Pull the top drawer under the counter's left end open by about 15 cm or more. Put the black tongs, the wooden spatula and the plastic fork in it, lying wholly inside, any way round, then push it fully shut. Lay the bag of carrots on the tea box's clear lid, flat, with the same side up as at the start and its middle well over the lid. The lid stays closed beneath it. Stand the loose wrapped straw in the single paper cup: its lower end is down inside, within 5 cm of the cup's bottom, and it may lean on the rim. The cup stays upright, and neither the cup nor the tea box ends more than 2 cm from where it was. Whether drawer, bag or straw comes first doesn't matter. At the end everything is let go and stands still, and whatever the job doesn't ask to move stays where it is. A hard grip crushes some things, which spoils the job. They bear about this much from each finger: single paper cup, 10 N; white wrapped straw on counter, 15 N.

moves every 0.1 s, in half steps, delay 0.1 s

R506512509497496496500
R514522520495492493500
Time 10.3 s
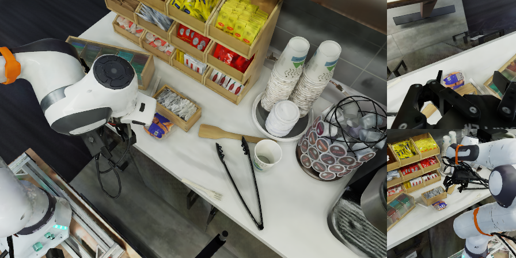C562 R448683352478595520446471579089e369583273

R528552542489486486500
R541576558484480481500
R555612575480474477500
R563638586477472476500
R567656589477472476500
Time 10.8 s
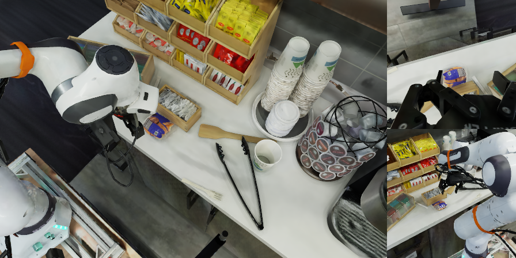C562 R453694361487598514437481576089e378579282

R572666591478474480500
R568656581481478483500
R564644574485484486500
R553612557490488492500
R543582545493492493500
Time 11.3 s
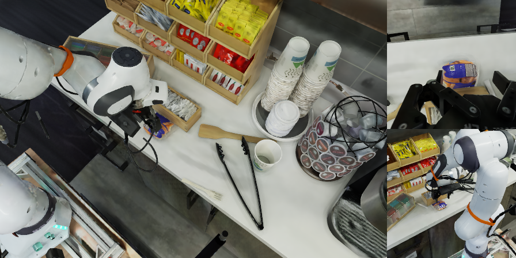C562 R461721374498600503426497567089e399577310

R532544531495496495500
R524518522
R517502515
R512496510
R510494508
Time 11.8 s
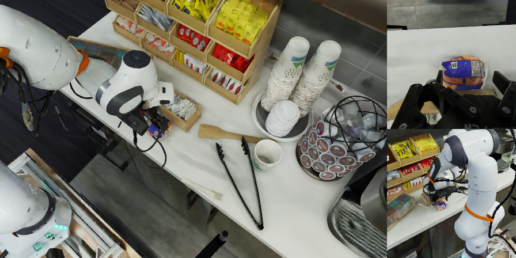C562 R465730378499600500425499566089e407581321

R507496507
R505496505
R503498504
hold
hold
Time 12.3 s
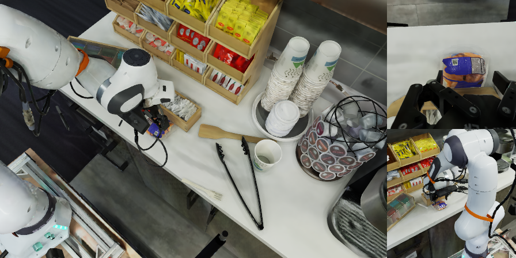C562 R466729379500600500425500566089e408581321

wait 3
R500512500
R502524500
R502544500
R500556500
R500558502
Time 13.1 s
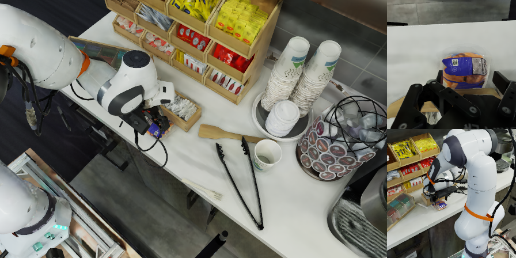C562 R466732379501600500425501566089e409582323

R500544502
R503536504
R505530503
R504526501
R502524502
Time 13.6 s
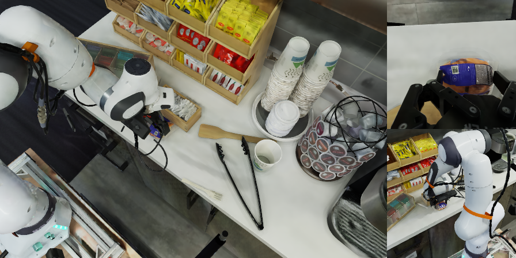C562 R466740380501600499425502566089e413585329

R504520499
R504520499
R504520499
R504520499
R504516499
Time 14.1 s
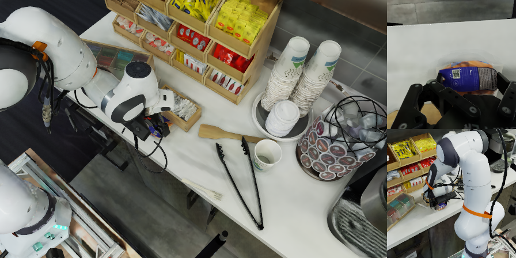C562 R466743380501600499425502566089e415587332

R506510497
R506506497
R506502497
R506500497
R506500497
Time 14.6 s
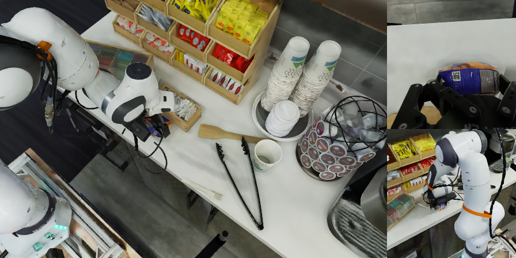C562 R466744380501600499425502566089e415588333

R504500497
hold
hold
hold
hold
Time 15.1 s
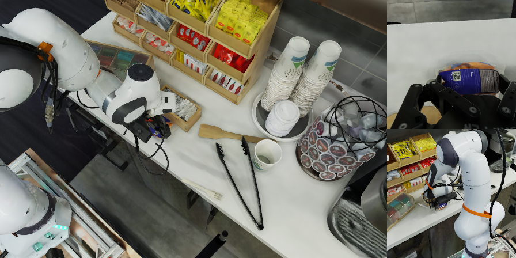C562 R466744380500600500425500566089e416588332

hold
R500502500500502500469
R500502500500502500469
R500500500500502500472
R497502496500502502475
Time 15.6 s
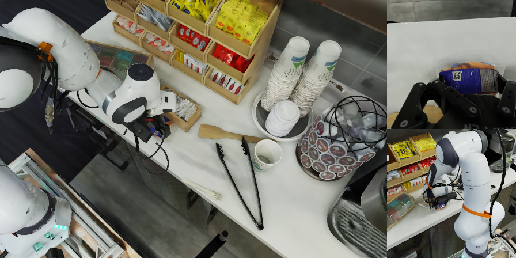C562 R467744380501600500425500566083e416588332

R497502496500502500475
R497502496498500500475
R497502496
R497502496
R497502496
R497502496
R497502496
R497502496
R491486496
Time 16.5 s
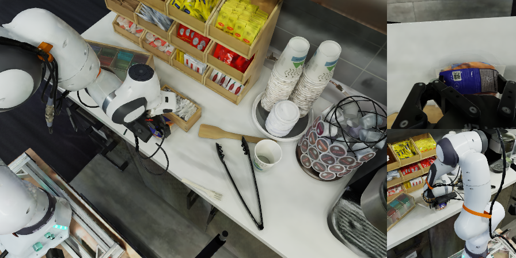C562 R467744380500600500425500566083e416588332

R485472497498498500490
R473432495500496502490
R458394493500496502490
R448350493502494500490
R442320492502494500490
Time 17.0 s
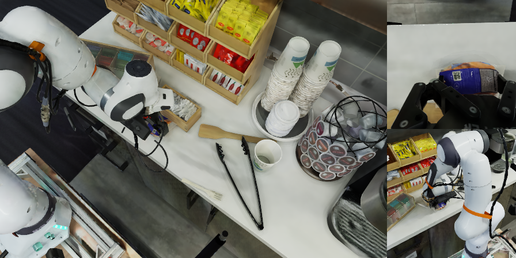C562 R464740380500600499423501563083e412585329

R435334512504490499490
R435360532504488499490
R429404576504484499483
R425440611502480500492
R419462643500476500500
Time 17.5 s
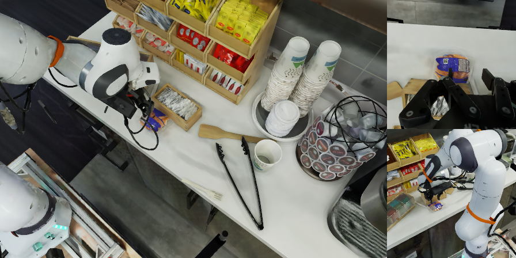C562 R454717387500600500417500556057e399578313

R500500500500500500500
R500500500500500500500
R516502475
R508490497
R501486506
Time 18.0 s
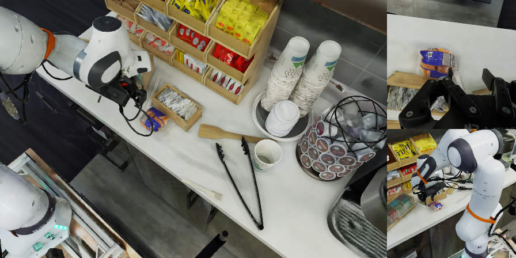C562 R448716394500600499415500553058e399578316

R501486506
R511494502504500497500
R520502500504502497500
R543520492504508497531
R564538482504514497531
R577554476504518499528
R583562477504520499518
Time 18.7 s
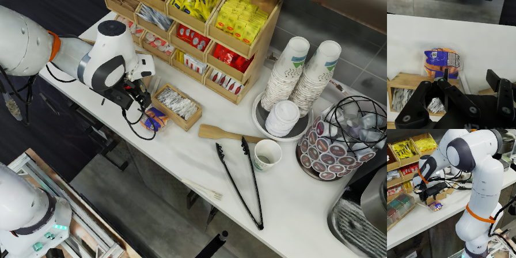C562 R453719392500600500417501556075e400579317

R570552485504518499509
R558540495504514499500
R538522505504508499500
R525508512506504499500
R517498513
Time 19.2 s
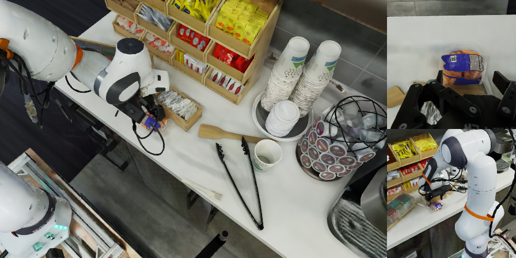C562 R462728387501600499423501563089e407581323

R512494512
R512492510
R512492510
R510494508
R507496505
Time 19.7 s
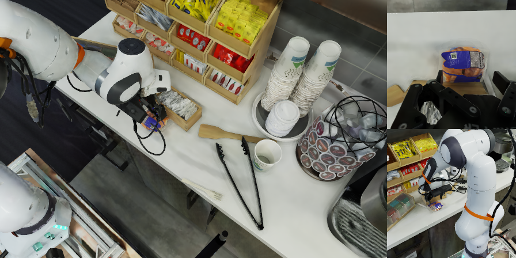C562 R464728388501600501423500564089e407582324

hold
hold
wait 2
R498508498
R498514498498500502500
R498518498
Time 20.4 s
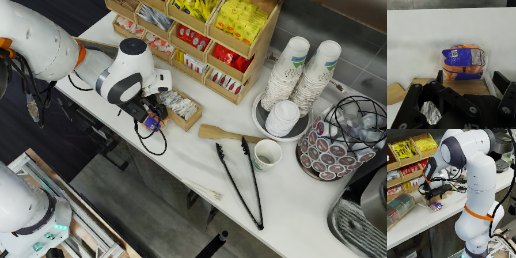C562 R464728389501600502423500564089e408582324

R498522498
R498518500
R500518502
R500520502
R498520502
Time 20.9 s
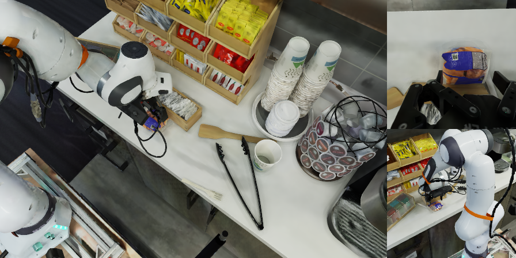C562 R464731388501600501423500564089e409583326

R498522502
R498522502498502500500
R498522502
R498522502
R499522504
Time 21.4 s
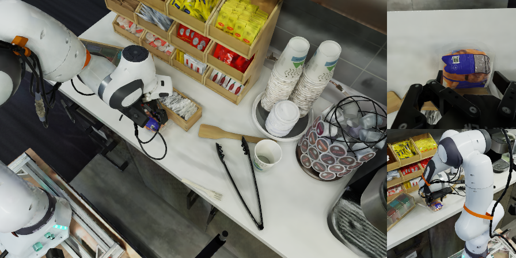C562 R464734388501600501423500564089e410584328

R499522504
R499522504
R499520504
R499520504
R499520504
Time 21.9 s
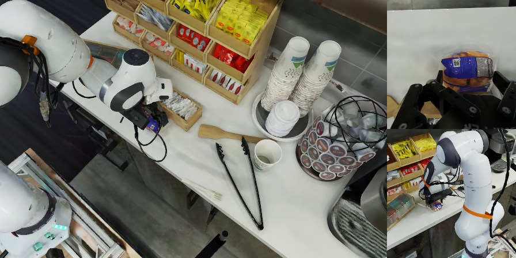C562 R464738388501600501424500564089e412586331

R499520504
R499522504
R499518504
R499518504
R499518504
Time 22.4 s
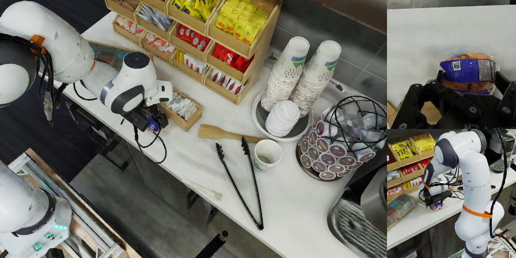C562 R464741388501600501424500565089e413587333

R499522504
R499520504
R499516504
R499512504
R498508502
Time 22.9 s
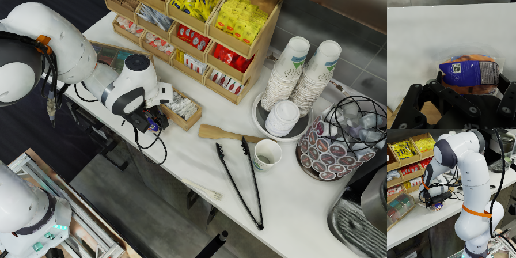C562 R464743388501600501424500565089e415588335

R498506502
R498504502
hold
hold
hold
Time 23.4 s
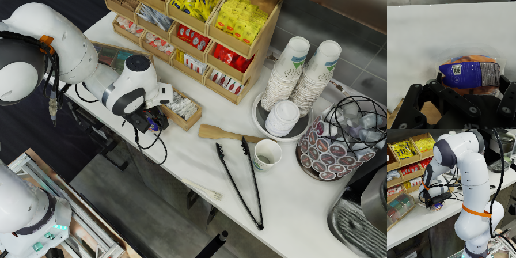C562 R464744388500600500424500565089e415589335

hold
hold
R500498500500500500472
R500498500500500500472
R500498500500500500475
R500500498500500500477
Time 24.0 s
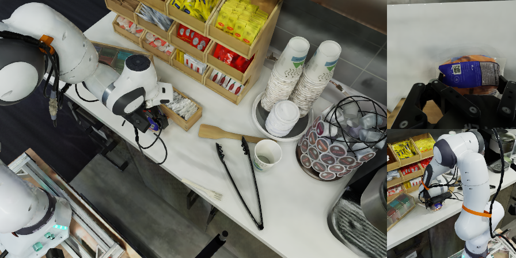C562 R464744389501600501424500565084e415589335

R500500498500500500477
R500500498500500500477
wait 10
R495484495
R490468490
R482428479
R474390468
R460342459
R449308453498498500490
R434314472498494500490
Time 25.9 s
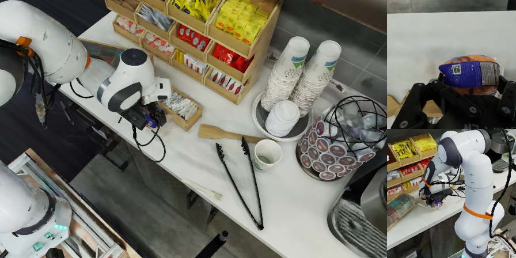C562 R462733387500600501423499564084e409584327

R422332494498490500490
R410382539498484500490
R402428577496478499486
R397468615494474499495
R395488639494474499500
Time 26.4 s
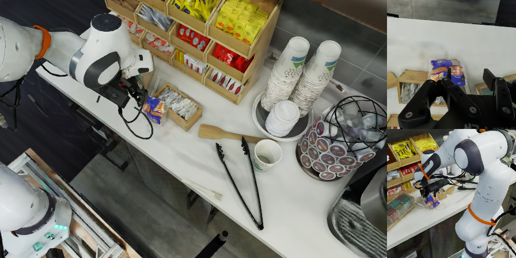C562 R449708393500600504416498554061e395577309

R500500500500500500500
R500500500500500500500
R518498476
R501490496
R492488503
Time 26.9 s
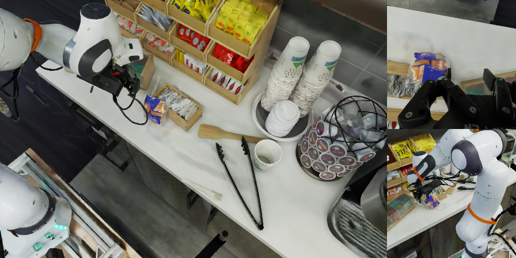C562 R443709400500600503413499549061e395577312

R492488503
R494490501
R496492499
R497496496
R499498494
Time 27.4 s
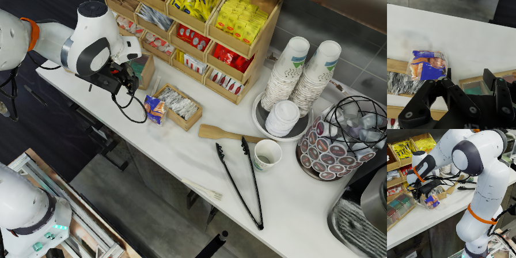C562 R442707401501600504412499548061e394577311

R501500496
hold
hold
hold
hold
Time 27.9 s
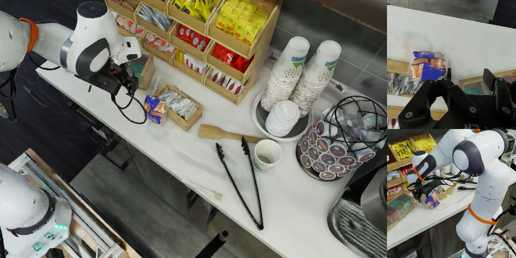C562 R442707400501600505413498549061e394577310

hold
hold
hold
hold
R508510490497502496529
R517520481497504494529
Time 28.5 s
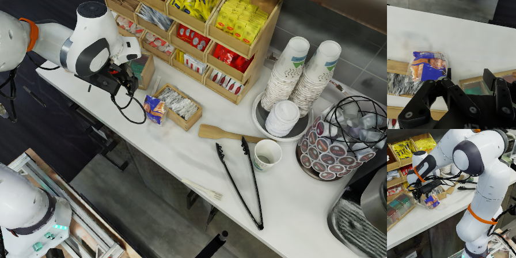C562 R442707400501600504413499549062e394577310

R533542459494508487525
R548560442494512481516
R562578430494516477506
R567592425493518475500
R561600444494514481500
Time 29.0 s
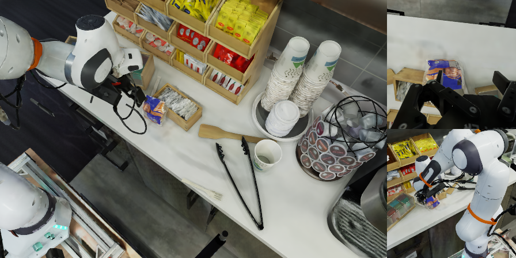C562 R449714391511599499417510555089e396577312

R551604468497510486500
R537592493499506494500
R528580509
R521554514
R519532517
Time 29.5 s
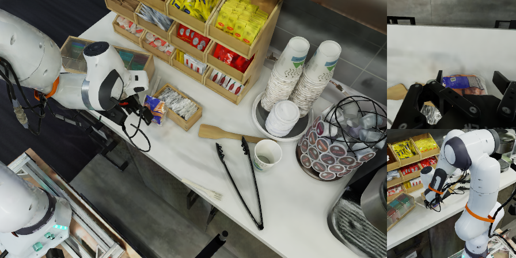C562 R455730384518598495421518559089e403580320

R519516515
R517508513
R514506512
R512508508
R507508505
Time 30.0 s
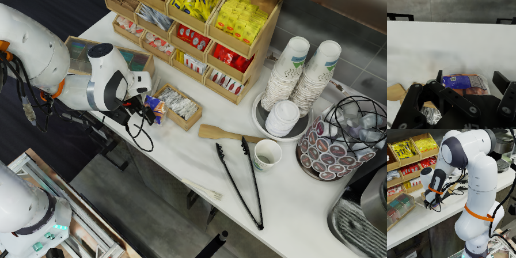C562 R457732385519598496421518559089e406581323

R501506504
R498504502
R496500503
hold
hold
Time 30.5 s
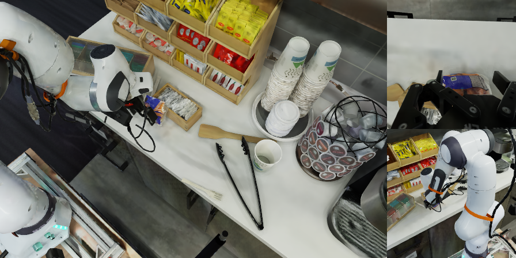C562 R458733386519598496421517559089e407582324

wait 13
R502502502
R505506503
R509508506
R512512510
R517516513500498500500
R517522513
R517524513
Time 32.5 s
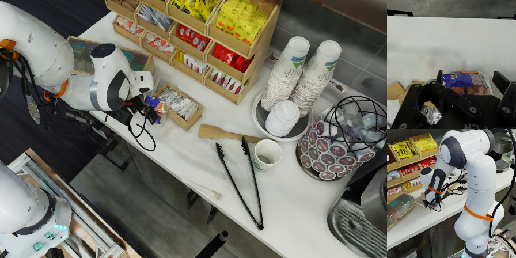C562 R459732387519598496421517559089e407582325

R517528513
R519528515
R519528517498496500500
R519526517
R519528517
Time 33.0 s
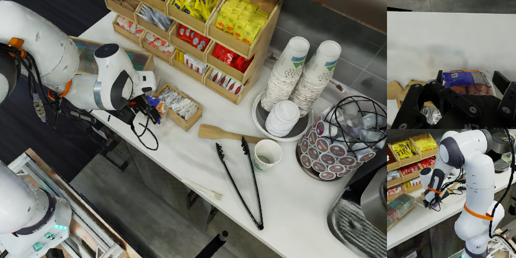C562 R460734388519598496421518559089e409583327

R519528515
R519528515
R517526513
R514522510
R512520508
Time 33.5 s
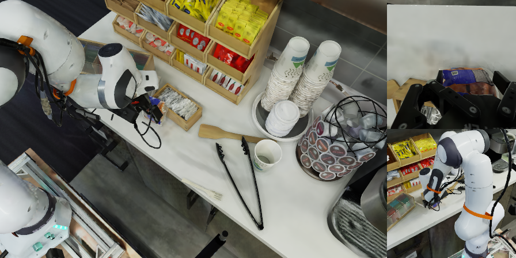C562 R462736390519598496421518559089e411585329

R511518506
R511516504
R509516504
R509514502
R507510503
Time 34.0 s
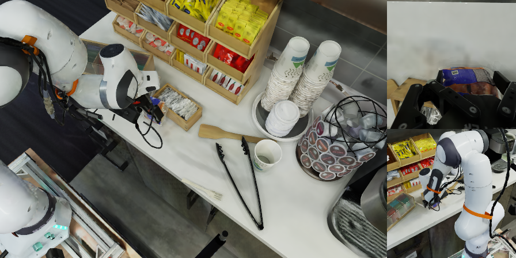C562 R463737390519598496421518558089e412586331

R504506501
hold
hold
R498496500
R498496500
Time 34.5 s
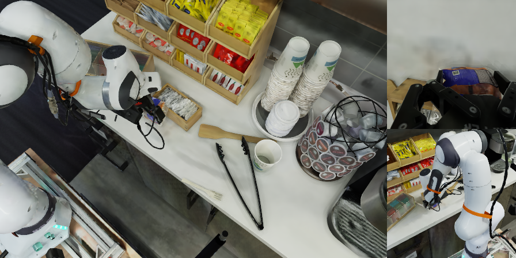C562 R464739391519598496420518558089e413587332

R498496500
R498496500
R498496498
R498496498
R498496498
R498496498
R498496498
R498496498
R498496498
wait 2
R497500496
R497500496
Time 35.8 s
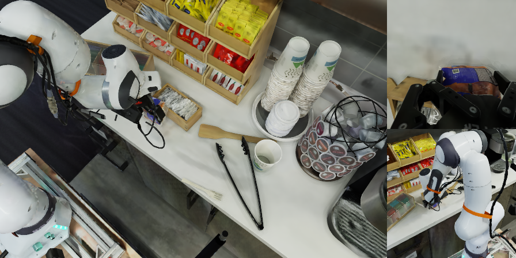C562 R464738391519598496420518558089e413586332

R497500496
R500504500
R505506505
R507508507
R505508507
R505508507
R505508507
R505508507
R505508507
R505508507
R505508507
R505508505
R503506504
R503504504
hold
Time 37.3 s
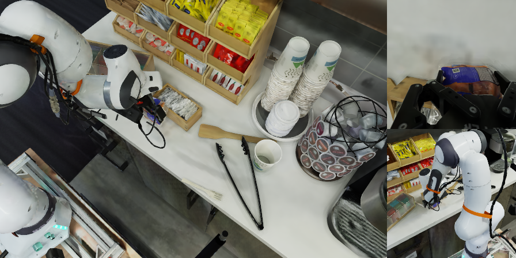C562 R464739392519598496420518558089e413587333

hold
hold
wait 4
R498498498500500500493
R498498498500500500493
R498498498500500500495
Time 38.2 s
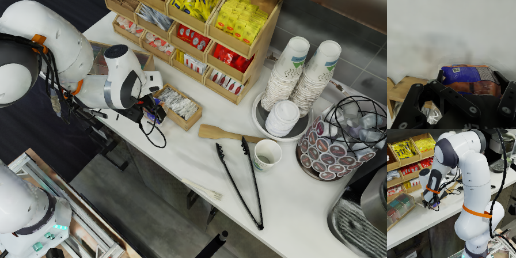C562 R465740392519598496420518558085e414587333

hold
hold
hold
hold
hold
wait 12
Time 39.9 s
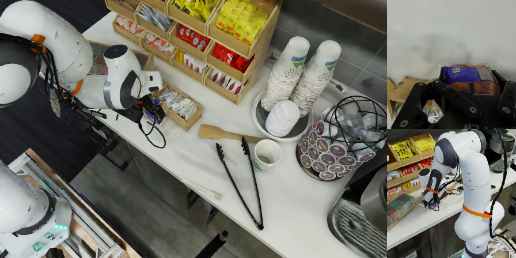C562 R464739392519598496420518558082e414587333

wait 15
R500500498
R497498496
R492498491497500505500
R489498486494502509500
R482498479489504516500
R482498477484504521500
R481498475480504526500
R482500477479504530500
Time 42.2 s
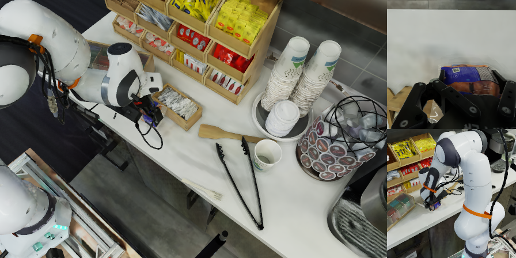C562 R461739388510599489421515559082e413587332

R482502477478506533500
R482504479476506535500
R484510481476506535500
R485516486478506535500
R493522495484504525500
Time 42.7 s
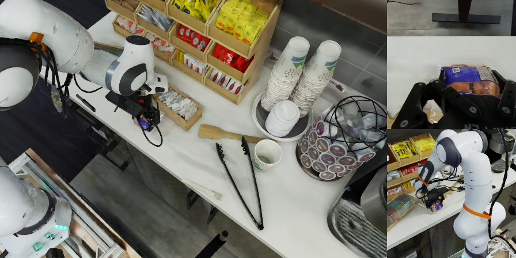C562 R455737382490596473421509561082e415587332

R495524497486504523500
R495524497488504523500
R495522497488504523500
R496522499488506523500
R495520497488506523500
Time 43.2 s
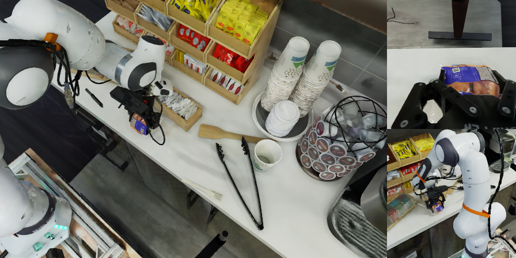C562 R452737378477590464422504562082e419590335

R498520502491504516500
R503520504492502514500
R503520506494502511500
R503520508498502509500
R505520507499502506500
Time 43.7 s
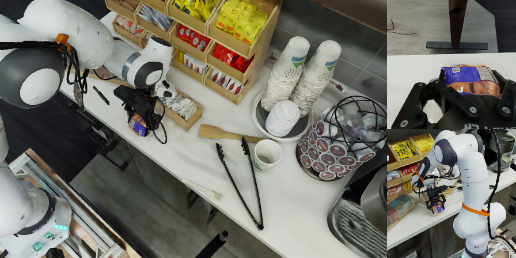C562 R451738377469586459423502563082e422593337

R505518507
R505516507
R505516507
R505516507
R505512505
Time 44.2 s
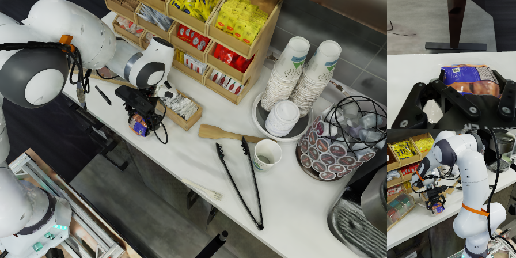C562 R451739378468586459423501564082e423594338

R503508504
hold
hold
hold
R500498498
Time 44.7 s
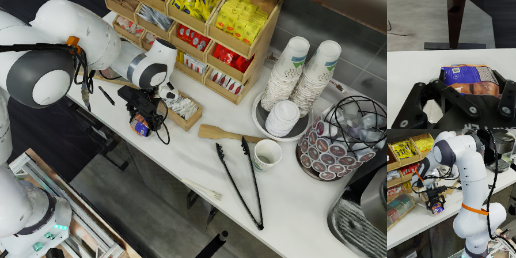C562 R452740378467585459423500564082e424596339

R499498496
R499498496
R499498496
R499498496
R499498496
R499498496
R499498496
R499498496
R500498498
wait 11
R500500500500500500507
R500500500500500500507
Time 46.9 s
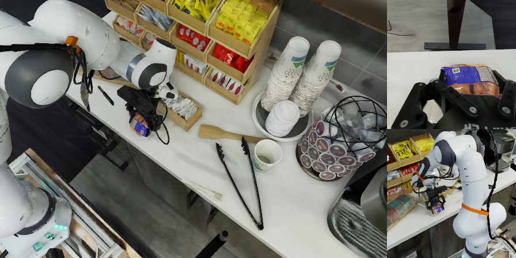C562 R452740378467585459423500564083e424595339

R500500500500500500505
hold
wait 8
R500502502502500498500
R503502504505500495500
R505506507512500490500
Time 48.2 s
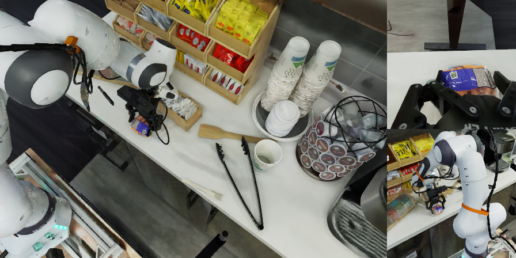C562 R452740378467585460423500564089e424595338

R508508511517500485500
R510510512525500479500
R511508514530500476500
R511508514534500473500
R510506512535500471500
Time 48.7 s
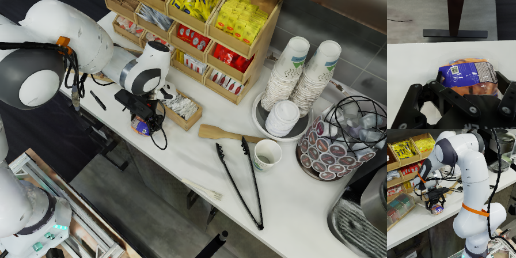C562 R454742381476593471423500564089e421592336

R507502505525500479500
R507502505523498480500
R510502508525498479500
R510502510521498482500
R507504507521498482500
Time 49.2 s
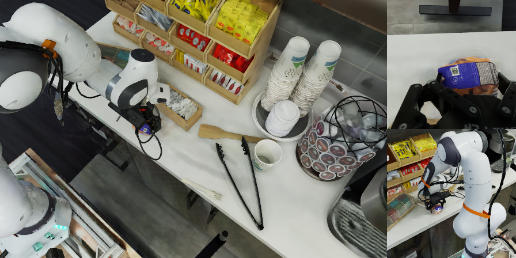C562 R455743383489599487424500565089e418588332

R510502508521498482500
R510502508519498482500
R507500507516498485500
R507498505508498490500
R505498503505498493500
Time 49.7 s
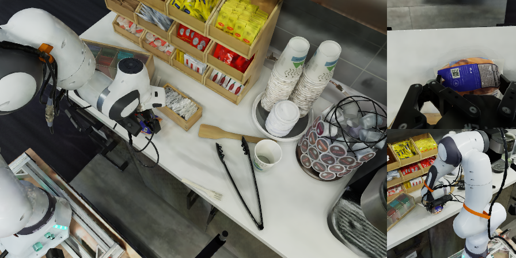C562 R456745384498600499424499565089e416587331

R505496505
R503496506
R503496506
R503498504
hold
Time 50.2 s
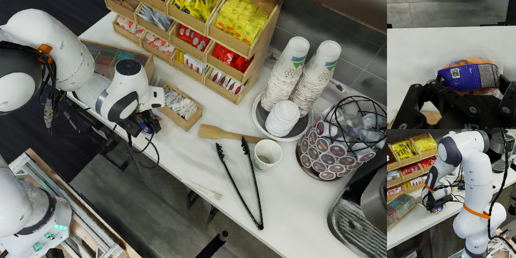C562 R457744384500600500423500564089e416587330

hold
hold
hold
hold
R503502504500494502500
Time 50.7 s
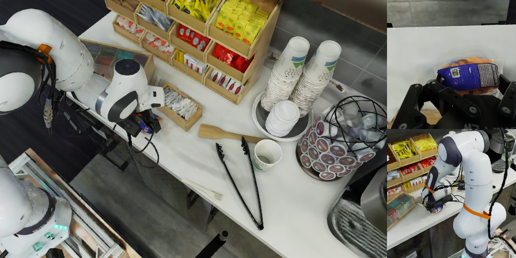C562 R457744385500600500423500564089e416587330

R508504509500488502500
R508504509500488502500
R508504509500490502500
R508504509500492502500
R507504507500494502500
R505506507
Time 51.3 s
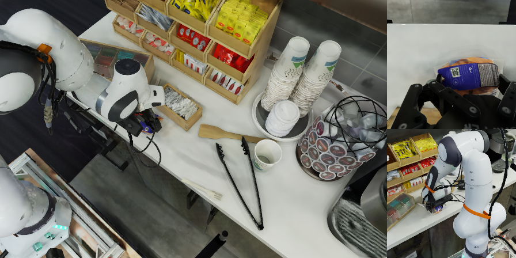C562 R457744385501600501421500561089e416587330

R503506504498498502494
R500508502498498502494
R500508500
R495510497
R495510497
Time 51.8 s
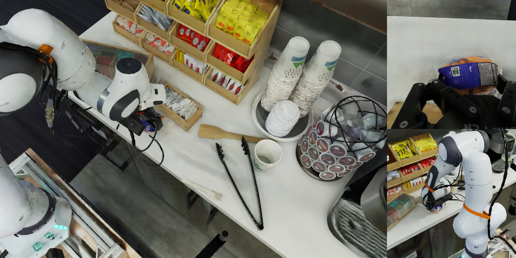C562 R459743386501600501420500560084e416587330

R495510495
R495510495
R495510495
R495510495
R495510495
R495510495
R495510495
R495510495
R495510495
R495510495
R495510495
R495510495
R495510495
R490508490
R485508483
R482508479
R482508479
R477508474
R474508470
R469508465
R466506461
R469508463
R471508467
R474508470498502502505
R477508472498502500505
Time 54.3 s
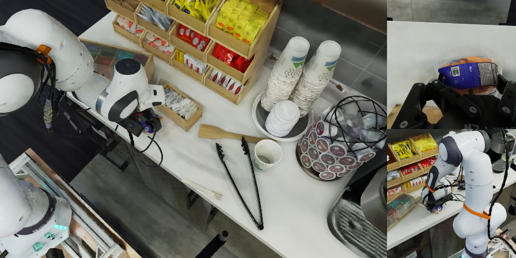C562 R457743385500600501419500559084e416587330

R477506474
R487500484
R497494494
R497494496
R497494496
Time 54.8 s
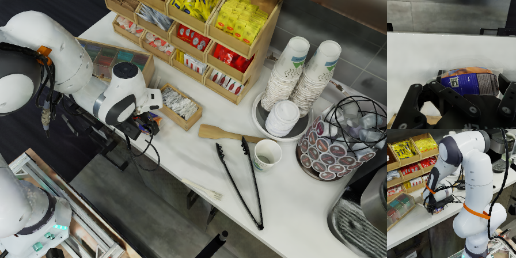C562 R455745382499600500419500559089e416587330

R500494498
R502494500
R503494504
R503494506
R503494506
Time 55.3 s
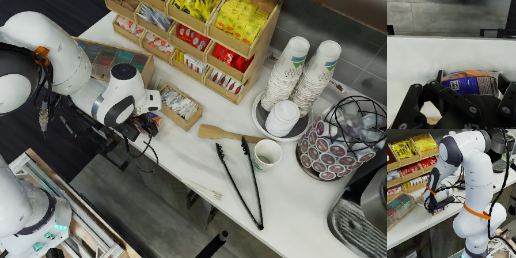C562 R454745381500600500420500560089e415586329

R503496504
hold
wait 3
R500484500
R500468500
R500446500
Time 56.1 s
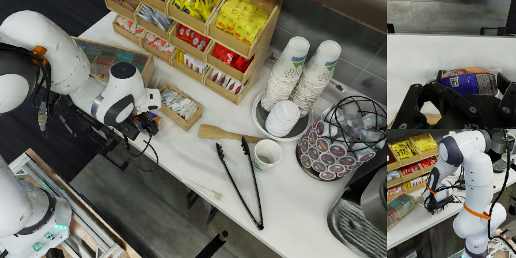C562 R455744382501600500420500560089e414585328

R495428497498502502500
R493434495499518504500
R491446496499532504500
R489462496499554504500
R489476498499572506500
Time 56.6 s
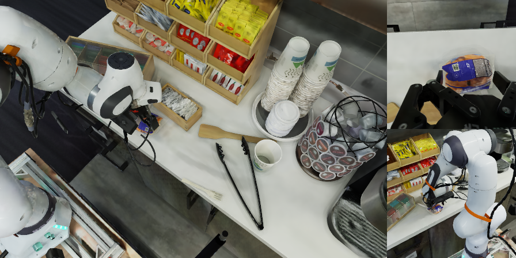C562 R457734383503600501426501568089e408582323

R490484500499586506500
R492486501497596507500
R496488503497600507500
R499488504497602507500
R501488508499602506500
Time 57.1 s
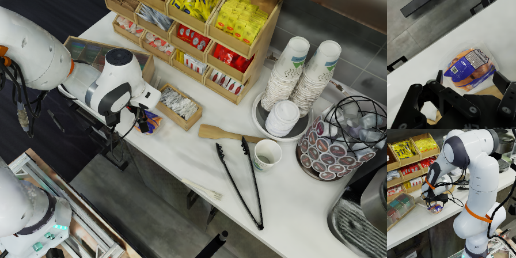C562 R457731383502600501474499597089e406581321

R503488508499602506500
R501490508497594507500
R501492508497586507500
R499494506497566507500
R499494504497550507500
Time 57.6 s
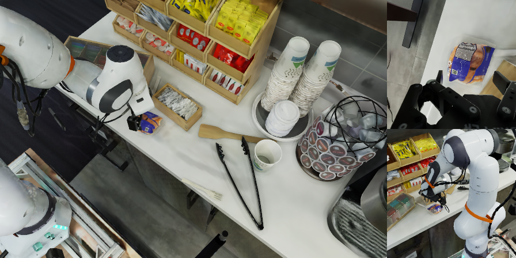C562 R458729384502600501534498594089e406580321

R496496503497530507500
R496498501497518507500
R494498501497508507500
R494498501497504507500
R494498501497504507500
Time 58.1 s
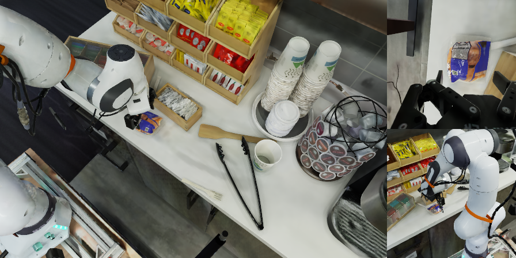C562 R458729384502600501548498588089e406580321

R494498501497504507500
R496498503
R496498503
R498500502
hold
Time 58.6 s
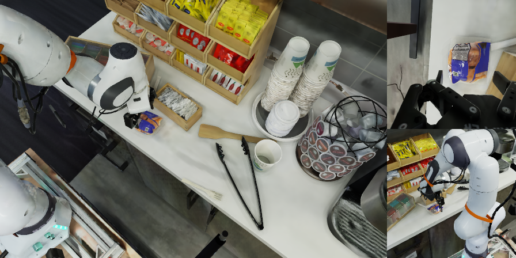C562 R458728384500600500550500586089e405580321

hold
hold
R500508500
R500514502
R500520502
R502526502500502500500
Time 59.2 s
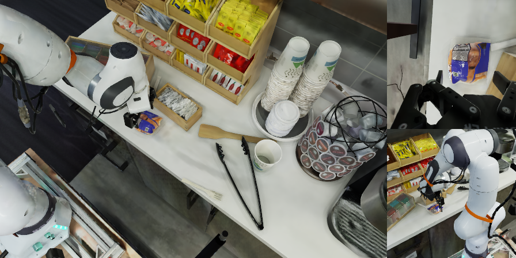C562 R457729384500600500550500587089e406580321

R503530504
R505532505
R508532509
R508532511
R510532512
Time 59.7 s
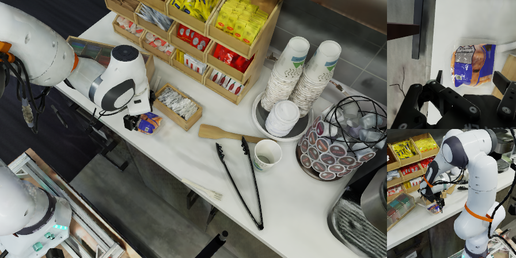C562 R456732383498600498550502586089e407581323

R510532512503504495500
R510534512503504495500
R510528512503504495500
R508528511503504495500
R508528511503504495500
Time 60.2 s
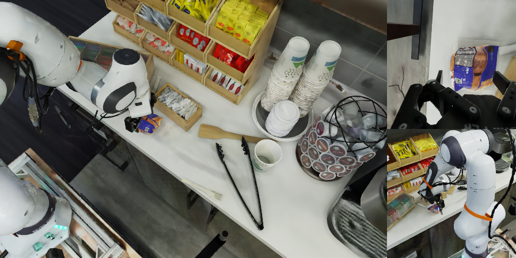C562 R457735384498600498550502586089e409583325

R508530511503504495500
R508532511503504495500
R510532510503504495500
R510528510503502495500
R510528510503502495500
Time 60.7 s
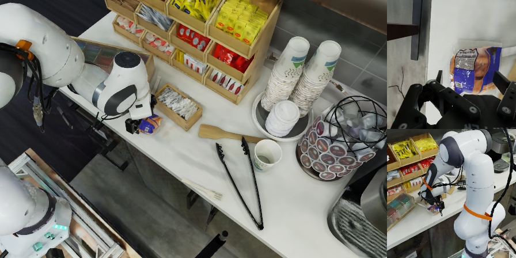C562 R456738384498600498550502586089e411584328

R510530510503502495500
R508532509503502495500
R508532509503502495500
R507530507
R507526505
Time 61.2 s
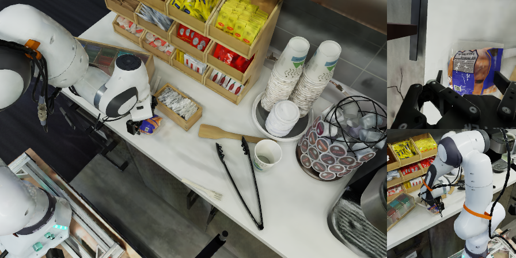C562 R457741384498600499550502586089e413585330

R505522503
R505520503
R504518501
R502516502
R502514498
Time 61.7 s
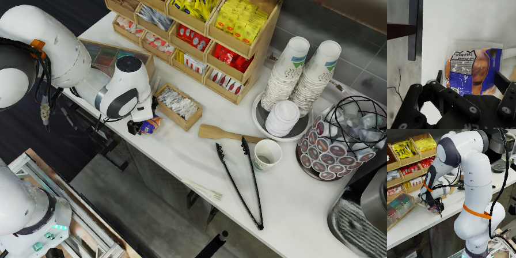C562 R458743385499600500551500586089e414586331

R500508498
R499504496
R499504496
R499504496
R499494494
R499484492
R499484492
R499484492
R499486492498500500483
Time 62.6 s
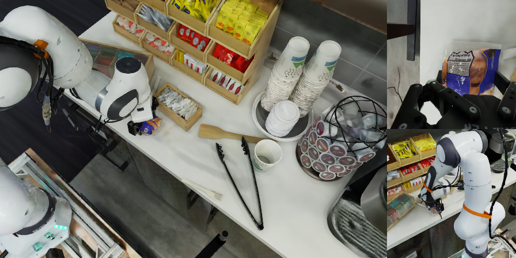C562 R458744385500600500551500586089e414587332

R499486492498500500483
R496488491498500500486
R492494487496500503495
R487500486
R487500486
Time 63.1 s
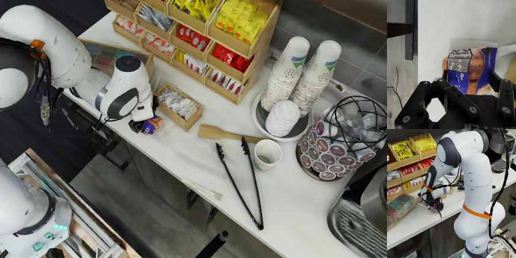C562 R459742386501600501551498586072e414586331

R489500486
R489500486
R489500486
R488500488
R488500488
R490500488
R490500488
R490500488
R490500488
R490500488
R490500488
R490500488
R490500488
R490500488496500503508
R490500488496500503508
R490498488496500503506
R493496495
R498494498
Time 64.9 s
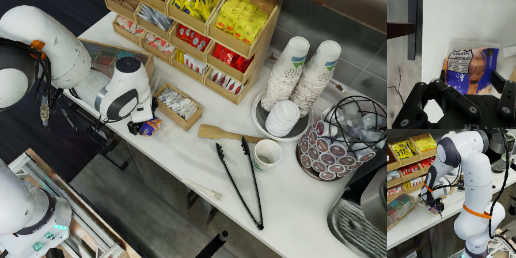C562 R458743384500600500551500586081e414586331

R498492500
R498492500
R498494502
R500494502
R500494502
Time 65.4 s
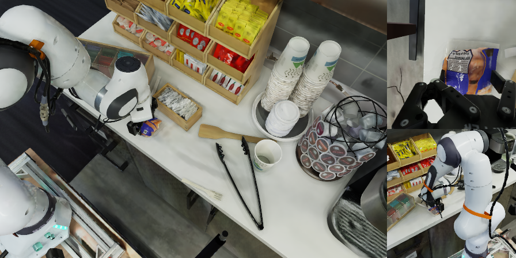C562 R457742384500600499551501586081e413586331

R502492502
R502490502
R502490502
R502492502
R502496502
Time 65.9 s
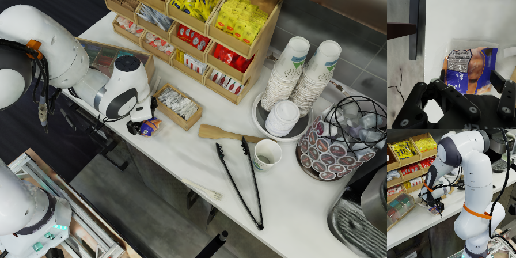C562 R457741384500600499551501586081e413586330

R502498502
R502498502502500500488
R503498504502500500488
R503500504502500500492
hold
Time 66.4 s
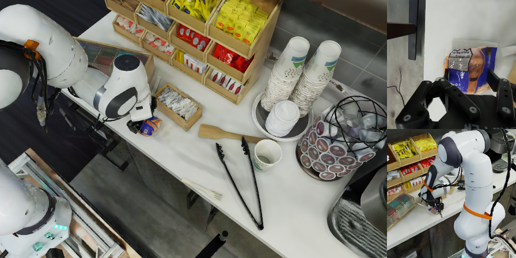C562 R458740384500600500551500586069e412585329

R500506500
R500506500
R500506500
R500506500
R500506500
R500504500
R500504500
R500504502
R500504502
R502504502
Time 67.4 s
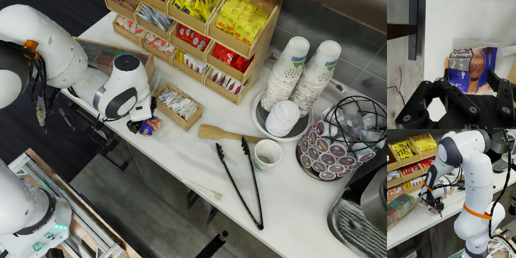C562 R457740384500600500552500586069e412585329

R502504502
R500504502
R500504502
hold
R500500502500500500520
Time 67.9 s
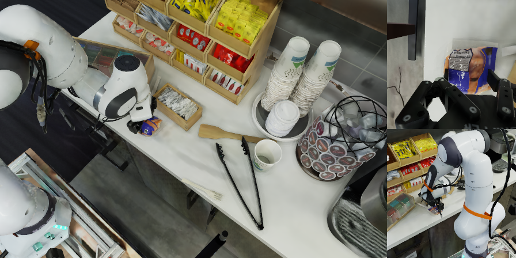C562 R458741384500600500551500586069e412585329

R500496500500500500520
R500480500500500500516
R503460504500500500507
R503450504500492500500
R503444504500484500500
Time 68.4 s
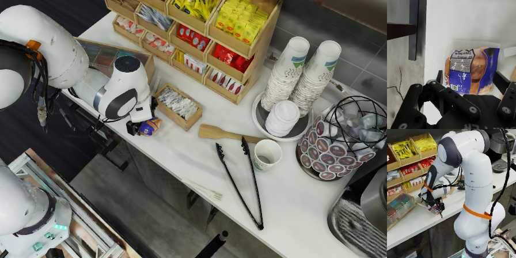C562 R457741384500600500551500586089e413585329

R500444500500466500500
R497448496498450500500
R497454492498430500500
R494458489498416500500
R494460487498408500500
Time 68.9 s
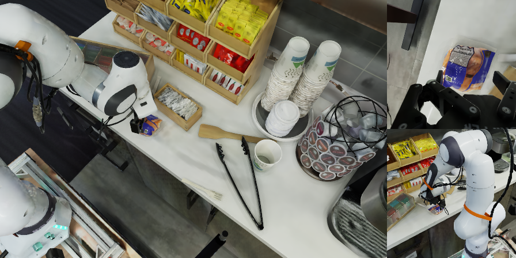C562 R458737385500600501524499597089e411584327

R493462485498404500500
R493462485498402500500
R492464487498402500500
R492464487498402498500
R492464487498402498500
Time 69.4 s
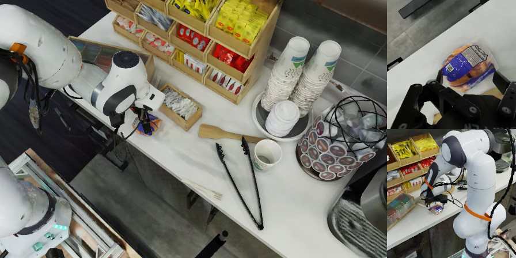C562 R458735384500600501462499593089e410583325

R494466487498410498500
R494466487496418499500
R496468489496436501500
R496468491498452500500
R498468490498472498500
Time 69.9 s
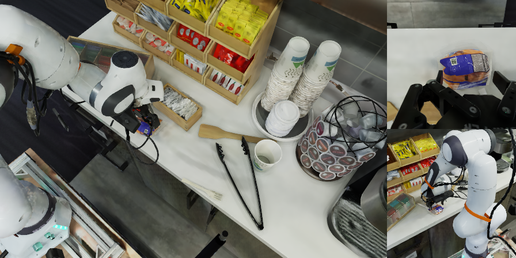C562 R457734384500600501420499561089e409582324

R499470492498486498500
R497470492498494498500
R497470492
R499470492
R499470492
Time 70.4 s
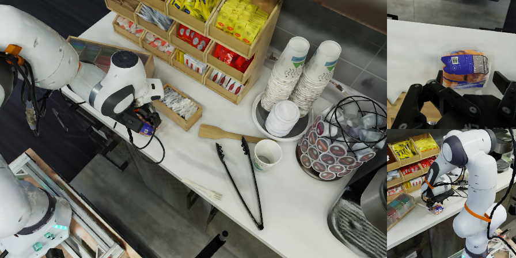C562 R457734383500600501416499554089e409582323

R499474492
R499480494
R499490496
hold
R500504500
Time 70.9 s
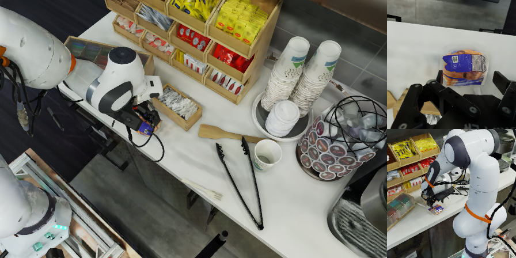C562 R457730382500600501415500553089e406580320

R500506502
R502506502
R503506504
R503506504
R503506504
R503506504
R503504504
R503504504
R503502506
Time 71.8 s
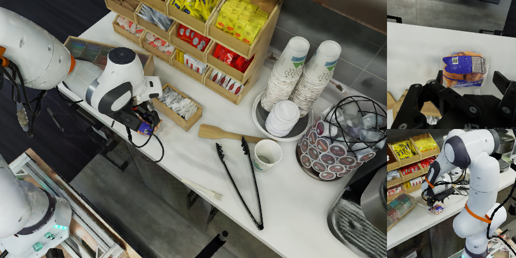C562 R456730382500600500415500553089e406580320

R505500505
R505500505
R503500504
hold
hold
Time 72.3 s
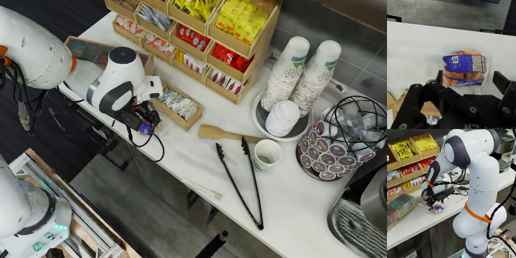C562 R457731382500600500415500553089e407581321

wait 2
R499518496
R497536494500502500500
R497548494
R497554494
R497548496
R498540498
R498530500
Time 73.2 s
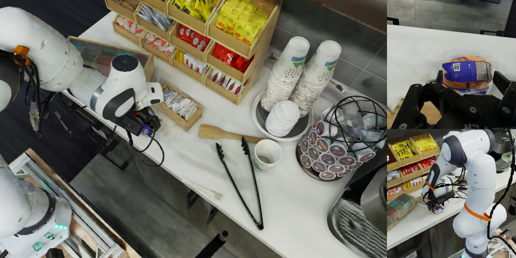C562 R456738381500600499416500554089e411583325

R500518502
R501516504
R501516504
R501518504
R501520504
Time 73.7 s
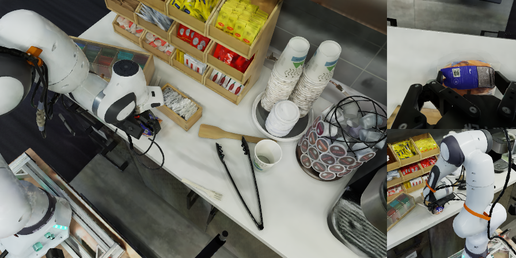C562 R456742381500600499416500554089e414585327

R501516504
R501510504
R501504504
R501500504
R501500504
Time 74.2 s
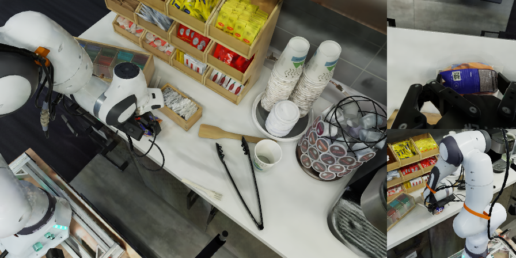C562 R456744381499600499416500554089e416586329

hold
hold
hold
hold
hold
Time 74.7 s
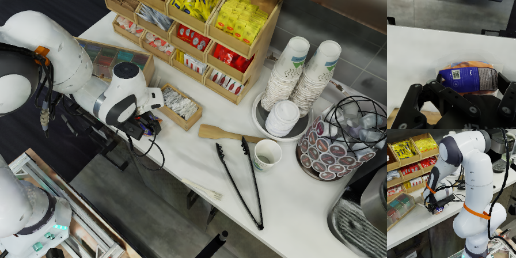C562 R456744382500600500416500554089e415586329

R500500498500500500490
R500500498500500500490
R500500498500500500493
R498502498
R498502498
R498502498
R498502498
R498502498
R498502498
R498502498
R498502498
R498502498
R498502498
R498502498
R498502498
R498502498
R498502498
hold
R498502498
R498502498
R495494497
R495486497
R495486497
R495486497
R495486497
R495486497
R495486497
R497486496
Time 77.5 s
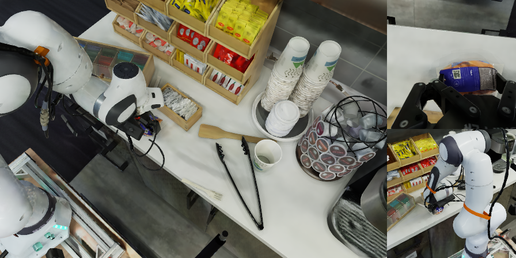C562 R456744381500600500416500554083e415586329

R500486500
R502486502
R505488505
R505492503
R504498501
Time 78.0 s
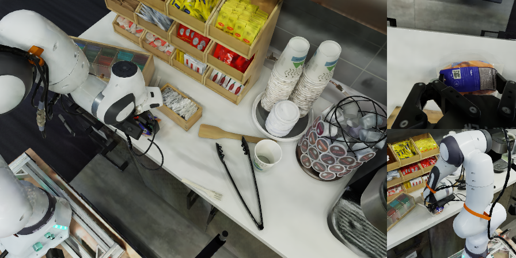C562 R455742381500600500416500554083e414585328

hold
hold
hold
hold
hold
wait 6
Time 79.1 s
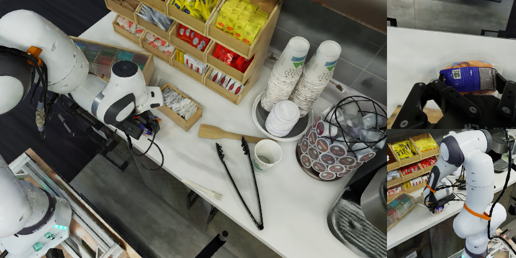C562 R456742381500600500416500554083e414585327

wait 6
R503500504
R499482506
R496466509
R489438516
R485410517
R480390524
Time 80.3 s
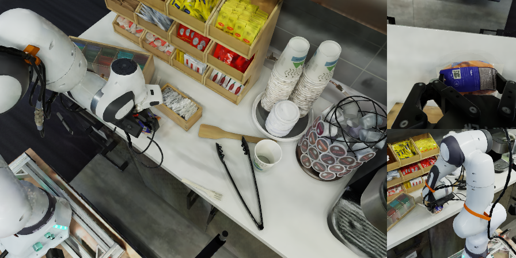C562 R455740383500600501416500554083e412584326

R477380529498498500490
R473386542498494500490
R469394552498492500490
R468416567500490500490
R469434577498490500490
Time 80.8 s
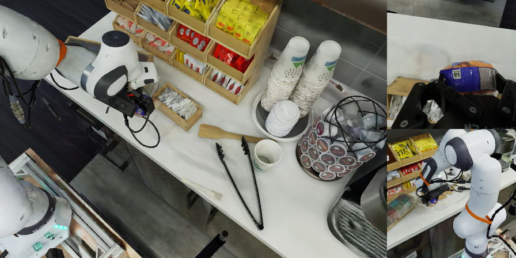C562 R452722391500600501414500551083e402579319

R478458559498494500490
R481474564496494501490
R483486572496494501490
R485496562
R483500572496494501490
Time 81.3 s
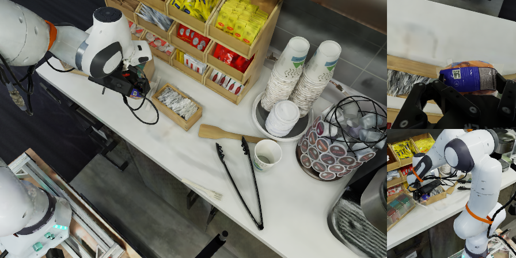C562 R448714404500600502411499545083e400579320

R482502579494494499490
R486502566494496499490
R481500573494494499490
R476500578494494499490
R481500562495496497490
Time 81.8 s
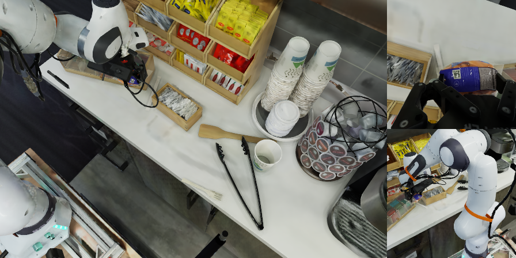C562 R444714417499600502408498539083e404582326

R474498570495496497490
R472500570493494497490
R474498560493496497490
R474500558493496497490
R477500551495498497490
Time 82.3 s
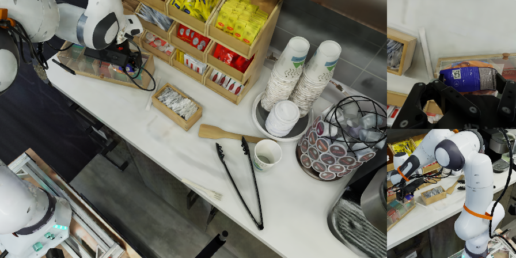C562 R438713429498600503406497534083e406584332

R480500544495498495490
R483500538495500495490
R485500529493500495490
R488500525493500497490
R492500522493502497490
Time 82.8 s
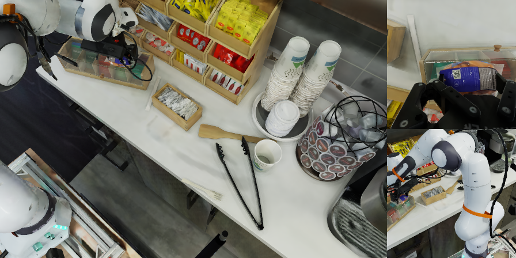C562 R434713436498600503405497531083e407587336

R491500520495502495490
R491500518495502495490
R489500518495502495490
R490500514495502495490
R496500509495502495490
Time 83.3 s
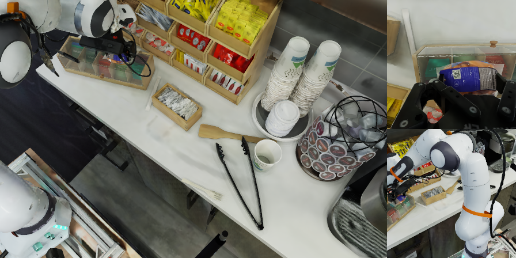C562 R432713440498600503405497530083e407588338

R499500504495502495490
R500500502495502495490
R500500502495504495490
R500500502493504495490
R500500502495502497490
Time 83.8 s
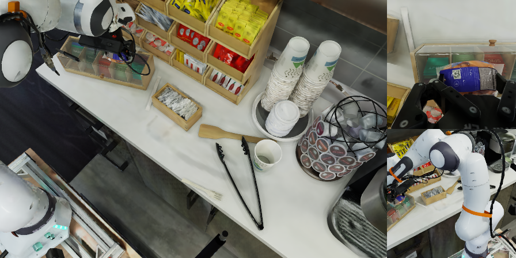C562 R432713441499600502405498530083e407588339

hold
hold
R504500499
hold
hold
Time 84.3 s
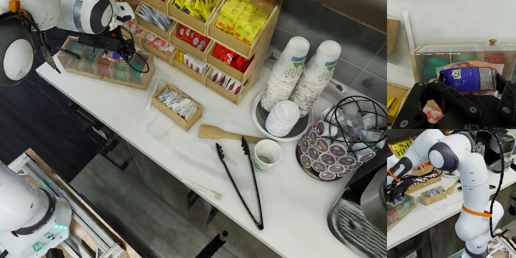C562 R432713441500600500405500531083e407589340

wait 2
R500514498
R500528500
R500538500
R500542502
R501530506
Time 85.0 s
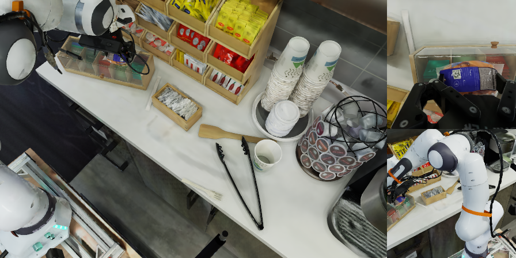C562 R432716440499600498405500531083e408589341

R502518510
R502508512506500499514
R502502512506500499507
R501502508506500499507
R501502504
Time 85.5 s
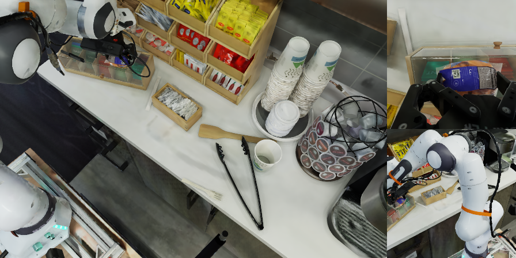C562 R432719441500600499405500531089e408591343

hold
R499504494
R499504494
R499502494
R499500496
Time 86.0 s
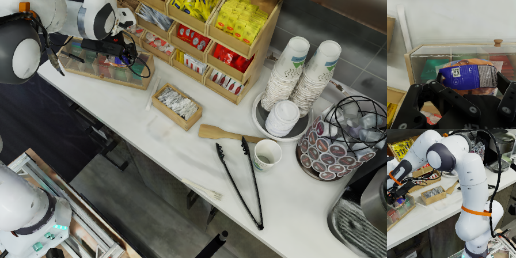C562 R432719441500600501405500531089e408591343

R499500496
R499494492
R495490487
R494478481
R493468473
R491452473502504498500
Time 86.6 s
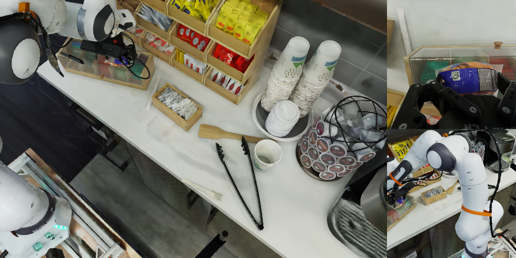C562 R432720440500600500405500530089e408590342

R491440471503506495500
R481426465508508490500
R472416458512512488500
R448444449513512483500
R430474440513512481500
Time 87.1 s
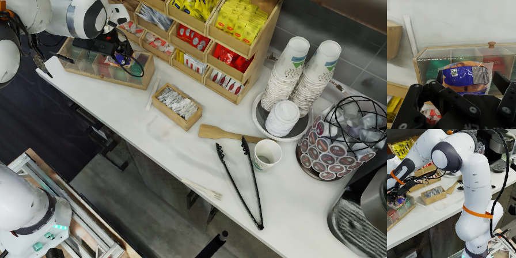C562 R430710437505600505406503535089e403585335

R399518427515514481460
R375548417516516479460
R364564413516518479460
R398546429514514485460
R405542436514516485460
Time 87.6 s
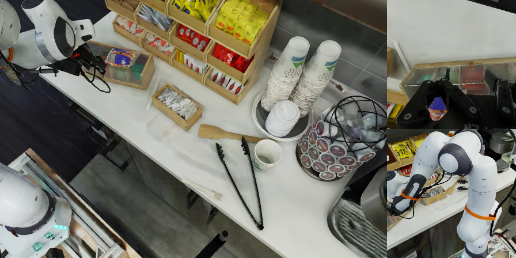C562 R410717426519597513411512543060e395581327

R441522456510512488460
R429528454512514486460
R439522465510512488465
R419536456514514485475
R437528467510512488486
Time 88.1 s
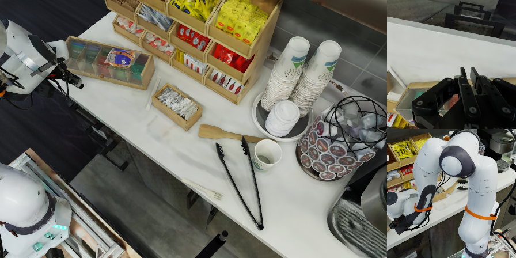C562 R394725417528594518415515551010e391580327

R421542458511516484495
R410554454510520478500
R424572461512522475500
R440588474511522473500
R488602502512520475500
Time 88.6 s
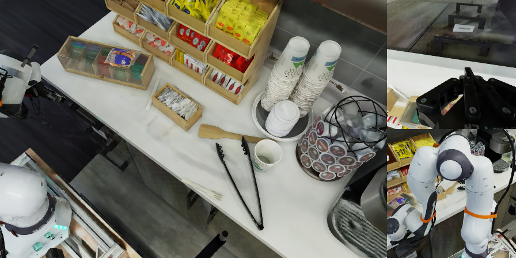C562 R378734406538590522422519560000e387583333

R523612526512520477500
R539600537509516482500
R542586539506514487500
R529554535502508489500
R516526530502504491500
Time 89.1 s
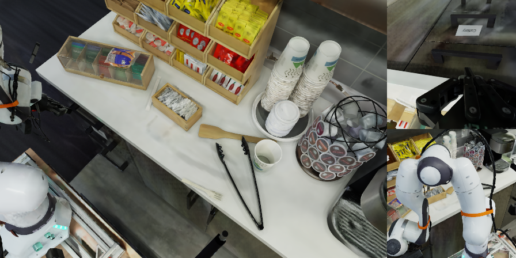C562 R380751406549584522430523568000e386593350

R507506525503502493500
R506496521503502493500
R507494517503502493500
R509494515503502493500
R506496511
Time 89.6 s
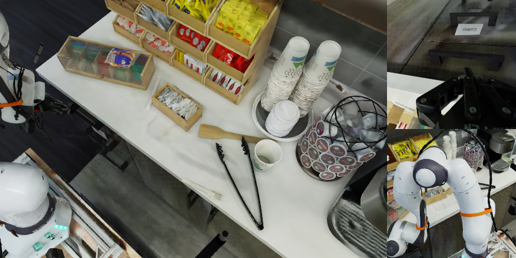C562 R381754408551583522431523569000e386596354

R503500506
hold
hold
hold
hold
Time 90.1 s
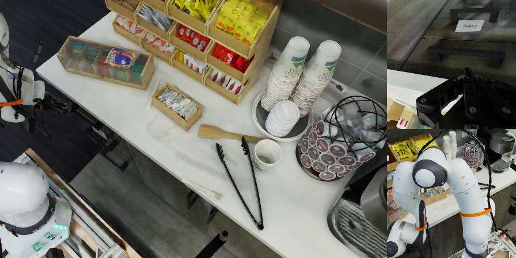C562 R382753410552582523432524569000e386596355

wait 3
R507508507
R517518515
R531534525
R543550533
R540560529
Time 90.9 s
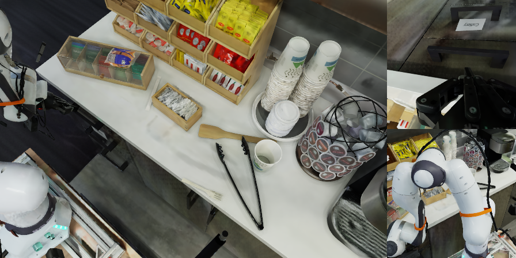C562 R384755411553582522433525570000e386598357

R535566524
R523564512
R513562506499496506500
R511554506501496506500
R507550503501498506500
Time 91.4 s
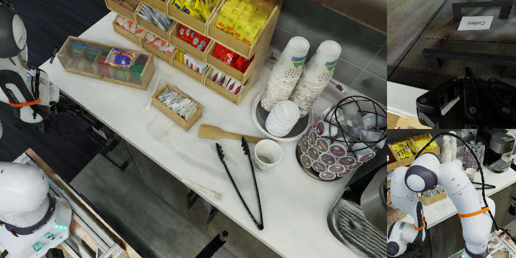C562 R390765413554581522434526570000e388605363

R502536502501498506500
R500524502499498506500
R493516497499496506500
R488512490498496509500
R475510472492496512500
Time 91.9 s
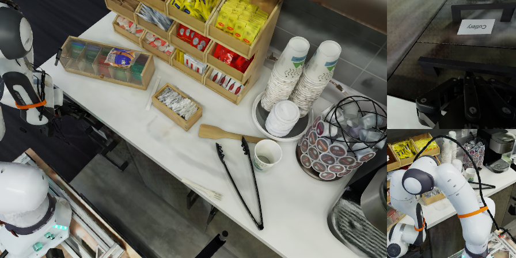C562 R391770413554581522434526570000e388609366

R461512456486498515500
R442514427480498522500
R421514401473498527500
R402514376469496530500
R393510359465496533500
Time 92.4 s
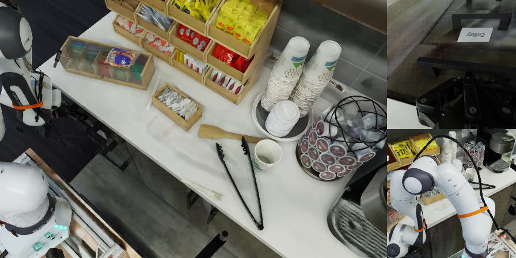C562 R387771409551584517433527569000e388609366

R389506350465496533500
R389502348467498532500
R399498360471498530500
R409494372474498527500
R428490395480496522500
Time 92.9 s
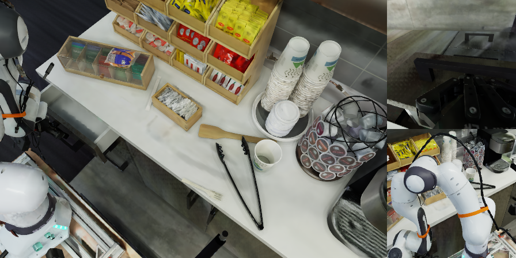C562 R370773387540592502430529565000e386607365

R443488413485496519500
R457486433489498516500
R466484445492498512500
R476484460494498511500
R482484471496498509500
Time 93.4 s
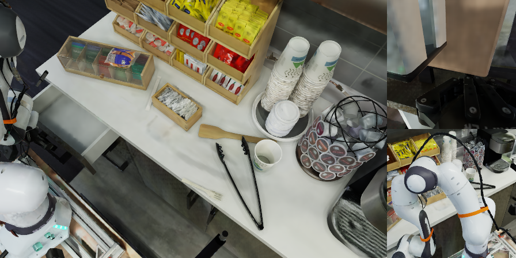C562 R361773375534594495427530562000e385607365

R486484478498498509500
R488484480498500509500
R489484482498500509500
R489484482498500509500
R491486483497498507500
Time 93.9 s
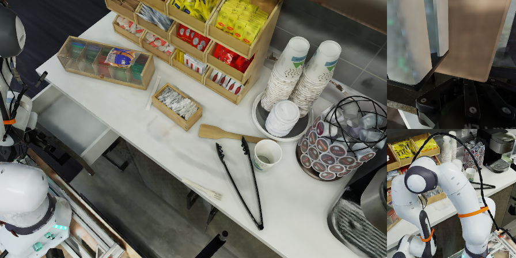C562 R360773374533594495427529562000e385606364

R494488487497498505500
R496492491
R497498492
R495502495
R495504495
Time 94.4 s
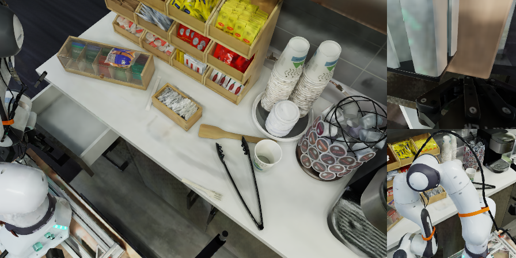C562 R360771372531595494426528561000e386604362

R495506495
R495506495
R500490502
R505476507496500501500
R506438509490500502500
R508404511488500502500
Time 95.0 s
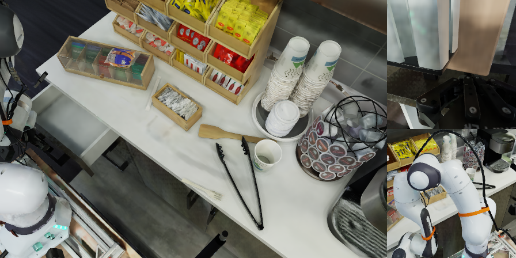C562 R360769372530595492426529561000e387602360

R513362514486498503500
R523332516486496499500
R540322521487494494500
R551324523490492490500
R573360519493484493531
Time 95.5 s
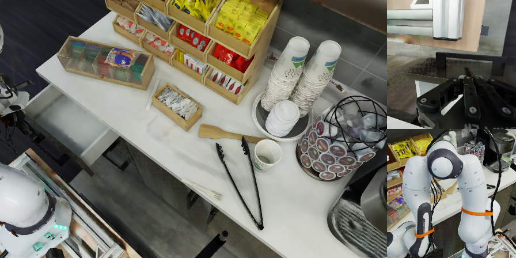C562 R356746373522595478425531558000e389587341

R590390516495476495531
R627430513494462503528
R652456511494452509518
R677472510493444516509
R685480511494440521500
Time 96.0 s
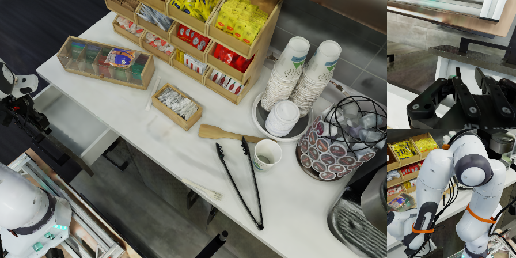C562 R375732373522595477414530540032e381578316

R687482508495438525500
R684484505496436525500
R683484499496434525500
R684484493496432521500
R686486484497432519500
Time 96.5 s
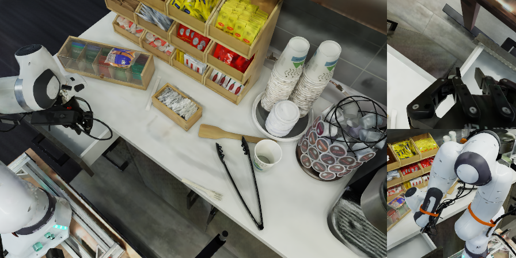C562 R409730371513597481401514502032e384576310

R687488478497434517500
R686490470497434517500
R687492466497436517500
R690494459499438516500
R693498452499438514500
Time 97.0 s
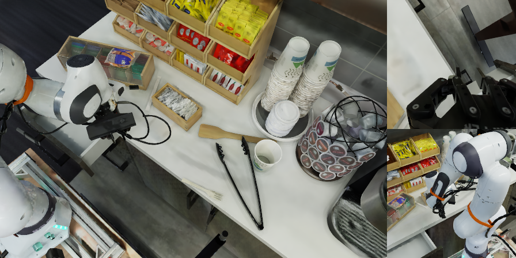C562 R441728363508599486407502462032e392576308

R691502443500440512500
R689504433500442512500
R685506423502444512500
R684506415504446511500
R678506408506448509500
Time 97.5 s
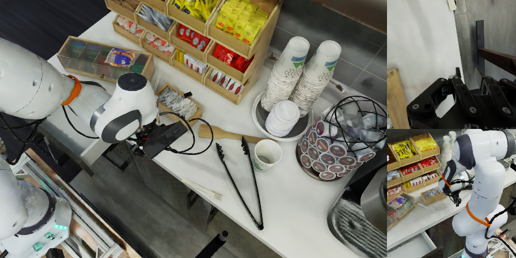C562 R472727349504600492427497431032e403578309

R673506403506452509500
R650508411505460507500
R630510421503466506500
R604510434501472506500
R588508445501476506500
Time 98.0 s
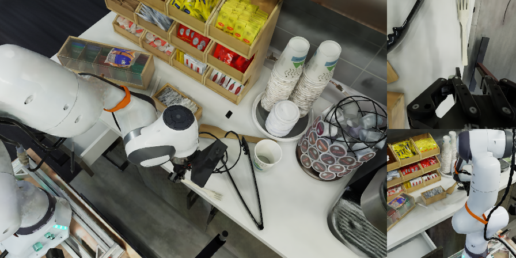C562 R497726331503600500448501415032e413581309

R561506464499484506500
R541506480498490509500
R525504491498494509500
R520502496498496509500
R518502497497498507500
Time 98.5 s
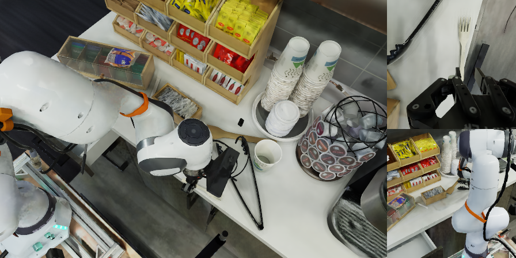C562 R504727326503600502455503411032e418582310

R518502497495498507500
R518502497497500507500
R515502495
R511500496
R504500497
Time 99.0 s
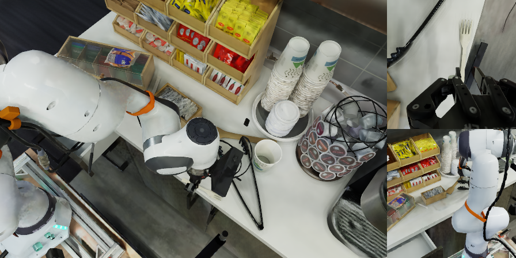C562 R506728326500600501456500410032e420583310

hold
R496498501
R496498501
R496496501
R496496501
R496496501
R496498501
R496496501
R496496501
R496498501
R496498499
R496498499
R498496498
R498496498
hold
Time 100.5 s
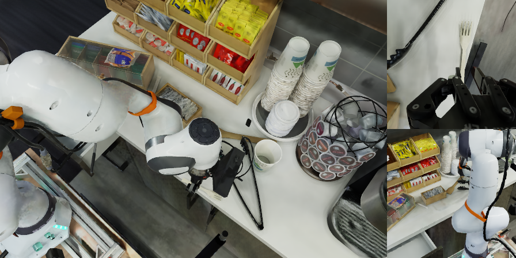C562 R506728326499600500456500410032e421584311

hold
hold
hold
hold
R504518501496500501500
R509536502494500501500
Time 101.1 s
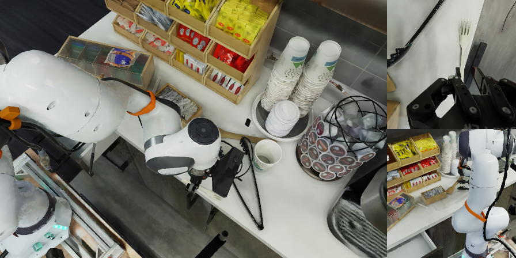C562 R506727326499600500456500410032e421584311

R511552504494502501500
R513560504494502501500
R519560503
R525554504
R527548505
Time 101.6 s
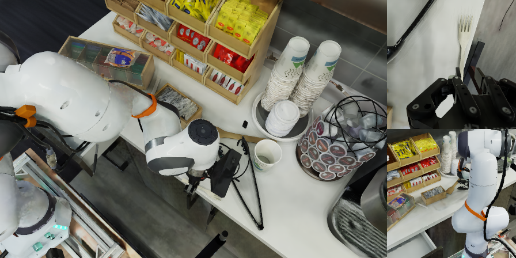C562 R504733325497600498457497410032e424585312

R527538505
R526534507
R524534508
R522534508
R522536510
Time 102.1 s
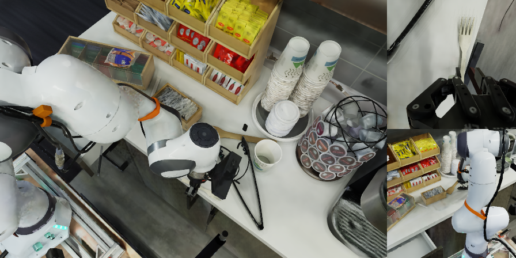C562 R505737325497600497457496410032e427587314

R520532511
R520526511
R521522512
R521518512
R521518512
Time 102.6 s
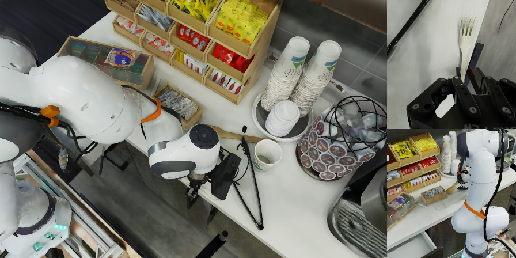C562 R505739325497600496457495410032e429589315

R521518512
R516516509
R511514506
R508508501
R504502497
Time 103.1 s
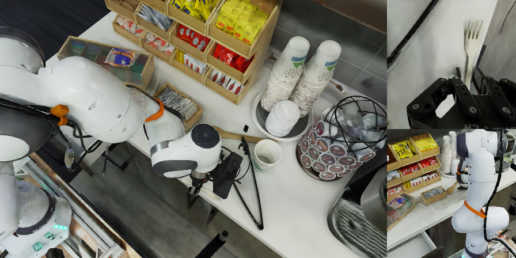C562 R507741326499600497456496410032e431590316

R502496498
R498496498
R496496499
R496496501
R496498501
R496496501
R496496499
R496496499
R496496499
R496496499
R496496499
R496496499
R496496499
R496498499
hold
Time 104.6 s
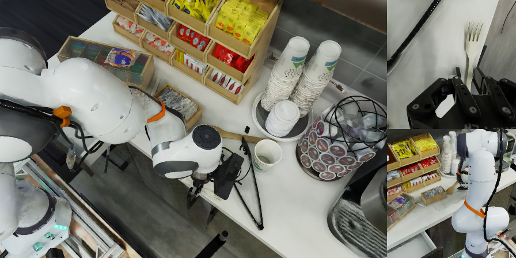C562 R507742326499600497456497410032e431590316

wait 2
R500502500
R502506500
R502506500
R502506500
R502506500498500500469
R502506500498500500469
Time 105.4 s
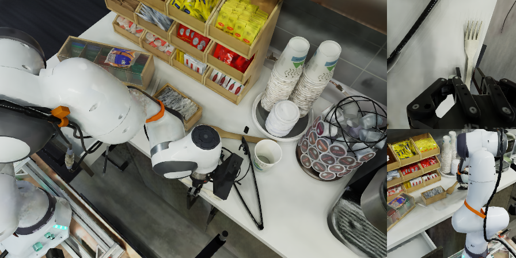C562 R507741326499600497456497410030e431590316

R502506500500500500472
R502506500500500500482
R504506499500500500492
R504506499500500500493
R504506499500500500493
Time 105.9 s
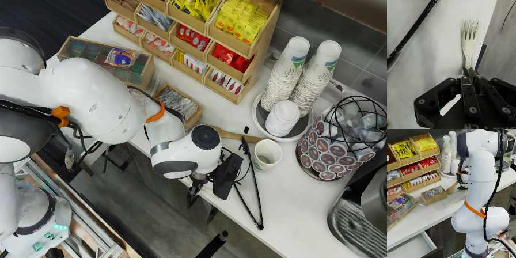C562 R507741326499600497456497410008e431590316

R504506499
R504506499
R504506499
R504506499
R504506499
R504506499
R502506500
R502506500
R502506500
R502506500
R502506500
R502506500
R502506500
R502506500
R501490506
R502474512500502500493
R491446530500504500493
R482418548500506500493
R449418576500506502493
R420426596500506502493
R382450611
R353470617
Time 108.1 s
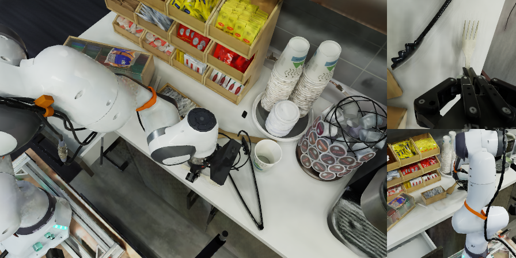C562 R504735338500600498453499412008e425587316

R334482614498506502493
R329486611498506500493
R330486603500506498493
R328486595499506496493
R326484585501508496493
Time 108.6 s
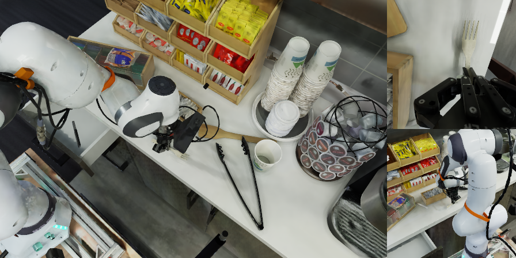C562 R476736362497600497452496413008e415583320

R325486579501508494493
R322486571501508494493
R321486566501508494493
R319486556503510495493
R320488551503510495493
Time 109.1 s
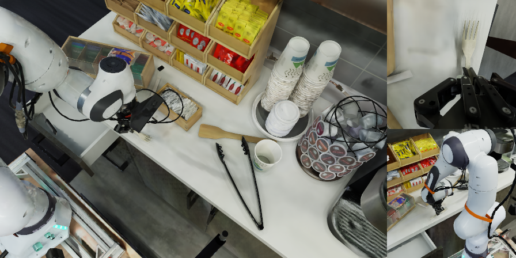C562 R442738379497600498448496414008e405581323

R321488543503510495493
R320490539503510495493
R321490533503512493493
R324490528503512493493
R341492521503510493493
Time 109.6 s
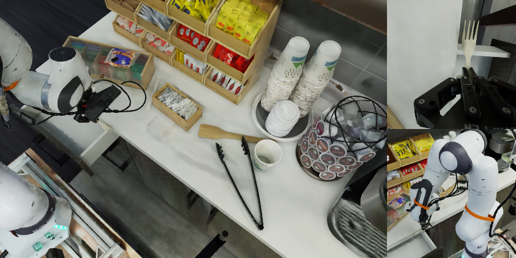C562 R407739390498600498444497417008e397580326

R357494516503510495493
R394496509501508496493
R424498506502508498493
R460498505502506498493
R485498505
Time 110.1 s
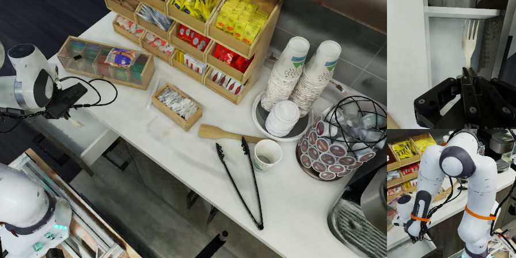C562 R382739393499600499441499420008e391580328

R497496505
R500496502
R500494502
R500494502
R502494502
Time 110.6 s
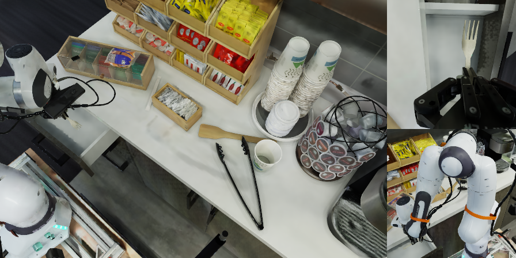C562 R381739393499600500439499420008e391581328

R502494500
R502494500
R504496499
R504496499
R504496499
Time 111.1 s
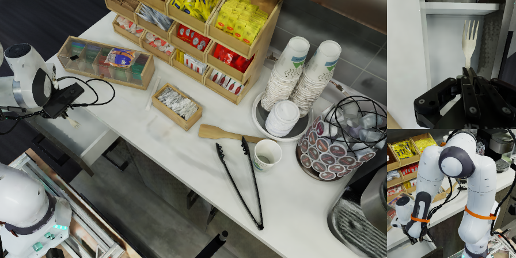C562 R381739393499600500439500421008e391581328

R502496498
R502496498
R502496498
R501498496
R501500494
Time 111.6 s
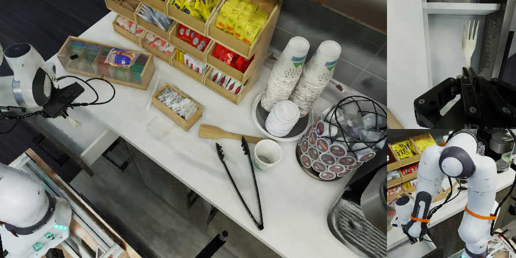C562 R381738394500600501439500421008e390581328

R501500494
R501500494
R501500496
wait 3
R500514498
R500528498
R500562498
R496596501
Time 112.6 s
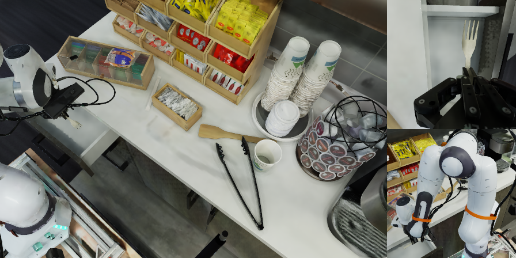C562 R382739393501600500440501420008e391581329

R491628506
R485652509499500506493
R486664513499500506493
R489670516
R493654516
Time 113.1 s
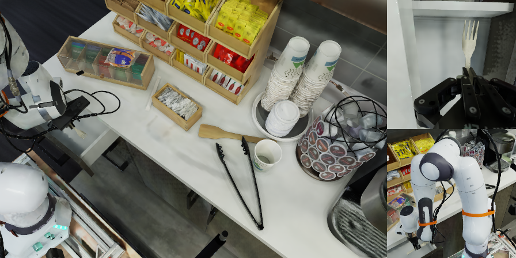C562 R382757391501600500440501420008e391591347

R495636515
R499608514
R499586514
R500560512
R500540510
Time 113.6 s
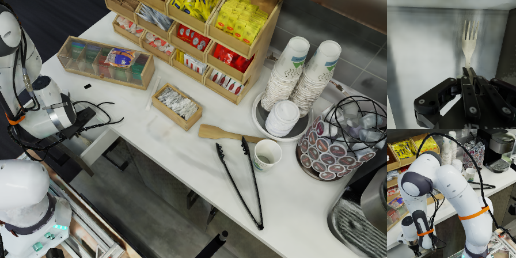C562 R381775392501600499440500420008e385606364

R499528508502502502522
R499522508502502502522
R499520506502502502521
R499520504502500502511
R498520502
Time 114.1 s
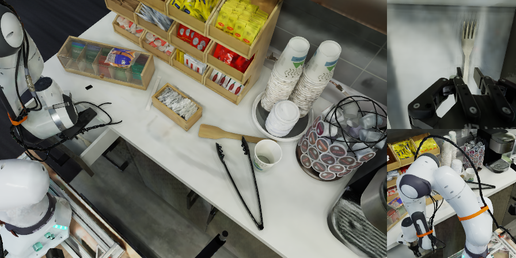C562 R381777393501600499440500420029e385609366

R498516500
R498512500
R500504502
hold
R500496502
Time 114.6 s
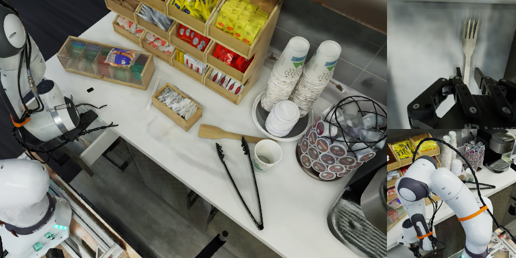C562 R381780393500600500440500420030e384612368

R500494500
R500496498
R500478498
R500462498500502500500
R500422498500506500500
R501384494498508500500
R502338487496508501500
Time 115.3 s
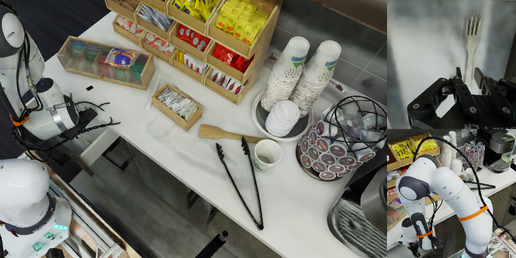C562 R381776395500600501439501421030e385608365

R507304482496510499500
R514286479497510496500
R523282471497508494500
R541316458497504492500
R554350449495502493500
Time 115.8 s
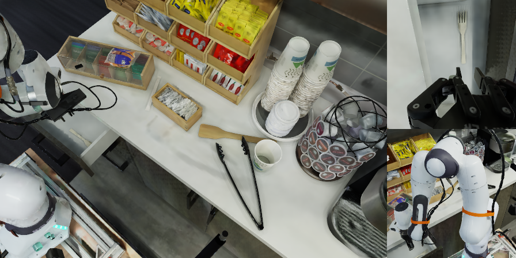C562 R378745398497600502432499427030e394586340

R592402436495504493540
R621438431495508495540
R653466423495510497540
R670480420495512497540
R680486418496514499537
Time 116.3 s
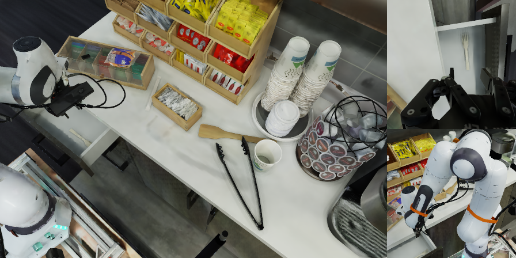C562 R396730391500600502426501432057e388577316

R680486418496514499527
R680484416496514501518
R680482416496512501509
R677482414494512501500
R676482417494512501500
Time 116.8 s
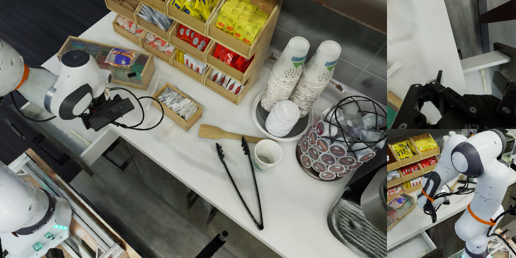C562 R431729378501600502418502443089e393577311

R674482419494510501500
R674488419494510503500
R674492417494510503500
R674498417493510505500
R674500415493510505500
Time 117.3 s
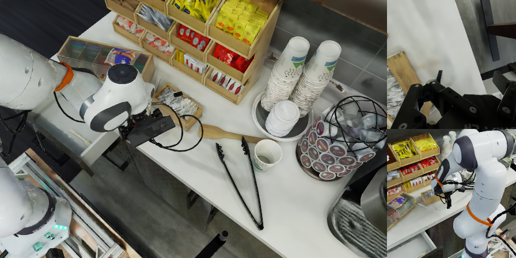C562 R465725364503600503412504453089e400577310

R674502415493510507500
R673502413495510507500
R672502416495510507500
R669502414498508509500
R668504416498508509500
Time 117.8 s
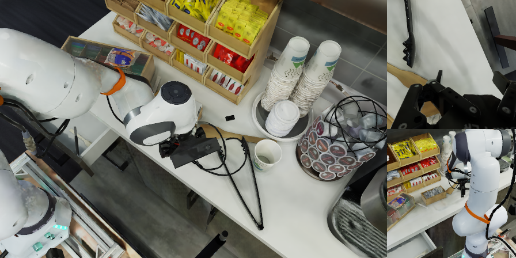C562 R498723347504600501407504462089e413581313

R667504414499508508500
R667506414499508508500
R659506416500508510500
R654506421502508510500
R636508430502506510500
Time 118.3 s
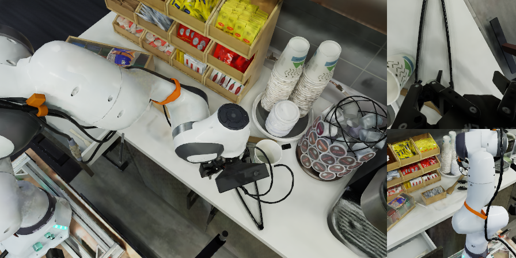C562 R528721329504600499404503471089e429589316

R621510441501504508500
R585522462503500508500
R555532480503498508500
R528530495504496509500
R511520504506496509500
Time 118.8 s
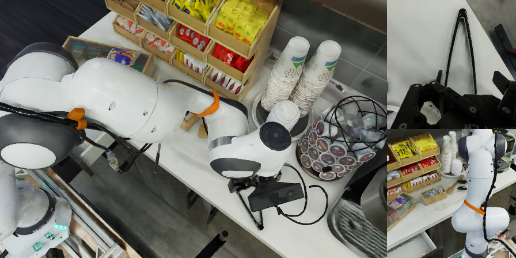C562 R547722318504600497403503476089e441598316

R503510508505496507500
R499504508505496507500
R495502507505496507500
R495502505505496507500
R497504505505496505500
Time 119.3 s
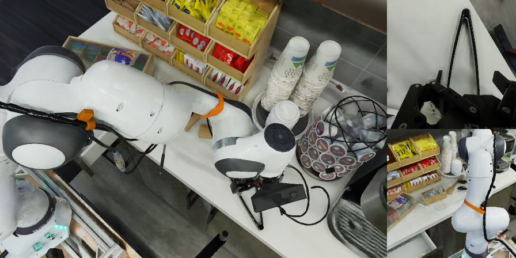C562 R548724318502600498403501475089e443600316

R498504502505498503500
R498504502
hold
hold
hold
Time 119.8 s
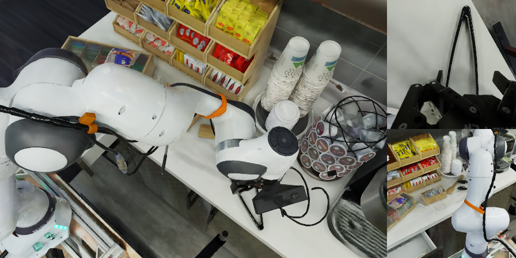C562 R548725318500600500403500474089e444601316

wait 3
R500510498
R500524498
R500544498
R502558498
R506560497
R510546498
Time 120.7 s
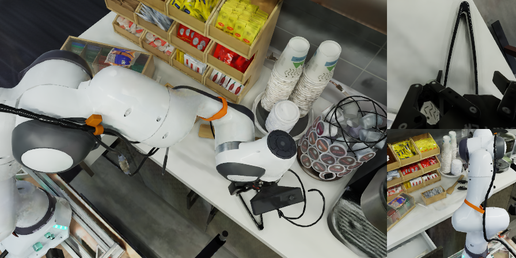C562 R546730319498600500403498474089e446602316

R512538498
R514530499499498494500
R514526499499498494500
R514526499501498494500
R514522499501498494500
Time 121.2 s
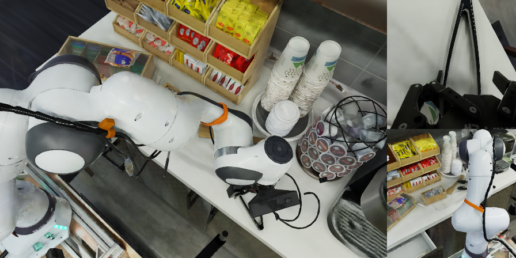C562 R546736319497600500403497474089e448605317

R514522497501498494500
R514522497499500494500
R514522497499500494500
R514518499499500494500
R514512499499500494500
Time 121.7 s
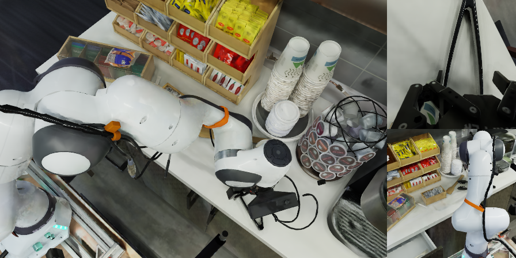C562 R546740318497600500404497474089e450607317

R514506499499500494500
R512504500499500494500
R512504500501500494500
R510504498499500494500
R508504499
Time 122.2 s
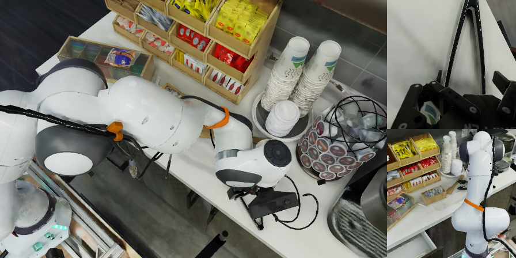C562 R547740319498600500404498474089e450608317

R504504499
hold
hold
hold
hold
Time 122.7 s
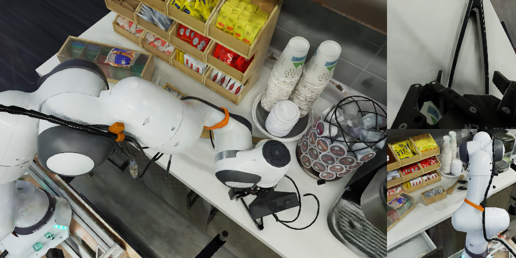C562 R548741318500600500404500473089e451608317

R496498499
R496498499
R496498499
R496498499
hold
hold
hold
R498496498
R498496500
R498496500
R498496500
R498496500
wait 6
R502500498500500500460
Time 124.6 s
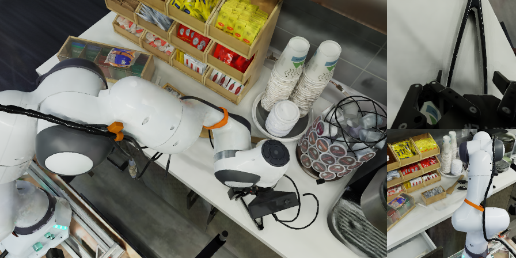C562 R548741319500600500404500473089e450608317

R502500498500500500460
R502500498500500500460
R502500498500500500460
R502500498500500500460
R500502498500500500460
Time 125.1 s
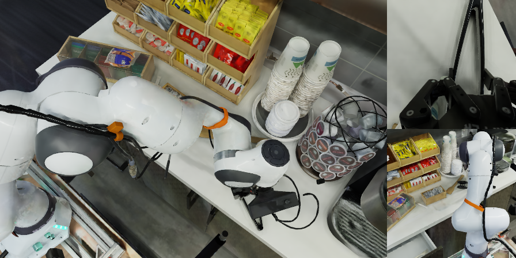C562 R548741319500600500404500473050e450608317

R500502498500500500460
R500504498500500500465
R500504498500500500467
R500504498500500500467
R500504498500500500467
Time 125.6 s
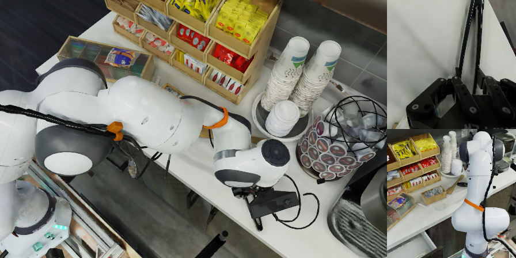C562 R548740319500600500404500473033e450607317

R500504498
R500504498
R500504498
R500504498
R500504498
R500504498
R496488501
R492474503
R484434511
R475398521
R452356539
R427328554
R391342573503498504490
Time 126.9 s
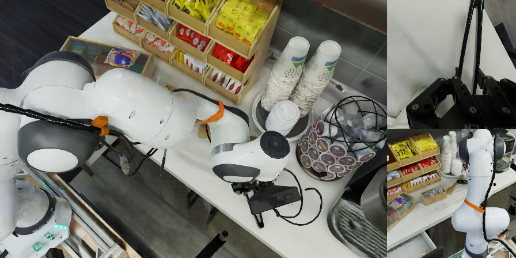C562 R546730320502600499404501473033e444601316

R365364582
R338418591501496504490
R322462594501494504490
R314494593501494504490
R316508593502494502490
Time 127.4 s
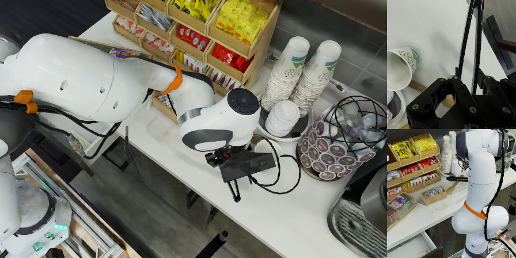C562 R523713336500600499405500470033e424586315

R319510588502494500490
R325506585504492497490
R326502581503492495490
R327500579503492495490
R327500575503492495490
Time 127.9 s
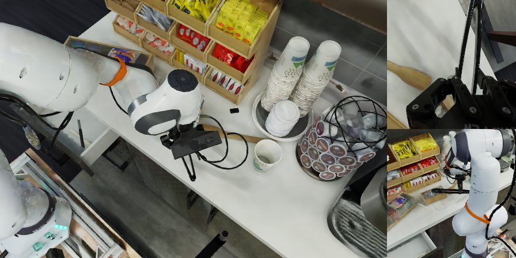C562 R490719353498600498406497465033e410580312

R329500574503492495490
R330502570503492495490
R329502568503492495490
R331502566503490495490
R331502566503490495490
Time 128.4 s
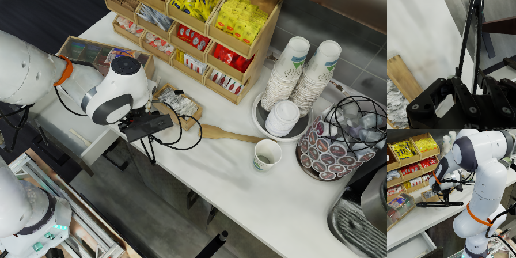C562 R456724367498600498409498459033e398577309

R331502566506490497490
R331504566506492497490
R329504564506492499490
R329504564506492499490
R327506564504492499490
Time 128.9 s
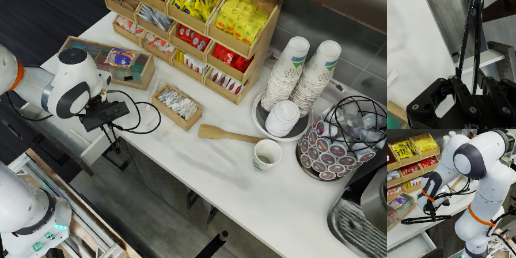C562 R422728378500600498413499451033e390576309

R327508564504492499490
R331510564504492501490
R335516563502492502490
R358526559503494504490
R380534557501496504490
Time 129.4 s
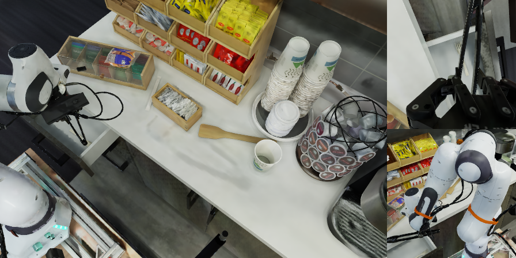C562 R390731386502600499417501444033e385577313

R421544547
R450550540
R474538533
R485522531
R493508530
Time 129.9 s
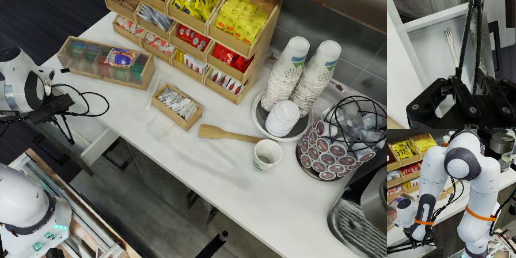C562 R378738388501600499419501442033e388579324

R498498531
R501496528
R501494528
R502496522
R501500514
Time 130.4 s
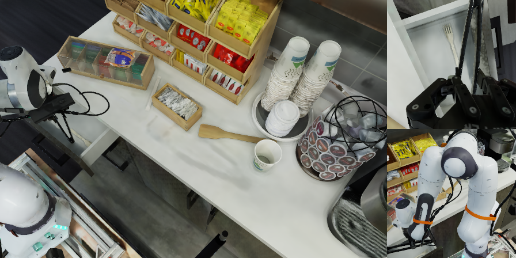C562 R377738391500600500418500443033e390580327

R501502504
hold
hold
hold
hold
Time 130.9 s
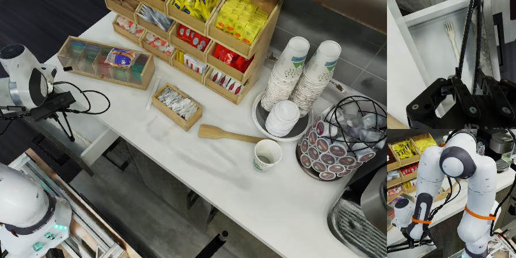C562 R377739393500600500418500443033e390581328

hold
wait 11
R500514502
R500530502
R501562504
R497590507
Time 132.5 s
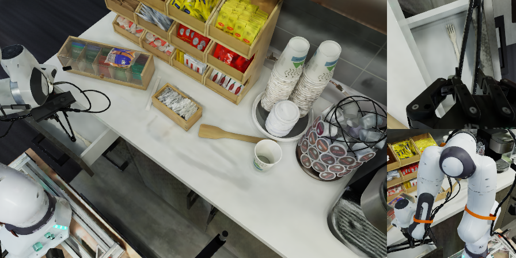C562 R379740392503600500418502442033e391581330

R490614512501502508490
R486630513500502510490
R486636513499502508490
R488638514499502508490
R488632514499500506490
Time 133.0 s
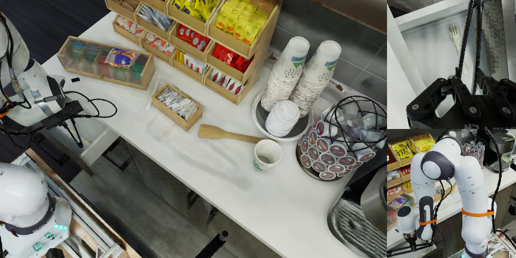C562 R380755393503600500418502443033e392590346

R490626512
R492606510
R493588505
R492560503
R492540501
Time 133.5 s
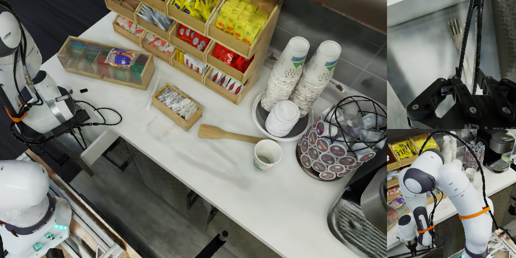C562 R380772394502600498418501442033e387604362

R494524501503502506540
R494518499503502506540
R493516497503502506540
R493516495503500506531
R495516493501500504522
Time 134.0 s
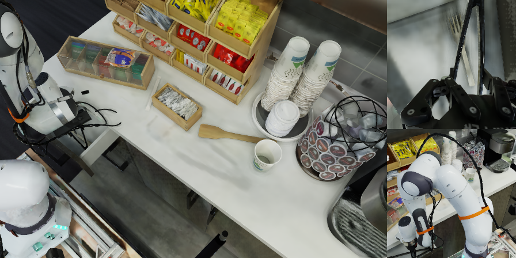C562 R380774395501600499418501443057e386607364

R497512494500500502512
R497508496
hold
hold
R501498504
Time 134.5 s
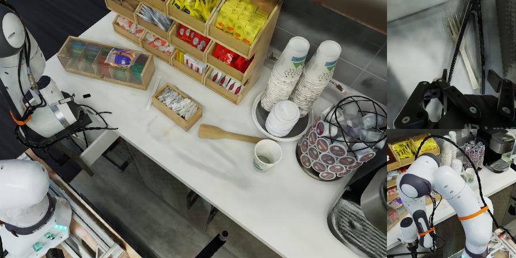C562 R379776394500600500418500443074e386609366

hold
hold
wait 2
R500482498
R500468498
R500430498
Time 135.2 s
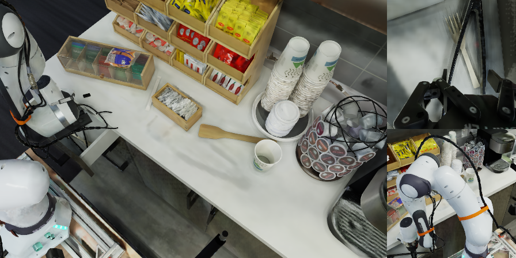C562 R379776395500600500418500443074e386607365

R501396496
R504350491
R512316486
R531294480
R545286469497494494500
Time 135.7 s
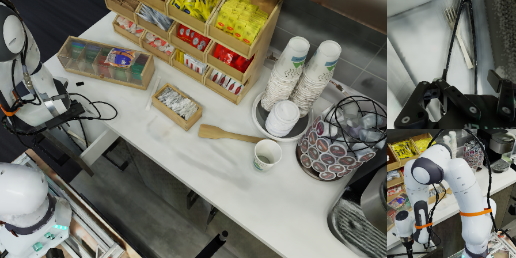C562 R375759399497600501417498445074e393595352

R578302457497490492472
R600320449496486491472e388416266
R637358448496484491476e402446311
R660390450499482492486
R676432453499482494500
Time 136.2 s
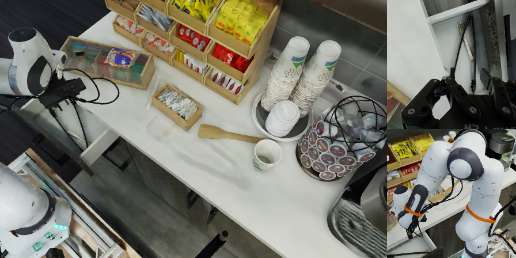C562 R389727398498600501419499442048e388578319

R683464456498482498500
R681484458496480501500
R678492463494478503500
R677492469494476503500
R675492476494474503500
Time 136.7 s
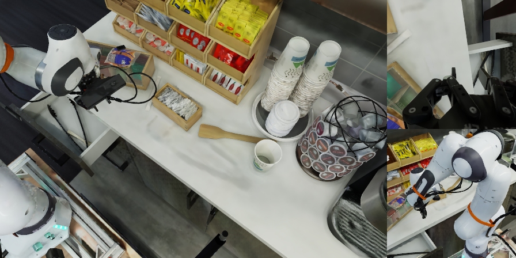C562 R425719392502600502424503435046e388577311

R675496478495472505500
R675498480495472505500
R675500480495470505500
R675500480493470505500
R675502478493468505500
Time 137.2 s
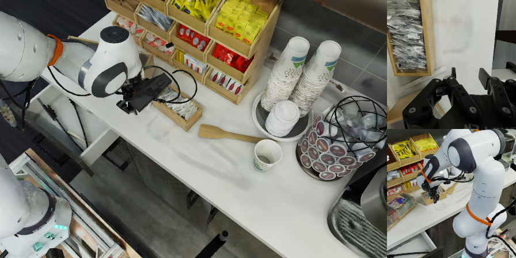C562 R459717388503600502434504425046e400578315

R677502478495466507500
R677502478495464507500
R679502477495464507500
R679502477495462507500
R677502478497462507500
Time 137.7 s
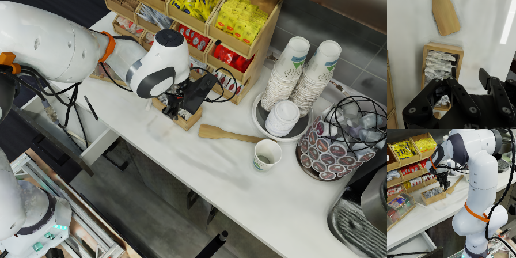C562 R493715382503600501448502414046e415583320

R677502478498460509500
R675504478498460509500
R663508480498462509500
R651512482499464508500
R618536490499470508500
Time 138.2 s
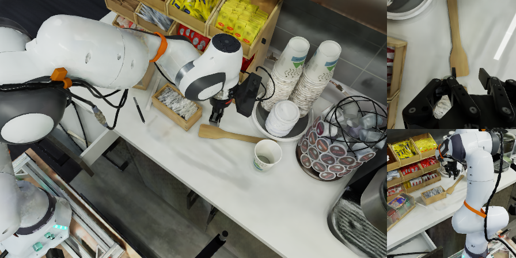C562 R526714375503600500467501406046e431593323

R589558496499474508500
R552568505501482508500
R526568509501486508500
R512546510501490506500e527534515
R506522511503492506500e514520512
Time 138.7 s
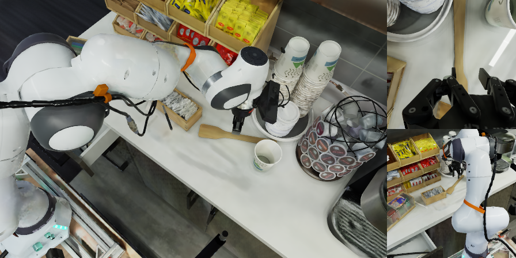C562 R539723372501600498476499403046e443603326

R506506511503492504500
R503500514505494503500
R499500514505494503500
R494502513505494505500
R496504509505496505500
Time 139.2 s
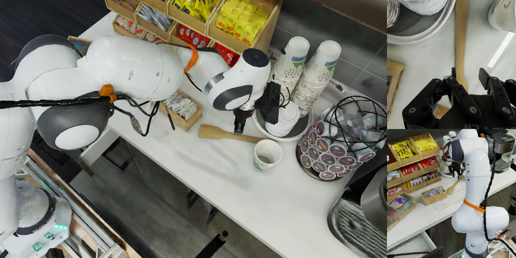C562 R541724373502600498478499402046e444605327

R497504505
R496502501
hold
hold
hold
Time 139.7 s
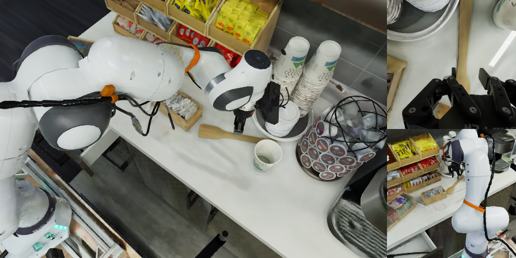C562 R540725374500600500480500402046e444605327

hold
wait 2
R498512500
R496524501
R496546503
R496558503
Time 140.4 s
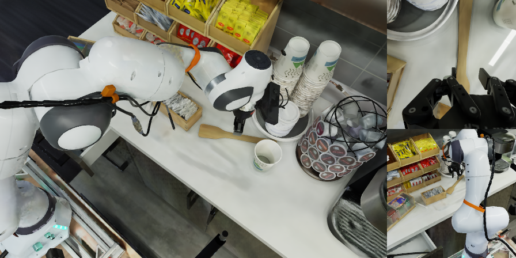C562 R540726373499600500480499402046e445606327

R499562506
R505548507
R508540509501500494500
R510532508503500493500
R510528510503500493500
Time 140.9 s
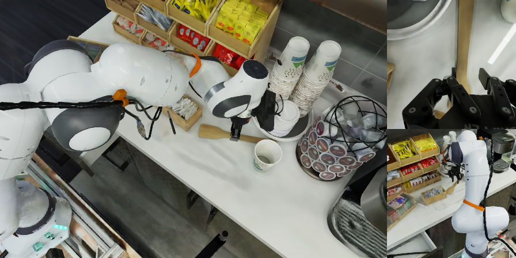C562 R538735373497600499480498402046e447610328

R510526508503500493500
R510522508503500493500
R510522508501500494500
R510522508501500494500
R512522508501500494500
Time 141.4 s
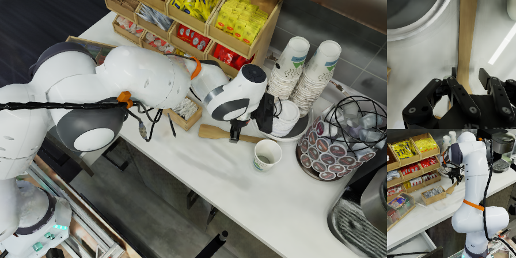C562 R538739373497600499480498402046e449611329

R512518508503500493500
R512514508503500493500
R512508508503500493500
R511506506501500494500
R511504506501500494500
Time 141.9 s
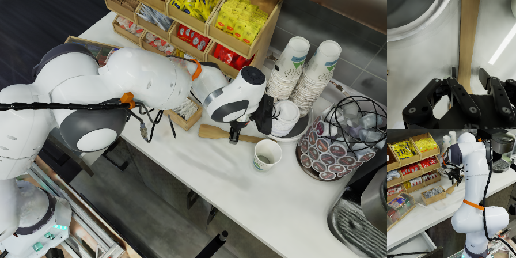C562 R538741373497600499480498402046e449612329

R511504506501500494500
R509504504
R505504503
hold
hold
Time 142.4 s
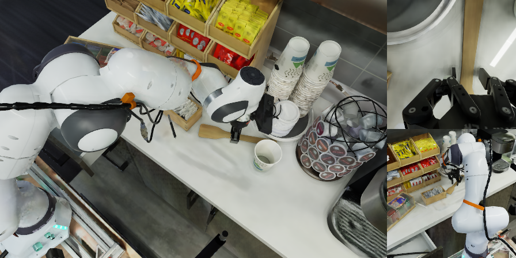C562 R539742374499600500480500402046e449613330

hold
R499498496
hold
hold
hold
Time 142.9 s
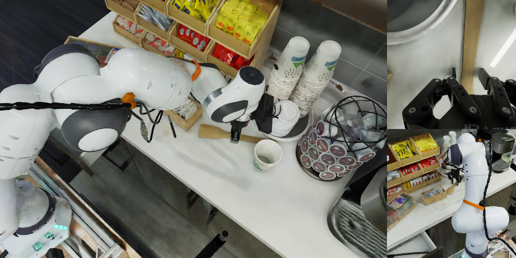C562 R539742374500600500480500402046e449613330

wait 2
R498502498
R498506498
R498506498
R498506500
R498506500500500500460
R498506500500500500460
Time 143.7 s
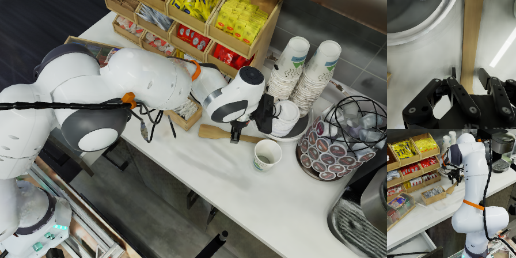C562 R539742374500600499480499402044e449613330

R500506500500500500460
R498506498500500500468
R497508494500500502476
R497508494500500502476
R497508494500500502476
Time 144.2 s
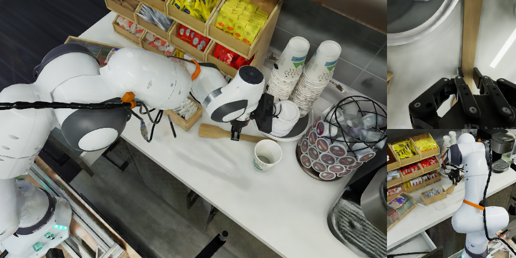C562 R540742375500600500480500402024e449613330

R497508494
R497508494
R497508494
R497508494
R497508494
R497508494
R497490494500502502490
R497474496
R497434496500506502490
R495394497500508502490
R490346500500510502490
R486312503500512502490
R459322508500512502490
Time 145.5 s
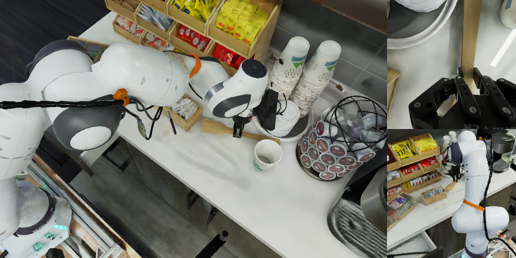C562 R541731374501600499476500403024e446609329

R434350508501512504490
R388410512501510504490
R354458515501508506490
R320494517501506506490
R304510520503506504490
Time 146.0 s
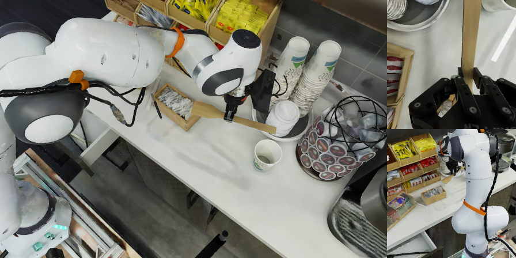C562 R530712377501600499469499405024e434595325

R295512522502508502490
R292510520504510499490
R292506518504512497490
R295504515504512497490
R299504515503512495490
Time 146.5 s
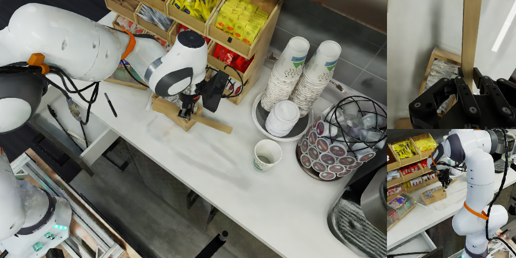C562 R494719383498600498464498407024e419586324

R303504514503514495490
R306506515503514495490
R310506515503516495490
R312508516503516495490
R314508516503518495490
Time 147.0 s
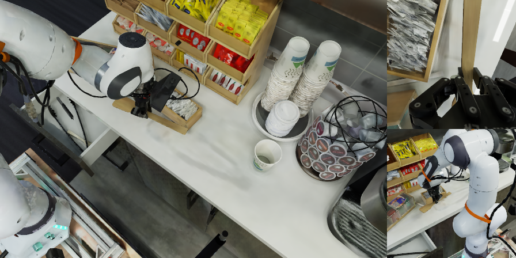C562 R457725388498600498456497410024e406581321

R316508518505520495490
R318510519506522497490
R321510521506522497490
R323512522504524497490
R323512524504524497490
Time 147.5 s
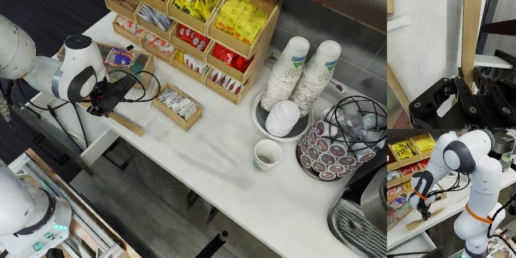C562 R421731392499600498446498416024e397579321

R324514526504524497490
R328518528504524497490
R330524529504524497490
R357524528502522500490
R377522529502520502490
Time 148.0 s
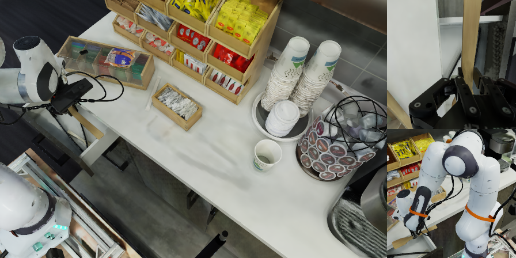C562 R387735395501600499434500425024e391580325

R400516533502516502490
R413514534502516502490
R442508529500510502490
R468502526500506502490
R492498522
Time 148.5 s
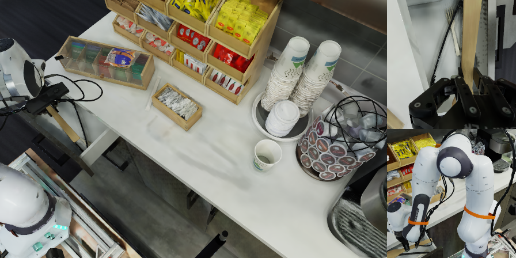C562 R369739397500600499427499431024e391582332

R502496520
R503494516
R501494516
R500494512
R501496508
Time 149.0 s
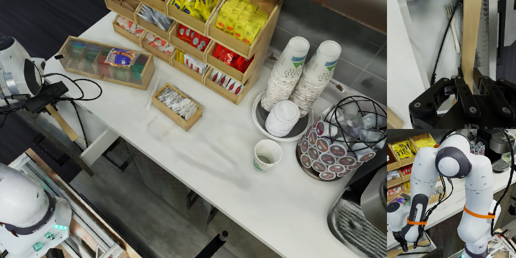C562 R368739399499600500427499432024e391583333

hold
hold
R501500496
R503500495
hold
hold
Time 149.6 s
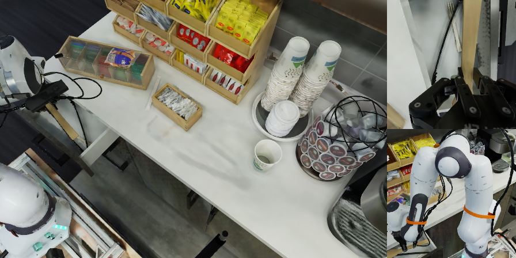C562 R368738400499600500427499432024e391583333

hold
hold
hold
R500514502
R502528502
R503562504500502500490
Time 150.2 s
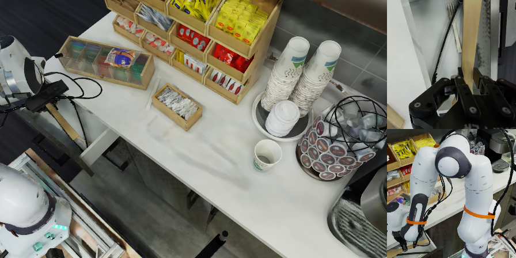C562 R369739400500600499427500432024e391583335

R499590506500506502490
R492610510503512506490
R488622512501518508490
R486626513501522506490
R487624517501524506490
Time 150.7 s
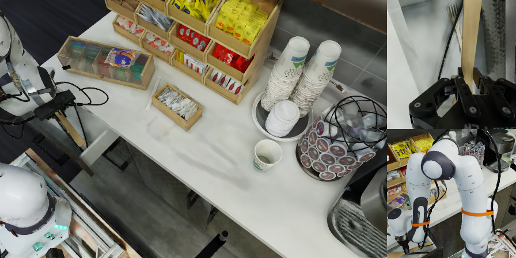C562 R372753400502600499423501436024e392591348

R485608517503520506490
R484594515505516505490
R486574513505508503490
R488558510505504503490
R488536510505502503490
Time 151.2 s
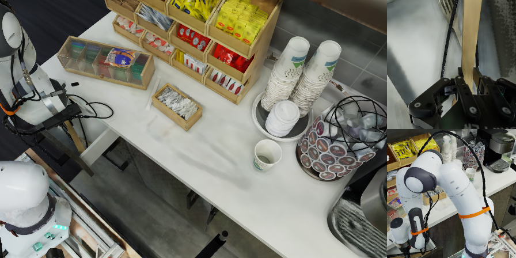C562 R372771401502600498416500445024e387604362

R489520508505502505490
R489510508505500505518
R491504506505500505518
R491502504505500505518
R490502502505500505510
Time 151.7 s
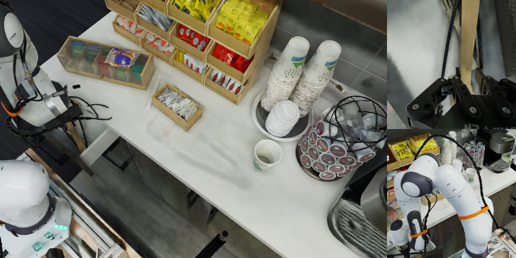C562 R371774402502600498416501446037e385607365

R491502498
R493502495
R495500493
R497498494
hold
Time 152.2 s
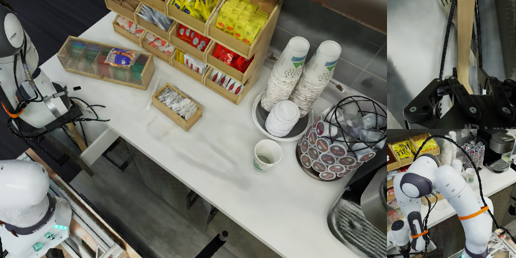C562 R370775402500600500416500445042e385608366

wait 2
R502482500
R502468500500504500500
R502432500500506500500
R502400500498510500500
R496366491498514498500
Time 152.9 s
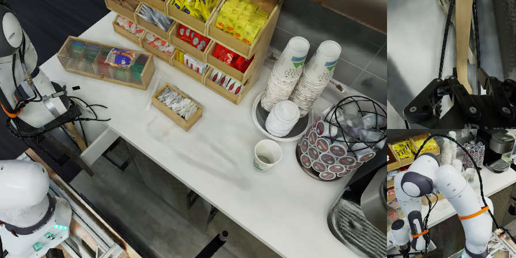C562 R369772403499600501415500447042e385605363

R493344483495518497500
R478360467495516495500
R463386452495516495500
R438428426495516495460
R418462407495520497460
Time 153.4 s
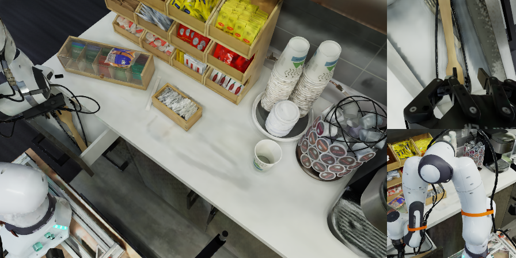C562 R362751402498600502410499457041e388591347

R407480383495518497462
R402488367495518497472
R418492373498514498482
R438496385500512498492
R465522419502510498500
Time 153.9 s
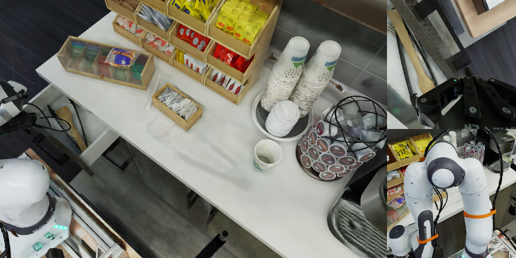C562 R344749380499600499406499466000e378587340

R482546446504510497500
R495568474502508498500
R500588488500508498500e413568569
R502598500498506498500
R502606510498506498500
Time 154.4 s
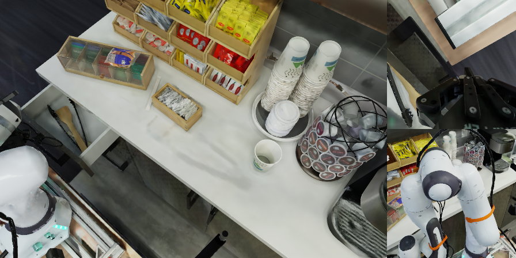C562 R340757369499600500404499472000e366590342

R501596516
R497586517
R497560515
R497538515
R499522514
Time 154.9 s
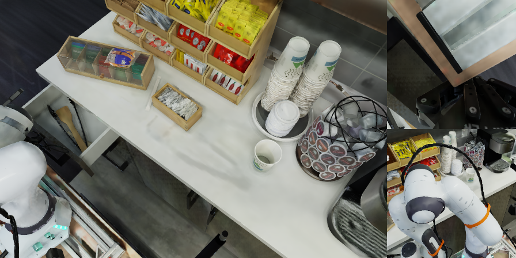C562 R340770369499600499404499474000e354602351

R499512514
R498508513
R498506509
R499506504
R500504502
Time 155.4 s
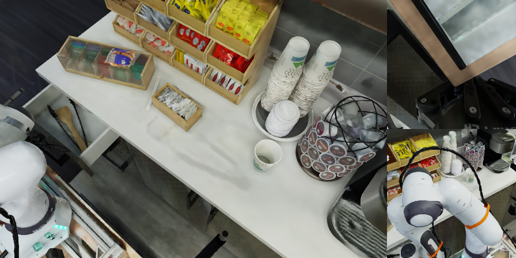C562 R340772370500600500404499473000e352604352

hold
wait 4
R507498505
R514498512
R524498520
R531500527
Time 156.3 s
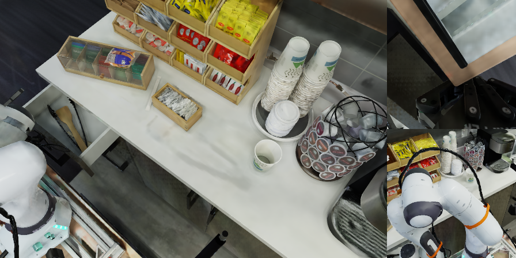C562 R340772371500600500403500474000e352605352

R544500530500502500500
R552500531500506498500
R569500532500518498500
R586500537502530498500
R602498544504544497500
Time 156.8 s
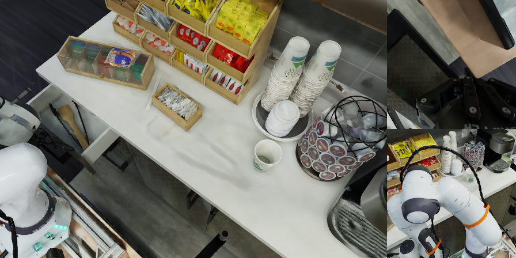C562 R346772375500600500402500480000e356605355

R609498549506554499500
R609496559510568498500
R604496568512578498500
R595498576516584497500
R586498580518586497500
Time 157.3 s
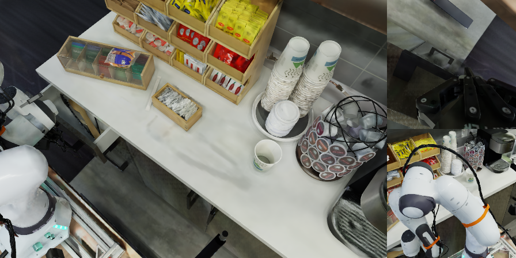C562 R362772385503600504402502518000e361606358

R580498583515576495500
R574500584513566495500
R570500581510544498500
R569500577506528497500
R561500564502516498500
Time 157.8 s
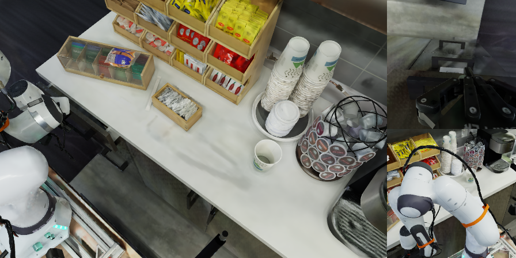C562 R373772397507599511417500556000e363607360

R552500551500508498500
R540500539
R532502531
R529502527
R529502525
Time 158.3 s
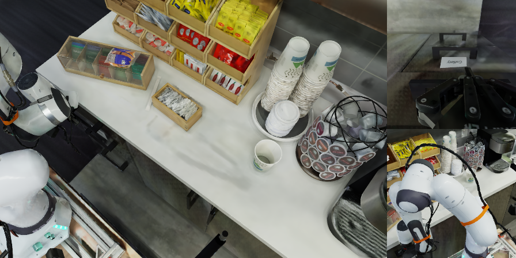C562 R380772405508599512421499561000e369608363

R529502527
R532500529
R527500526
R524500520
R521500514
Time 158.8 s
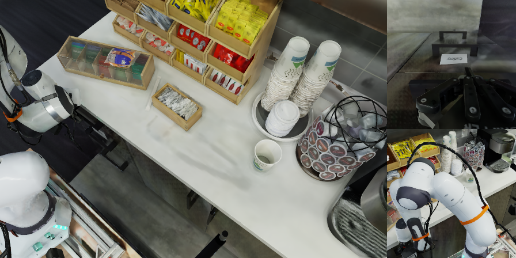C562 R382772407508599512421499561000e372608364

R519500513
R519500513
R519500513
R519498513
R517498513
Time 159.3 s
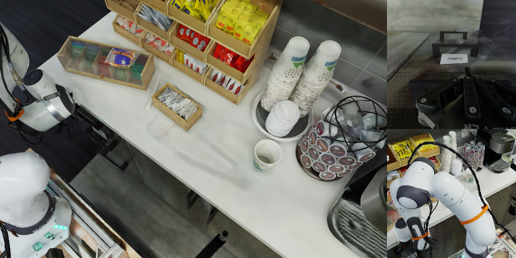C562 R382772408508599511420500560000e373608364

R517496513
R517496513
R517496513
R506480497
R493466483500500498500
R482428469496500499500
R474392456494500501500
R464344439490500502500
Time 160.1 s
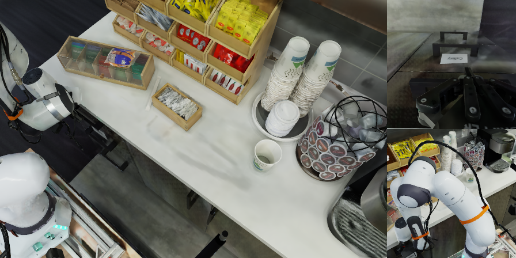C562 R381770407508599510420501560000e375605361

R460312424489500504500
R483300428487500506500
R510302435487500506500
R558338461489500506536
R589376486489500504536
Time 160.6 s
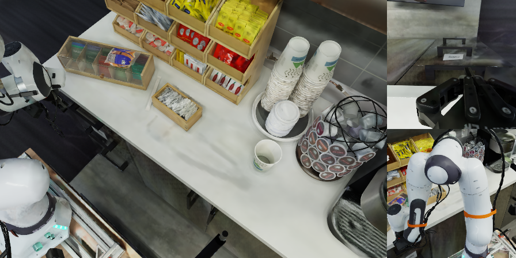C562 R378741404506600503421503561002e385585338

R623428514491500504533
R641464537491500504523
R659488544491500506514
R667500545491500506500
R672506527493500505500
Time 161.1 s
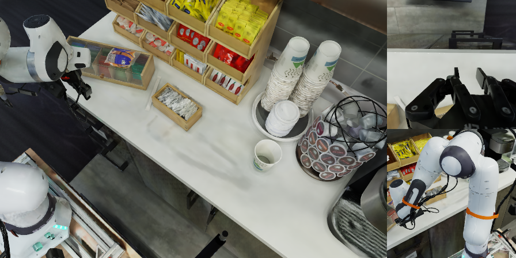C562 R404726409505600499422504562037e392580326

R671510513495500505500
R667510490497502507500
R664508474499502506500
R644506463499502506500
R622504457501502506500
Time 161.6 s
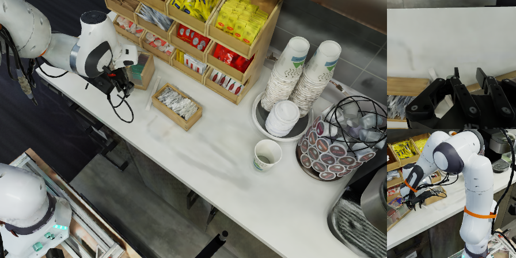C562 R441726410503600499423503563037e400583331

R585504464
R557504469
R523506483
R501506494
R488508500
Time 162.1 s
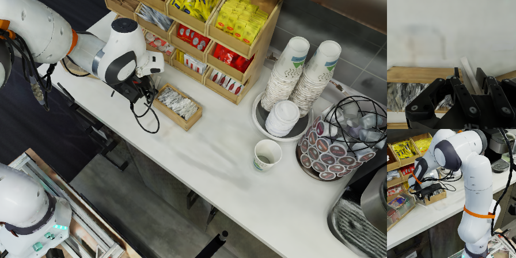C562 R459725403502600500423502564037e405584331

R484508501
R484508499
R484508499
R486506501
R488504502
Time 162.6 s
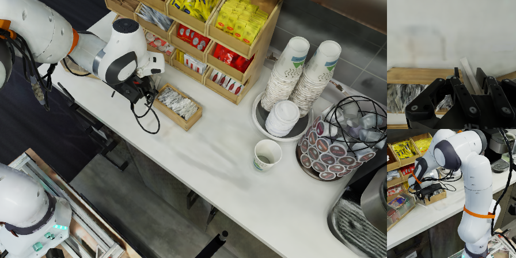C562 R458726403501600500423501564037e405584331

R492502501
hold
hold
hold
hold
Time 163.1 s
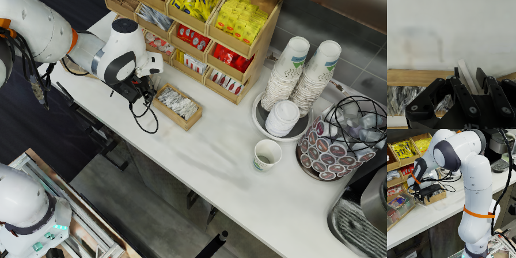C562 R457726404500600499423501564037e405584332

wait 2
R502518498
R502536500
R504552499
R507558503
R510556508
R510548510
R508538513506500497500
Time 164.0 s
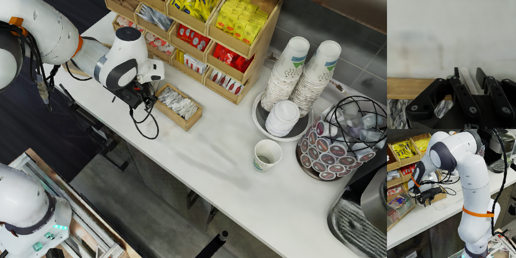C562 R456734402499600497423501564037e407587336

R507528515506500497500
R507524515506500497500
R508522513506500497500
R508522513506500497500
R508524511506500497500
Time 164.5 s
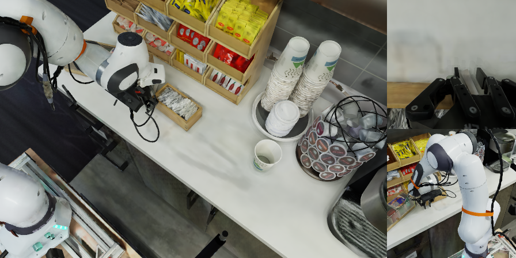C562 R456739402499600497423501564037e408589340

R508520511506500497500
R508514511506498497500
R508508511506498497500
R508506511506500497500
R508504511506500497500
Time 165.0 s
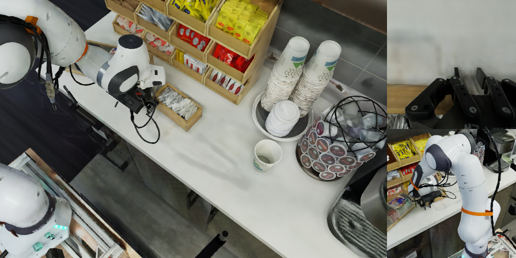C562 R456741402499600497423501564037e409590342

R508504511506500497500
R505504507
R503504504
hold
hold
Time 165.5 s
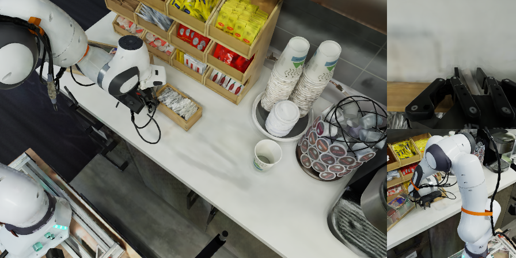C562 R457741404500600500423500564037e409591342

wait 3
R491498506
R484498513
R473498519500500500494
R464498523500502500494
R460498526500502500492
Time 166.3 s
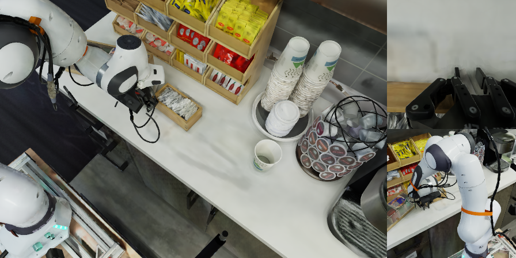C562 R455742405500600500422500563033e409591342

R456498524
R458498524500504498492
R459500522
R470500516
R478500514
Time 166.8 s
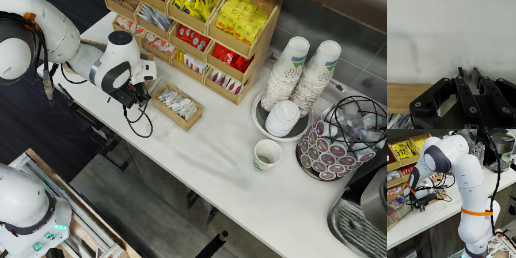C562 R449742410500600501422499562023e407591343

R486500515
R497500515
R505500515498502498500
R511500514
R515502514498500498500
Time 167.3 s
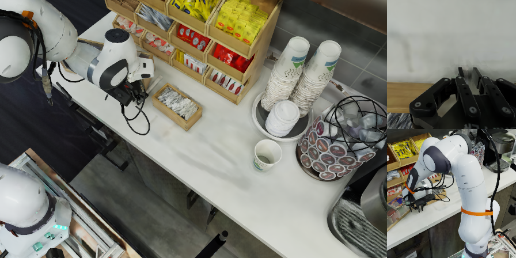C562 R447741412500600501422499562023e406591344

R516502511496498499500
R518502509
R515502503
R510502500
R508502497494498501500
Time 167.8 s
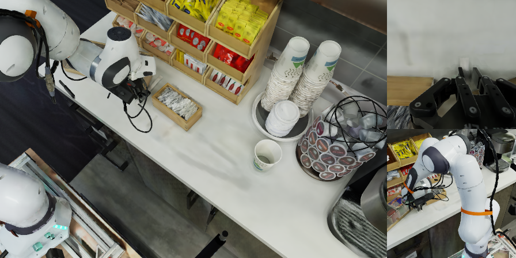C562 R449741414501600502422499562023e407592345

R505500495494496501500
R503500495494498501500
R503500493
R503500493
R503500495
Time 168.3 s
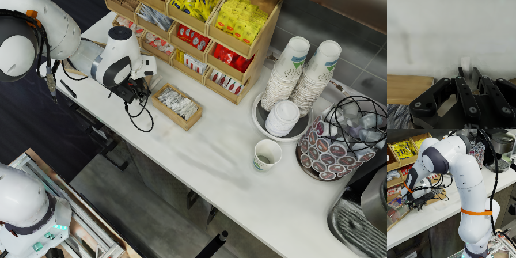C562 R449742414500600501421500561023e407592346

R504500497
hold
hold
hold
hold
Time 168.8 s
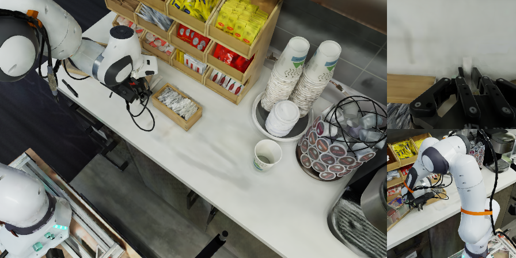C562 R450742414500600499421500561023e407592346

hold
R498498500500500500484
R498498500500500500484
R498500500500500500487
R496500499
hold
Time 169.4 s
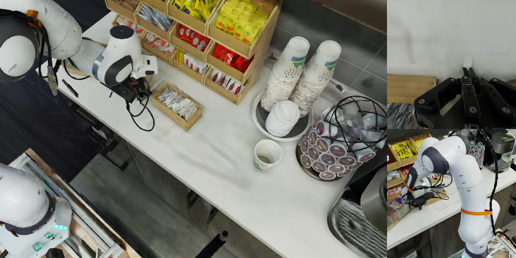C562 R450742414500600499421500561007e407592346

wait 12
R500494498
R502490498
R502486498
R502480498
R500476498
R500472498
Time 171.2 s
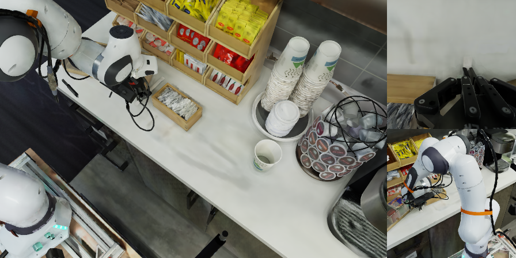C562 R450741414500600499421501561007e407592346

R498474498
R498478498
R498482498
R498486498
R500488498
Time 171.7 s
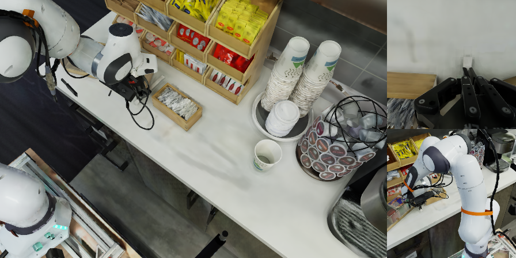C562 R450739414500600499421501561007e407591344

R500492500
hold
hold
hold
hold
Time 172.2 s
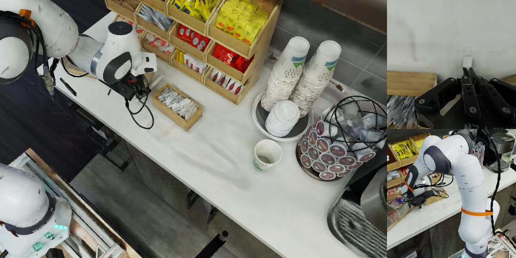C562 R450738414500600499421500561007e406590343

hold
R502490500
R502476500
R504454499
R504436499
R504404499
R506380497
R517358491501510504500
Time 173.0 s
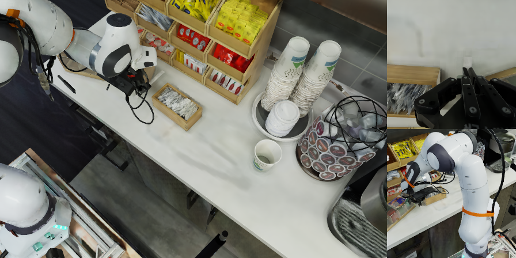C562 R451729413500600499421501561007e404587337

R528346485501518508500
R554358472499536516500
R579374463496550523500
R602408457495566529500
R618438456496578535500
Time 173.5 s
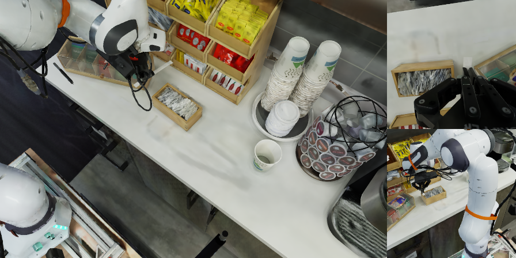C562 R459702407492600497434497575007e402580323

R625460459497582539500
R632474464497584541500
R637480469499584541500
R639484472501584540500
R644484474505584540500
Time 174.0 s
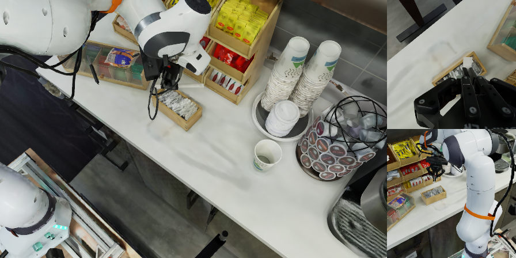C562 R480691393468594507485488598007e410582323

R646482473509584539500
R649480472513584538500
R653478470515584538500
R655478469517584536500
R657480467520584533500
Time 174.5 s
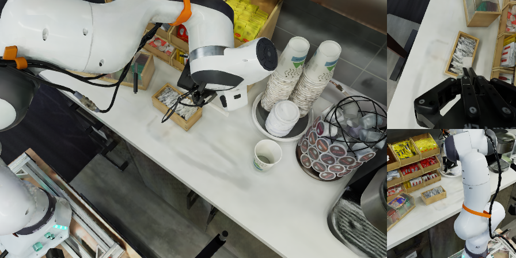C562 R504685382457583536544484589007e424589325

R656480465522584531500
R656480463524584530500
R655480459525586528500
R655478457527586526500
R656478455531586523500
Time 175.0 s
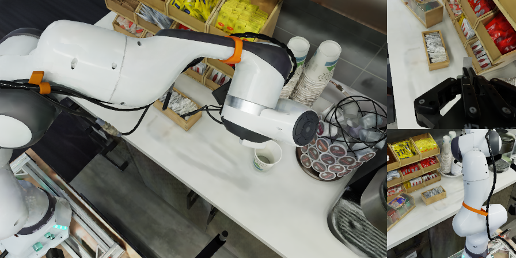C562 R529678372472568568586487549007e434594321

R660480452530588521500
R656486451530586517500
R648490452527582515500
R623508459523570512500
R603524465520558511500
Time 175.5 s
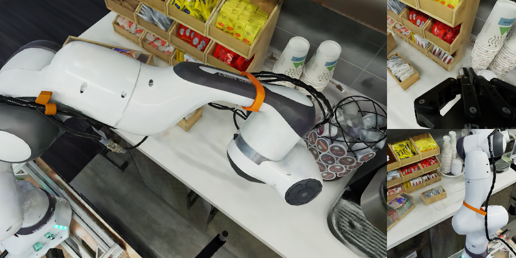C562 R553670362505550586600495498007e438595317

R575546476514542508500
R554562484509528504500
R541556488505518503500
R535542492502514500500
R533530492500512498500
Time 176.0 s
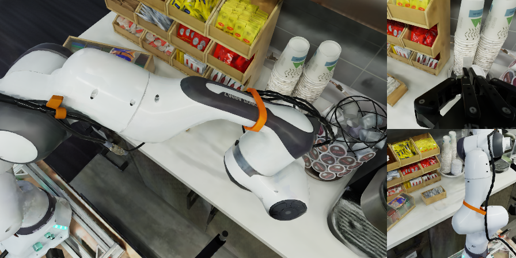C562 R561674359518544588598501479007e440597317

R531520492500510498500
R529520493500510498500
R529518493500510498500
R525518493500508498500
R518514497
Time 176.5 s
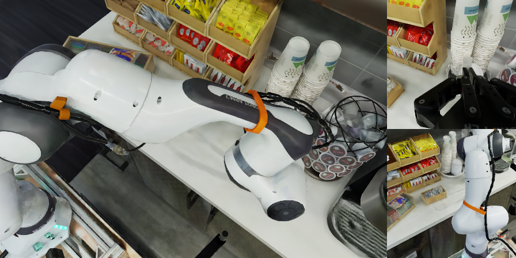C562 R563676359521544587597501476007e440597317

R512510498
R508504501
R504500501
hold
hold
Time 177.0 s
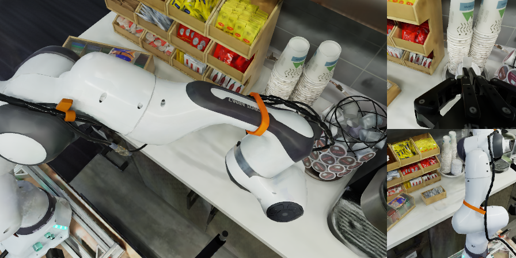C562 R565678358523544587597501474007e441598317

hold
hold
hold
R498518498
R498536498
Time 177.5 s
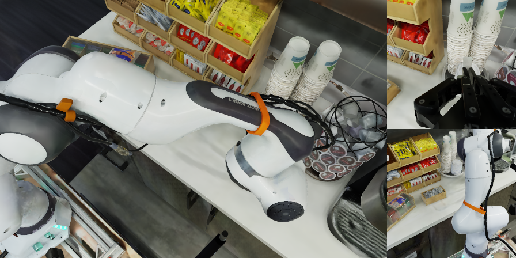C562 R565678358523544587597500475007e442599317

R498566498
R498592498
R498608498
R498614498
R498598498
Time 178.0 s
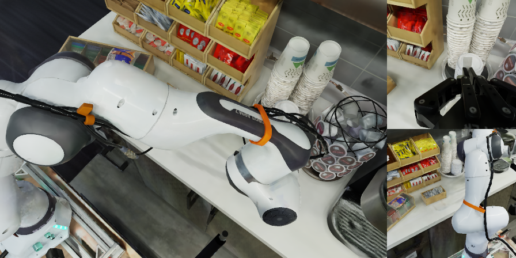C562 R565691358523545587597500475007e446603318

R500580500
R502558500
R504542501
R504524501
R504510501
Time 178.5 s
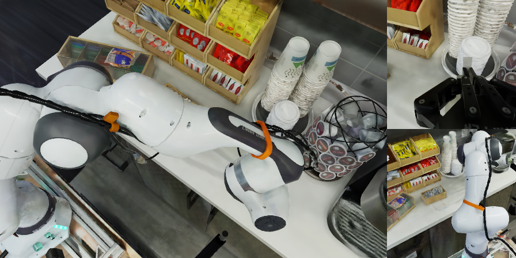C562 R564706358522545587597501475007e451610320

R504500499500500498530
R504496499500500498530
R504496499500500500527
R502496500500500500517
R500498500500500500508
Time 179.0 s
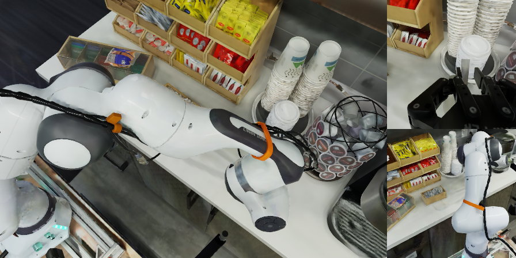C562 R565707358523544587597500475033e452611320

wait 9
R496490489
R492480479
R486456456
R478432435
R467414423
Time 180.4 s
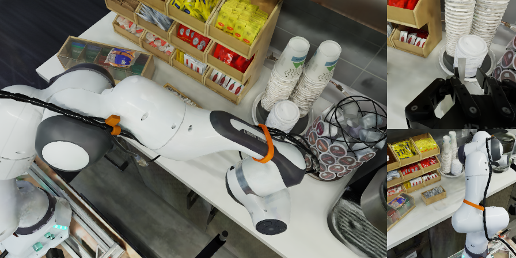C562 R566705355524545586597499474037e451610318

R458404418
R453416433505498505500
R454432449505496507500
R459456475505496507500
R464476492505496507500
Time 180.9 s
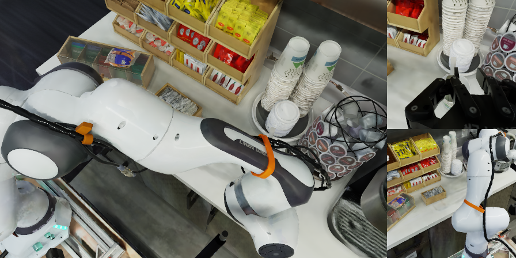C562 R564692341525545586596497473037e447603313

R468488504503496508500
R470492505503496508500
R472492505503496506500
R475490507503496506500
R478490504503498506500
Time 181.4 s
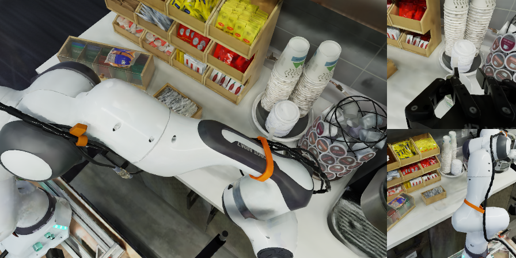C562 R562691340524544586596498474037e446601312

R486490501
R492494499
R496498501
hold
hold
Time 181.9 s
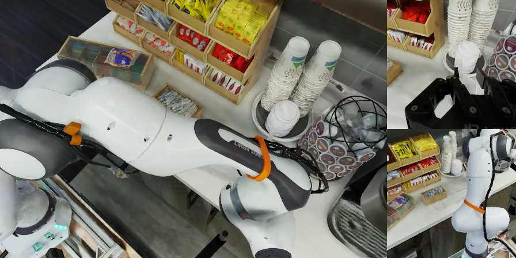C562 R560689340523544587597501474037e445600312

hold
R504502497
R504502497
R504502499
hold
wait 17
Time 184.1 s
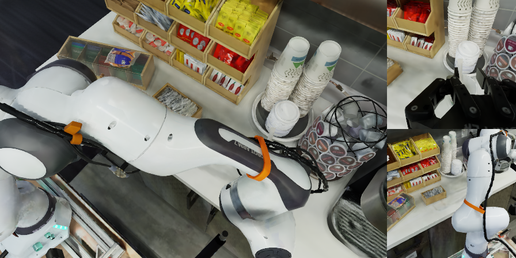C562 R560690341523544587597501475037e445600312

hold
hold
hold
hold
hold
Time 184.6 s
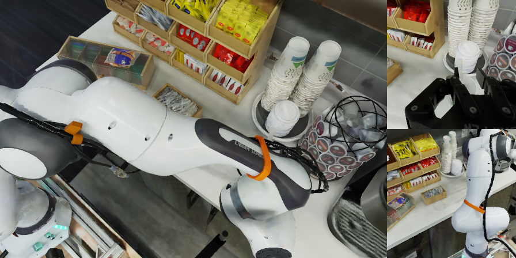C562 R560690341523544587597501475037e445600312

done
